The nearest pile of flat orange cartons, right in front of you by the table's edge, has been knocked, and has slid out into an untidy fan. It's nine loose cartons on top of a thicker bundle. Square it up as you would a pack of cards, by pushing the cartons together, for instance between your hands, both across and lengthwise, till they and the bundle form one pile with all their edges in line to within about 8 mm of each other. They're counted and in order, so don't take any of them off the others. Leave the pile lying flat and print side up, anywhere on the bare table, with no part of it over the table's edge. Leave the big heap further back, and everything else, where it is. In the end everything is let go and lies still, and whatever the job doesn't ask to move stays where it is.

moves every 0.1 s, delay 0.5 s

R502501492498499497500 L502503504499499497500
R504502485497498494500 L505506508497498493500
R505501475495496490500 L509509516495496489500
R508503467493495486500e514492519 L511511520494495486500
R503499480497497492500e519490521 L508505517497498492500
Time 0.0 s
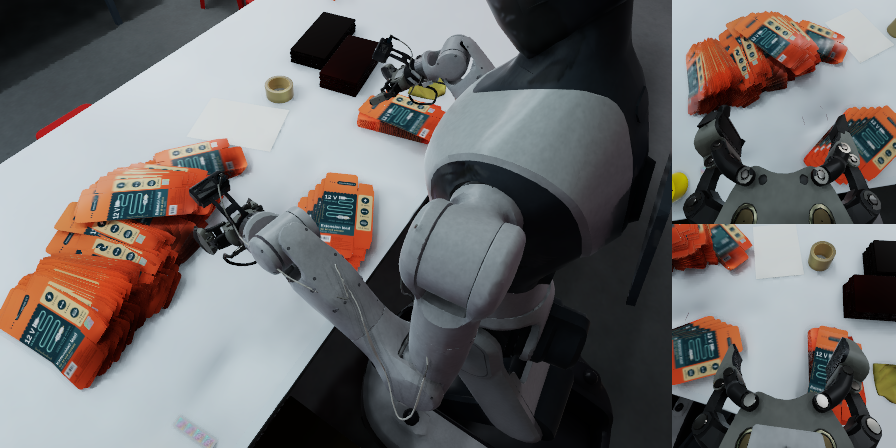C555 R525692502425561527534500594121e620682429 L439681378438556556568501574121e537679302

R506502481498496491500 L506504516497498492500
R510505470494495487500 L510512517494496486500e479497522
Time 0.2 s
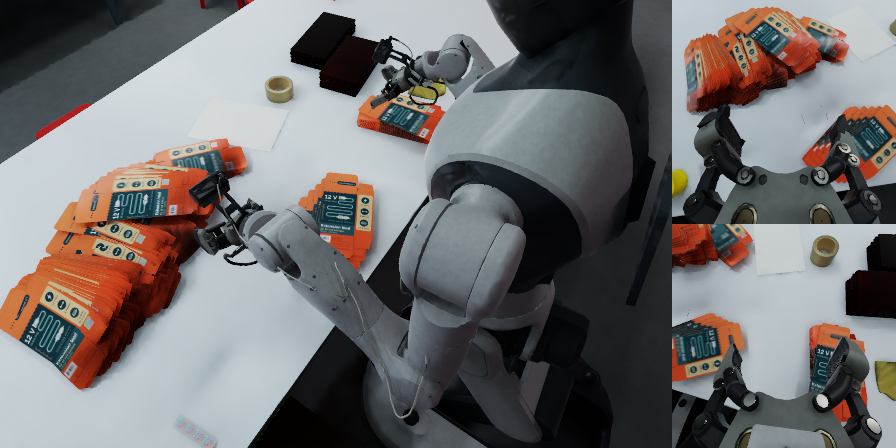C555 R526692500427563525533501594121e620682429 L440682378440559554567500575121e536679303

R504500479496496492500e512488522 L507505515497498492500e483497513
R502500481497497492500e520478535 L506506514496498492500
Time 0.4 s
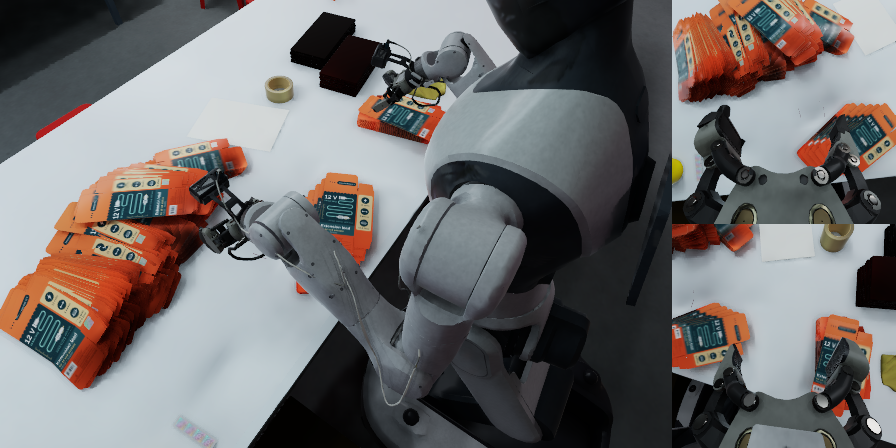C555 R527693494432571520531504595121e621681431 L442685381443567548563497577121e533680307

R510507473495495486500 L509513516494495487500
R511511468494493484500 L507519513489496486500e397442462
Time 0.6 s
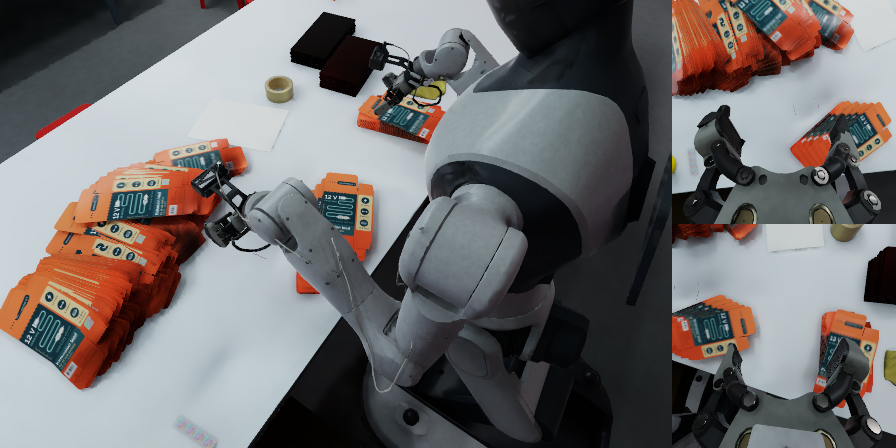C555 R529693490436575516529504596121e624679435 L443686384447571546561495579121e530680312

R511513472495494484500e510458551 L505521511488496486500e426447493
R510518475498497485500e502467538 L503519511490496489500
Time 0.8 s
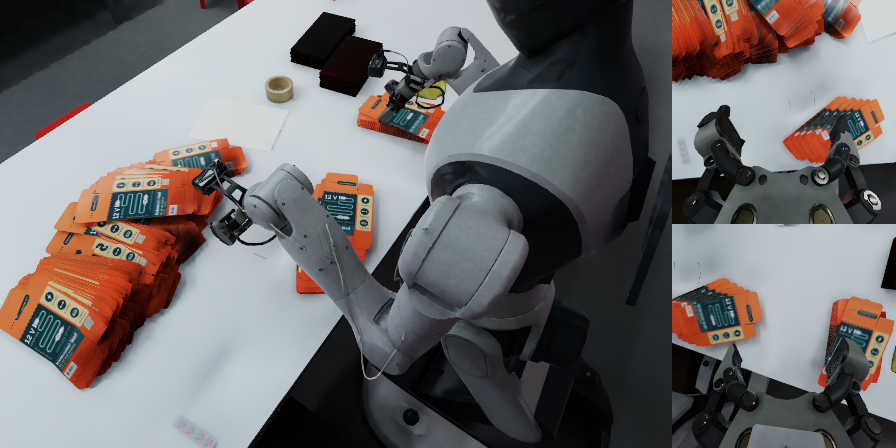C555 R530694484442581511527506596121e625678439 L445688387452577542559492581121e525679315

R510522478501499487500 L504519513492496490500
R507517481500499491500 L505516510494497492500
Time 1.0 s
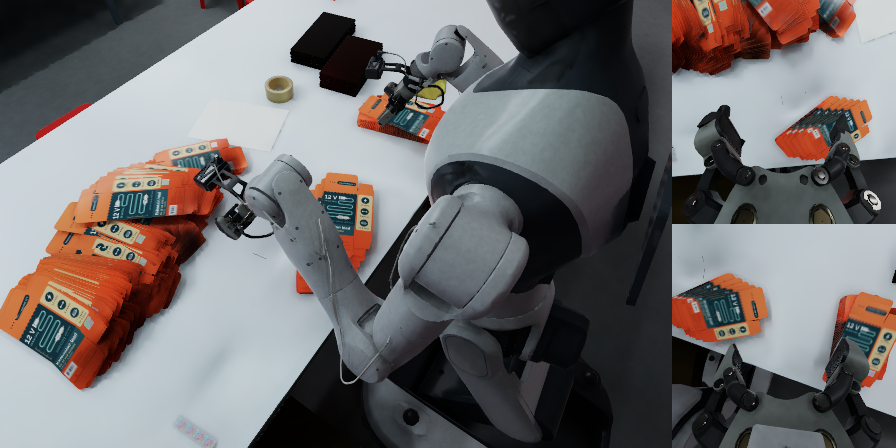C555 R531695479448585506526509596121e629673446 L448689392458581541555487582121e514675309

R505519482501501492500e493491512 L505520511493497495500
R505524483504503492500e491493511 L508528513492496496500
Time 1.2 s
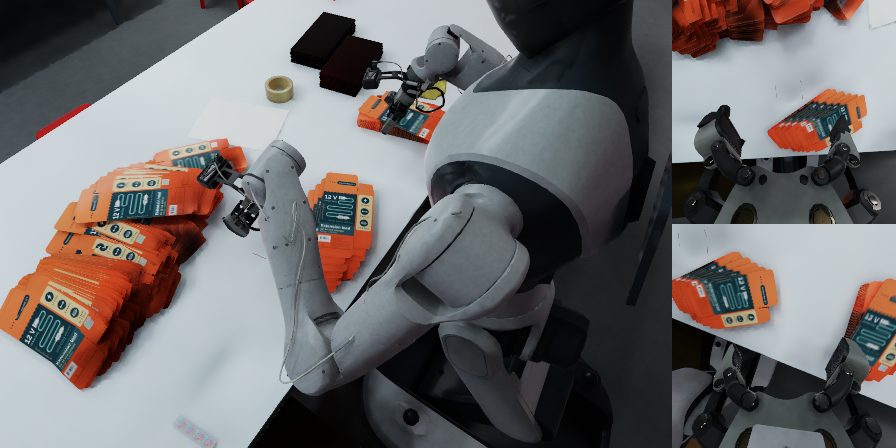C555 R533697471457590499523512597121e631666455 L451694395468588534550486585121e495665303

R506528481504503492500 L510533514491496495500
R505529482503503492500 L508533512491496496500
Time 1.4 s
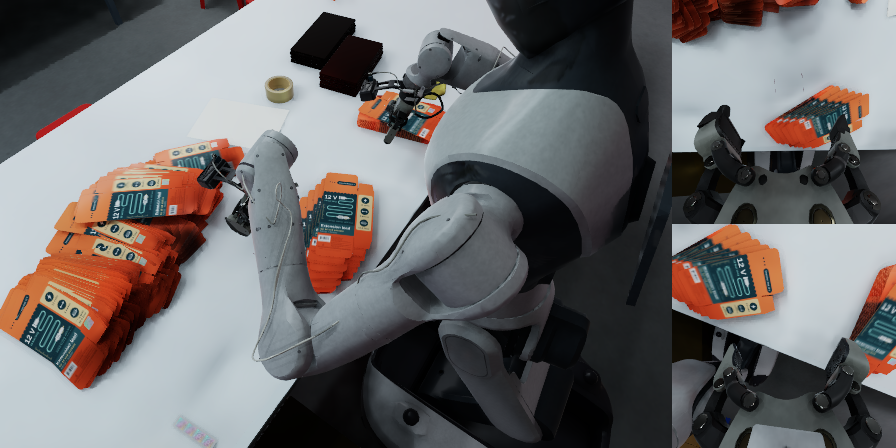C555 R535702466467594498523510597121e632661462 L451698397474593527546487588121e487658306

R503530481502503493500e484502505 L507533511492496496500
R503530483503503493500 L507534510492496496500
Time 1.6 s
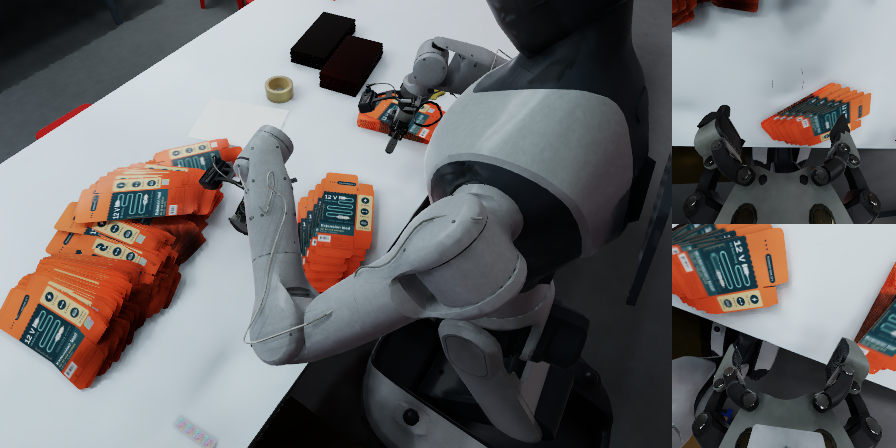C555 R536704463471596497523510597121e631660463 L452700398478595524544488589121e485656309

R503529485503502493500 L506534509492496497500
R502526485502502494500e482504502 L505529508493497497500
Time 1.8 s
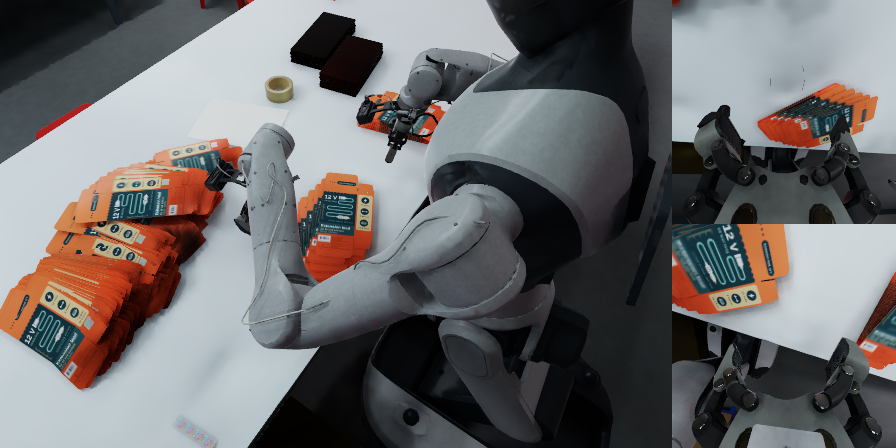C555 R538711459478598502527504596121e628658466 L454708402481597516540493591121e484656315

R502521489502502495500e484501503 L505524506494497497500
R501517492502502496500 L503519505496497498500
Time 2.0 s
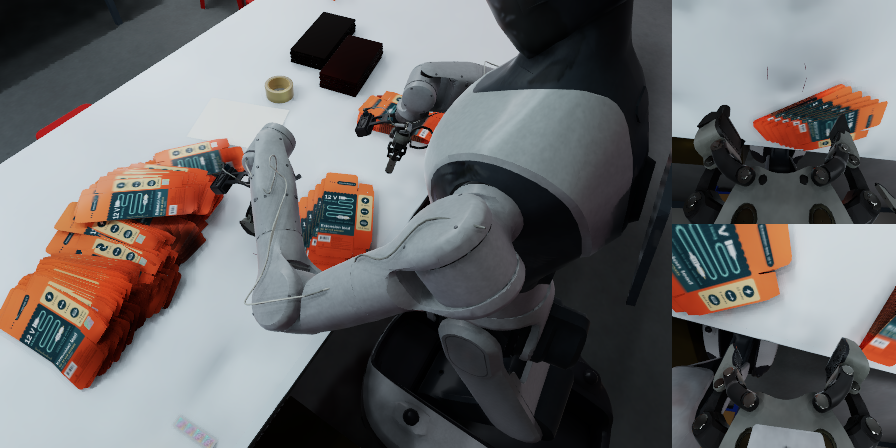C555 R539717455484599505530500595121e626659466 L456714404484598510537497593121e485656322

R500513493502501497500 L503515504497498498500
R500511493501501498500 L503512503497499498500
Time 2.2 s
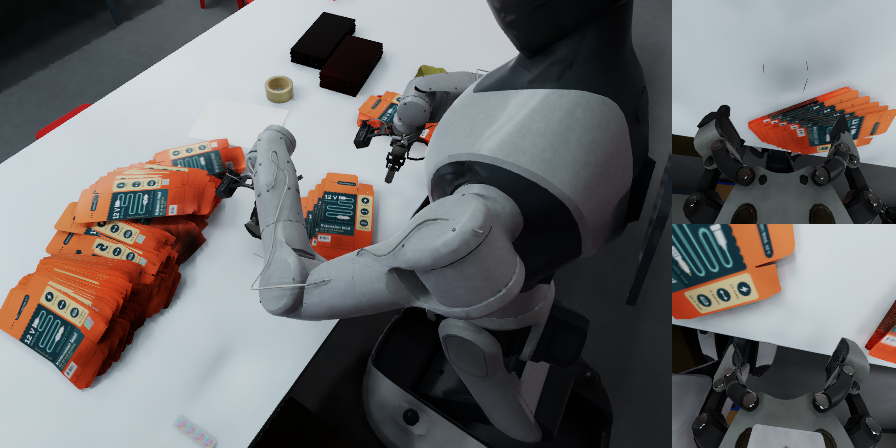C555 R540723453489599508532496595121e622660466 L457721406486599504534501594121e487657328

R500508495501501498500 L502509503498499499500
R500507496e491496506 L501507503498499499500
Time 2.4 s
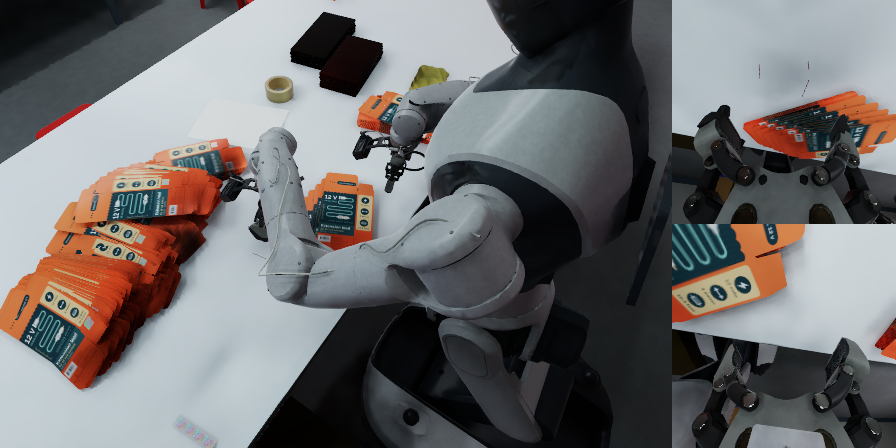C555 R541728450494599509534494594121e619661467 L458727408488599499532505595121e489657334

R500506497500501499500e491495506 L501506502e500495509
R501505500501501498500 L501506503499499499500
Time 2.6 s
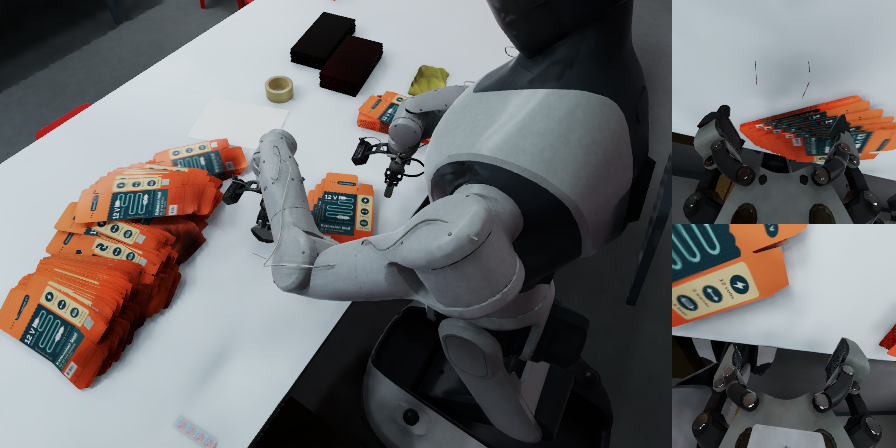C555 R541732448496599511535491593121e617662466 L459731409489599496531507595121e491657337

R501505499 L500506501498499500500
R500506497501500499500 L501506501
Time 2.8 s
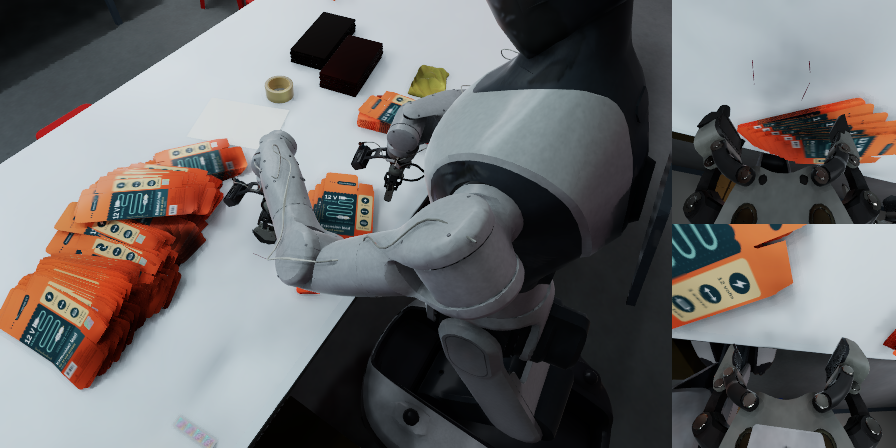C555 R541734447498599512536490593121e615662466 L459733409490599494530509595121e492657340

R499504498 L501504501
R499502498e494496505
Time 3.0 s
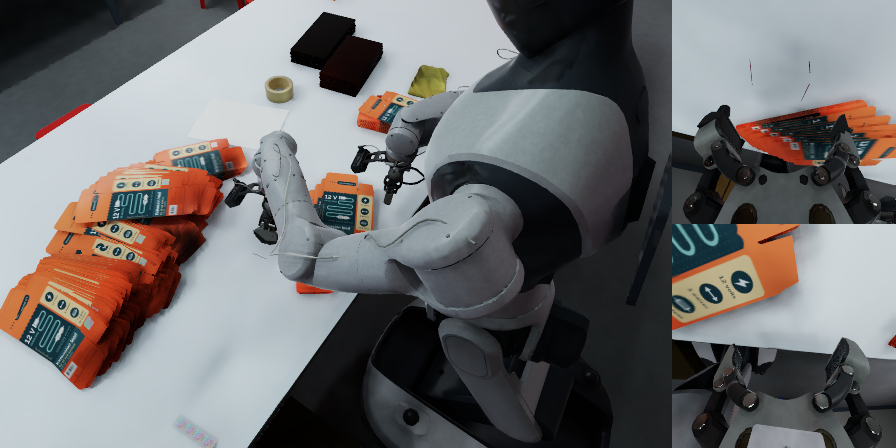C555 R541735446499599512536490593121e614662467 L460735410491599493530509595121e492656342

Re496495505
R500499503
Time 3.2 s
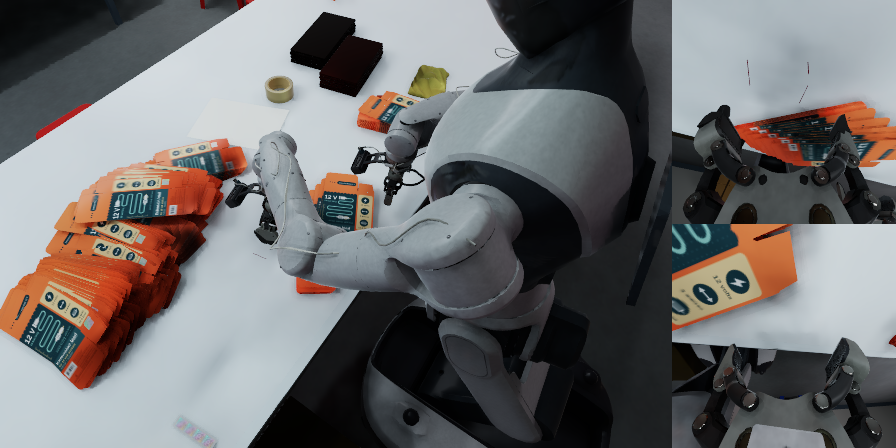C555 R542736446500599512536488592121e613662467 L460736410492599492529510595121e493655344

R500499502
hold
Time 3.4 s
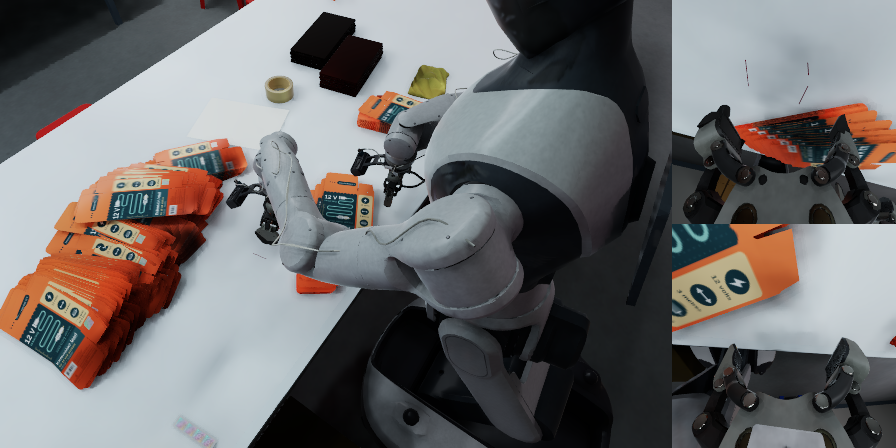C555 R542737446501599513536487592121e612662467 L460737410492599491529511595121e493655345

hold
hold
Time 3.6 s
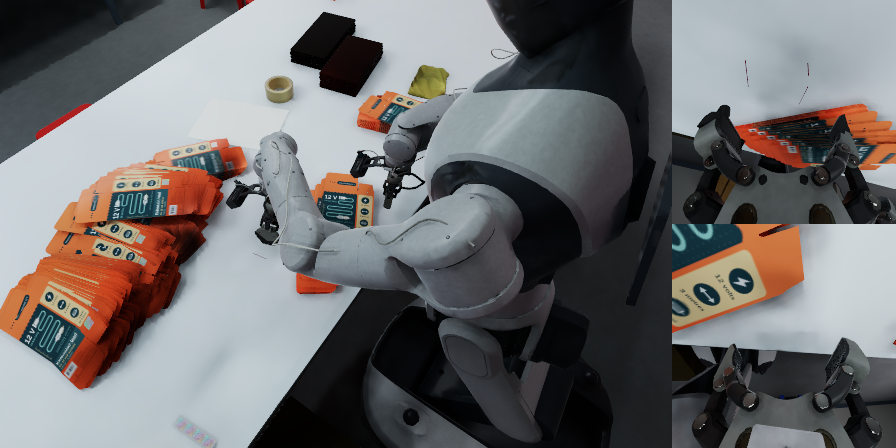C555 R541738445501599513536488592121e611661468 L460737411492599491529511595121e493655345

R500503500 L499503500
R500506500 L499506500
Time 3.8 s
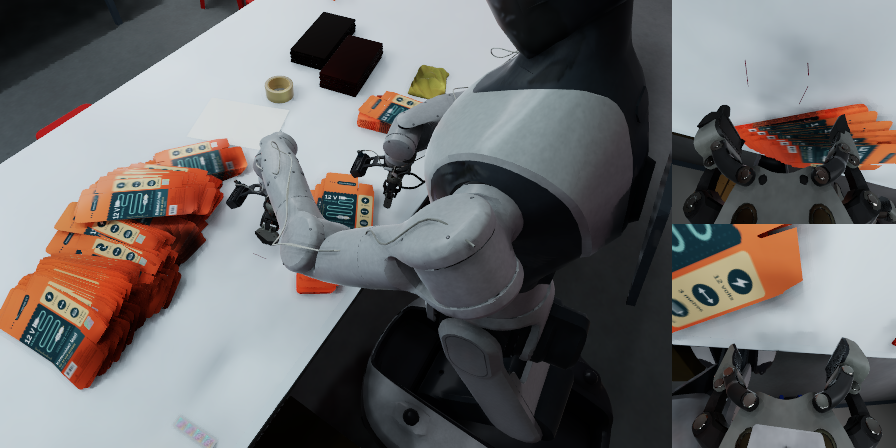C555 R541738445501599513536487592121e611661468 L460737411492599491529511595121e493655345

R500508499 L500507500
R500506497 L500504500
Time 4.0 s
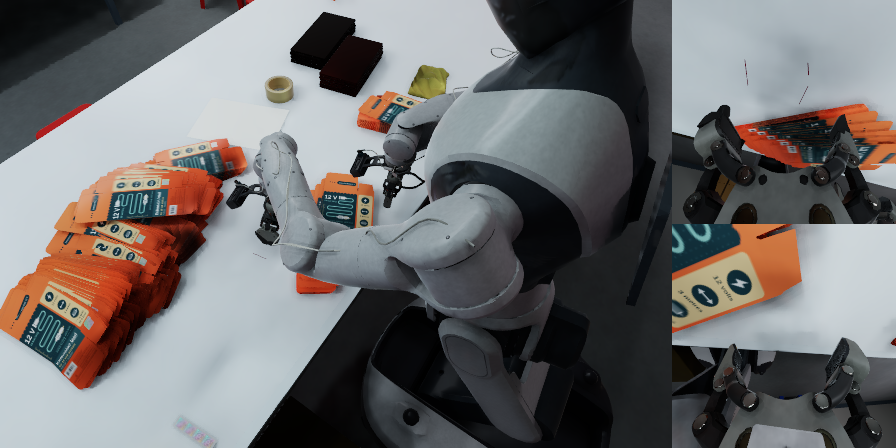C555 R541737445501599513536487592121e611661468 L460737410492599491529511595121e493655345

R500506497e495498503 L499504500
R499507498e495497503 L499506500
R499506502 L499507500
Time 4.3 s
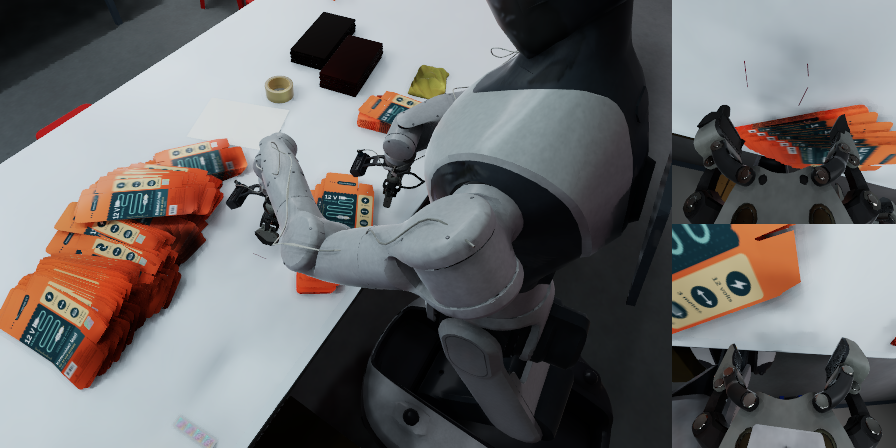C555 R541738446501599514537487592121e611661468 L459738411492599491529511595121e494655345

R499504501 L500505500
R499505499 L500504499
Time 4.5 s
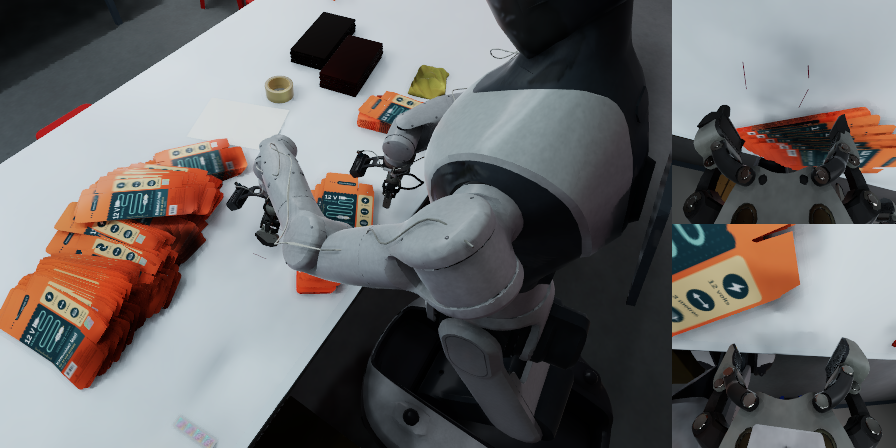C555 R541739446501599514537487592121e611661468 L459739411492599491529511595121e494656346

R499507498 L499505500
R500508497 L499507499
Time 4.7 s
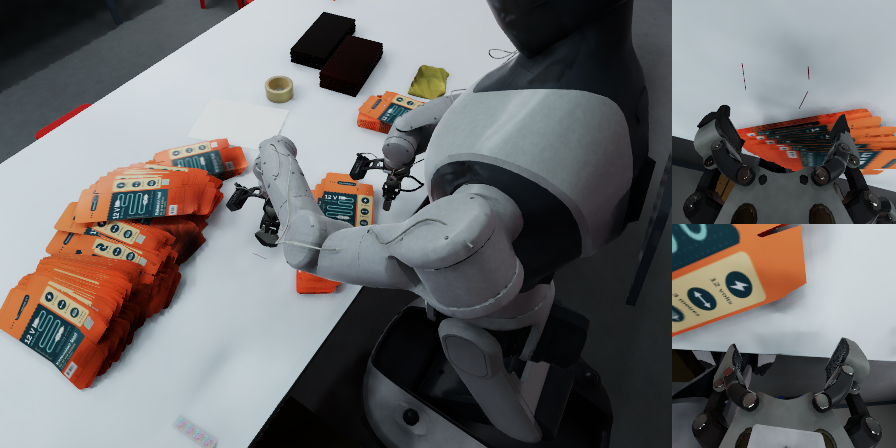C555 R541741445501599513536488592121e610661468 L459740411492599491529511595121e495656347

R500506497 L500504500
R500506498 L500504500
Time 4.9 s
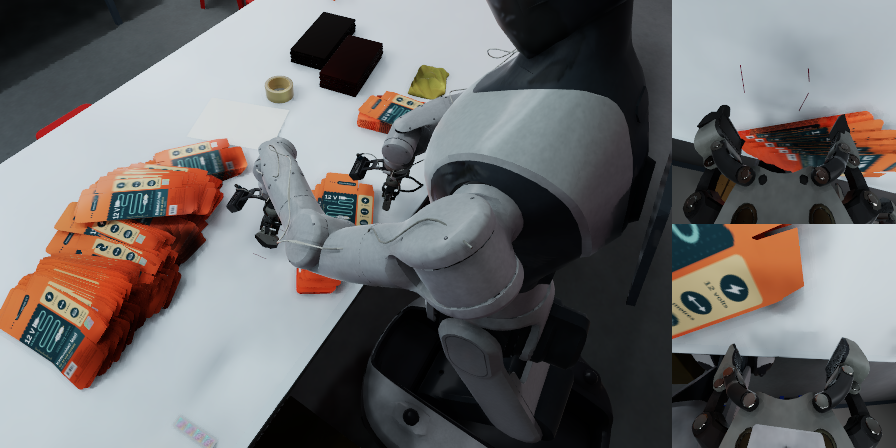C555 R541741446501599513537487592121e610661468 L459742411492599491529511595121e495656347

R500508498e496499501 L500506500
R501508498e496499501 L500506500
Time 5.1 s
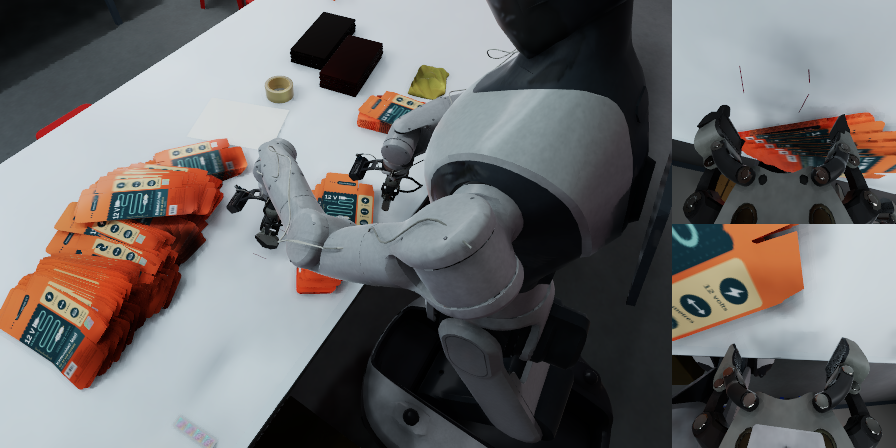C555 R540742446501599514537487592121e609661468 L459743411492599491529511595121e496656348

R500506500 L500506500e506498509
R499506500 L500506500
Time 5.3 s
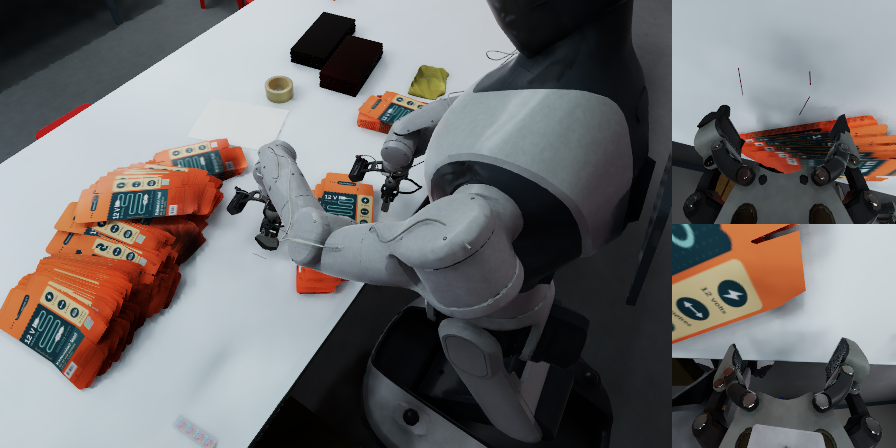C555 R540744446501599514537487592121e609662468 L459744410492599491529511595121e496656349

R499506498 L501506500
R500506497 L501505500e504497508
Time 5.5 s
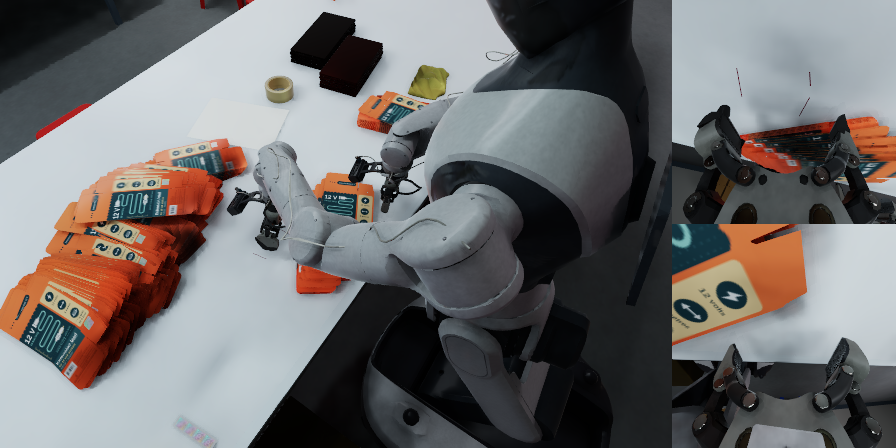C555 R540745446501599513537487592121e609662468 L459745411492599491529511595121e497655349

R501506498 L500504500
R501507498 L500504500
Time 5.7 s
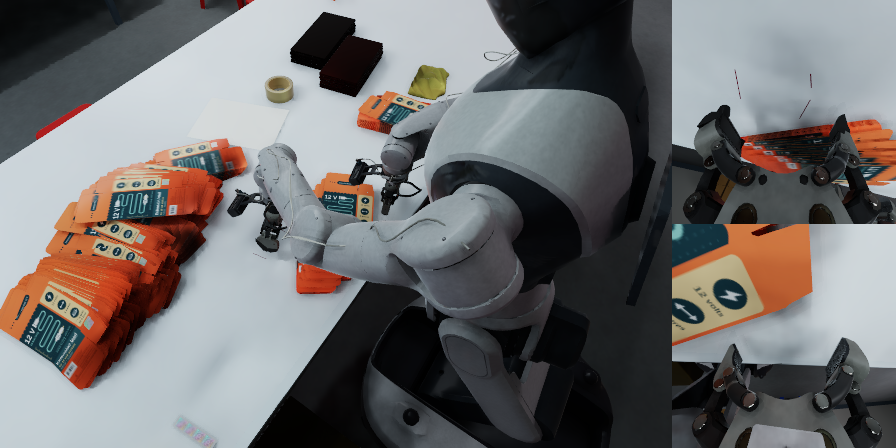C555 R541746445501599513536487592121e608662468 L459746411492599491529511595121e498655350

R501507498 L500505499e503495509
R500506497 L500504500e503494510
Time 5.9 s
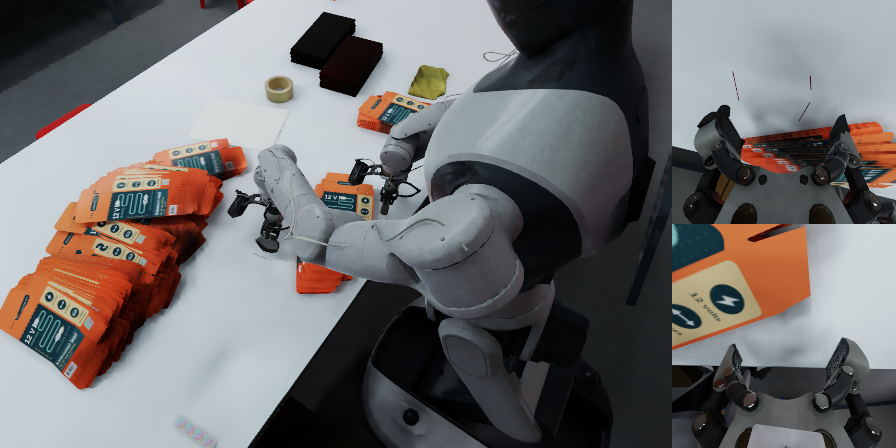C555 R540747446501599514537487592121e608662468 L459747411492599491529511595121e499655351

R500506497 L499504501e503493511
R500506498 L499504501e503492512
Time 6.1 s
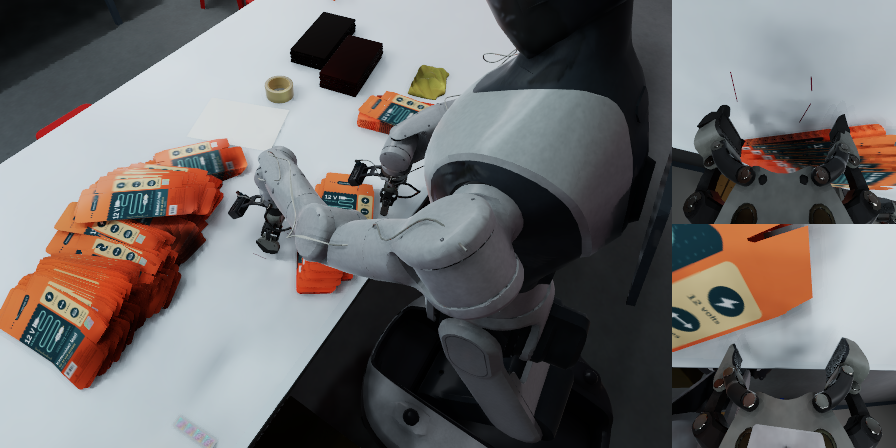C555 R540748446501599514537487592121e608662467 L459748411492599491529511595121e499655352

R500500500 L500500500
R500500500 L500500500
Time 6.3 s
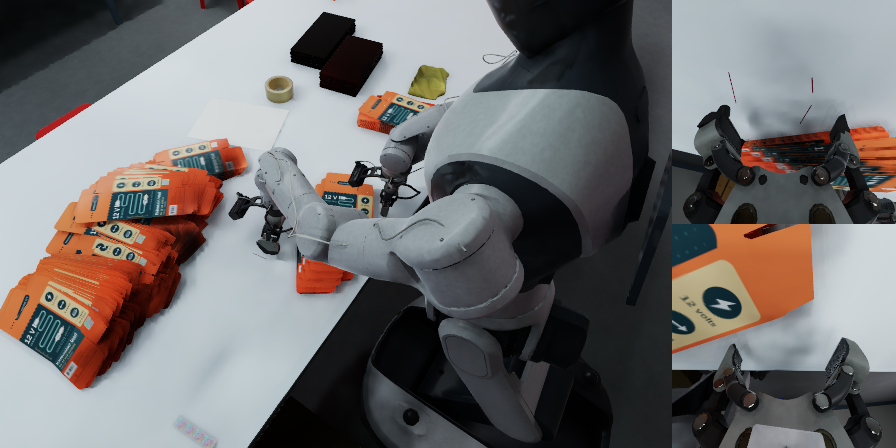C555 R540749446501599514537487592121e608663467 L459750410492599491529511595121e500655353

hold
L499499500
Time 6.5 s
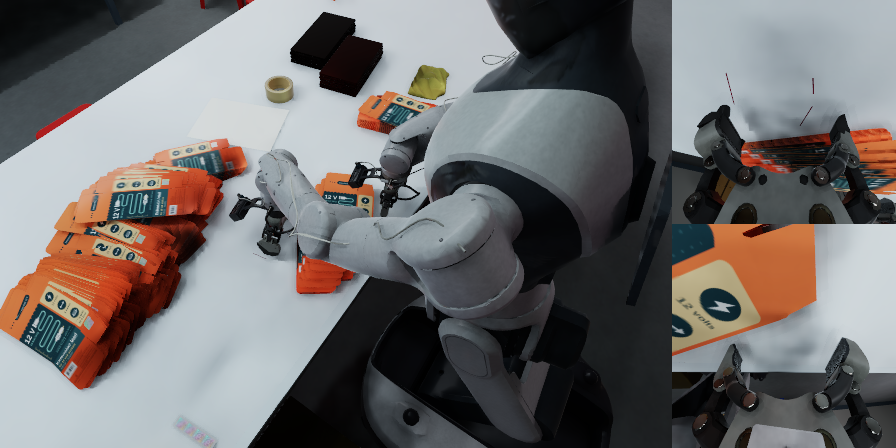C555 R540750446501599514537487592121e608663466 L459751410492599491529511595121e500655354

hold
hold
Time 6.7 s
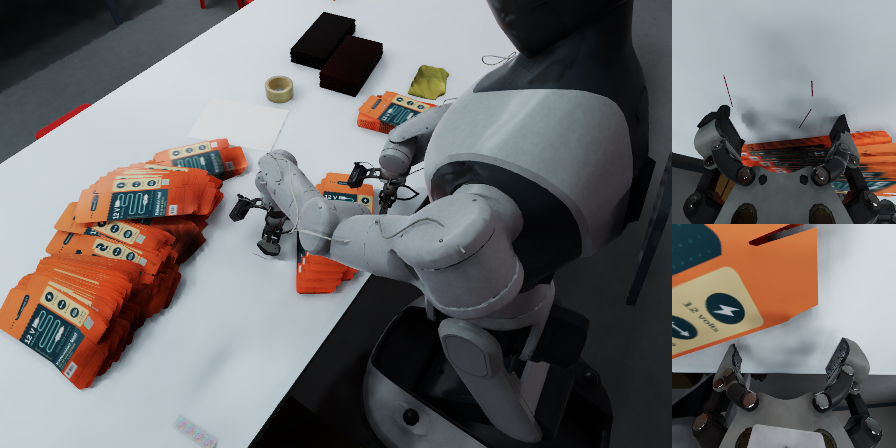C555 R539750446500599513536488592122e608663466 L459751411492599491529511595121e501654355

hold
hold
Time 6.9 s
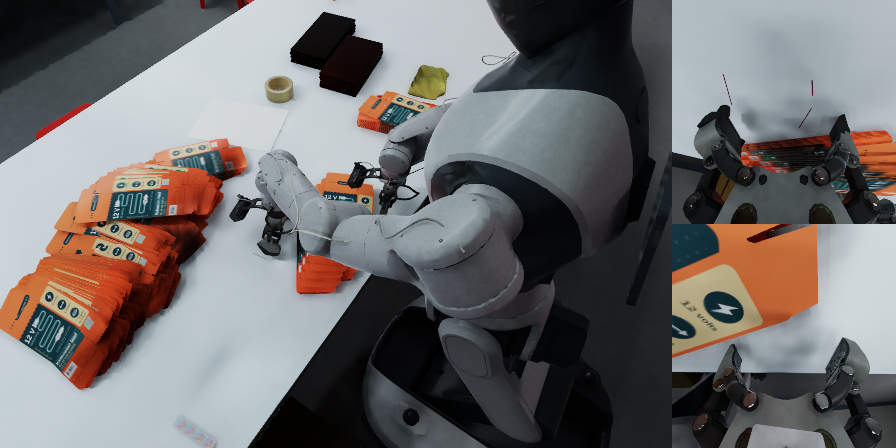C555 R540750446501599513536487592122e608663466 L459751411492599491529511595121e501654355

R499498499 L502498500
R498494500 L504496500
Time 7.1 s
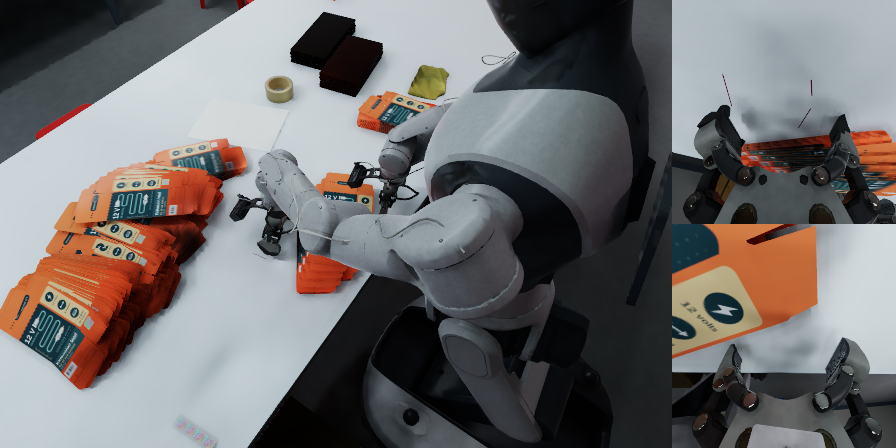C555 R540750446501599513537487592122e608663466 L459751411492599491529511595121e501654355

R492495499 L504498500
R487498500 L503500500
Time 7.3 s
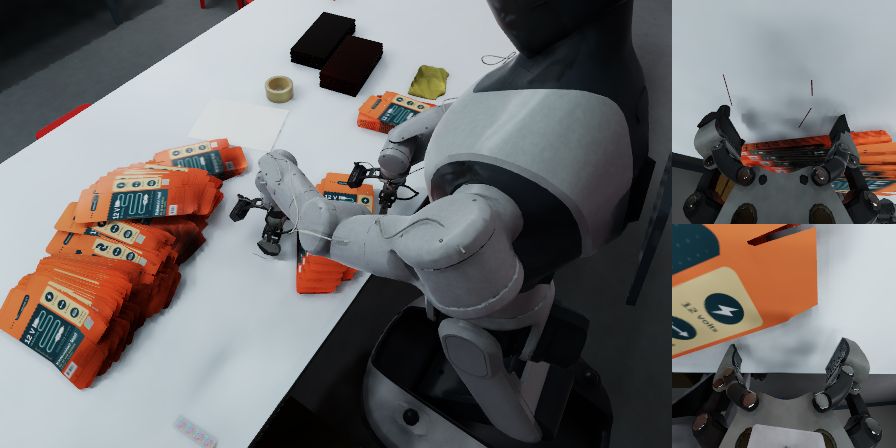C555 R539750446501599513537487592122e607663466 L459751411492599491528511595121e501654355

R484499499500499501500 L503500500
R481499499 L503500500
R480499498 L504500500
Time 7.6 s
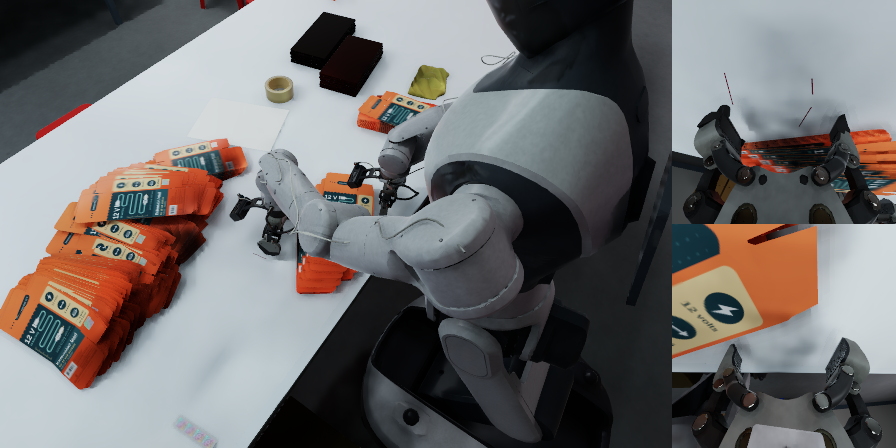C555 R540750446501599513536487592122e607663466 L459750411492599491528511595121e501655354

R479499498500499500500 L504501499
R479499498 L504501500
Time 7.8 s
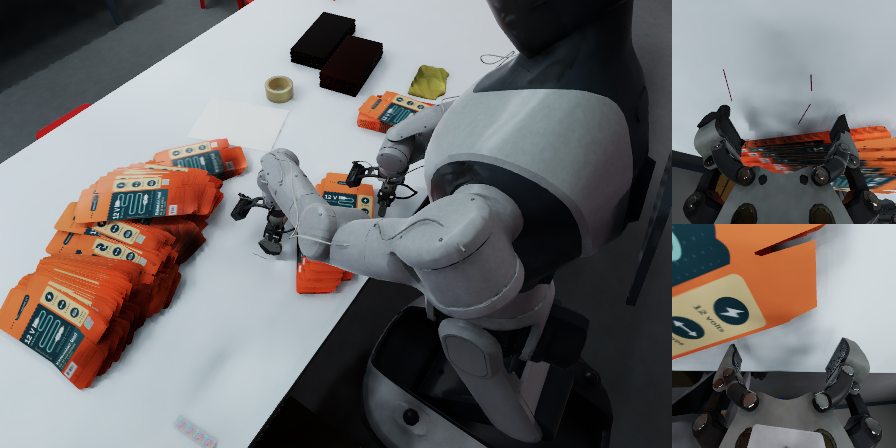C555 R538749446501599513536487592122e606663466 L460750411492599491528511595121e500656353

R479499499500499501500 L504500499
R480499498 L504500500
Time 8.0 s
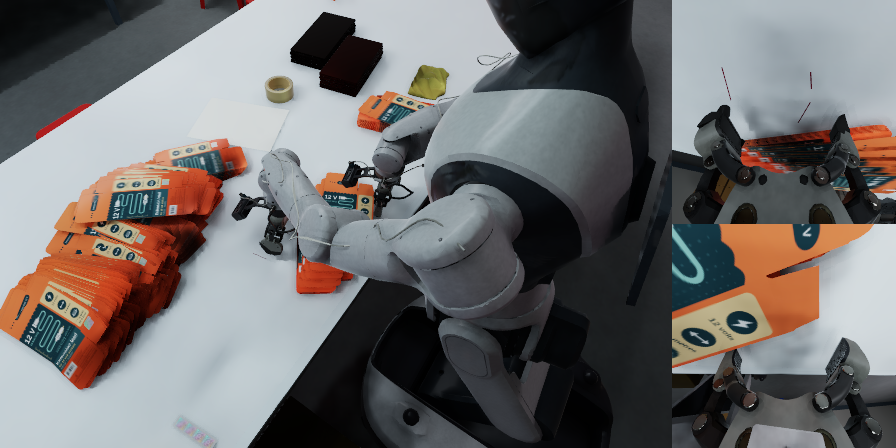C555 R535749446501599513536487593122e603664466 L461750411492599491528511595121e501656352

R483499498500499501500 L503501500499499500500
R486499498 L502500500
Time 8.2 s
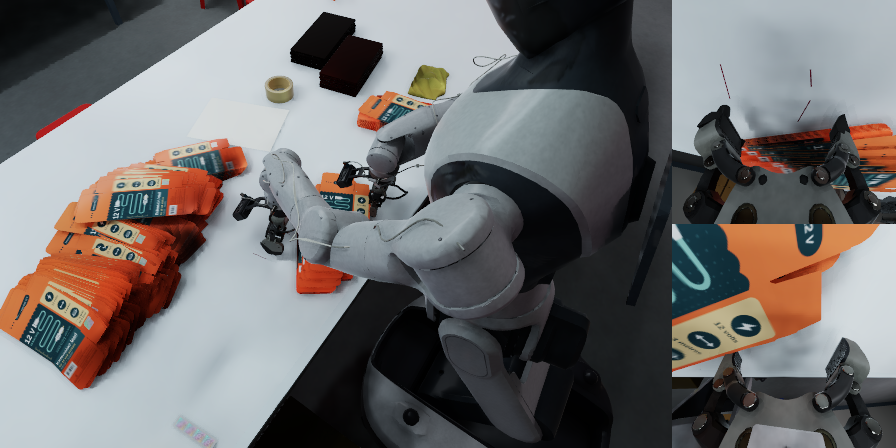C555 R531749445501599513535487593122e600664465 L461750411492599491528511595121e501657352

R489499499e487495502 L502499501
R490499499500499500500e488494503 Le504504499
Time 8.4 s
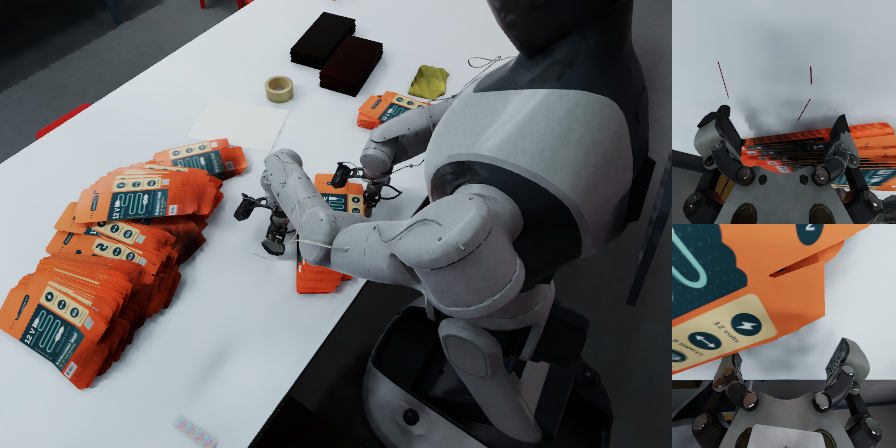C555 R527749445501599513535487593122e597665464 L462750411492599491528511595121e501657351

R490498502 L501500500
R492499500 L505501502
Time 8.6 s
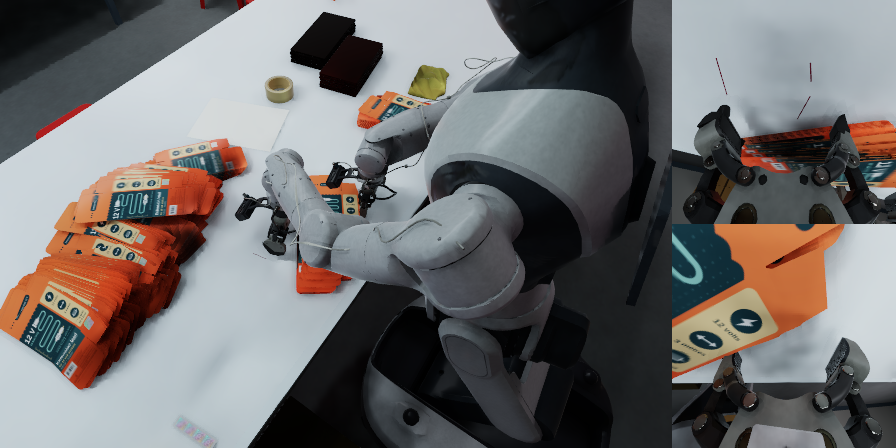C555 R524749445500599513534487593122e594665463 L463750410492599491528511595121e501658351

R493499499 L505500502
R492499499 L506499501
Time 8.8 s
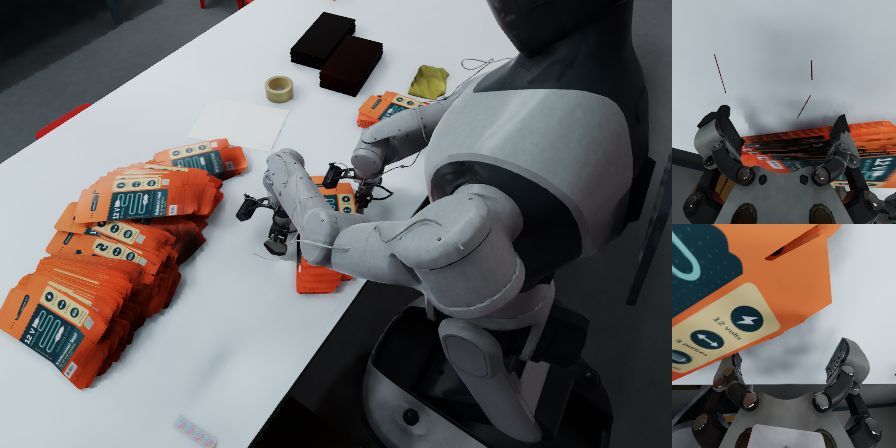C555 R521749444500599513534488593122e592665462 L463750410492599490527512595121e501658351

R493499499 L505500500
R495499499 L503501500
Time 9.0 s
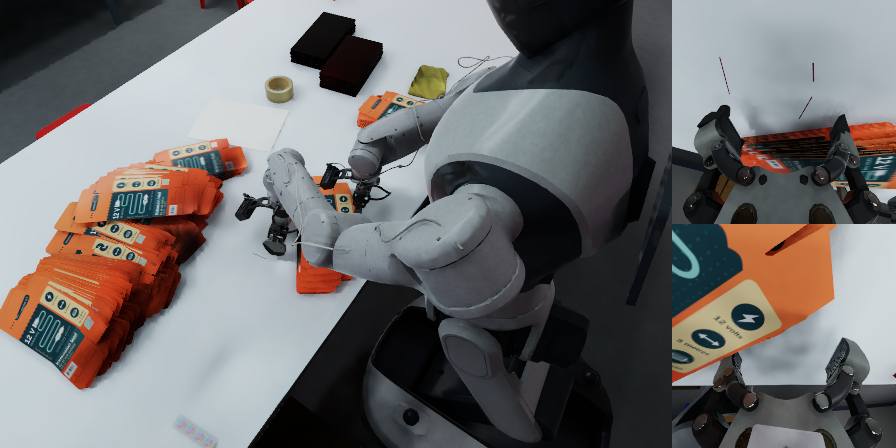C555 R520749445500599513533487593122e590664463 L463750410491599489528513595121e502658351

R496499499e496496502 L503501501
R496498499e496496503 L503501501
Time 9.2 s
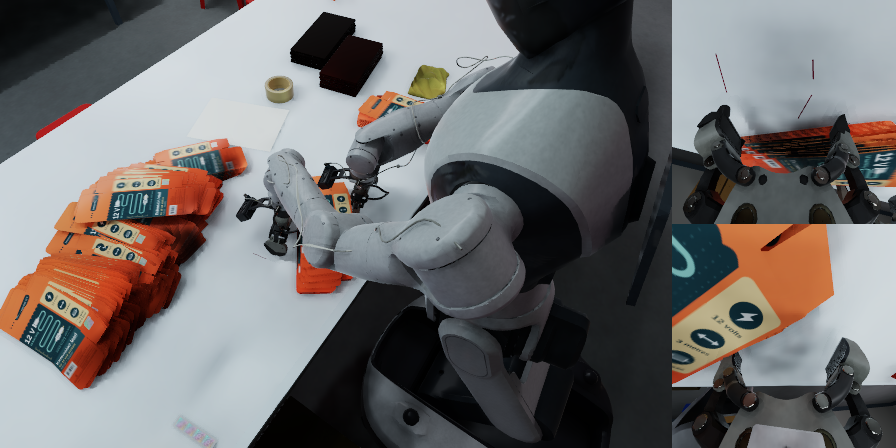C555 R519749445500599514533487593122e588664463 L464750410492599490527512595121e502659351

R496498501 L503501501
R497498501 L503500501
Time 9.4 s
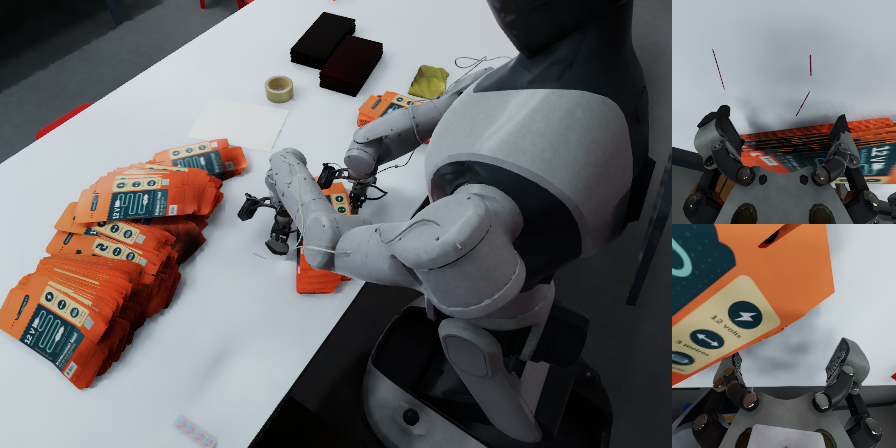C555 R518749445501599514533487593122e588664462 L464750410492599490527512595121e502659350

R498499500 L503500501
R498499500 L503500501
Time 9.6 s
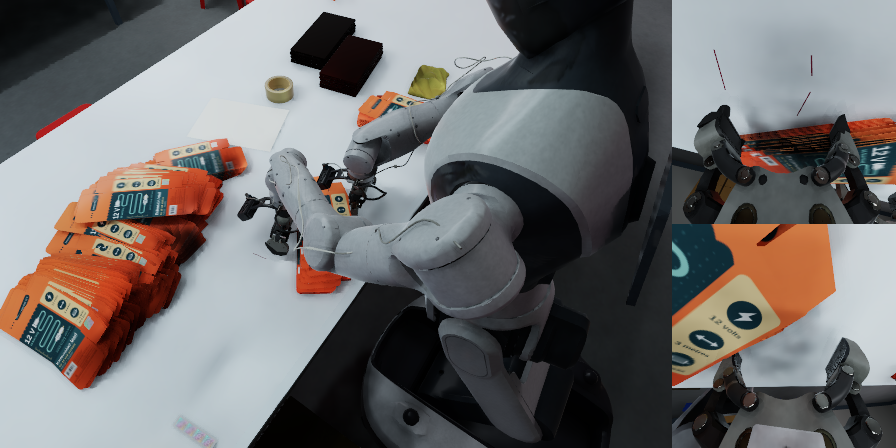C555 R518749444501599513533487594122e587664462 L464750410491599490527512595121e502659350

R498499500 L503500501
R506498501 L495497500
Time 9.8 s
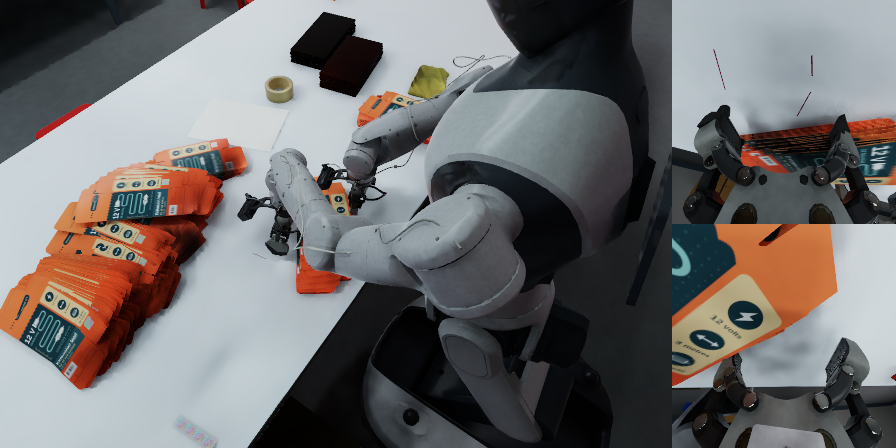C555 R517749444501599513533487594121e586663463 L464750410491599490527512595121e503659350

R514496501 L487494500
R515499492500499500500 L487495491
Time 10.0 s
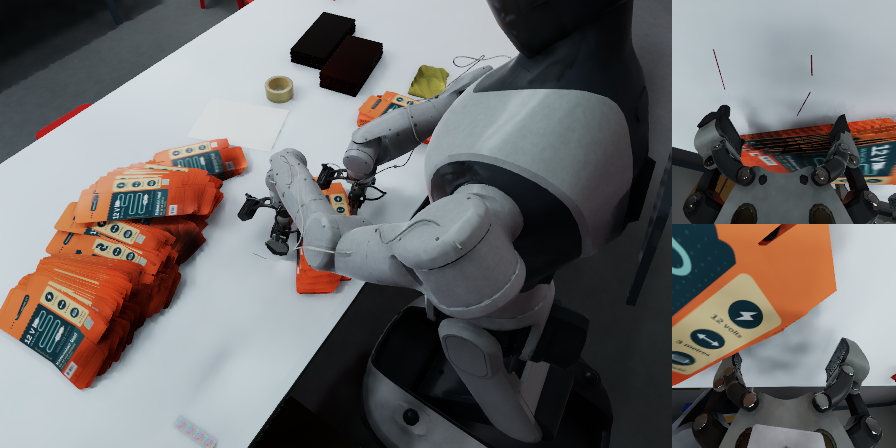C555 R517749444501599513533487594121e587663463 L464750410491599490527512595121e502659350

R513502481500498499500 L492498483
R512503469499496499500 L496502472
R511503463499495499500 L498502468
R511503467499496498500 L497501472
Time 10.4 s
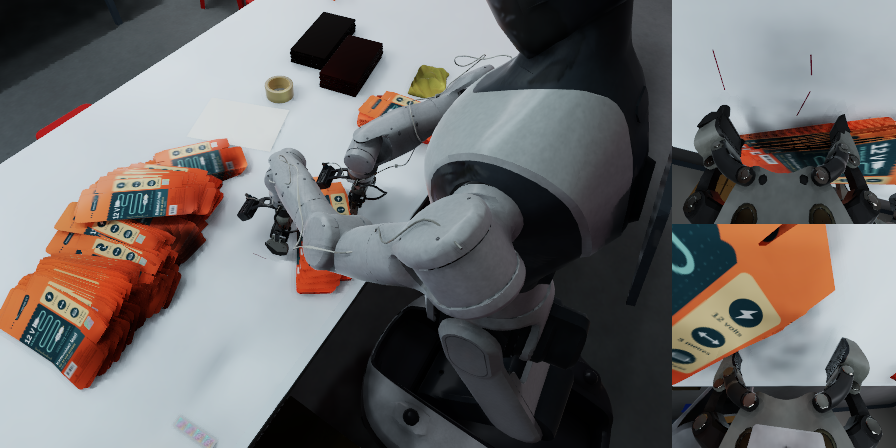C555 R518748444499599514533487594121e588663463 L464750410493599490528512595121e502659350

R506503466499496499500 L498501471
R501503464499496499500 L498501467e503513464
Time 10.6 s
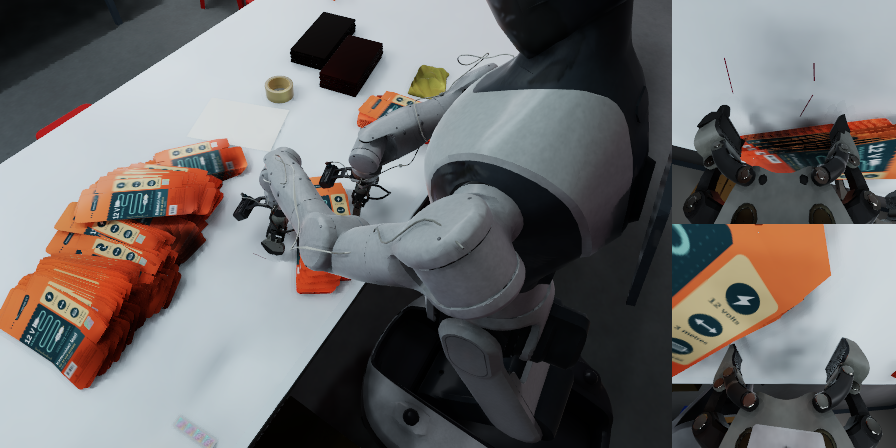C555 R520747443498599514533487594121e589663464 L462749408493599490528511595121e501659348

R502503470499497499500 L497502473e505510473
R493504486 L505502486
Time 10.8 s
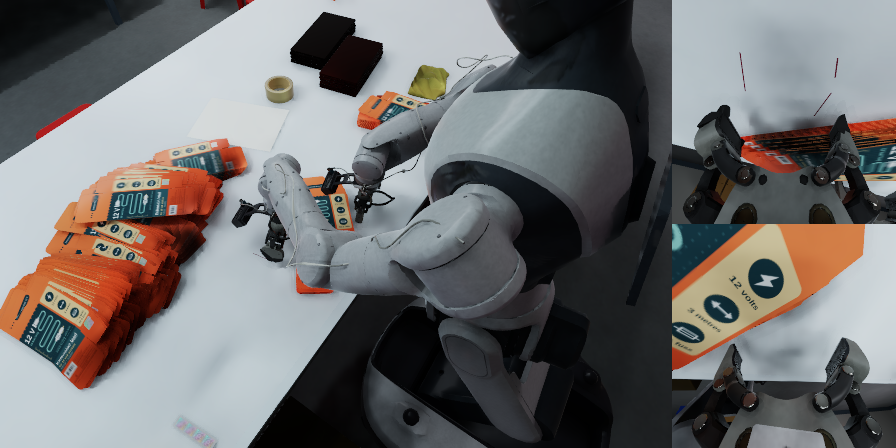C555 R521747437498599514530487594121e589664463 L462749403493599490528511595121e499662341

R485505495 L511501493
R486502497 L511501495
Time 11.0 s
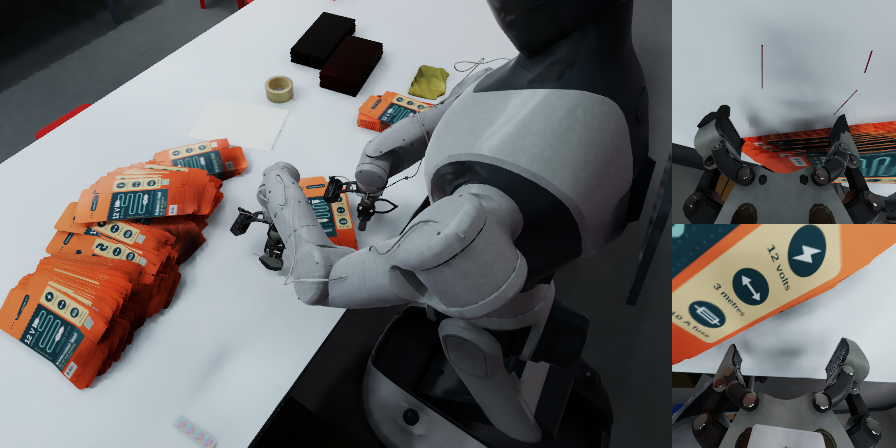C555 R522748431498599514528487595121e588665461 L462749397493599490528511595121e499665334

R490500498 L508501497
R507499503 L494497498
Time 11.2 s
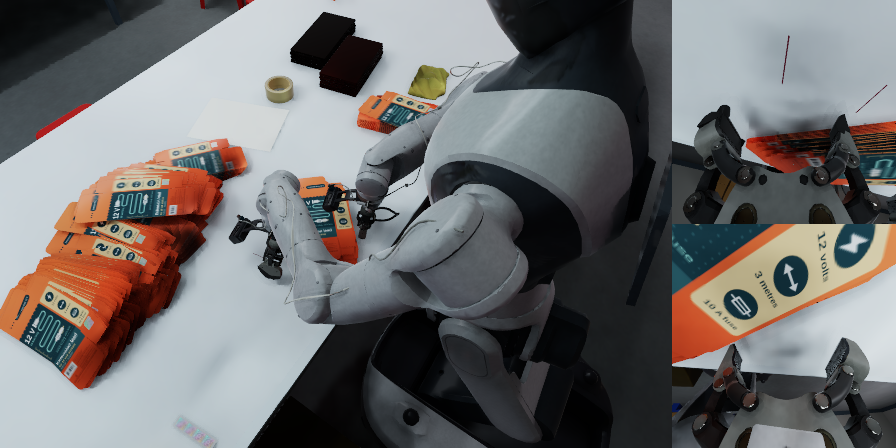C555 R522748425497599514526487596121e586666459 L462750391492599490528512595121e499667328

R519497508 L485496497
R516499522500499500500 L484495487500498502500
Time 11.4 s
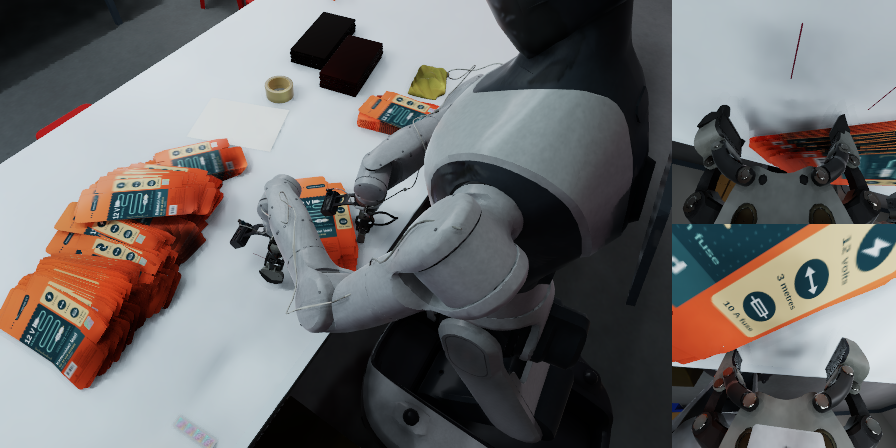C555 R520749423497599514525487596121e584667457 L464750389493599490528511595121e500668325

R509502532 L489496476501496503500
R504501538501499500500 L495498471500496503500
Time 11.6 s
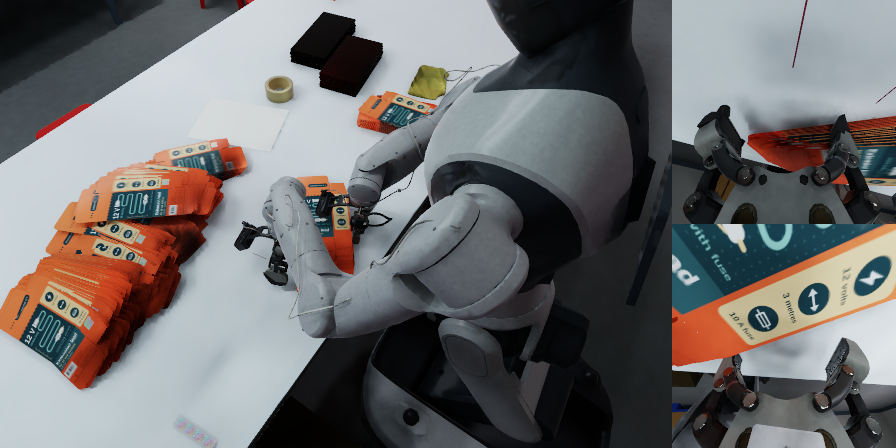C555 R517749422498599514525487596121e582667456 L466750388492599490527512596121e501669324

R503501527 L496499480500497502500e507505483
R502500527500499500500 L497498482501498502500e509505483
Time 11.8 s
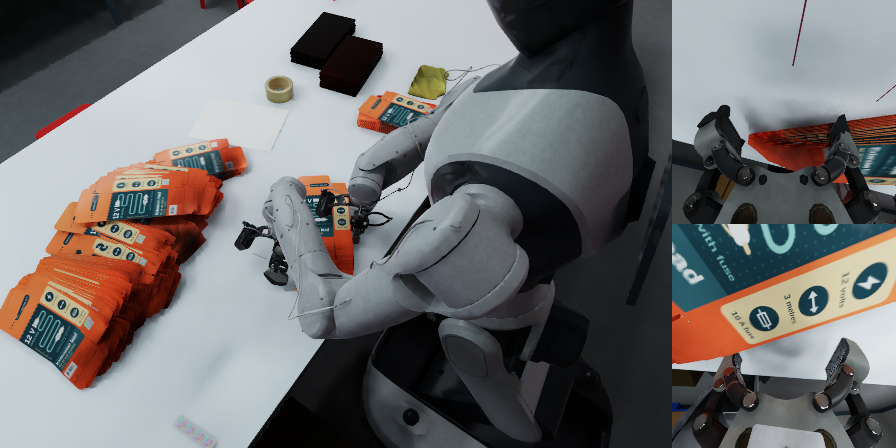C555 R518748423497599513525488596121e583666457 L465750388493599490528511595121e501669323

R501500531500498501500 L500498477501496502500
R501500540 L499499470500496503500
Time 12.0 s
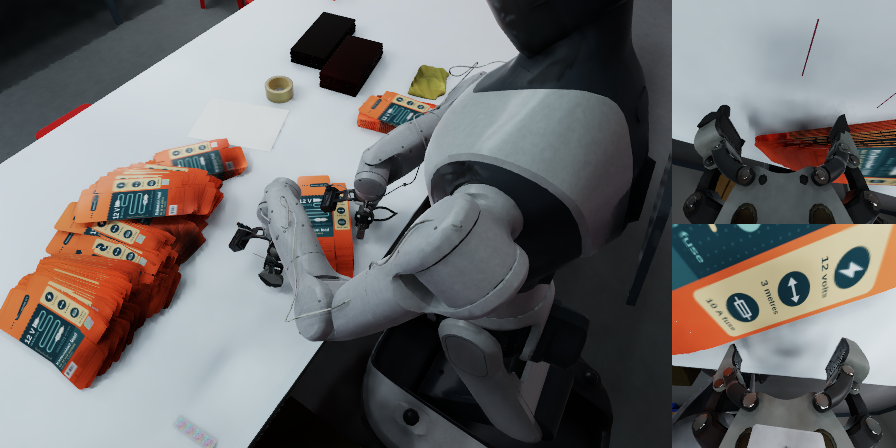C555 R520748427496599513523488596121e586665460 L463749385492599490526511596121e500669321

R503501527 L498499479500497502500
R502500527500500501500 L498498480500497502500
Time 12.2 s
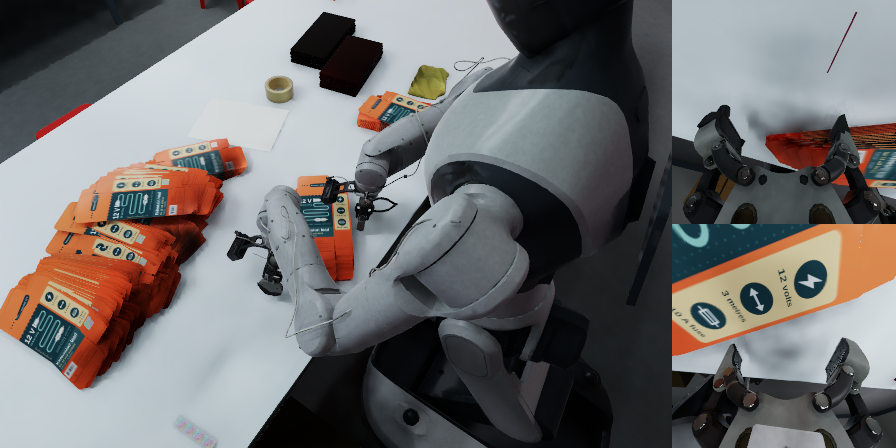C555 R520747434495599514523487597121e588664463 L462749379490599490524512596121e501670315

R502500531 L498497476501497503500
R503501540501500500500 L498498470500496503500e516503476
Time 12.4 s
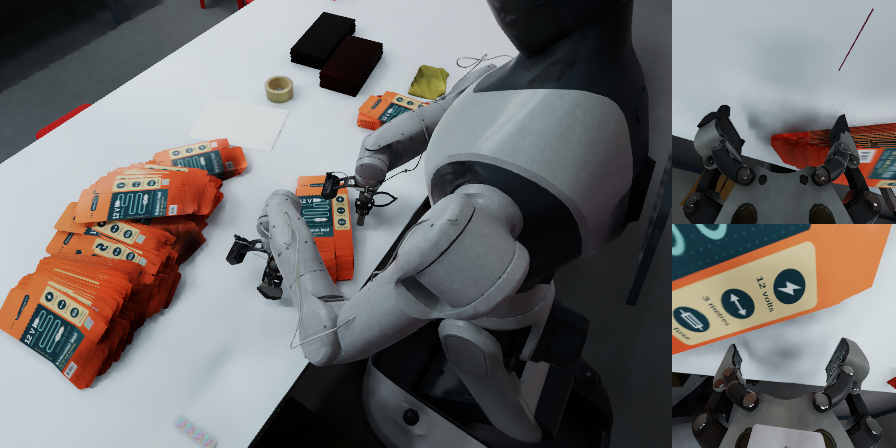C555 R520747437495599513521488597121e590663464 L462749377490599491523511597121e502671313

R502501527 L498499479500497502500e515504486
R502500526500499500500 L499499481501497502500
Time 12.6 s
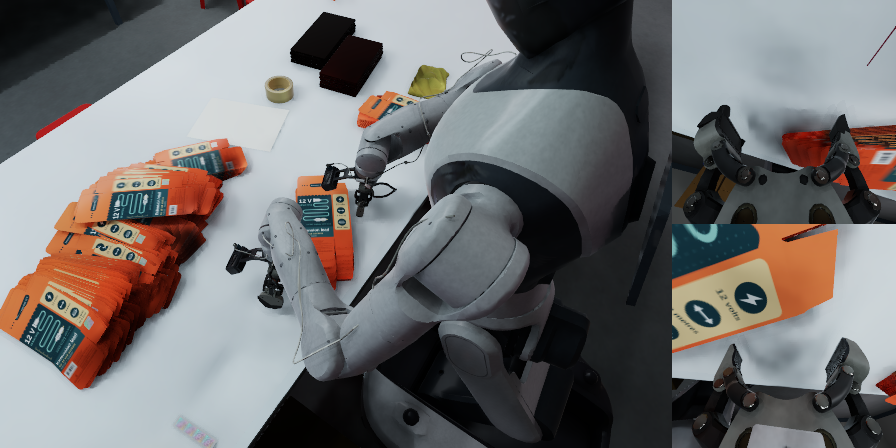C555 R519747446493599514521487597121e592661466 L463749370489599490520512597121e504671307

R500500531499498501500 L499498476501496503500
R501499540 L499498470500496503500
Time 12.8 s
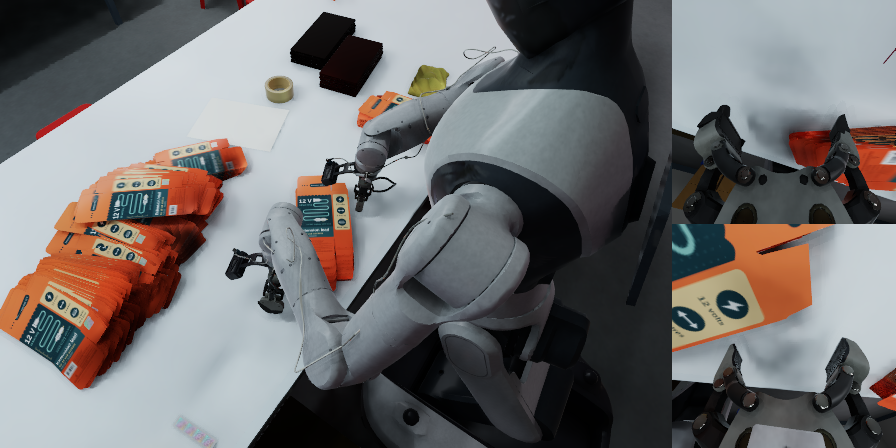C555 R519747451492599514519488597121e594660468 L463748366488599491518512598121e505671303

R502500527501501500500 L498498479500497502500
R496500524501499501500 L504498483500497502500e520504490
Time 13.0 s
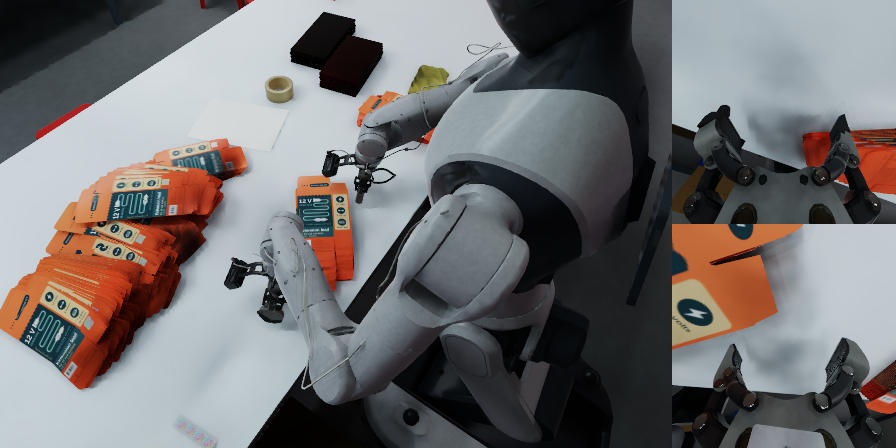C555 R519747458491599515519487597121e595659469 L463748361486599490515512598121e508672299

R489501528500497502500 L510498481500496503500e529505488
R486500534500498503500 L517501478501494503500
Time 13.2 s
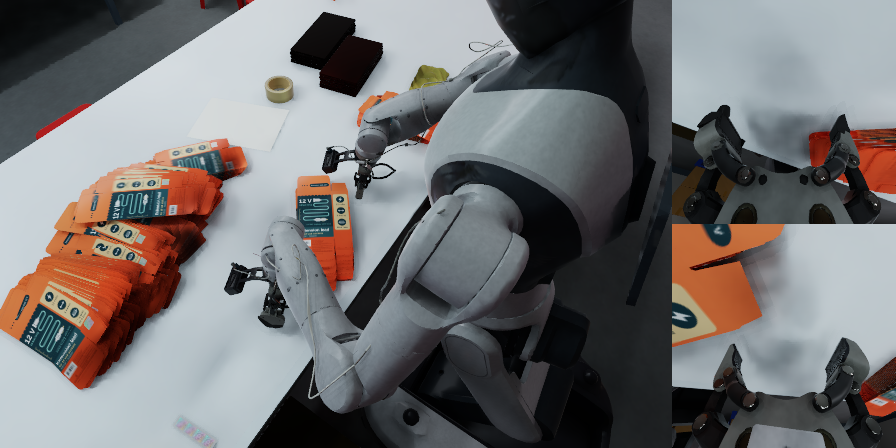C555 R518747461491599514517488598121e596658470 L463748359486599491514511598121e510672297

R491500520 L509500486500496502500
R483501509499497501500 L513500495500498502500
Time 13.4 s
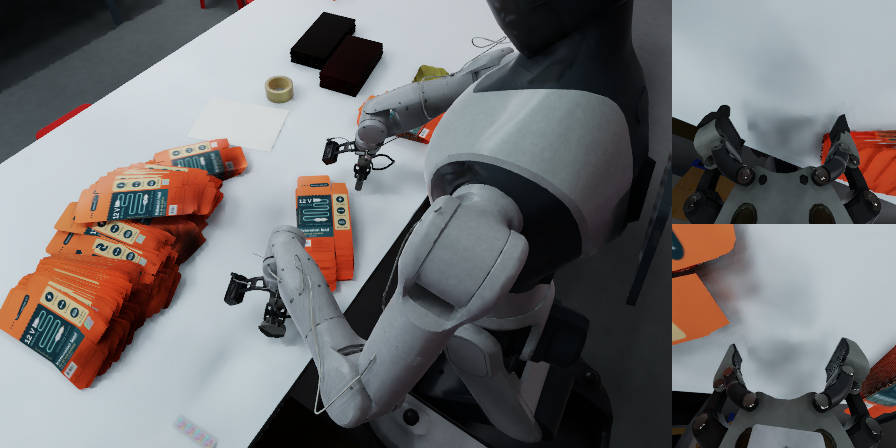C555 R518746470490598514517488598121e597656472 L464748352485598490511512599121e513672291

R470502504499494502500 L519499501500498503500e532508504
R463501505500494503500 L529502502500497502500e541509508
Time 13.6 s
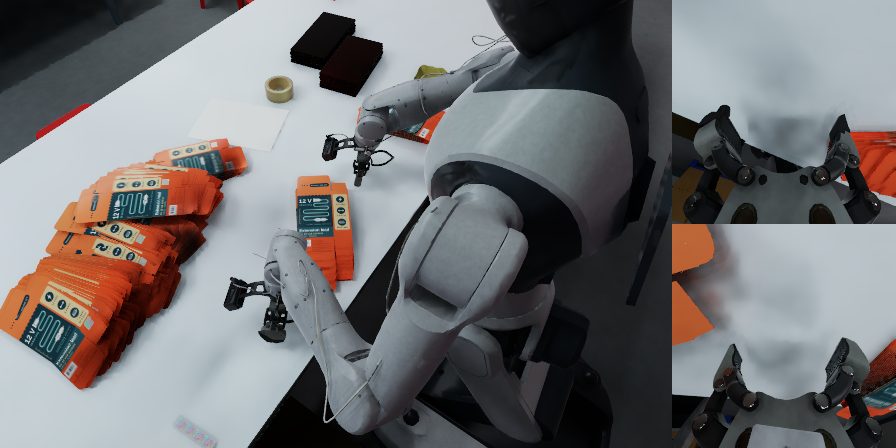C555 R516746475488598515515487598121e597656472 L465747348483598490509512599121e517672289

R476501503500496502500 L519501502501497501500
R476502500500497502500 L517501502501497501500
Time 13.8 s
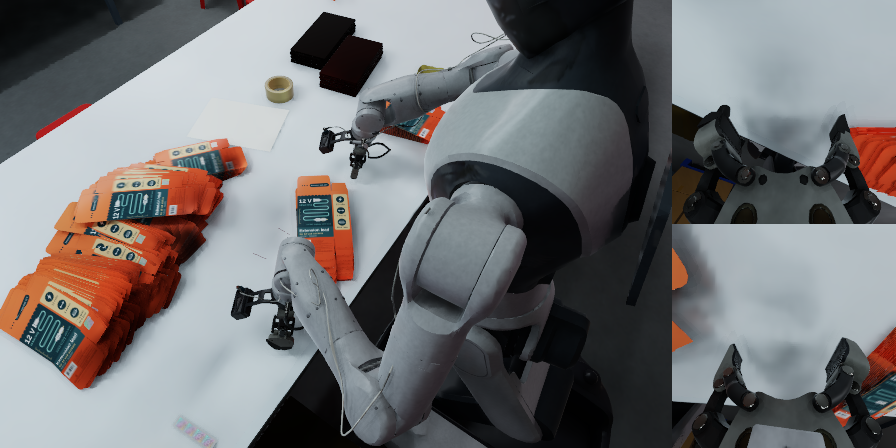C555 R514746482486598515514487598121e595655472 L469748345482598490505511599121e522673286

R470503500500495502500 L518500502500497503500e532503508
R463502498500494503500 L527501504500497502500e540503511
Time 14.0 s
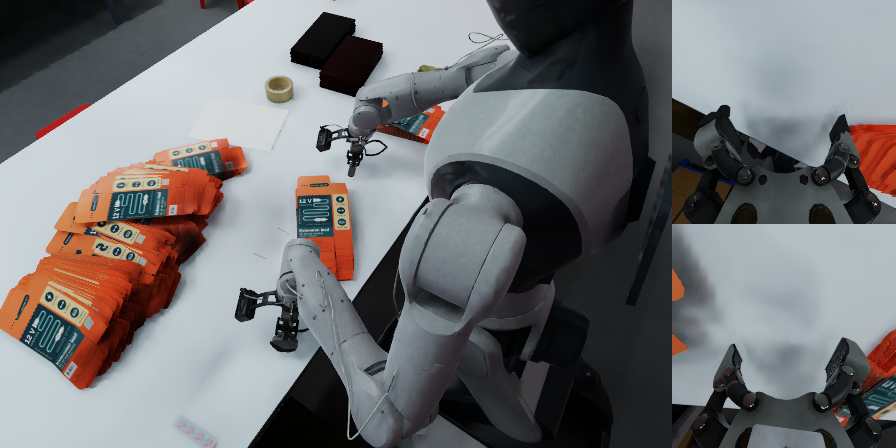C555 R509746483484598514511488599121e592655472 L471748344480597489504512599121e526673286

R474500499500496502500 L519501502
R478501499500497502500 L515501501500498502500
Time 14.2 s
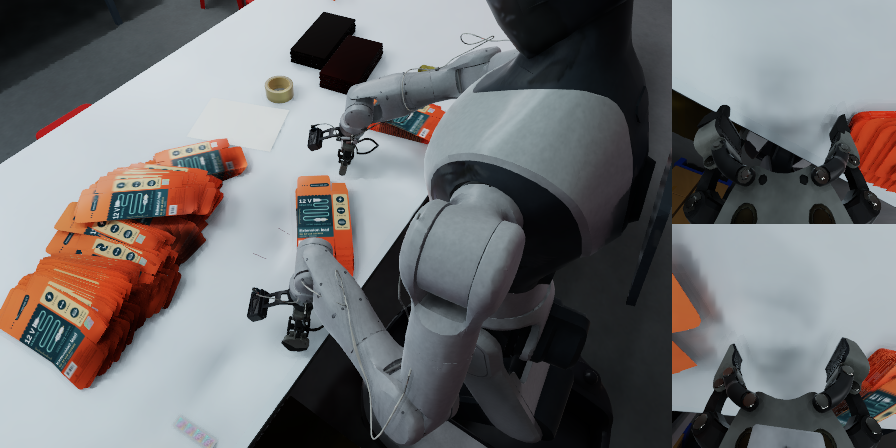C555 R503746484482597513507488599121e587655470 L477749345480597489502512599121e533675287

R475502501500496502500 L515500502500498503500e531498511
R484501493 L513500504e530499516
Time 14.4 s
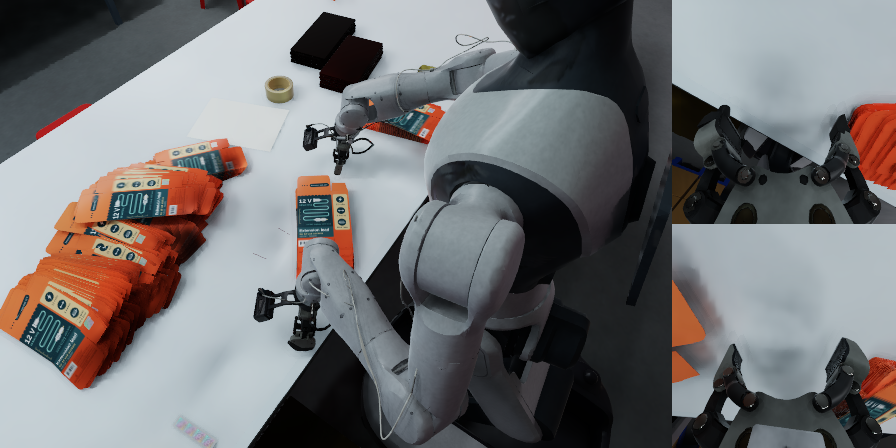C555 R498747485480597513504488599121e582655468 L480749345479597488500512599121e538675288

R494499487 L503500501
R502501482 L496499500
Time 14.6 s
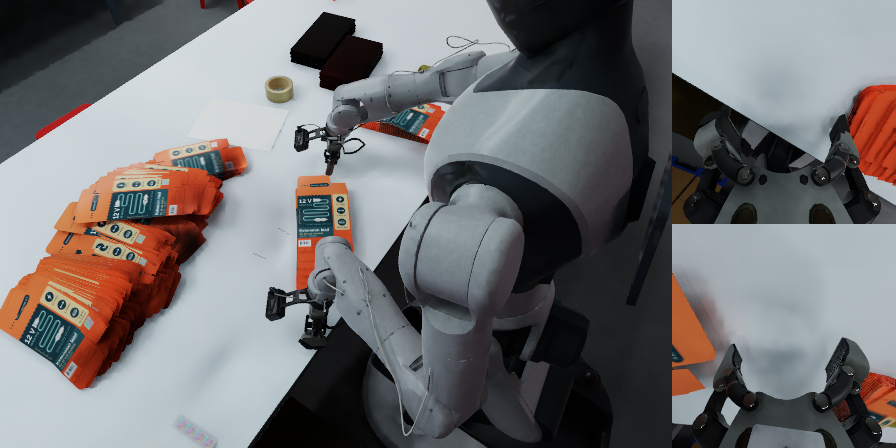C555 R491747485477597512500487599121e576655466 L486749346479597488498512599121e545676290

R505503480 L496499502e514500516
R506503479 L497499503e518500521
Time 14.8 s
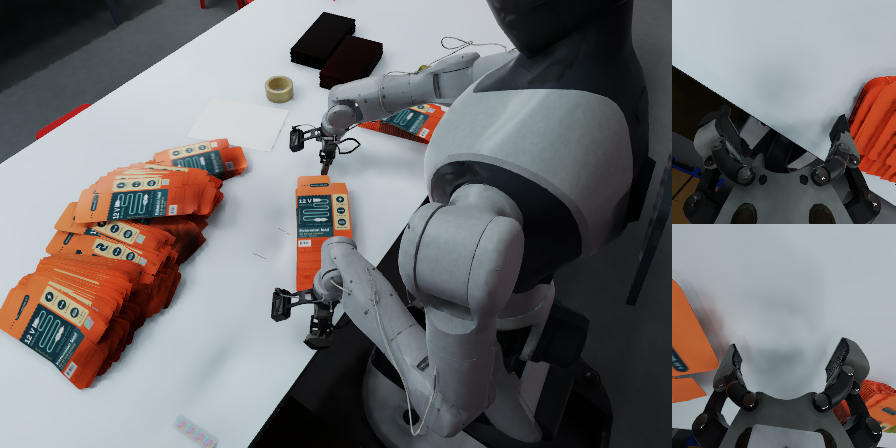C555 R486748485476596512498487599121e573655464 L489749346477596488497512599121e550676292

R505503479 L500501502
R506503479e508509497 L498501500
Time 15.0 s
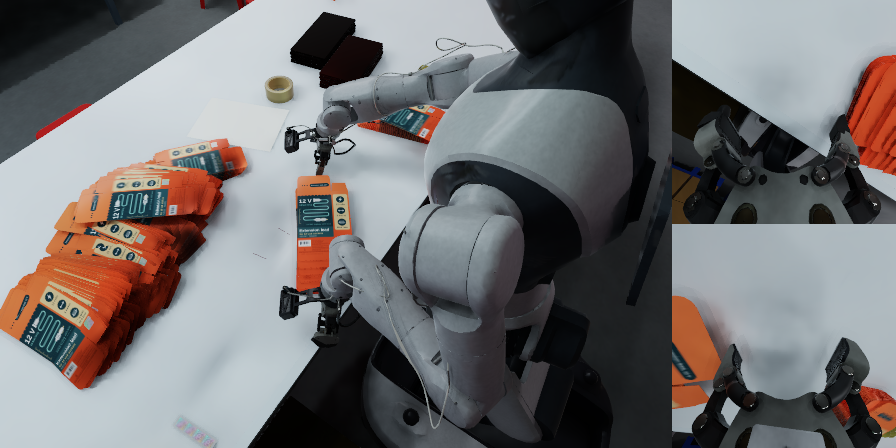C555 R483747483474596511496487599121e570654462 L492750348478597488497511599121e555676294

R506504478e508510496 L496500501e513499517
R505504477 L496499502e517498523
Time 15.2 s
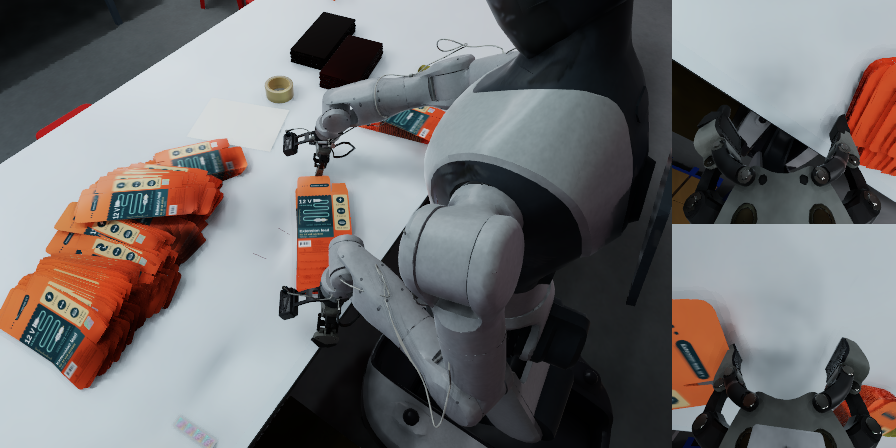C555 R483747479474596512497487599121e571655462 L491749348477597488497511599121e556676296

R504503481
R504502485 L499501499
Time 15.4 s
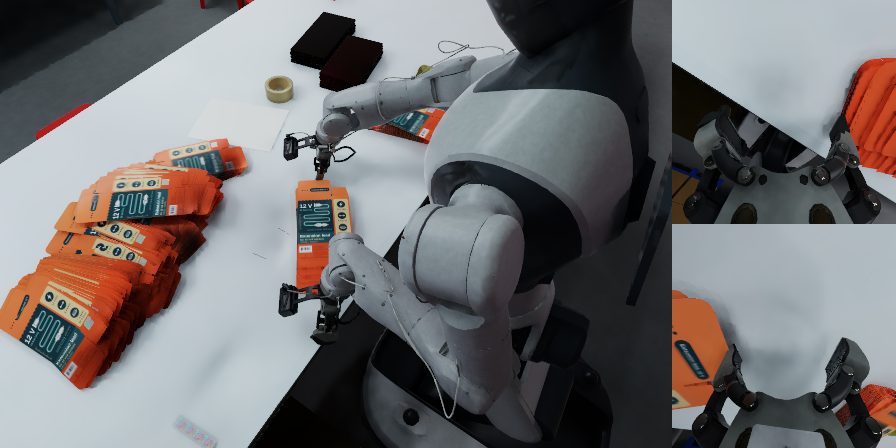C555 R483747475474596512497487599121e572656462 L492749349477597489496511599121e560676300

R504503488 L497500499e508498512
R504504490 L497500499e509498514
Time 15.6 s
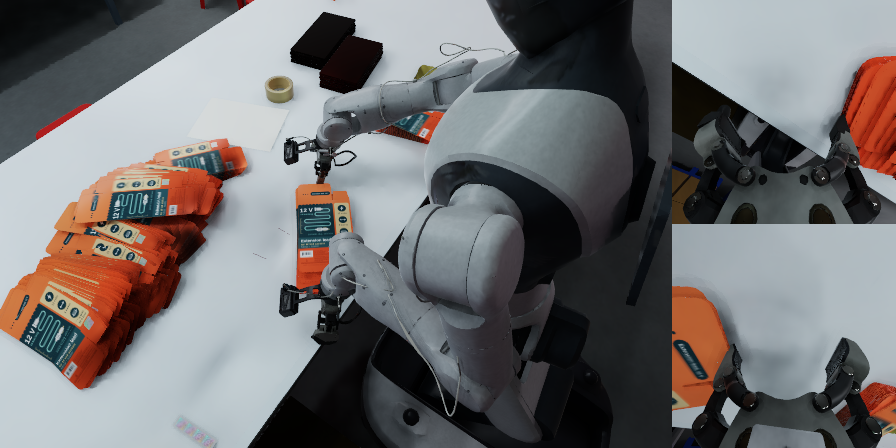C555 R484747471474596512496486599121e573658461 L491749349477597488497511599121e561675302

R504504491 L499501499
R504503490 L498501498
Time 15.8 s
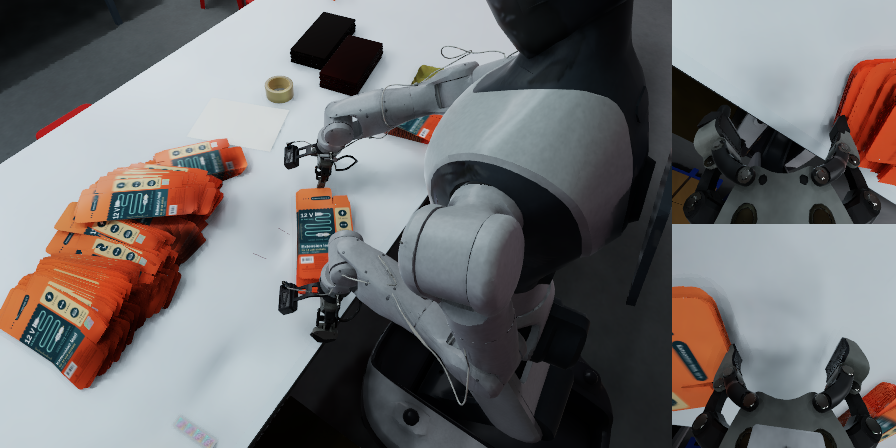C555 R485747467474596512497487599121e574659461 L491749350477597489496511599121e564675306

R503503492e502502499 L498500498e496501496
R503503492 L497499501
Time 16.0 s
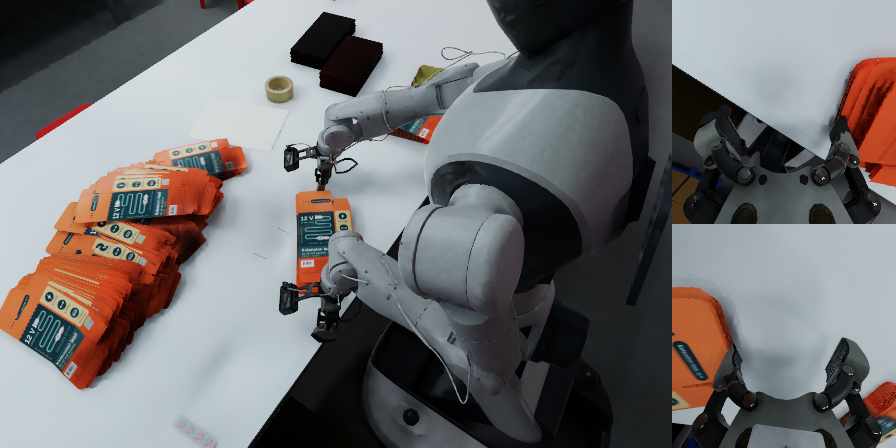C555 R485747465474596512497487599121e575659461 L491749351477597488497511599121e565675307

R503503491 L498499506
R503502491 L499500506
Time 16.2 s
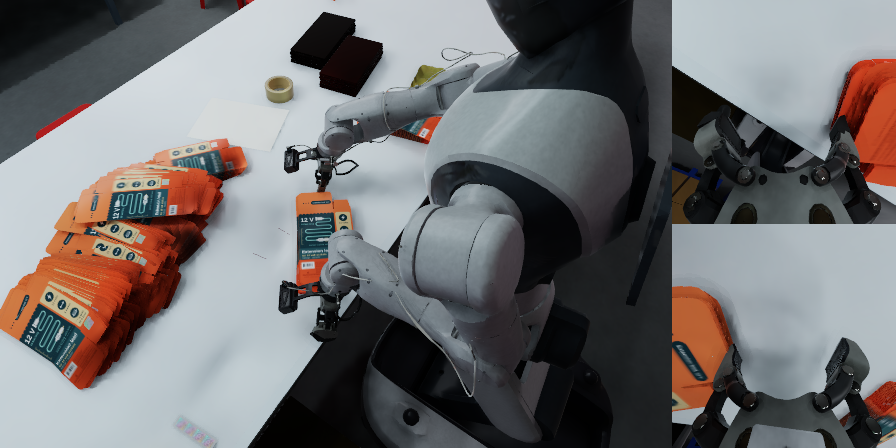C555 R485747464474596512497487599121e575660460 L491749351477597489496511599121e567674310

R502502494 L500500504
R502503495 L500500504
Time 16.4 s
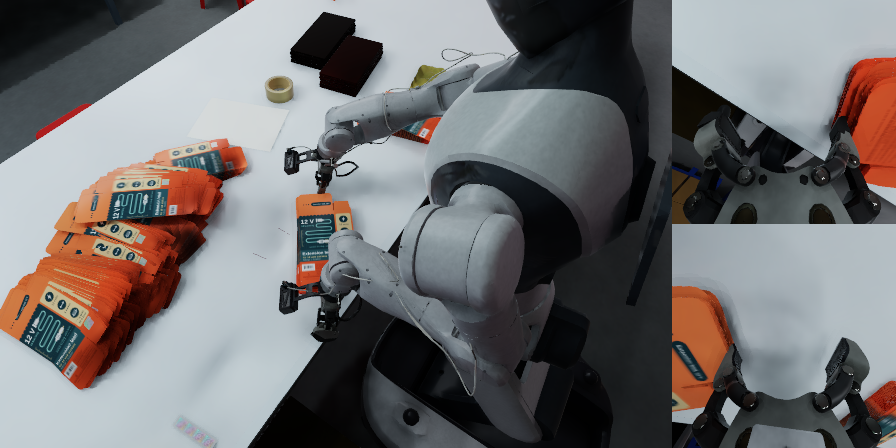C555 R485747463474596512497487599121e575660460 L491750351477597488496511599121e567674310

R503503496 L500499504
R503503496 L501499504
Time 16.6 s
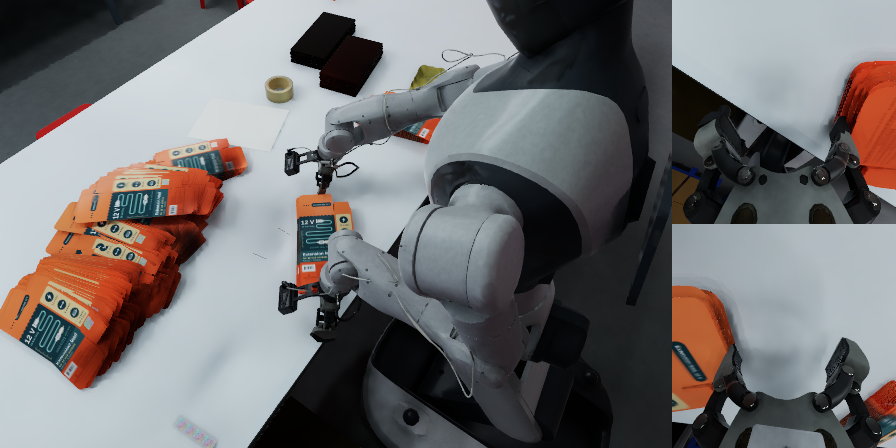C555 R485747462474596512497487599121e575660460 L491750351477596488496512599121e566675309

R502503496 L501499504
R502503496 L500499503
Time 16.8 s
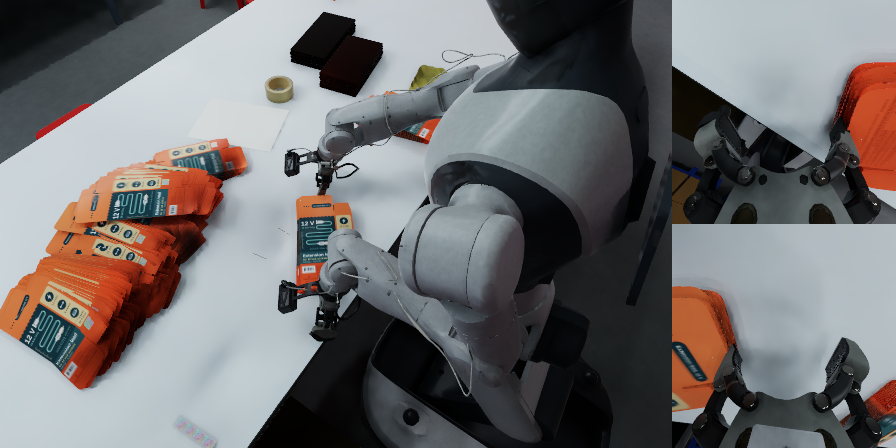C555 R485747461474596512497487599121e575661460 L491750351477596487496512599121e566675310

R502502497 L500500503
R501501497 L501500503
R501501497 L501499503
R501500505 L501498494
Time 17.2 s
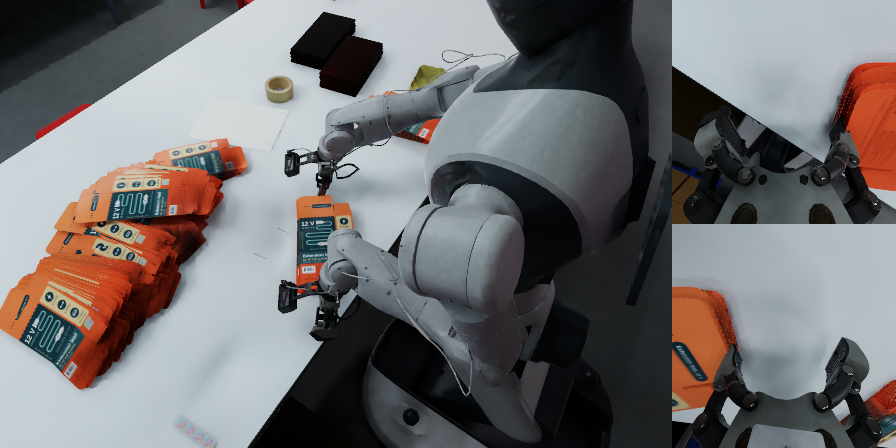C555 R486747461474596512497487599121e575661460 L491750351477596487496512599120e565675310

R500498514 L501497485
R507498514500501500500 L495497485
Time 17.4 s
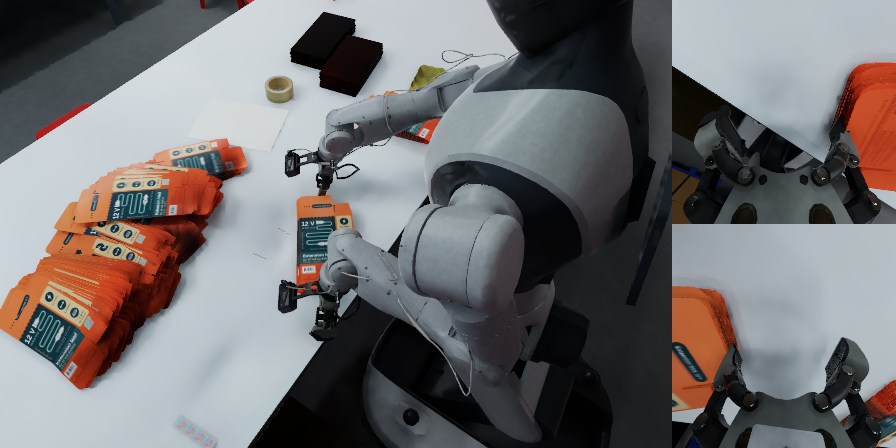C555 R486748461475596512497487599121e575661460 L491750351477596487496512599120e566675310

R515497511500504499500 L489499489499500500500e499501503
R528500505500505497500 L483499495499501499500e492504507
R535500504500505497500 L479499494
R539501504500505497500 L476499493499501500500
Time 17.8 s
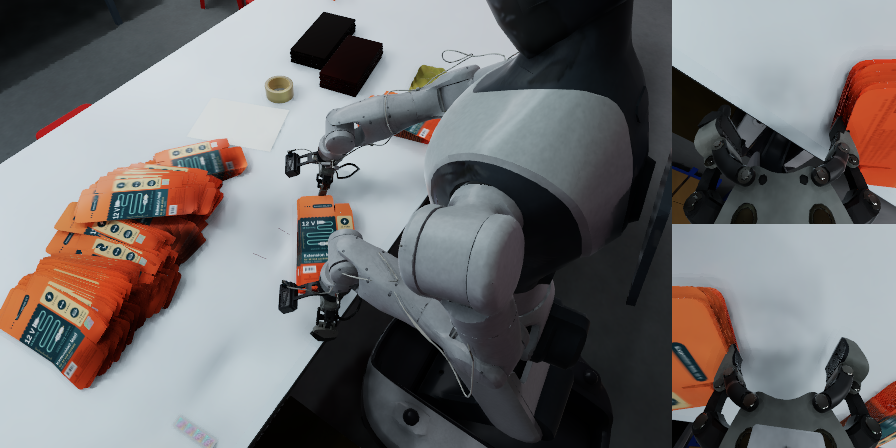C555 R486748461475596511496488599121e576660460 L491749351477597489496511599120e566675309

R524501505500503498500 L485500494
R525501503500503498500 L485500494499501500500
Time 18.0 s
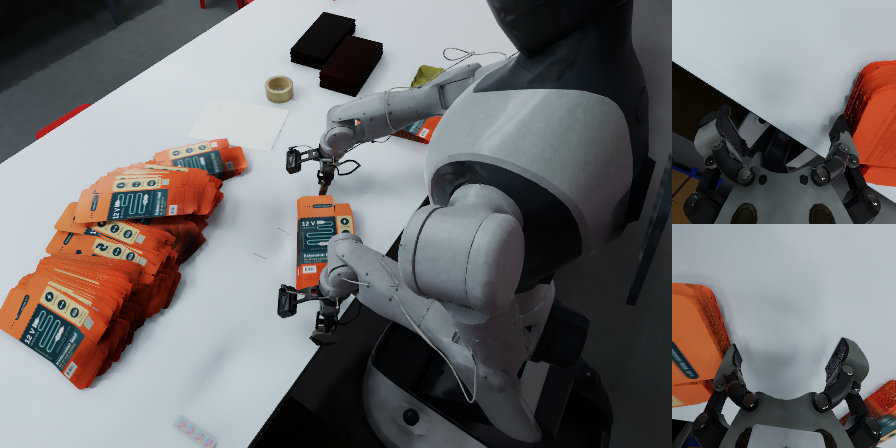C555 R488747464475596511497488599121e577660461 L490749348477597489497511599120e566674308

R532499502500505497500 L482500494499502498500
R539501502500506496500 L476499492
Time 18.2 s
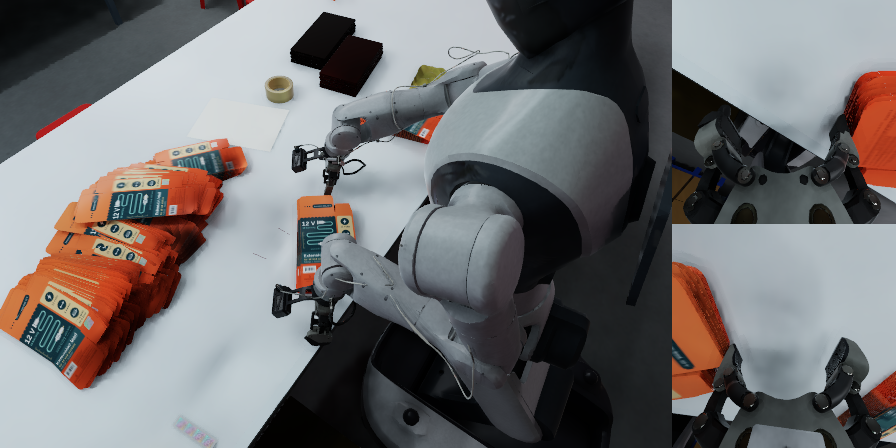C555 R493747464477597512500488599121e581660463 L487749348478597489498511599120e564675309

R535501493500506497500e525503502 L475499493500501500500
R532501482500506497500e521506498 L476499493500502499500
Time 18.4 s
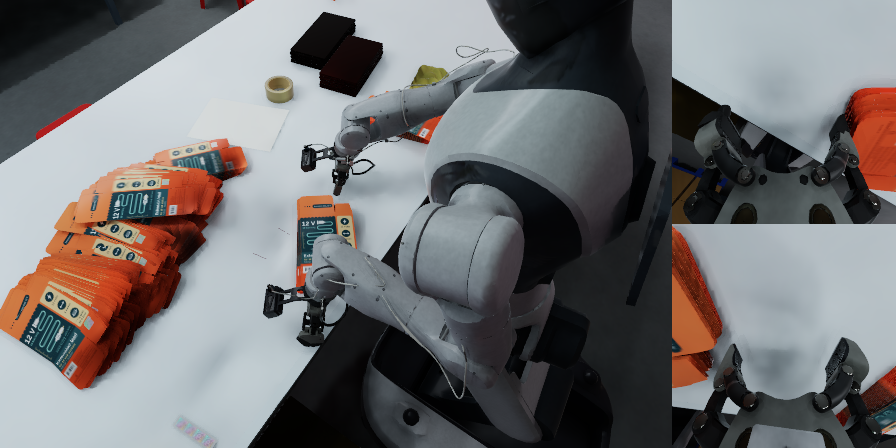C555 R500747464479597512503488599121e586660466 L483748347478597489499511599120e561676309

R528502476499506497500 L477499493
R519502472499505497500 L478499498499501499500e484503512
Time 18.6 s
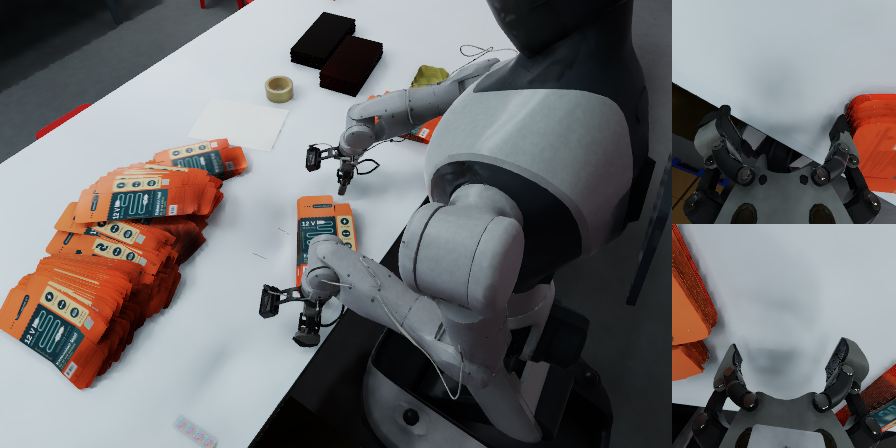C555 R505747464481597513505488599121e590660467 L481748347479597489501511599120e559677309

R511501469500504498500 L480500502499503498500e483503515
R506501463499503499500 L480500505499502498500
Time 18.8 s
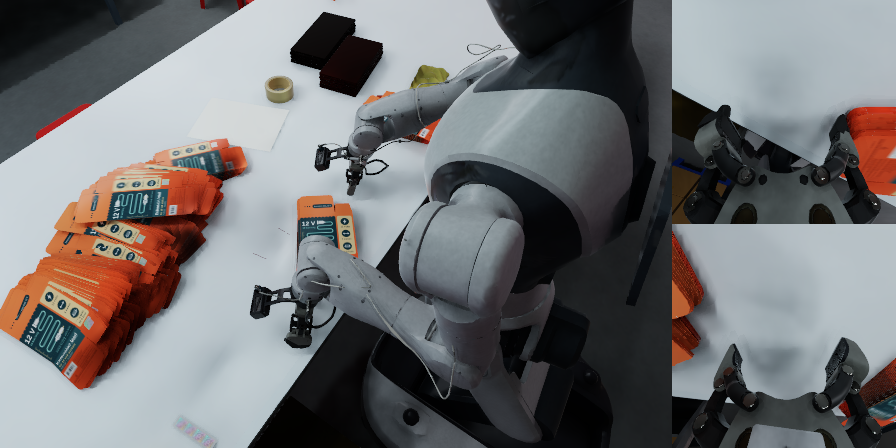C555 R512747464484598514509488599121e595660468 L476748346480597490502511599120e555678310

R505502461499503499500 L484500509499503497500
R505502461499503498500 L488500514499504497500
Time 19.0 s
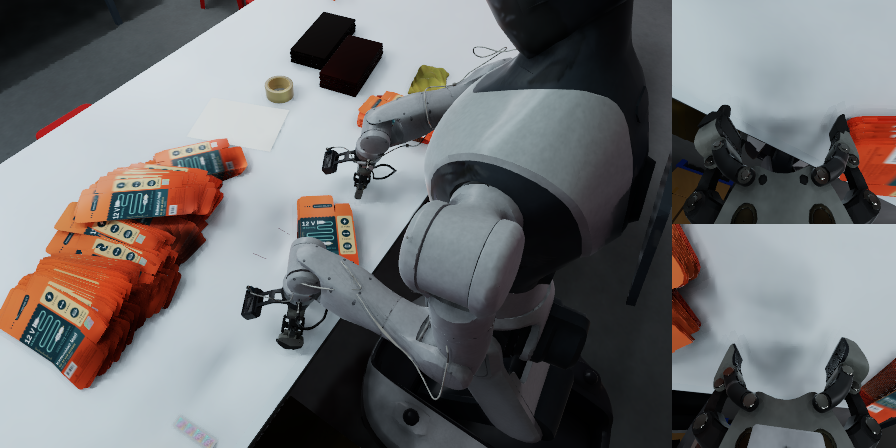C555 R518747460487598514514488598121e599661468 L472748346481598490504511599120e551679310

R505501461499503498500 L491501517499505498500
R503501477 L495501510499503499500e495499513
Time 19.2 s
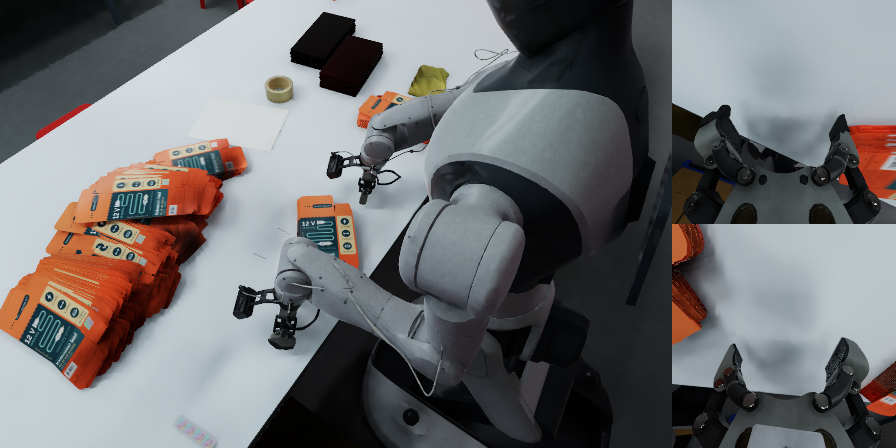C555 R521747455489598515518487598121e600663467 L468748346482598490507511599120e547680312

R503501476 L496500510499503499500e496499515
R503501471500502499500 L497502515500503497500
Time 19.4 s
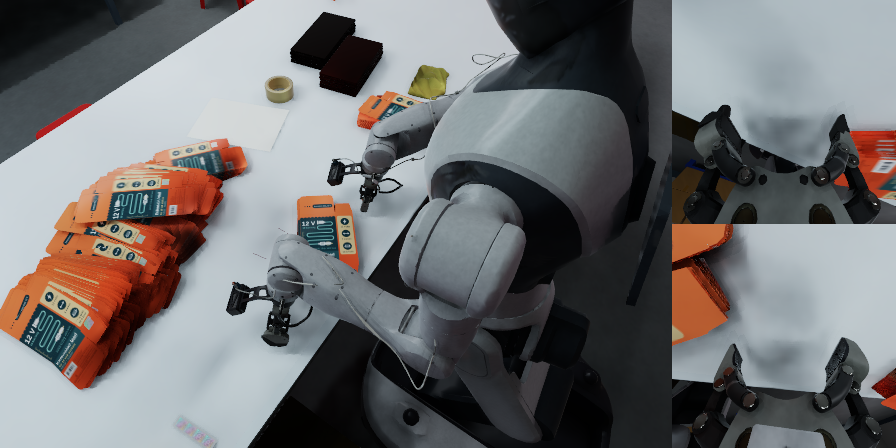C555 R522747447490598515520487597121e599664465 L465748348484598490509511599120e543680315

R504502460 L496501518499504497500
R502501476 L497500510
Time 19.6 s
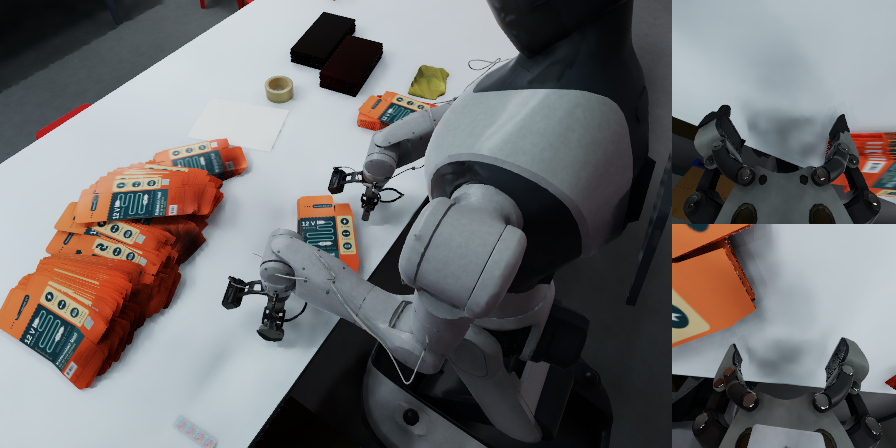C555 R524747440492599515523487597121e598666463 L463748352485598490513511599120e540680317

R503501476 L497501511500502499500
R502501471 L497502514499503498500
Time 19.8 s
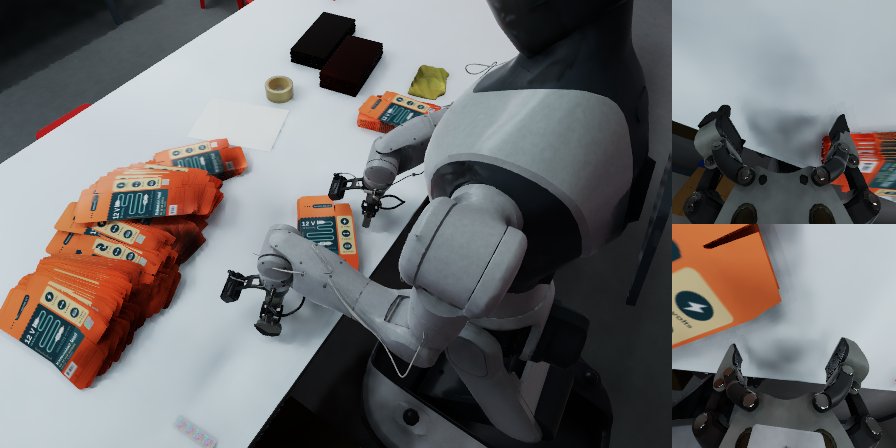C555 R524747435492599515524487596121e596667461 L462748354486599490516512598120e538680320

R503502461499500499500 L496501520499505497500
R502501476 L497500512500503498500
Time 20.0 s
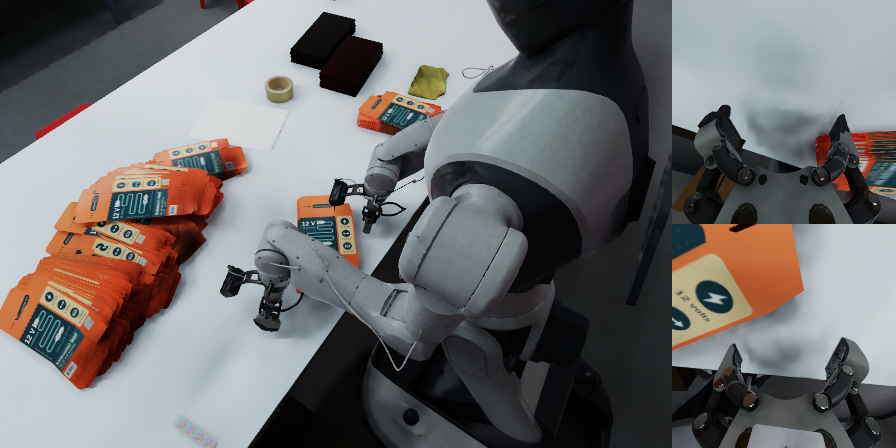C555 R525747429493599515525487596121e595669459 L461749358488599491519512598120e536680322

R495502479500499498500 L504501507500501499500
R490503474500500497500 L511503507499502499500
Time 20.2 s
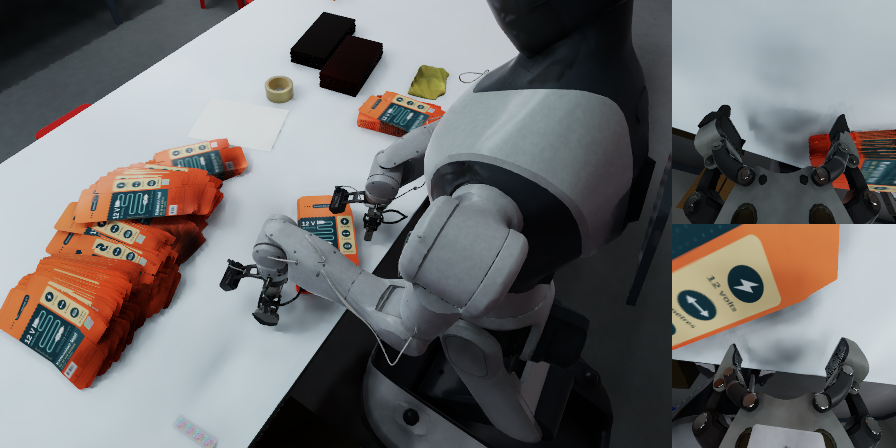C555 R525748423493599514525488596121e593670457 L461749360489599491521512597120e534680324

R487501471 L513504508e508499507
R484500485500500499500 L511503503e509500504
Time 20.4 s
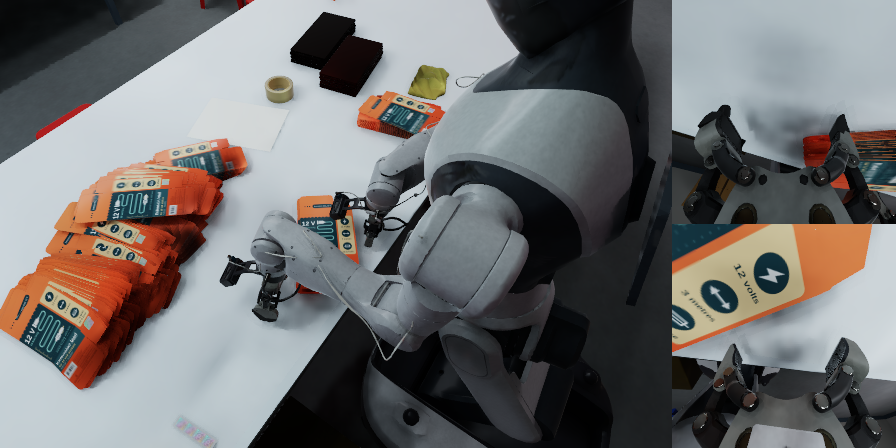C555 R526748417493599515525488596121e591671455 L461749364490599490524512596120e532679326

R483502495499500498500 L511503499
R484500500 L509502497
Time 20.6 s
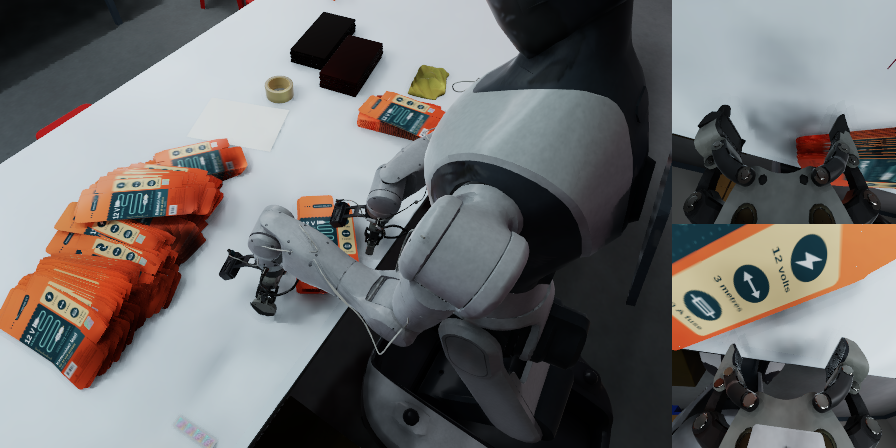C555 R526748412494599514525488596121e588672452 L460749367491599491526511596120e531679328

R488499501 L508502498
R502498502 L496498498
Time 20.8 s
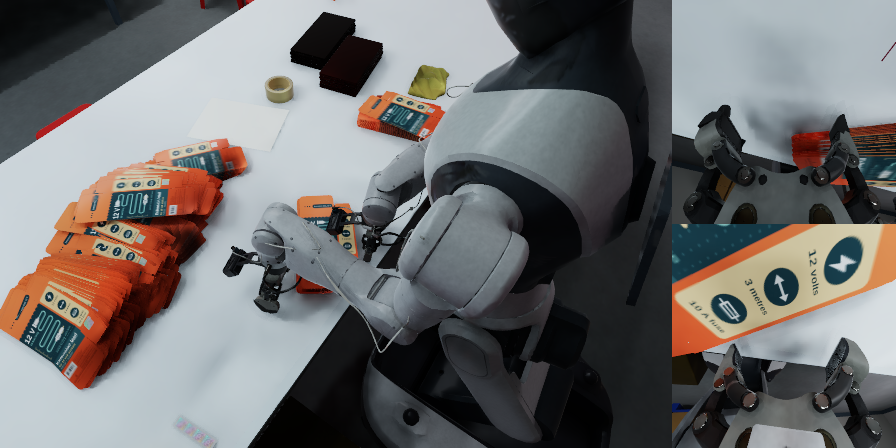C555 R524749407496599514525488596121e585673448 L462749369491599491527511595120e532679329

R512497503 L486495497
R512499515 L486496507
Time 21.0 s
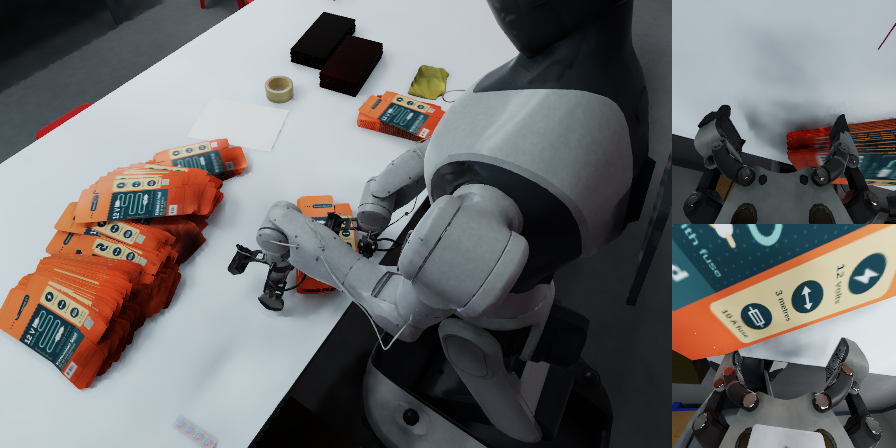C555 R521749404498599513524488596121e582674445 L465750370492599491528511595120e534678330

R507501525 L492499517
R502501535 L496501528
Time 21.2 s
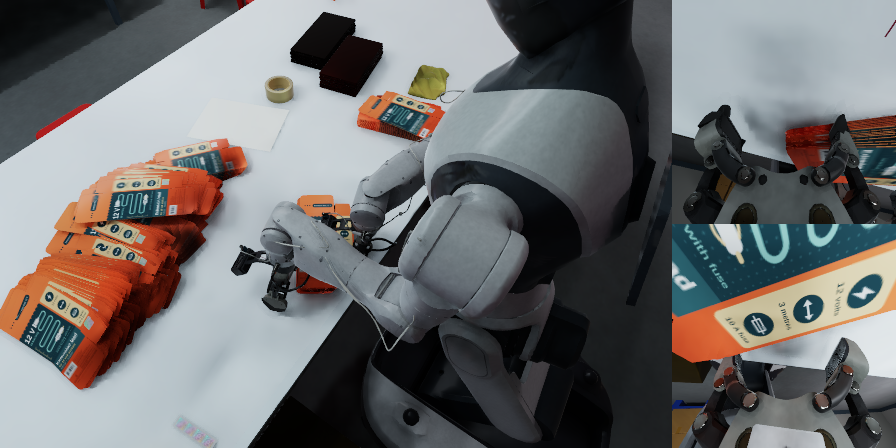C555 R519749403498599513524488596121e580674444 L467750370492599491528511595120e535679329

R501501538 L495501533
R501501540 L496500533
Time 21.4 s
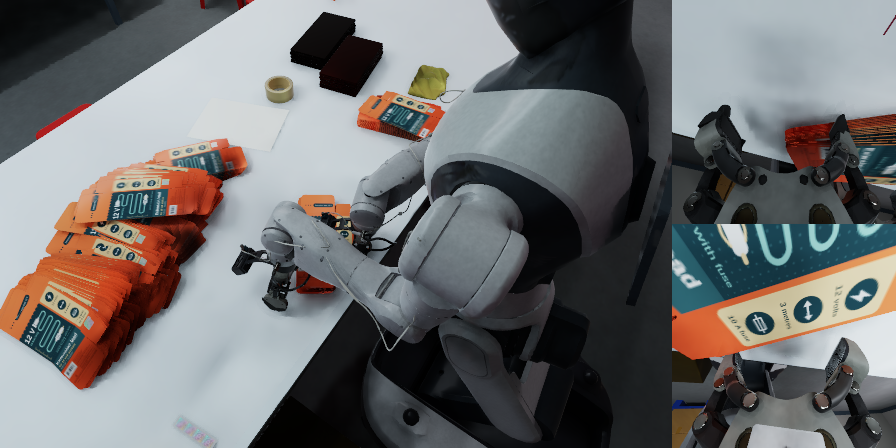C555 R519748403497599513524488596121e580674445 L466750370492599491528511595120e535678330

R501500540 L496500533
R501500541 L495500533
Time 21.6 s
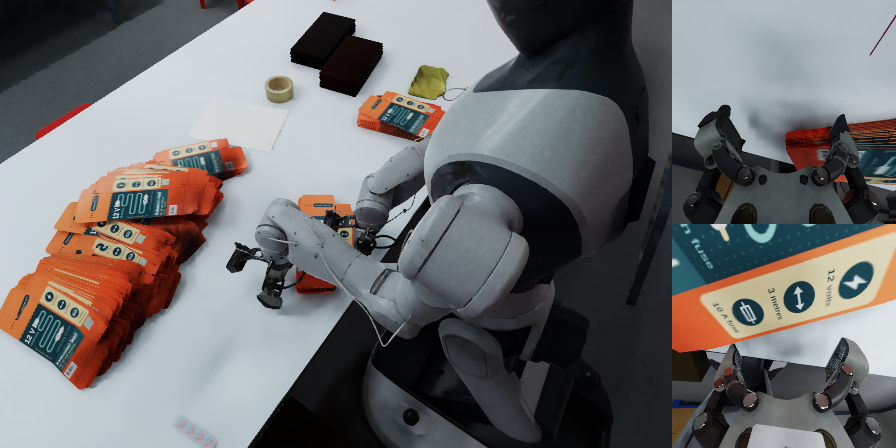C555 R521748406498599512524489596121e583673447 L464749372492599491528511595120e532678332

R501500540 L495500532
R500500539 L496500532e477484518
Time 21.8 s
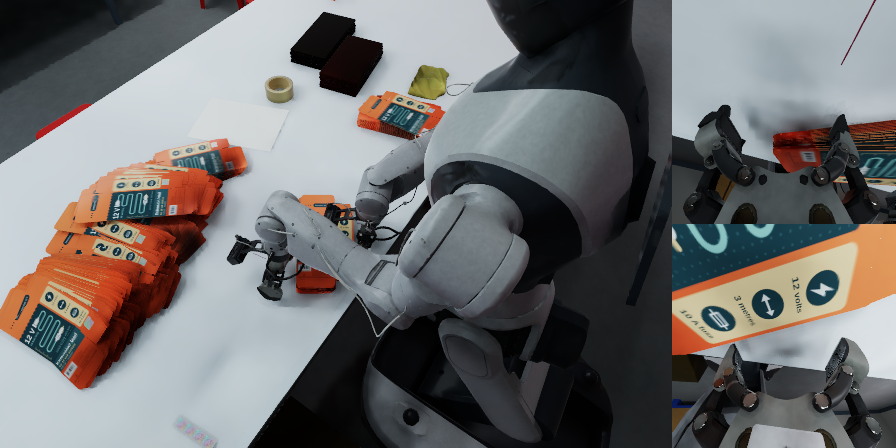C555 R521748412498599512523489597121e585672450 L463749379492599491527511596120e530676336

R500500537 L497500529e477483517
R500500532 L494500522
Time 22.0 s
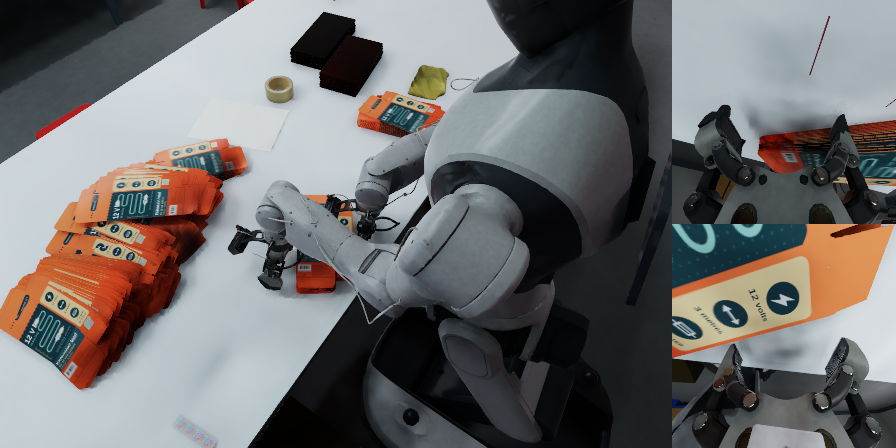C555 R522748420498599512523489597121e588671453 L462749386492599491527511596120e527674341

R500500526 L496500518
R499499517e498490511 L498500511
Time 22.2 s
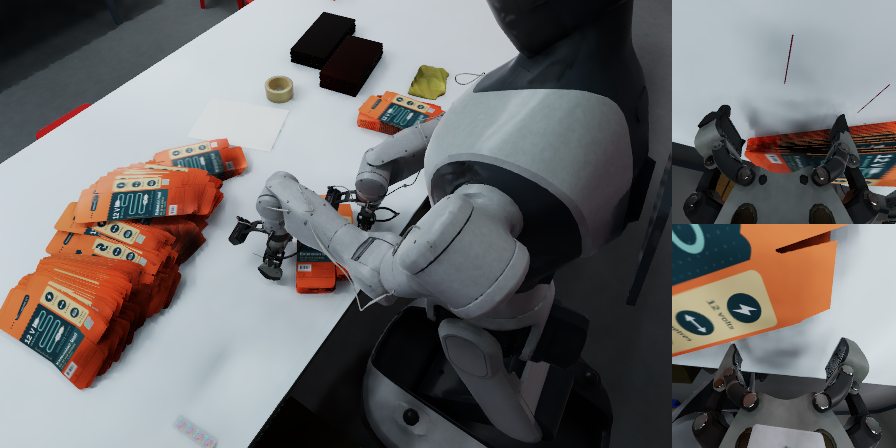C555 R522748427498599512523489597121e590670456 L462749393492599491528511595120e523671346

R494500511e491491508 L502501505
R490500509 L506502503
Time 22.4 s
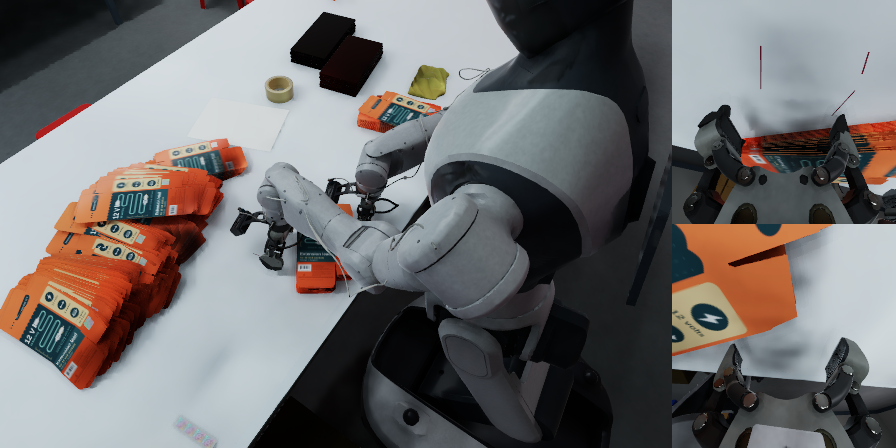C555 R522749434498599512523489597121e592669458 L462750400492599491527511596120e519668350

R489500506 L507503503
R491500502 L505503501e496501496
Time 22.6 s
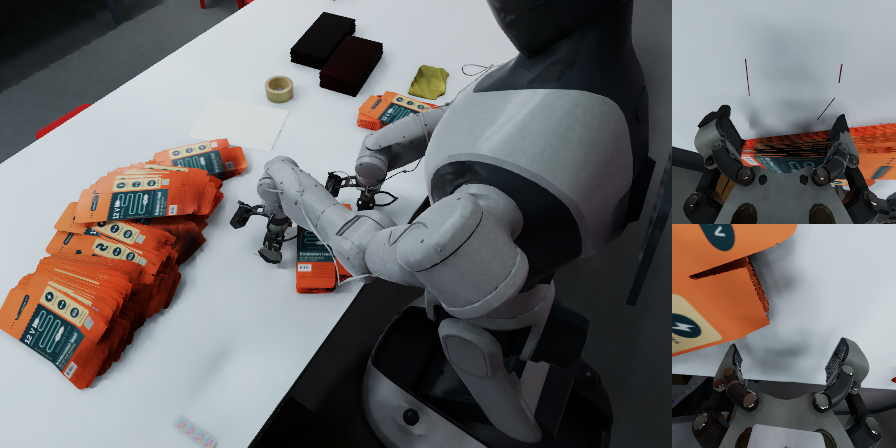C555 R522749439498599512524489597121e593667460 L461750405492599491528511595120e516664353

R492500503 L505502500e495501495
R493500503 L500501498
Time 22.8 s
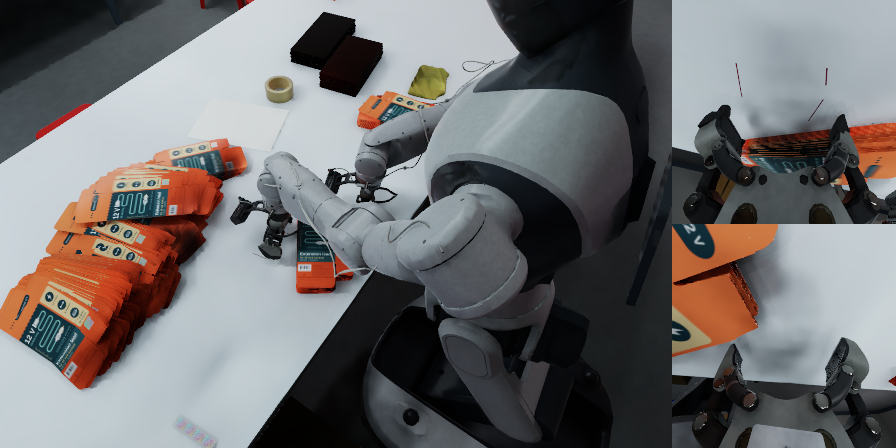C555 R521749441498599512524489596121e593666462 L461749407492599491528511595120e514662355

R492500502e489493504 L503501499
R492499501e488492504 L505502498
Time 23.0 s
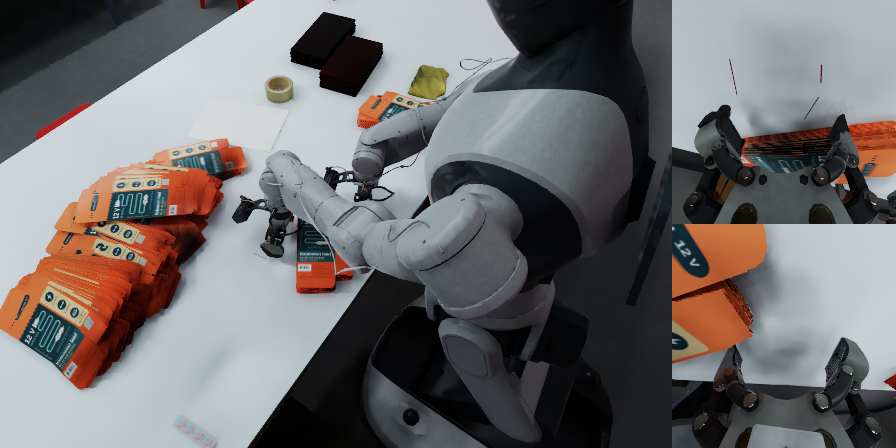C555 R520749443498599513524488596121e591665462 L462749408492599491528511595120e515662356

R493498504 L504502498
R496499503 L502501498
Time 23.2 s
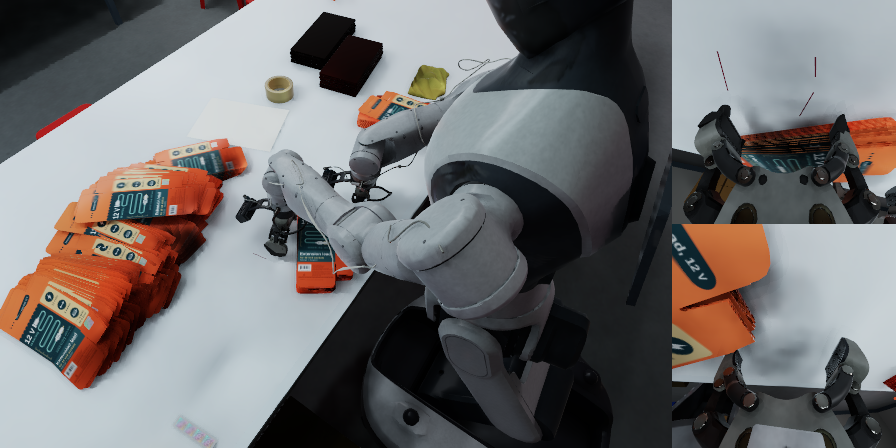C555 R518749443498599513524488596121e590665462 L464750409493599491527511596120e514662355

R497499502 L502501498
R497499502 L502502498
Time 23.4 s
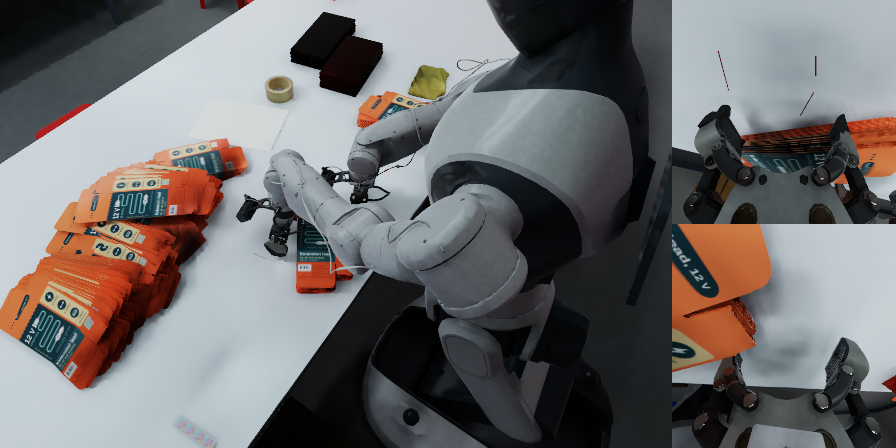C555 R517749443498599512524488596121e589665462 L464750409492599491528511595120e514663355

R497499502 L502502498
R497499502 L502502498
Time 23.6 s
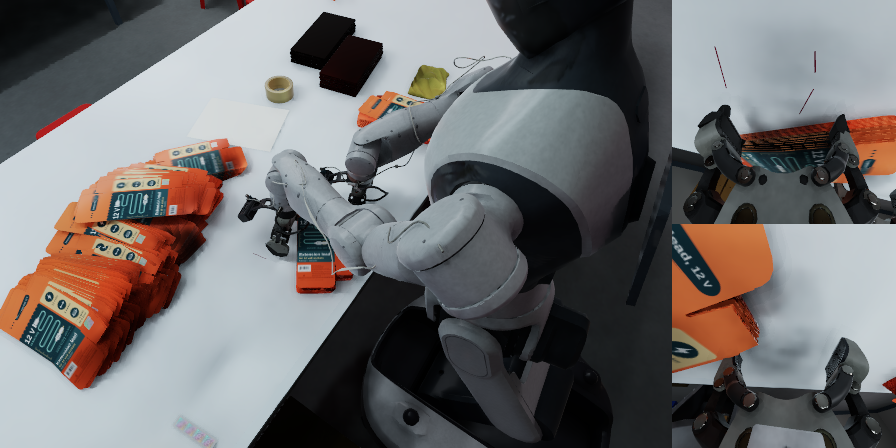C555 R516749443498599512524488596121e587664462 L465750409492599491528511595120e515663355

R498499502 L501502499
R497498502 L501501499
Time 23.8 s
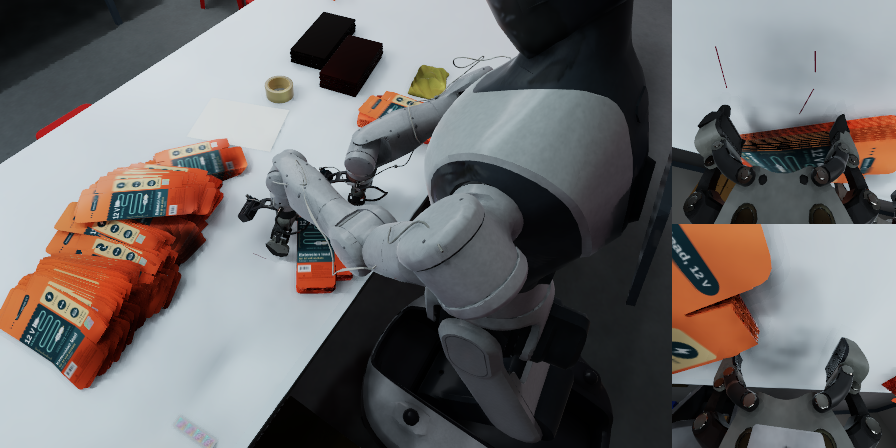C555 R516749443498599513524488596121e586664462 L465750409491599491528511595120e515663354

R497498502 L501501499
R498499502
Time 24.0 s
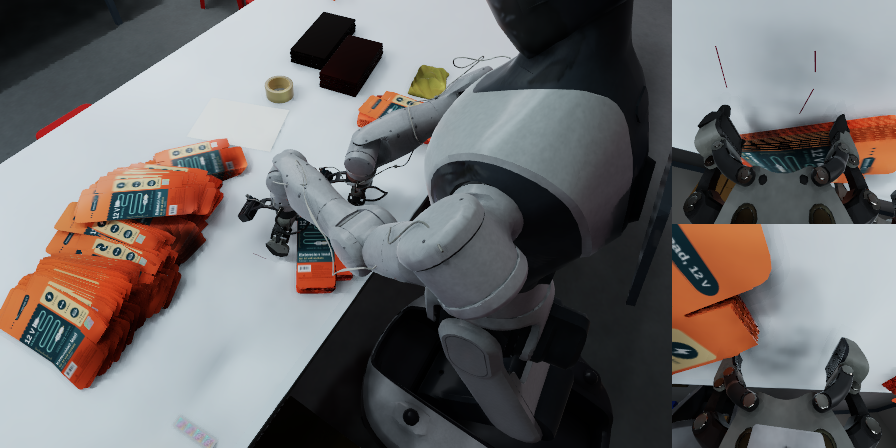C555 R516749443498599513524488596121e586664462 L465750409491599491528511595120e515663354

R506497502 L493498499
R514496503 L485495499
R514487502501500502500 L484478499501500504500
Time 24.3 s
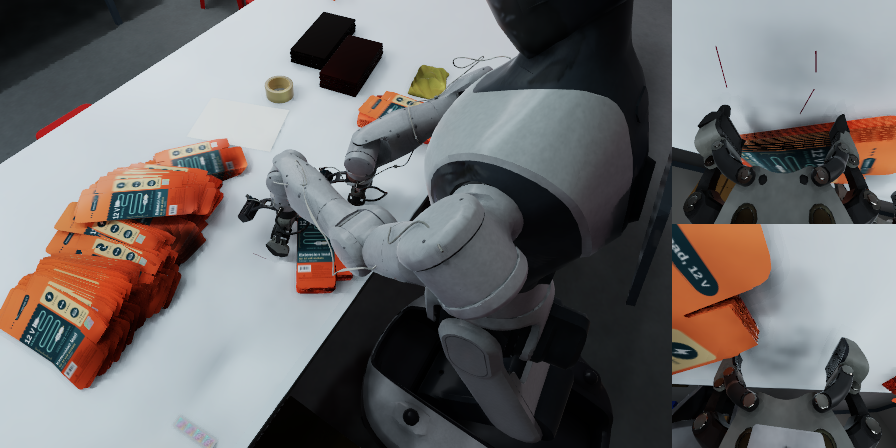C555 R516749443498599513524488596121e586664462 L465750409491599490528512595120e515663354

R510478502502500504500 L487462500502501509500
R506468504502499506500 L488457491504503511500
R505463509502499508500 L485456479504503512500
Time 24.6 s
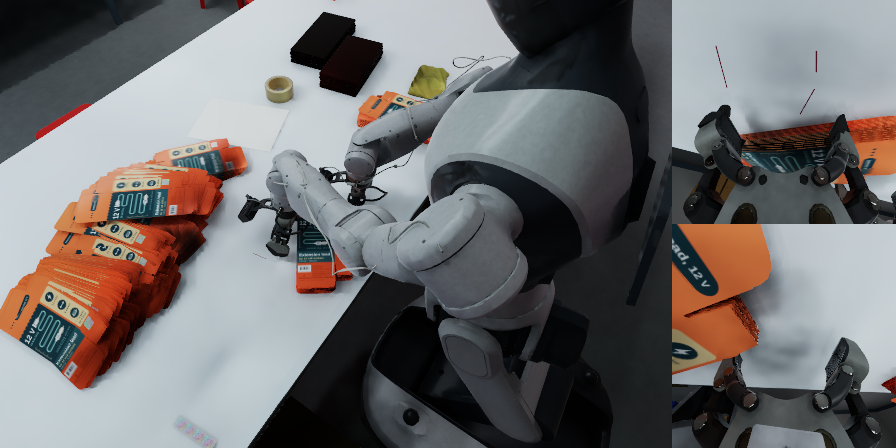C555 R516749443498599513524488596121e587663463 L465750409492599490528512595120e515663355

R503470516502500507500 L483470469503504511500e541517488
R501480522502500505500 L494486470505503504500e525515479
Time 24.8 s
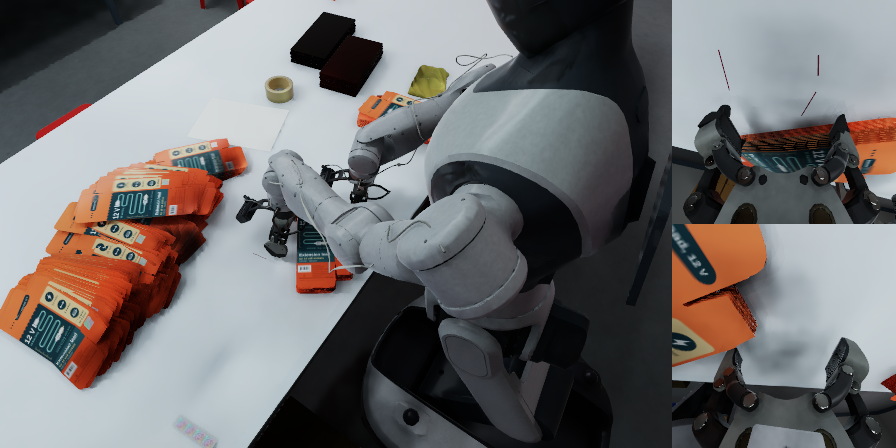C555 R517747443496599513524488596121e589663464 L463749408493599490528512595120e514663354

R500485524502500505500 L487491463502505505500
R501491516501500503500 L489492477502502504500
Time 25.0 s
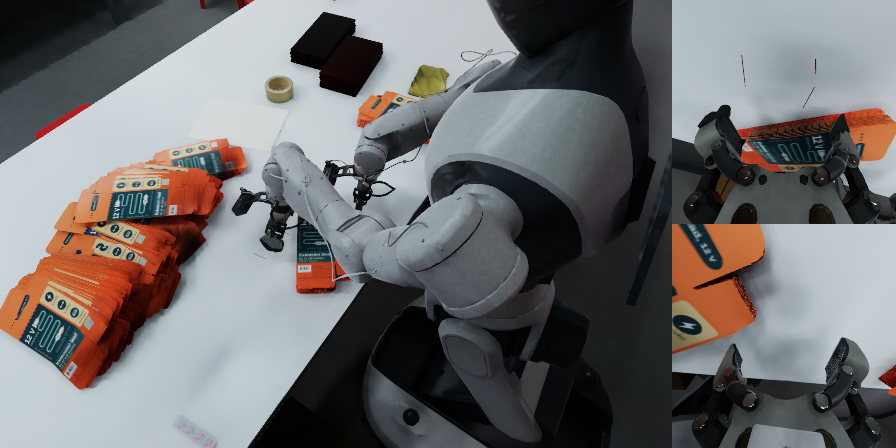C555 R519742443492599514524488596121e592661467 L461740408487599492528512595120e517666351

R502494516500501502500e509490508 L490494477502502504500
R500494521500500503500e510489508 L488492472502505504500
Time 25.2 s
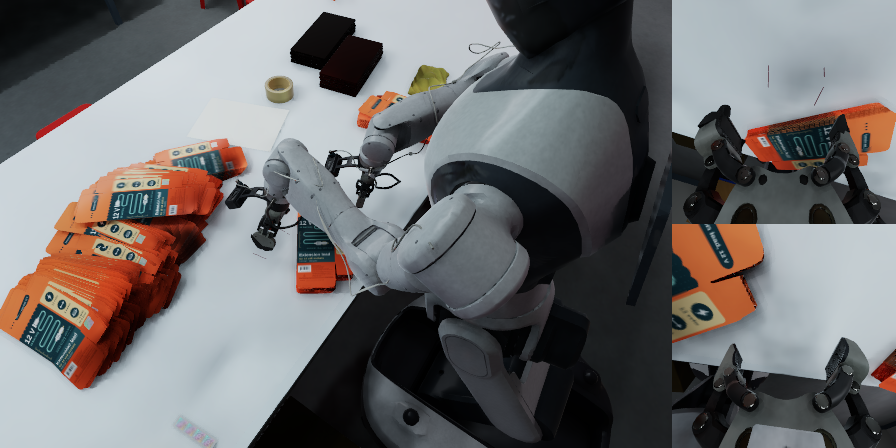C555 R519734445486598516524488596121e596658470 L458732403477597494532513594120e524671347

R499492528502500504500 L485492464501504505500
R501495519 L488494476501502504500
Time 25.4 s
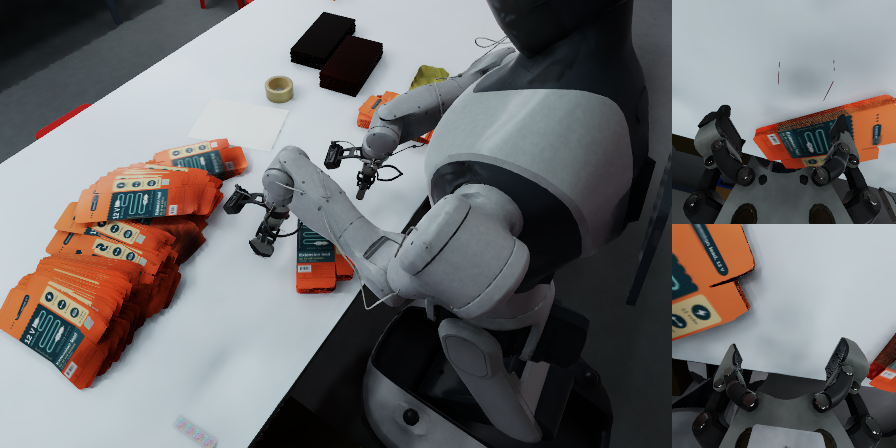C555 R518730449482597517525488596121e599656472 L457730396475597498535511593120e529673344

R501496517501501501500 L489494477501502504500
R500496520500500502500 L488492473502504504500
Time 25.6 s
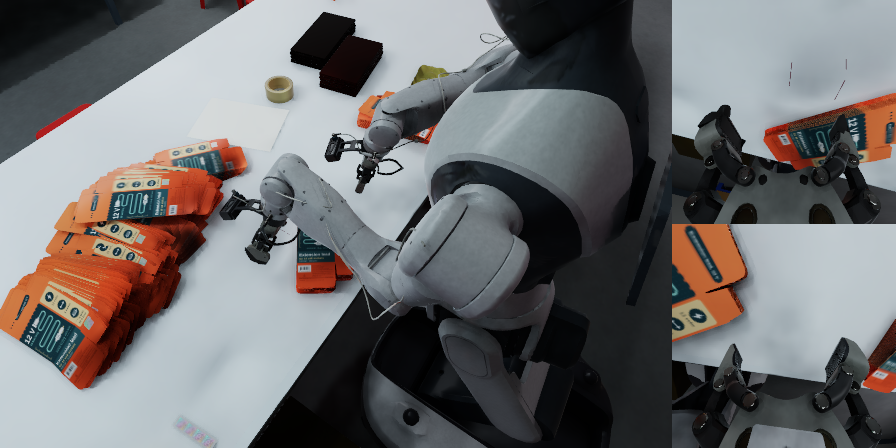C555 R518729452480596518525488596121e601655473 L456729393473596499535511593120e531675341

R500495523501501502500 L487492470502503505500
R502496520501501502500 L488493475501502504500
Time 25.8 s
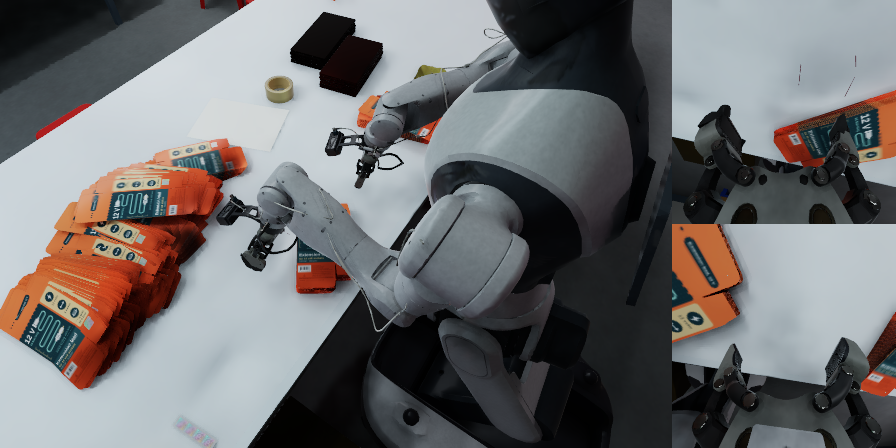C555 R517727457476596517525489596121e603653475 L454727386471596502540510591120e533677335

R502499510 L492495487500501503500
R503500509 L492495489501501503500
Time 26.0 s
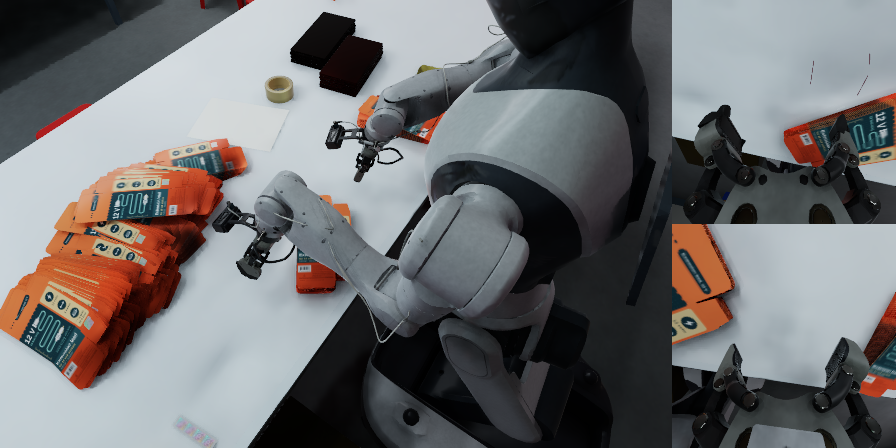C555 R517726460475595518526488596121e605651476 L452727381469595503542511590120e534678331

R502501508 L493495489501502503500
R502500510500501501500 L492495486
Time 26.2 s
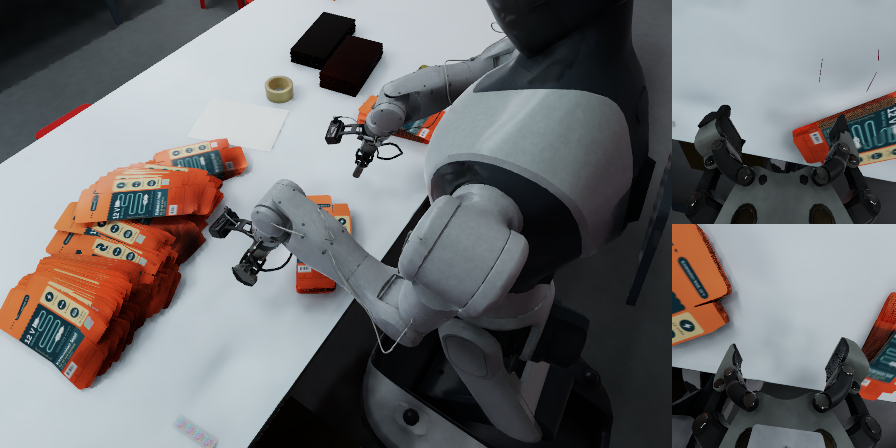C555 R516724464473594518526489596121e606650476 L451726375467594505544510589120e534679327

R501499509 L493495490501501502500
R503500507 L493495492e505500501
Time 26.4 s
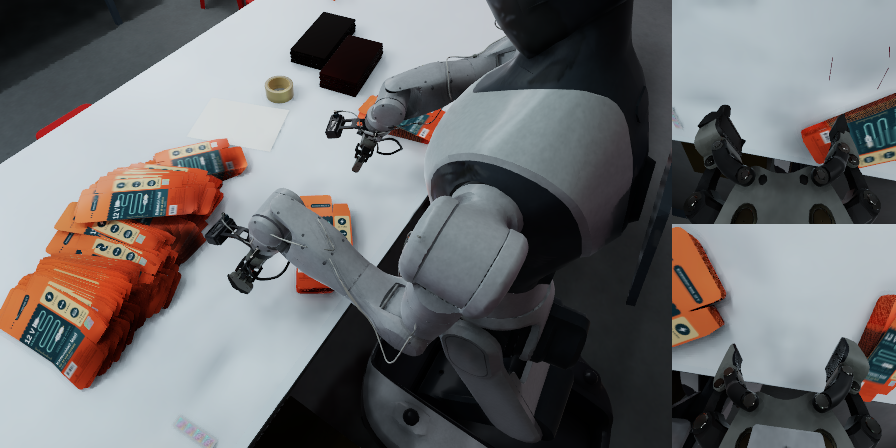C555 R515723467471594519526489596121e607649477 L449725371466594506545511589120e535680324

R503501505 L494496493500501502500e505500503
R502500506 L495496495501501502500
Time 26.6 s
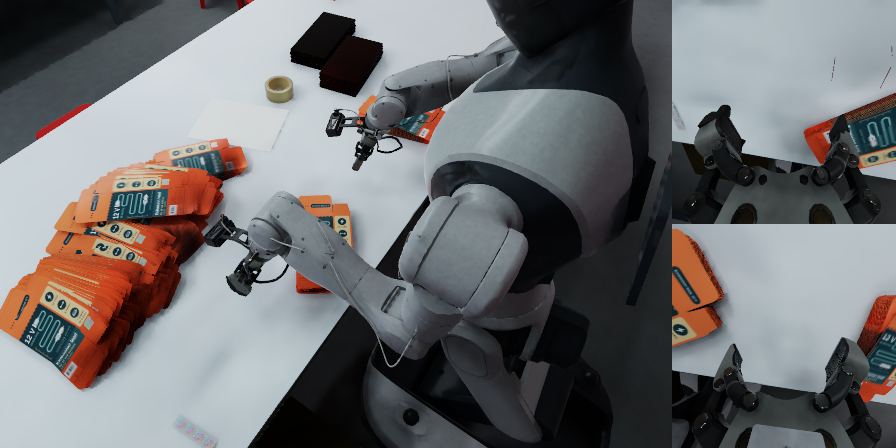C555 R515723469471594519526489596121e608649477 L449725369465593507546510588120e536680322

R502499506501500500500 L494496493
R502499506 L494495493501500503500
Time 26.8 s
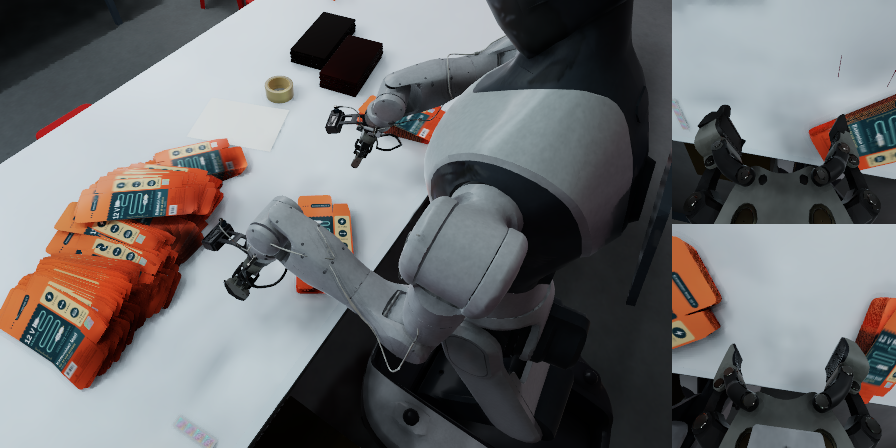C555 R515722471469593519527489596121e608649477 L448724367465593508547511588120e536680321

R502500504 L495496496
R502501502 L496497499
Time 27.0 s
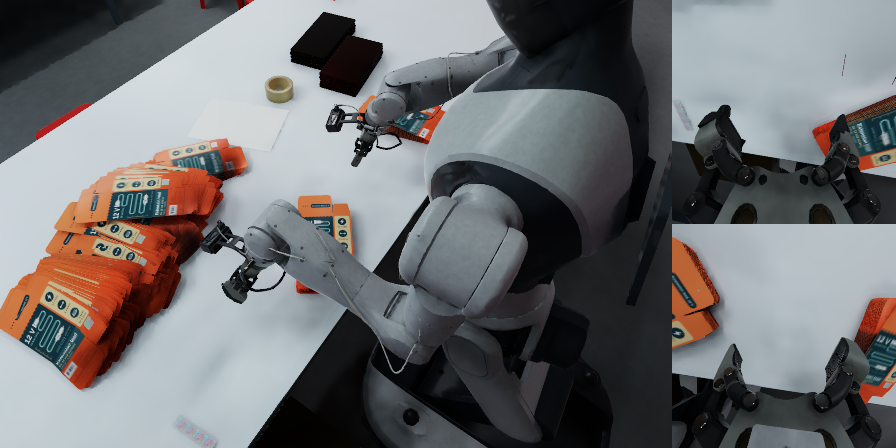C555 R515722472469593519527489596121e609648477 L447724365465593508548511587120e537680320

R502501502 L496497500
R502501501 L495496500
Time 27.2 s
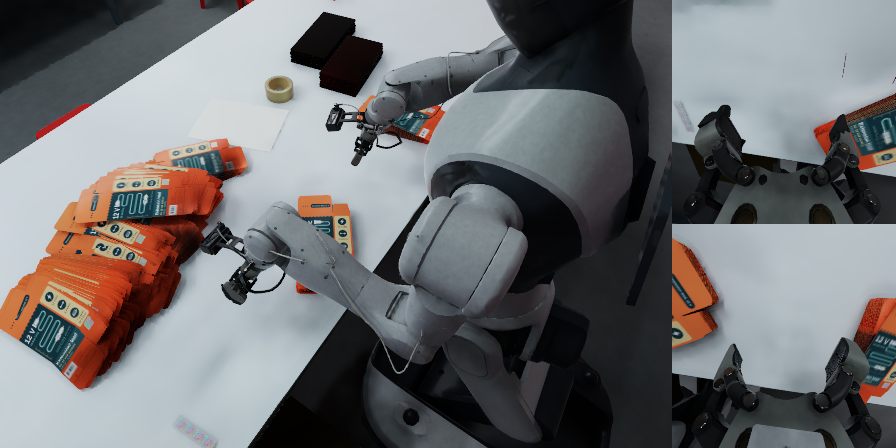C555 R515722472469593519527489596121e609648478 L447724364464593509549510587120e538680320

R502501501 L495496500
R502501501 L497497500
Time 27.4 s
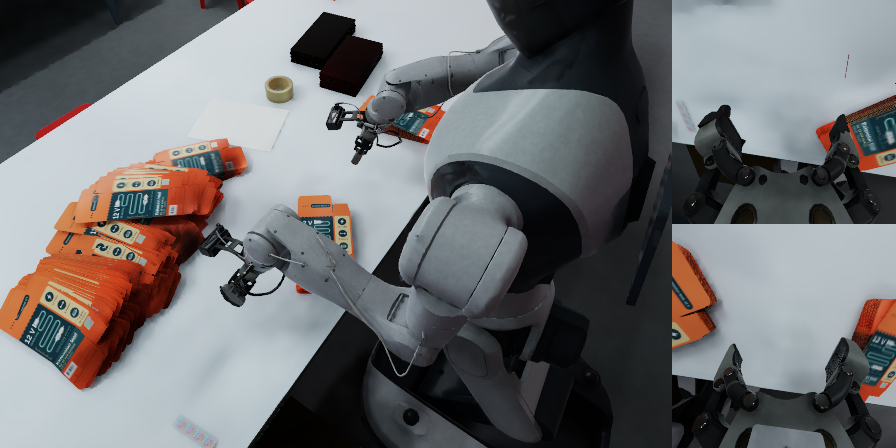C555 R515722473469593520527489596121e609648478 L447724363463593509548511587120e538680319

R502501501 L498498500
hold
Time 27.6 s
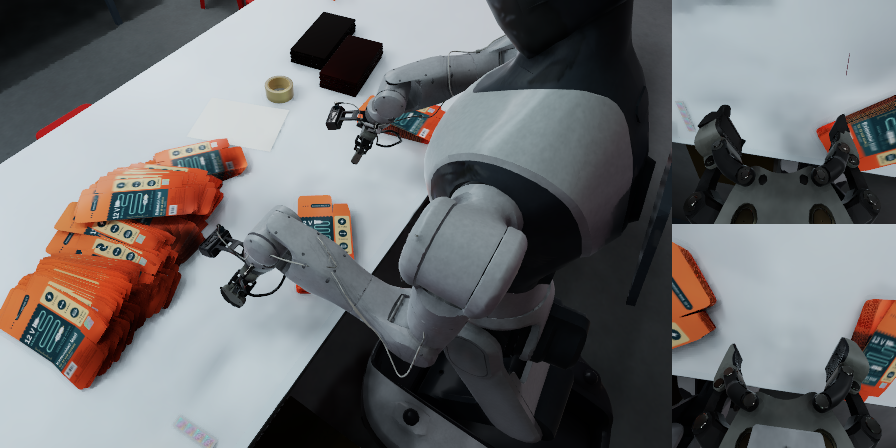C555 R515722473469593520527488596121e609648478 L447724363463592509548511587120e538680319

hold
hold
hold
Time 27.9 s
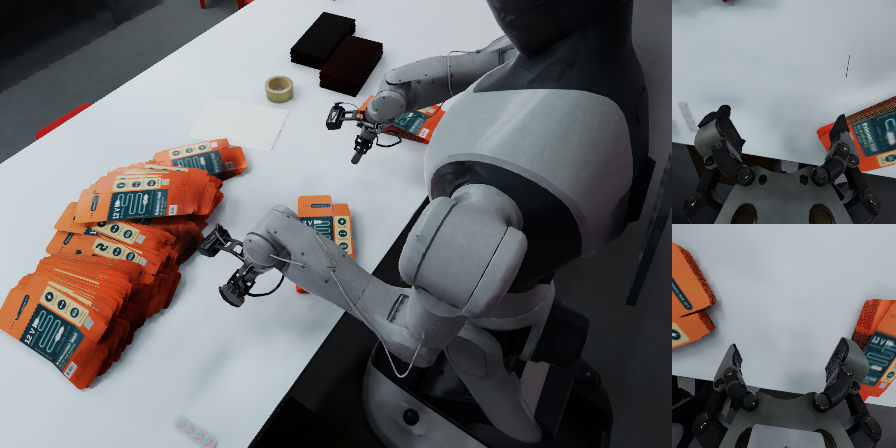C555 R515722474469593520527488596121e609648478 L446723363462592509548511587120e538680319

hold
hold
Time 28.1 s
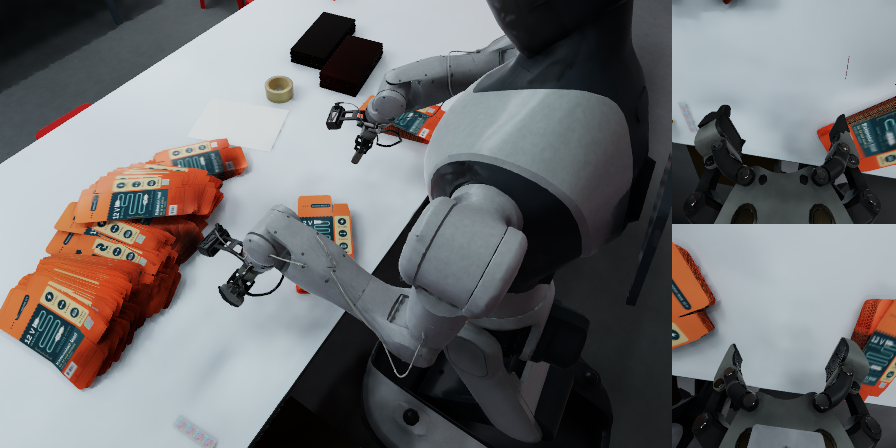C555 R515722474469593520527488596121e609648478 L446723363462592510548511587120e538680319

hold
hold
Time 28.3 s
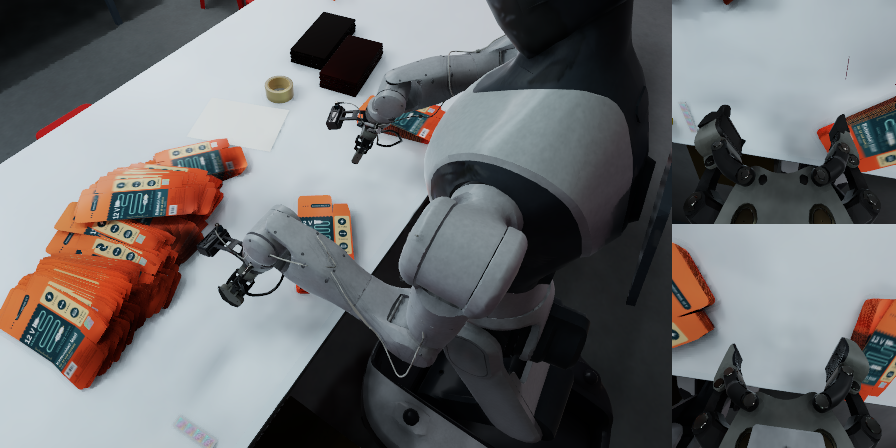C555 R515722474469593520527488596121e609648478 L446723363462592510548511587120e538680319

hold
hold
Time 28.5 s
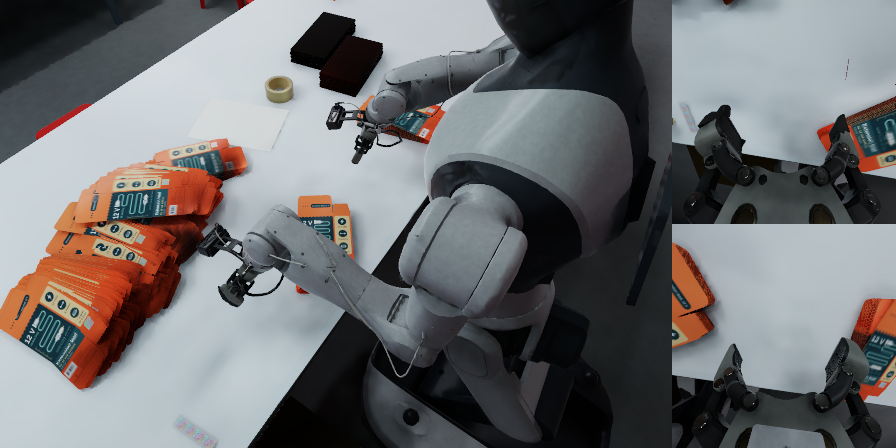C555 R515722474469593520527488596121e609648478 L446723363462592510548511587120e538680319

hold
hold
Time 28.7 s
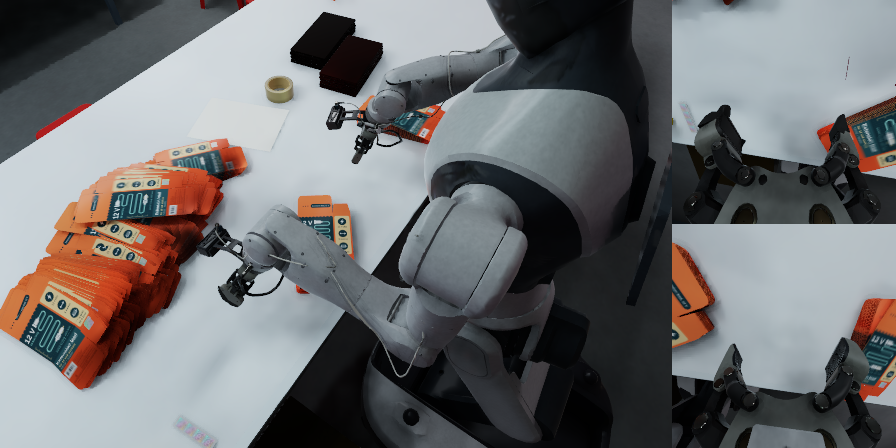C555 R515722474469593520527488596121e609648478 L446723363462592510548511587120e538680319

hold
hold
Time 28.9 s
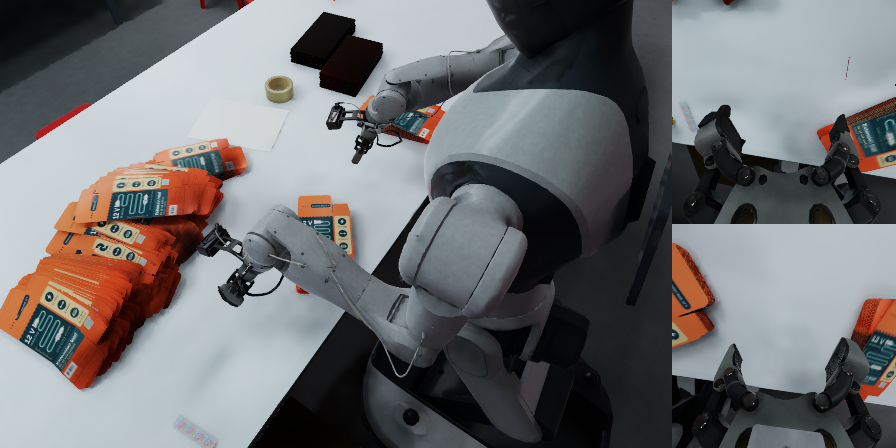C555 R515722474469593520527488596121e609648478 L446723363462592510548511587120e538680319

done
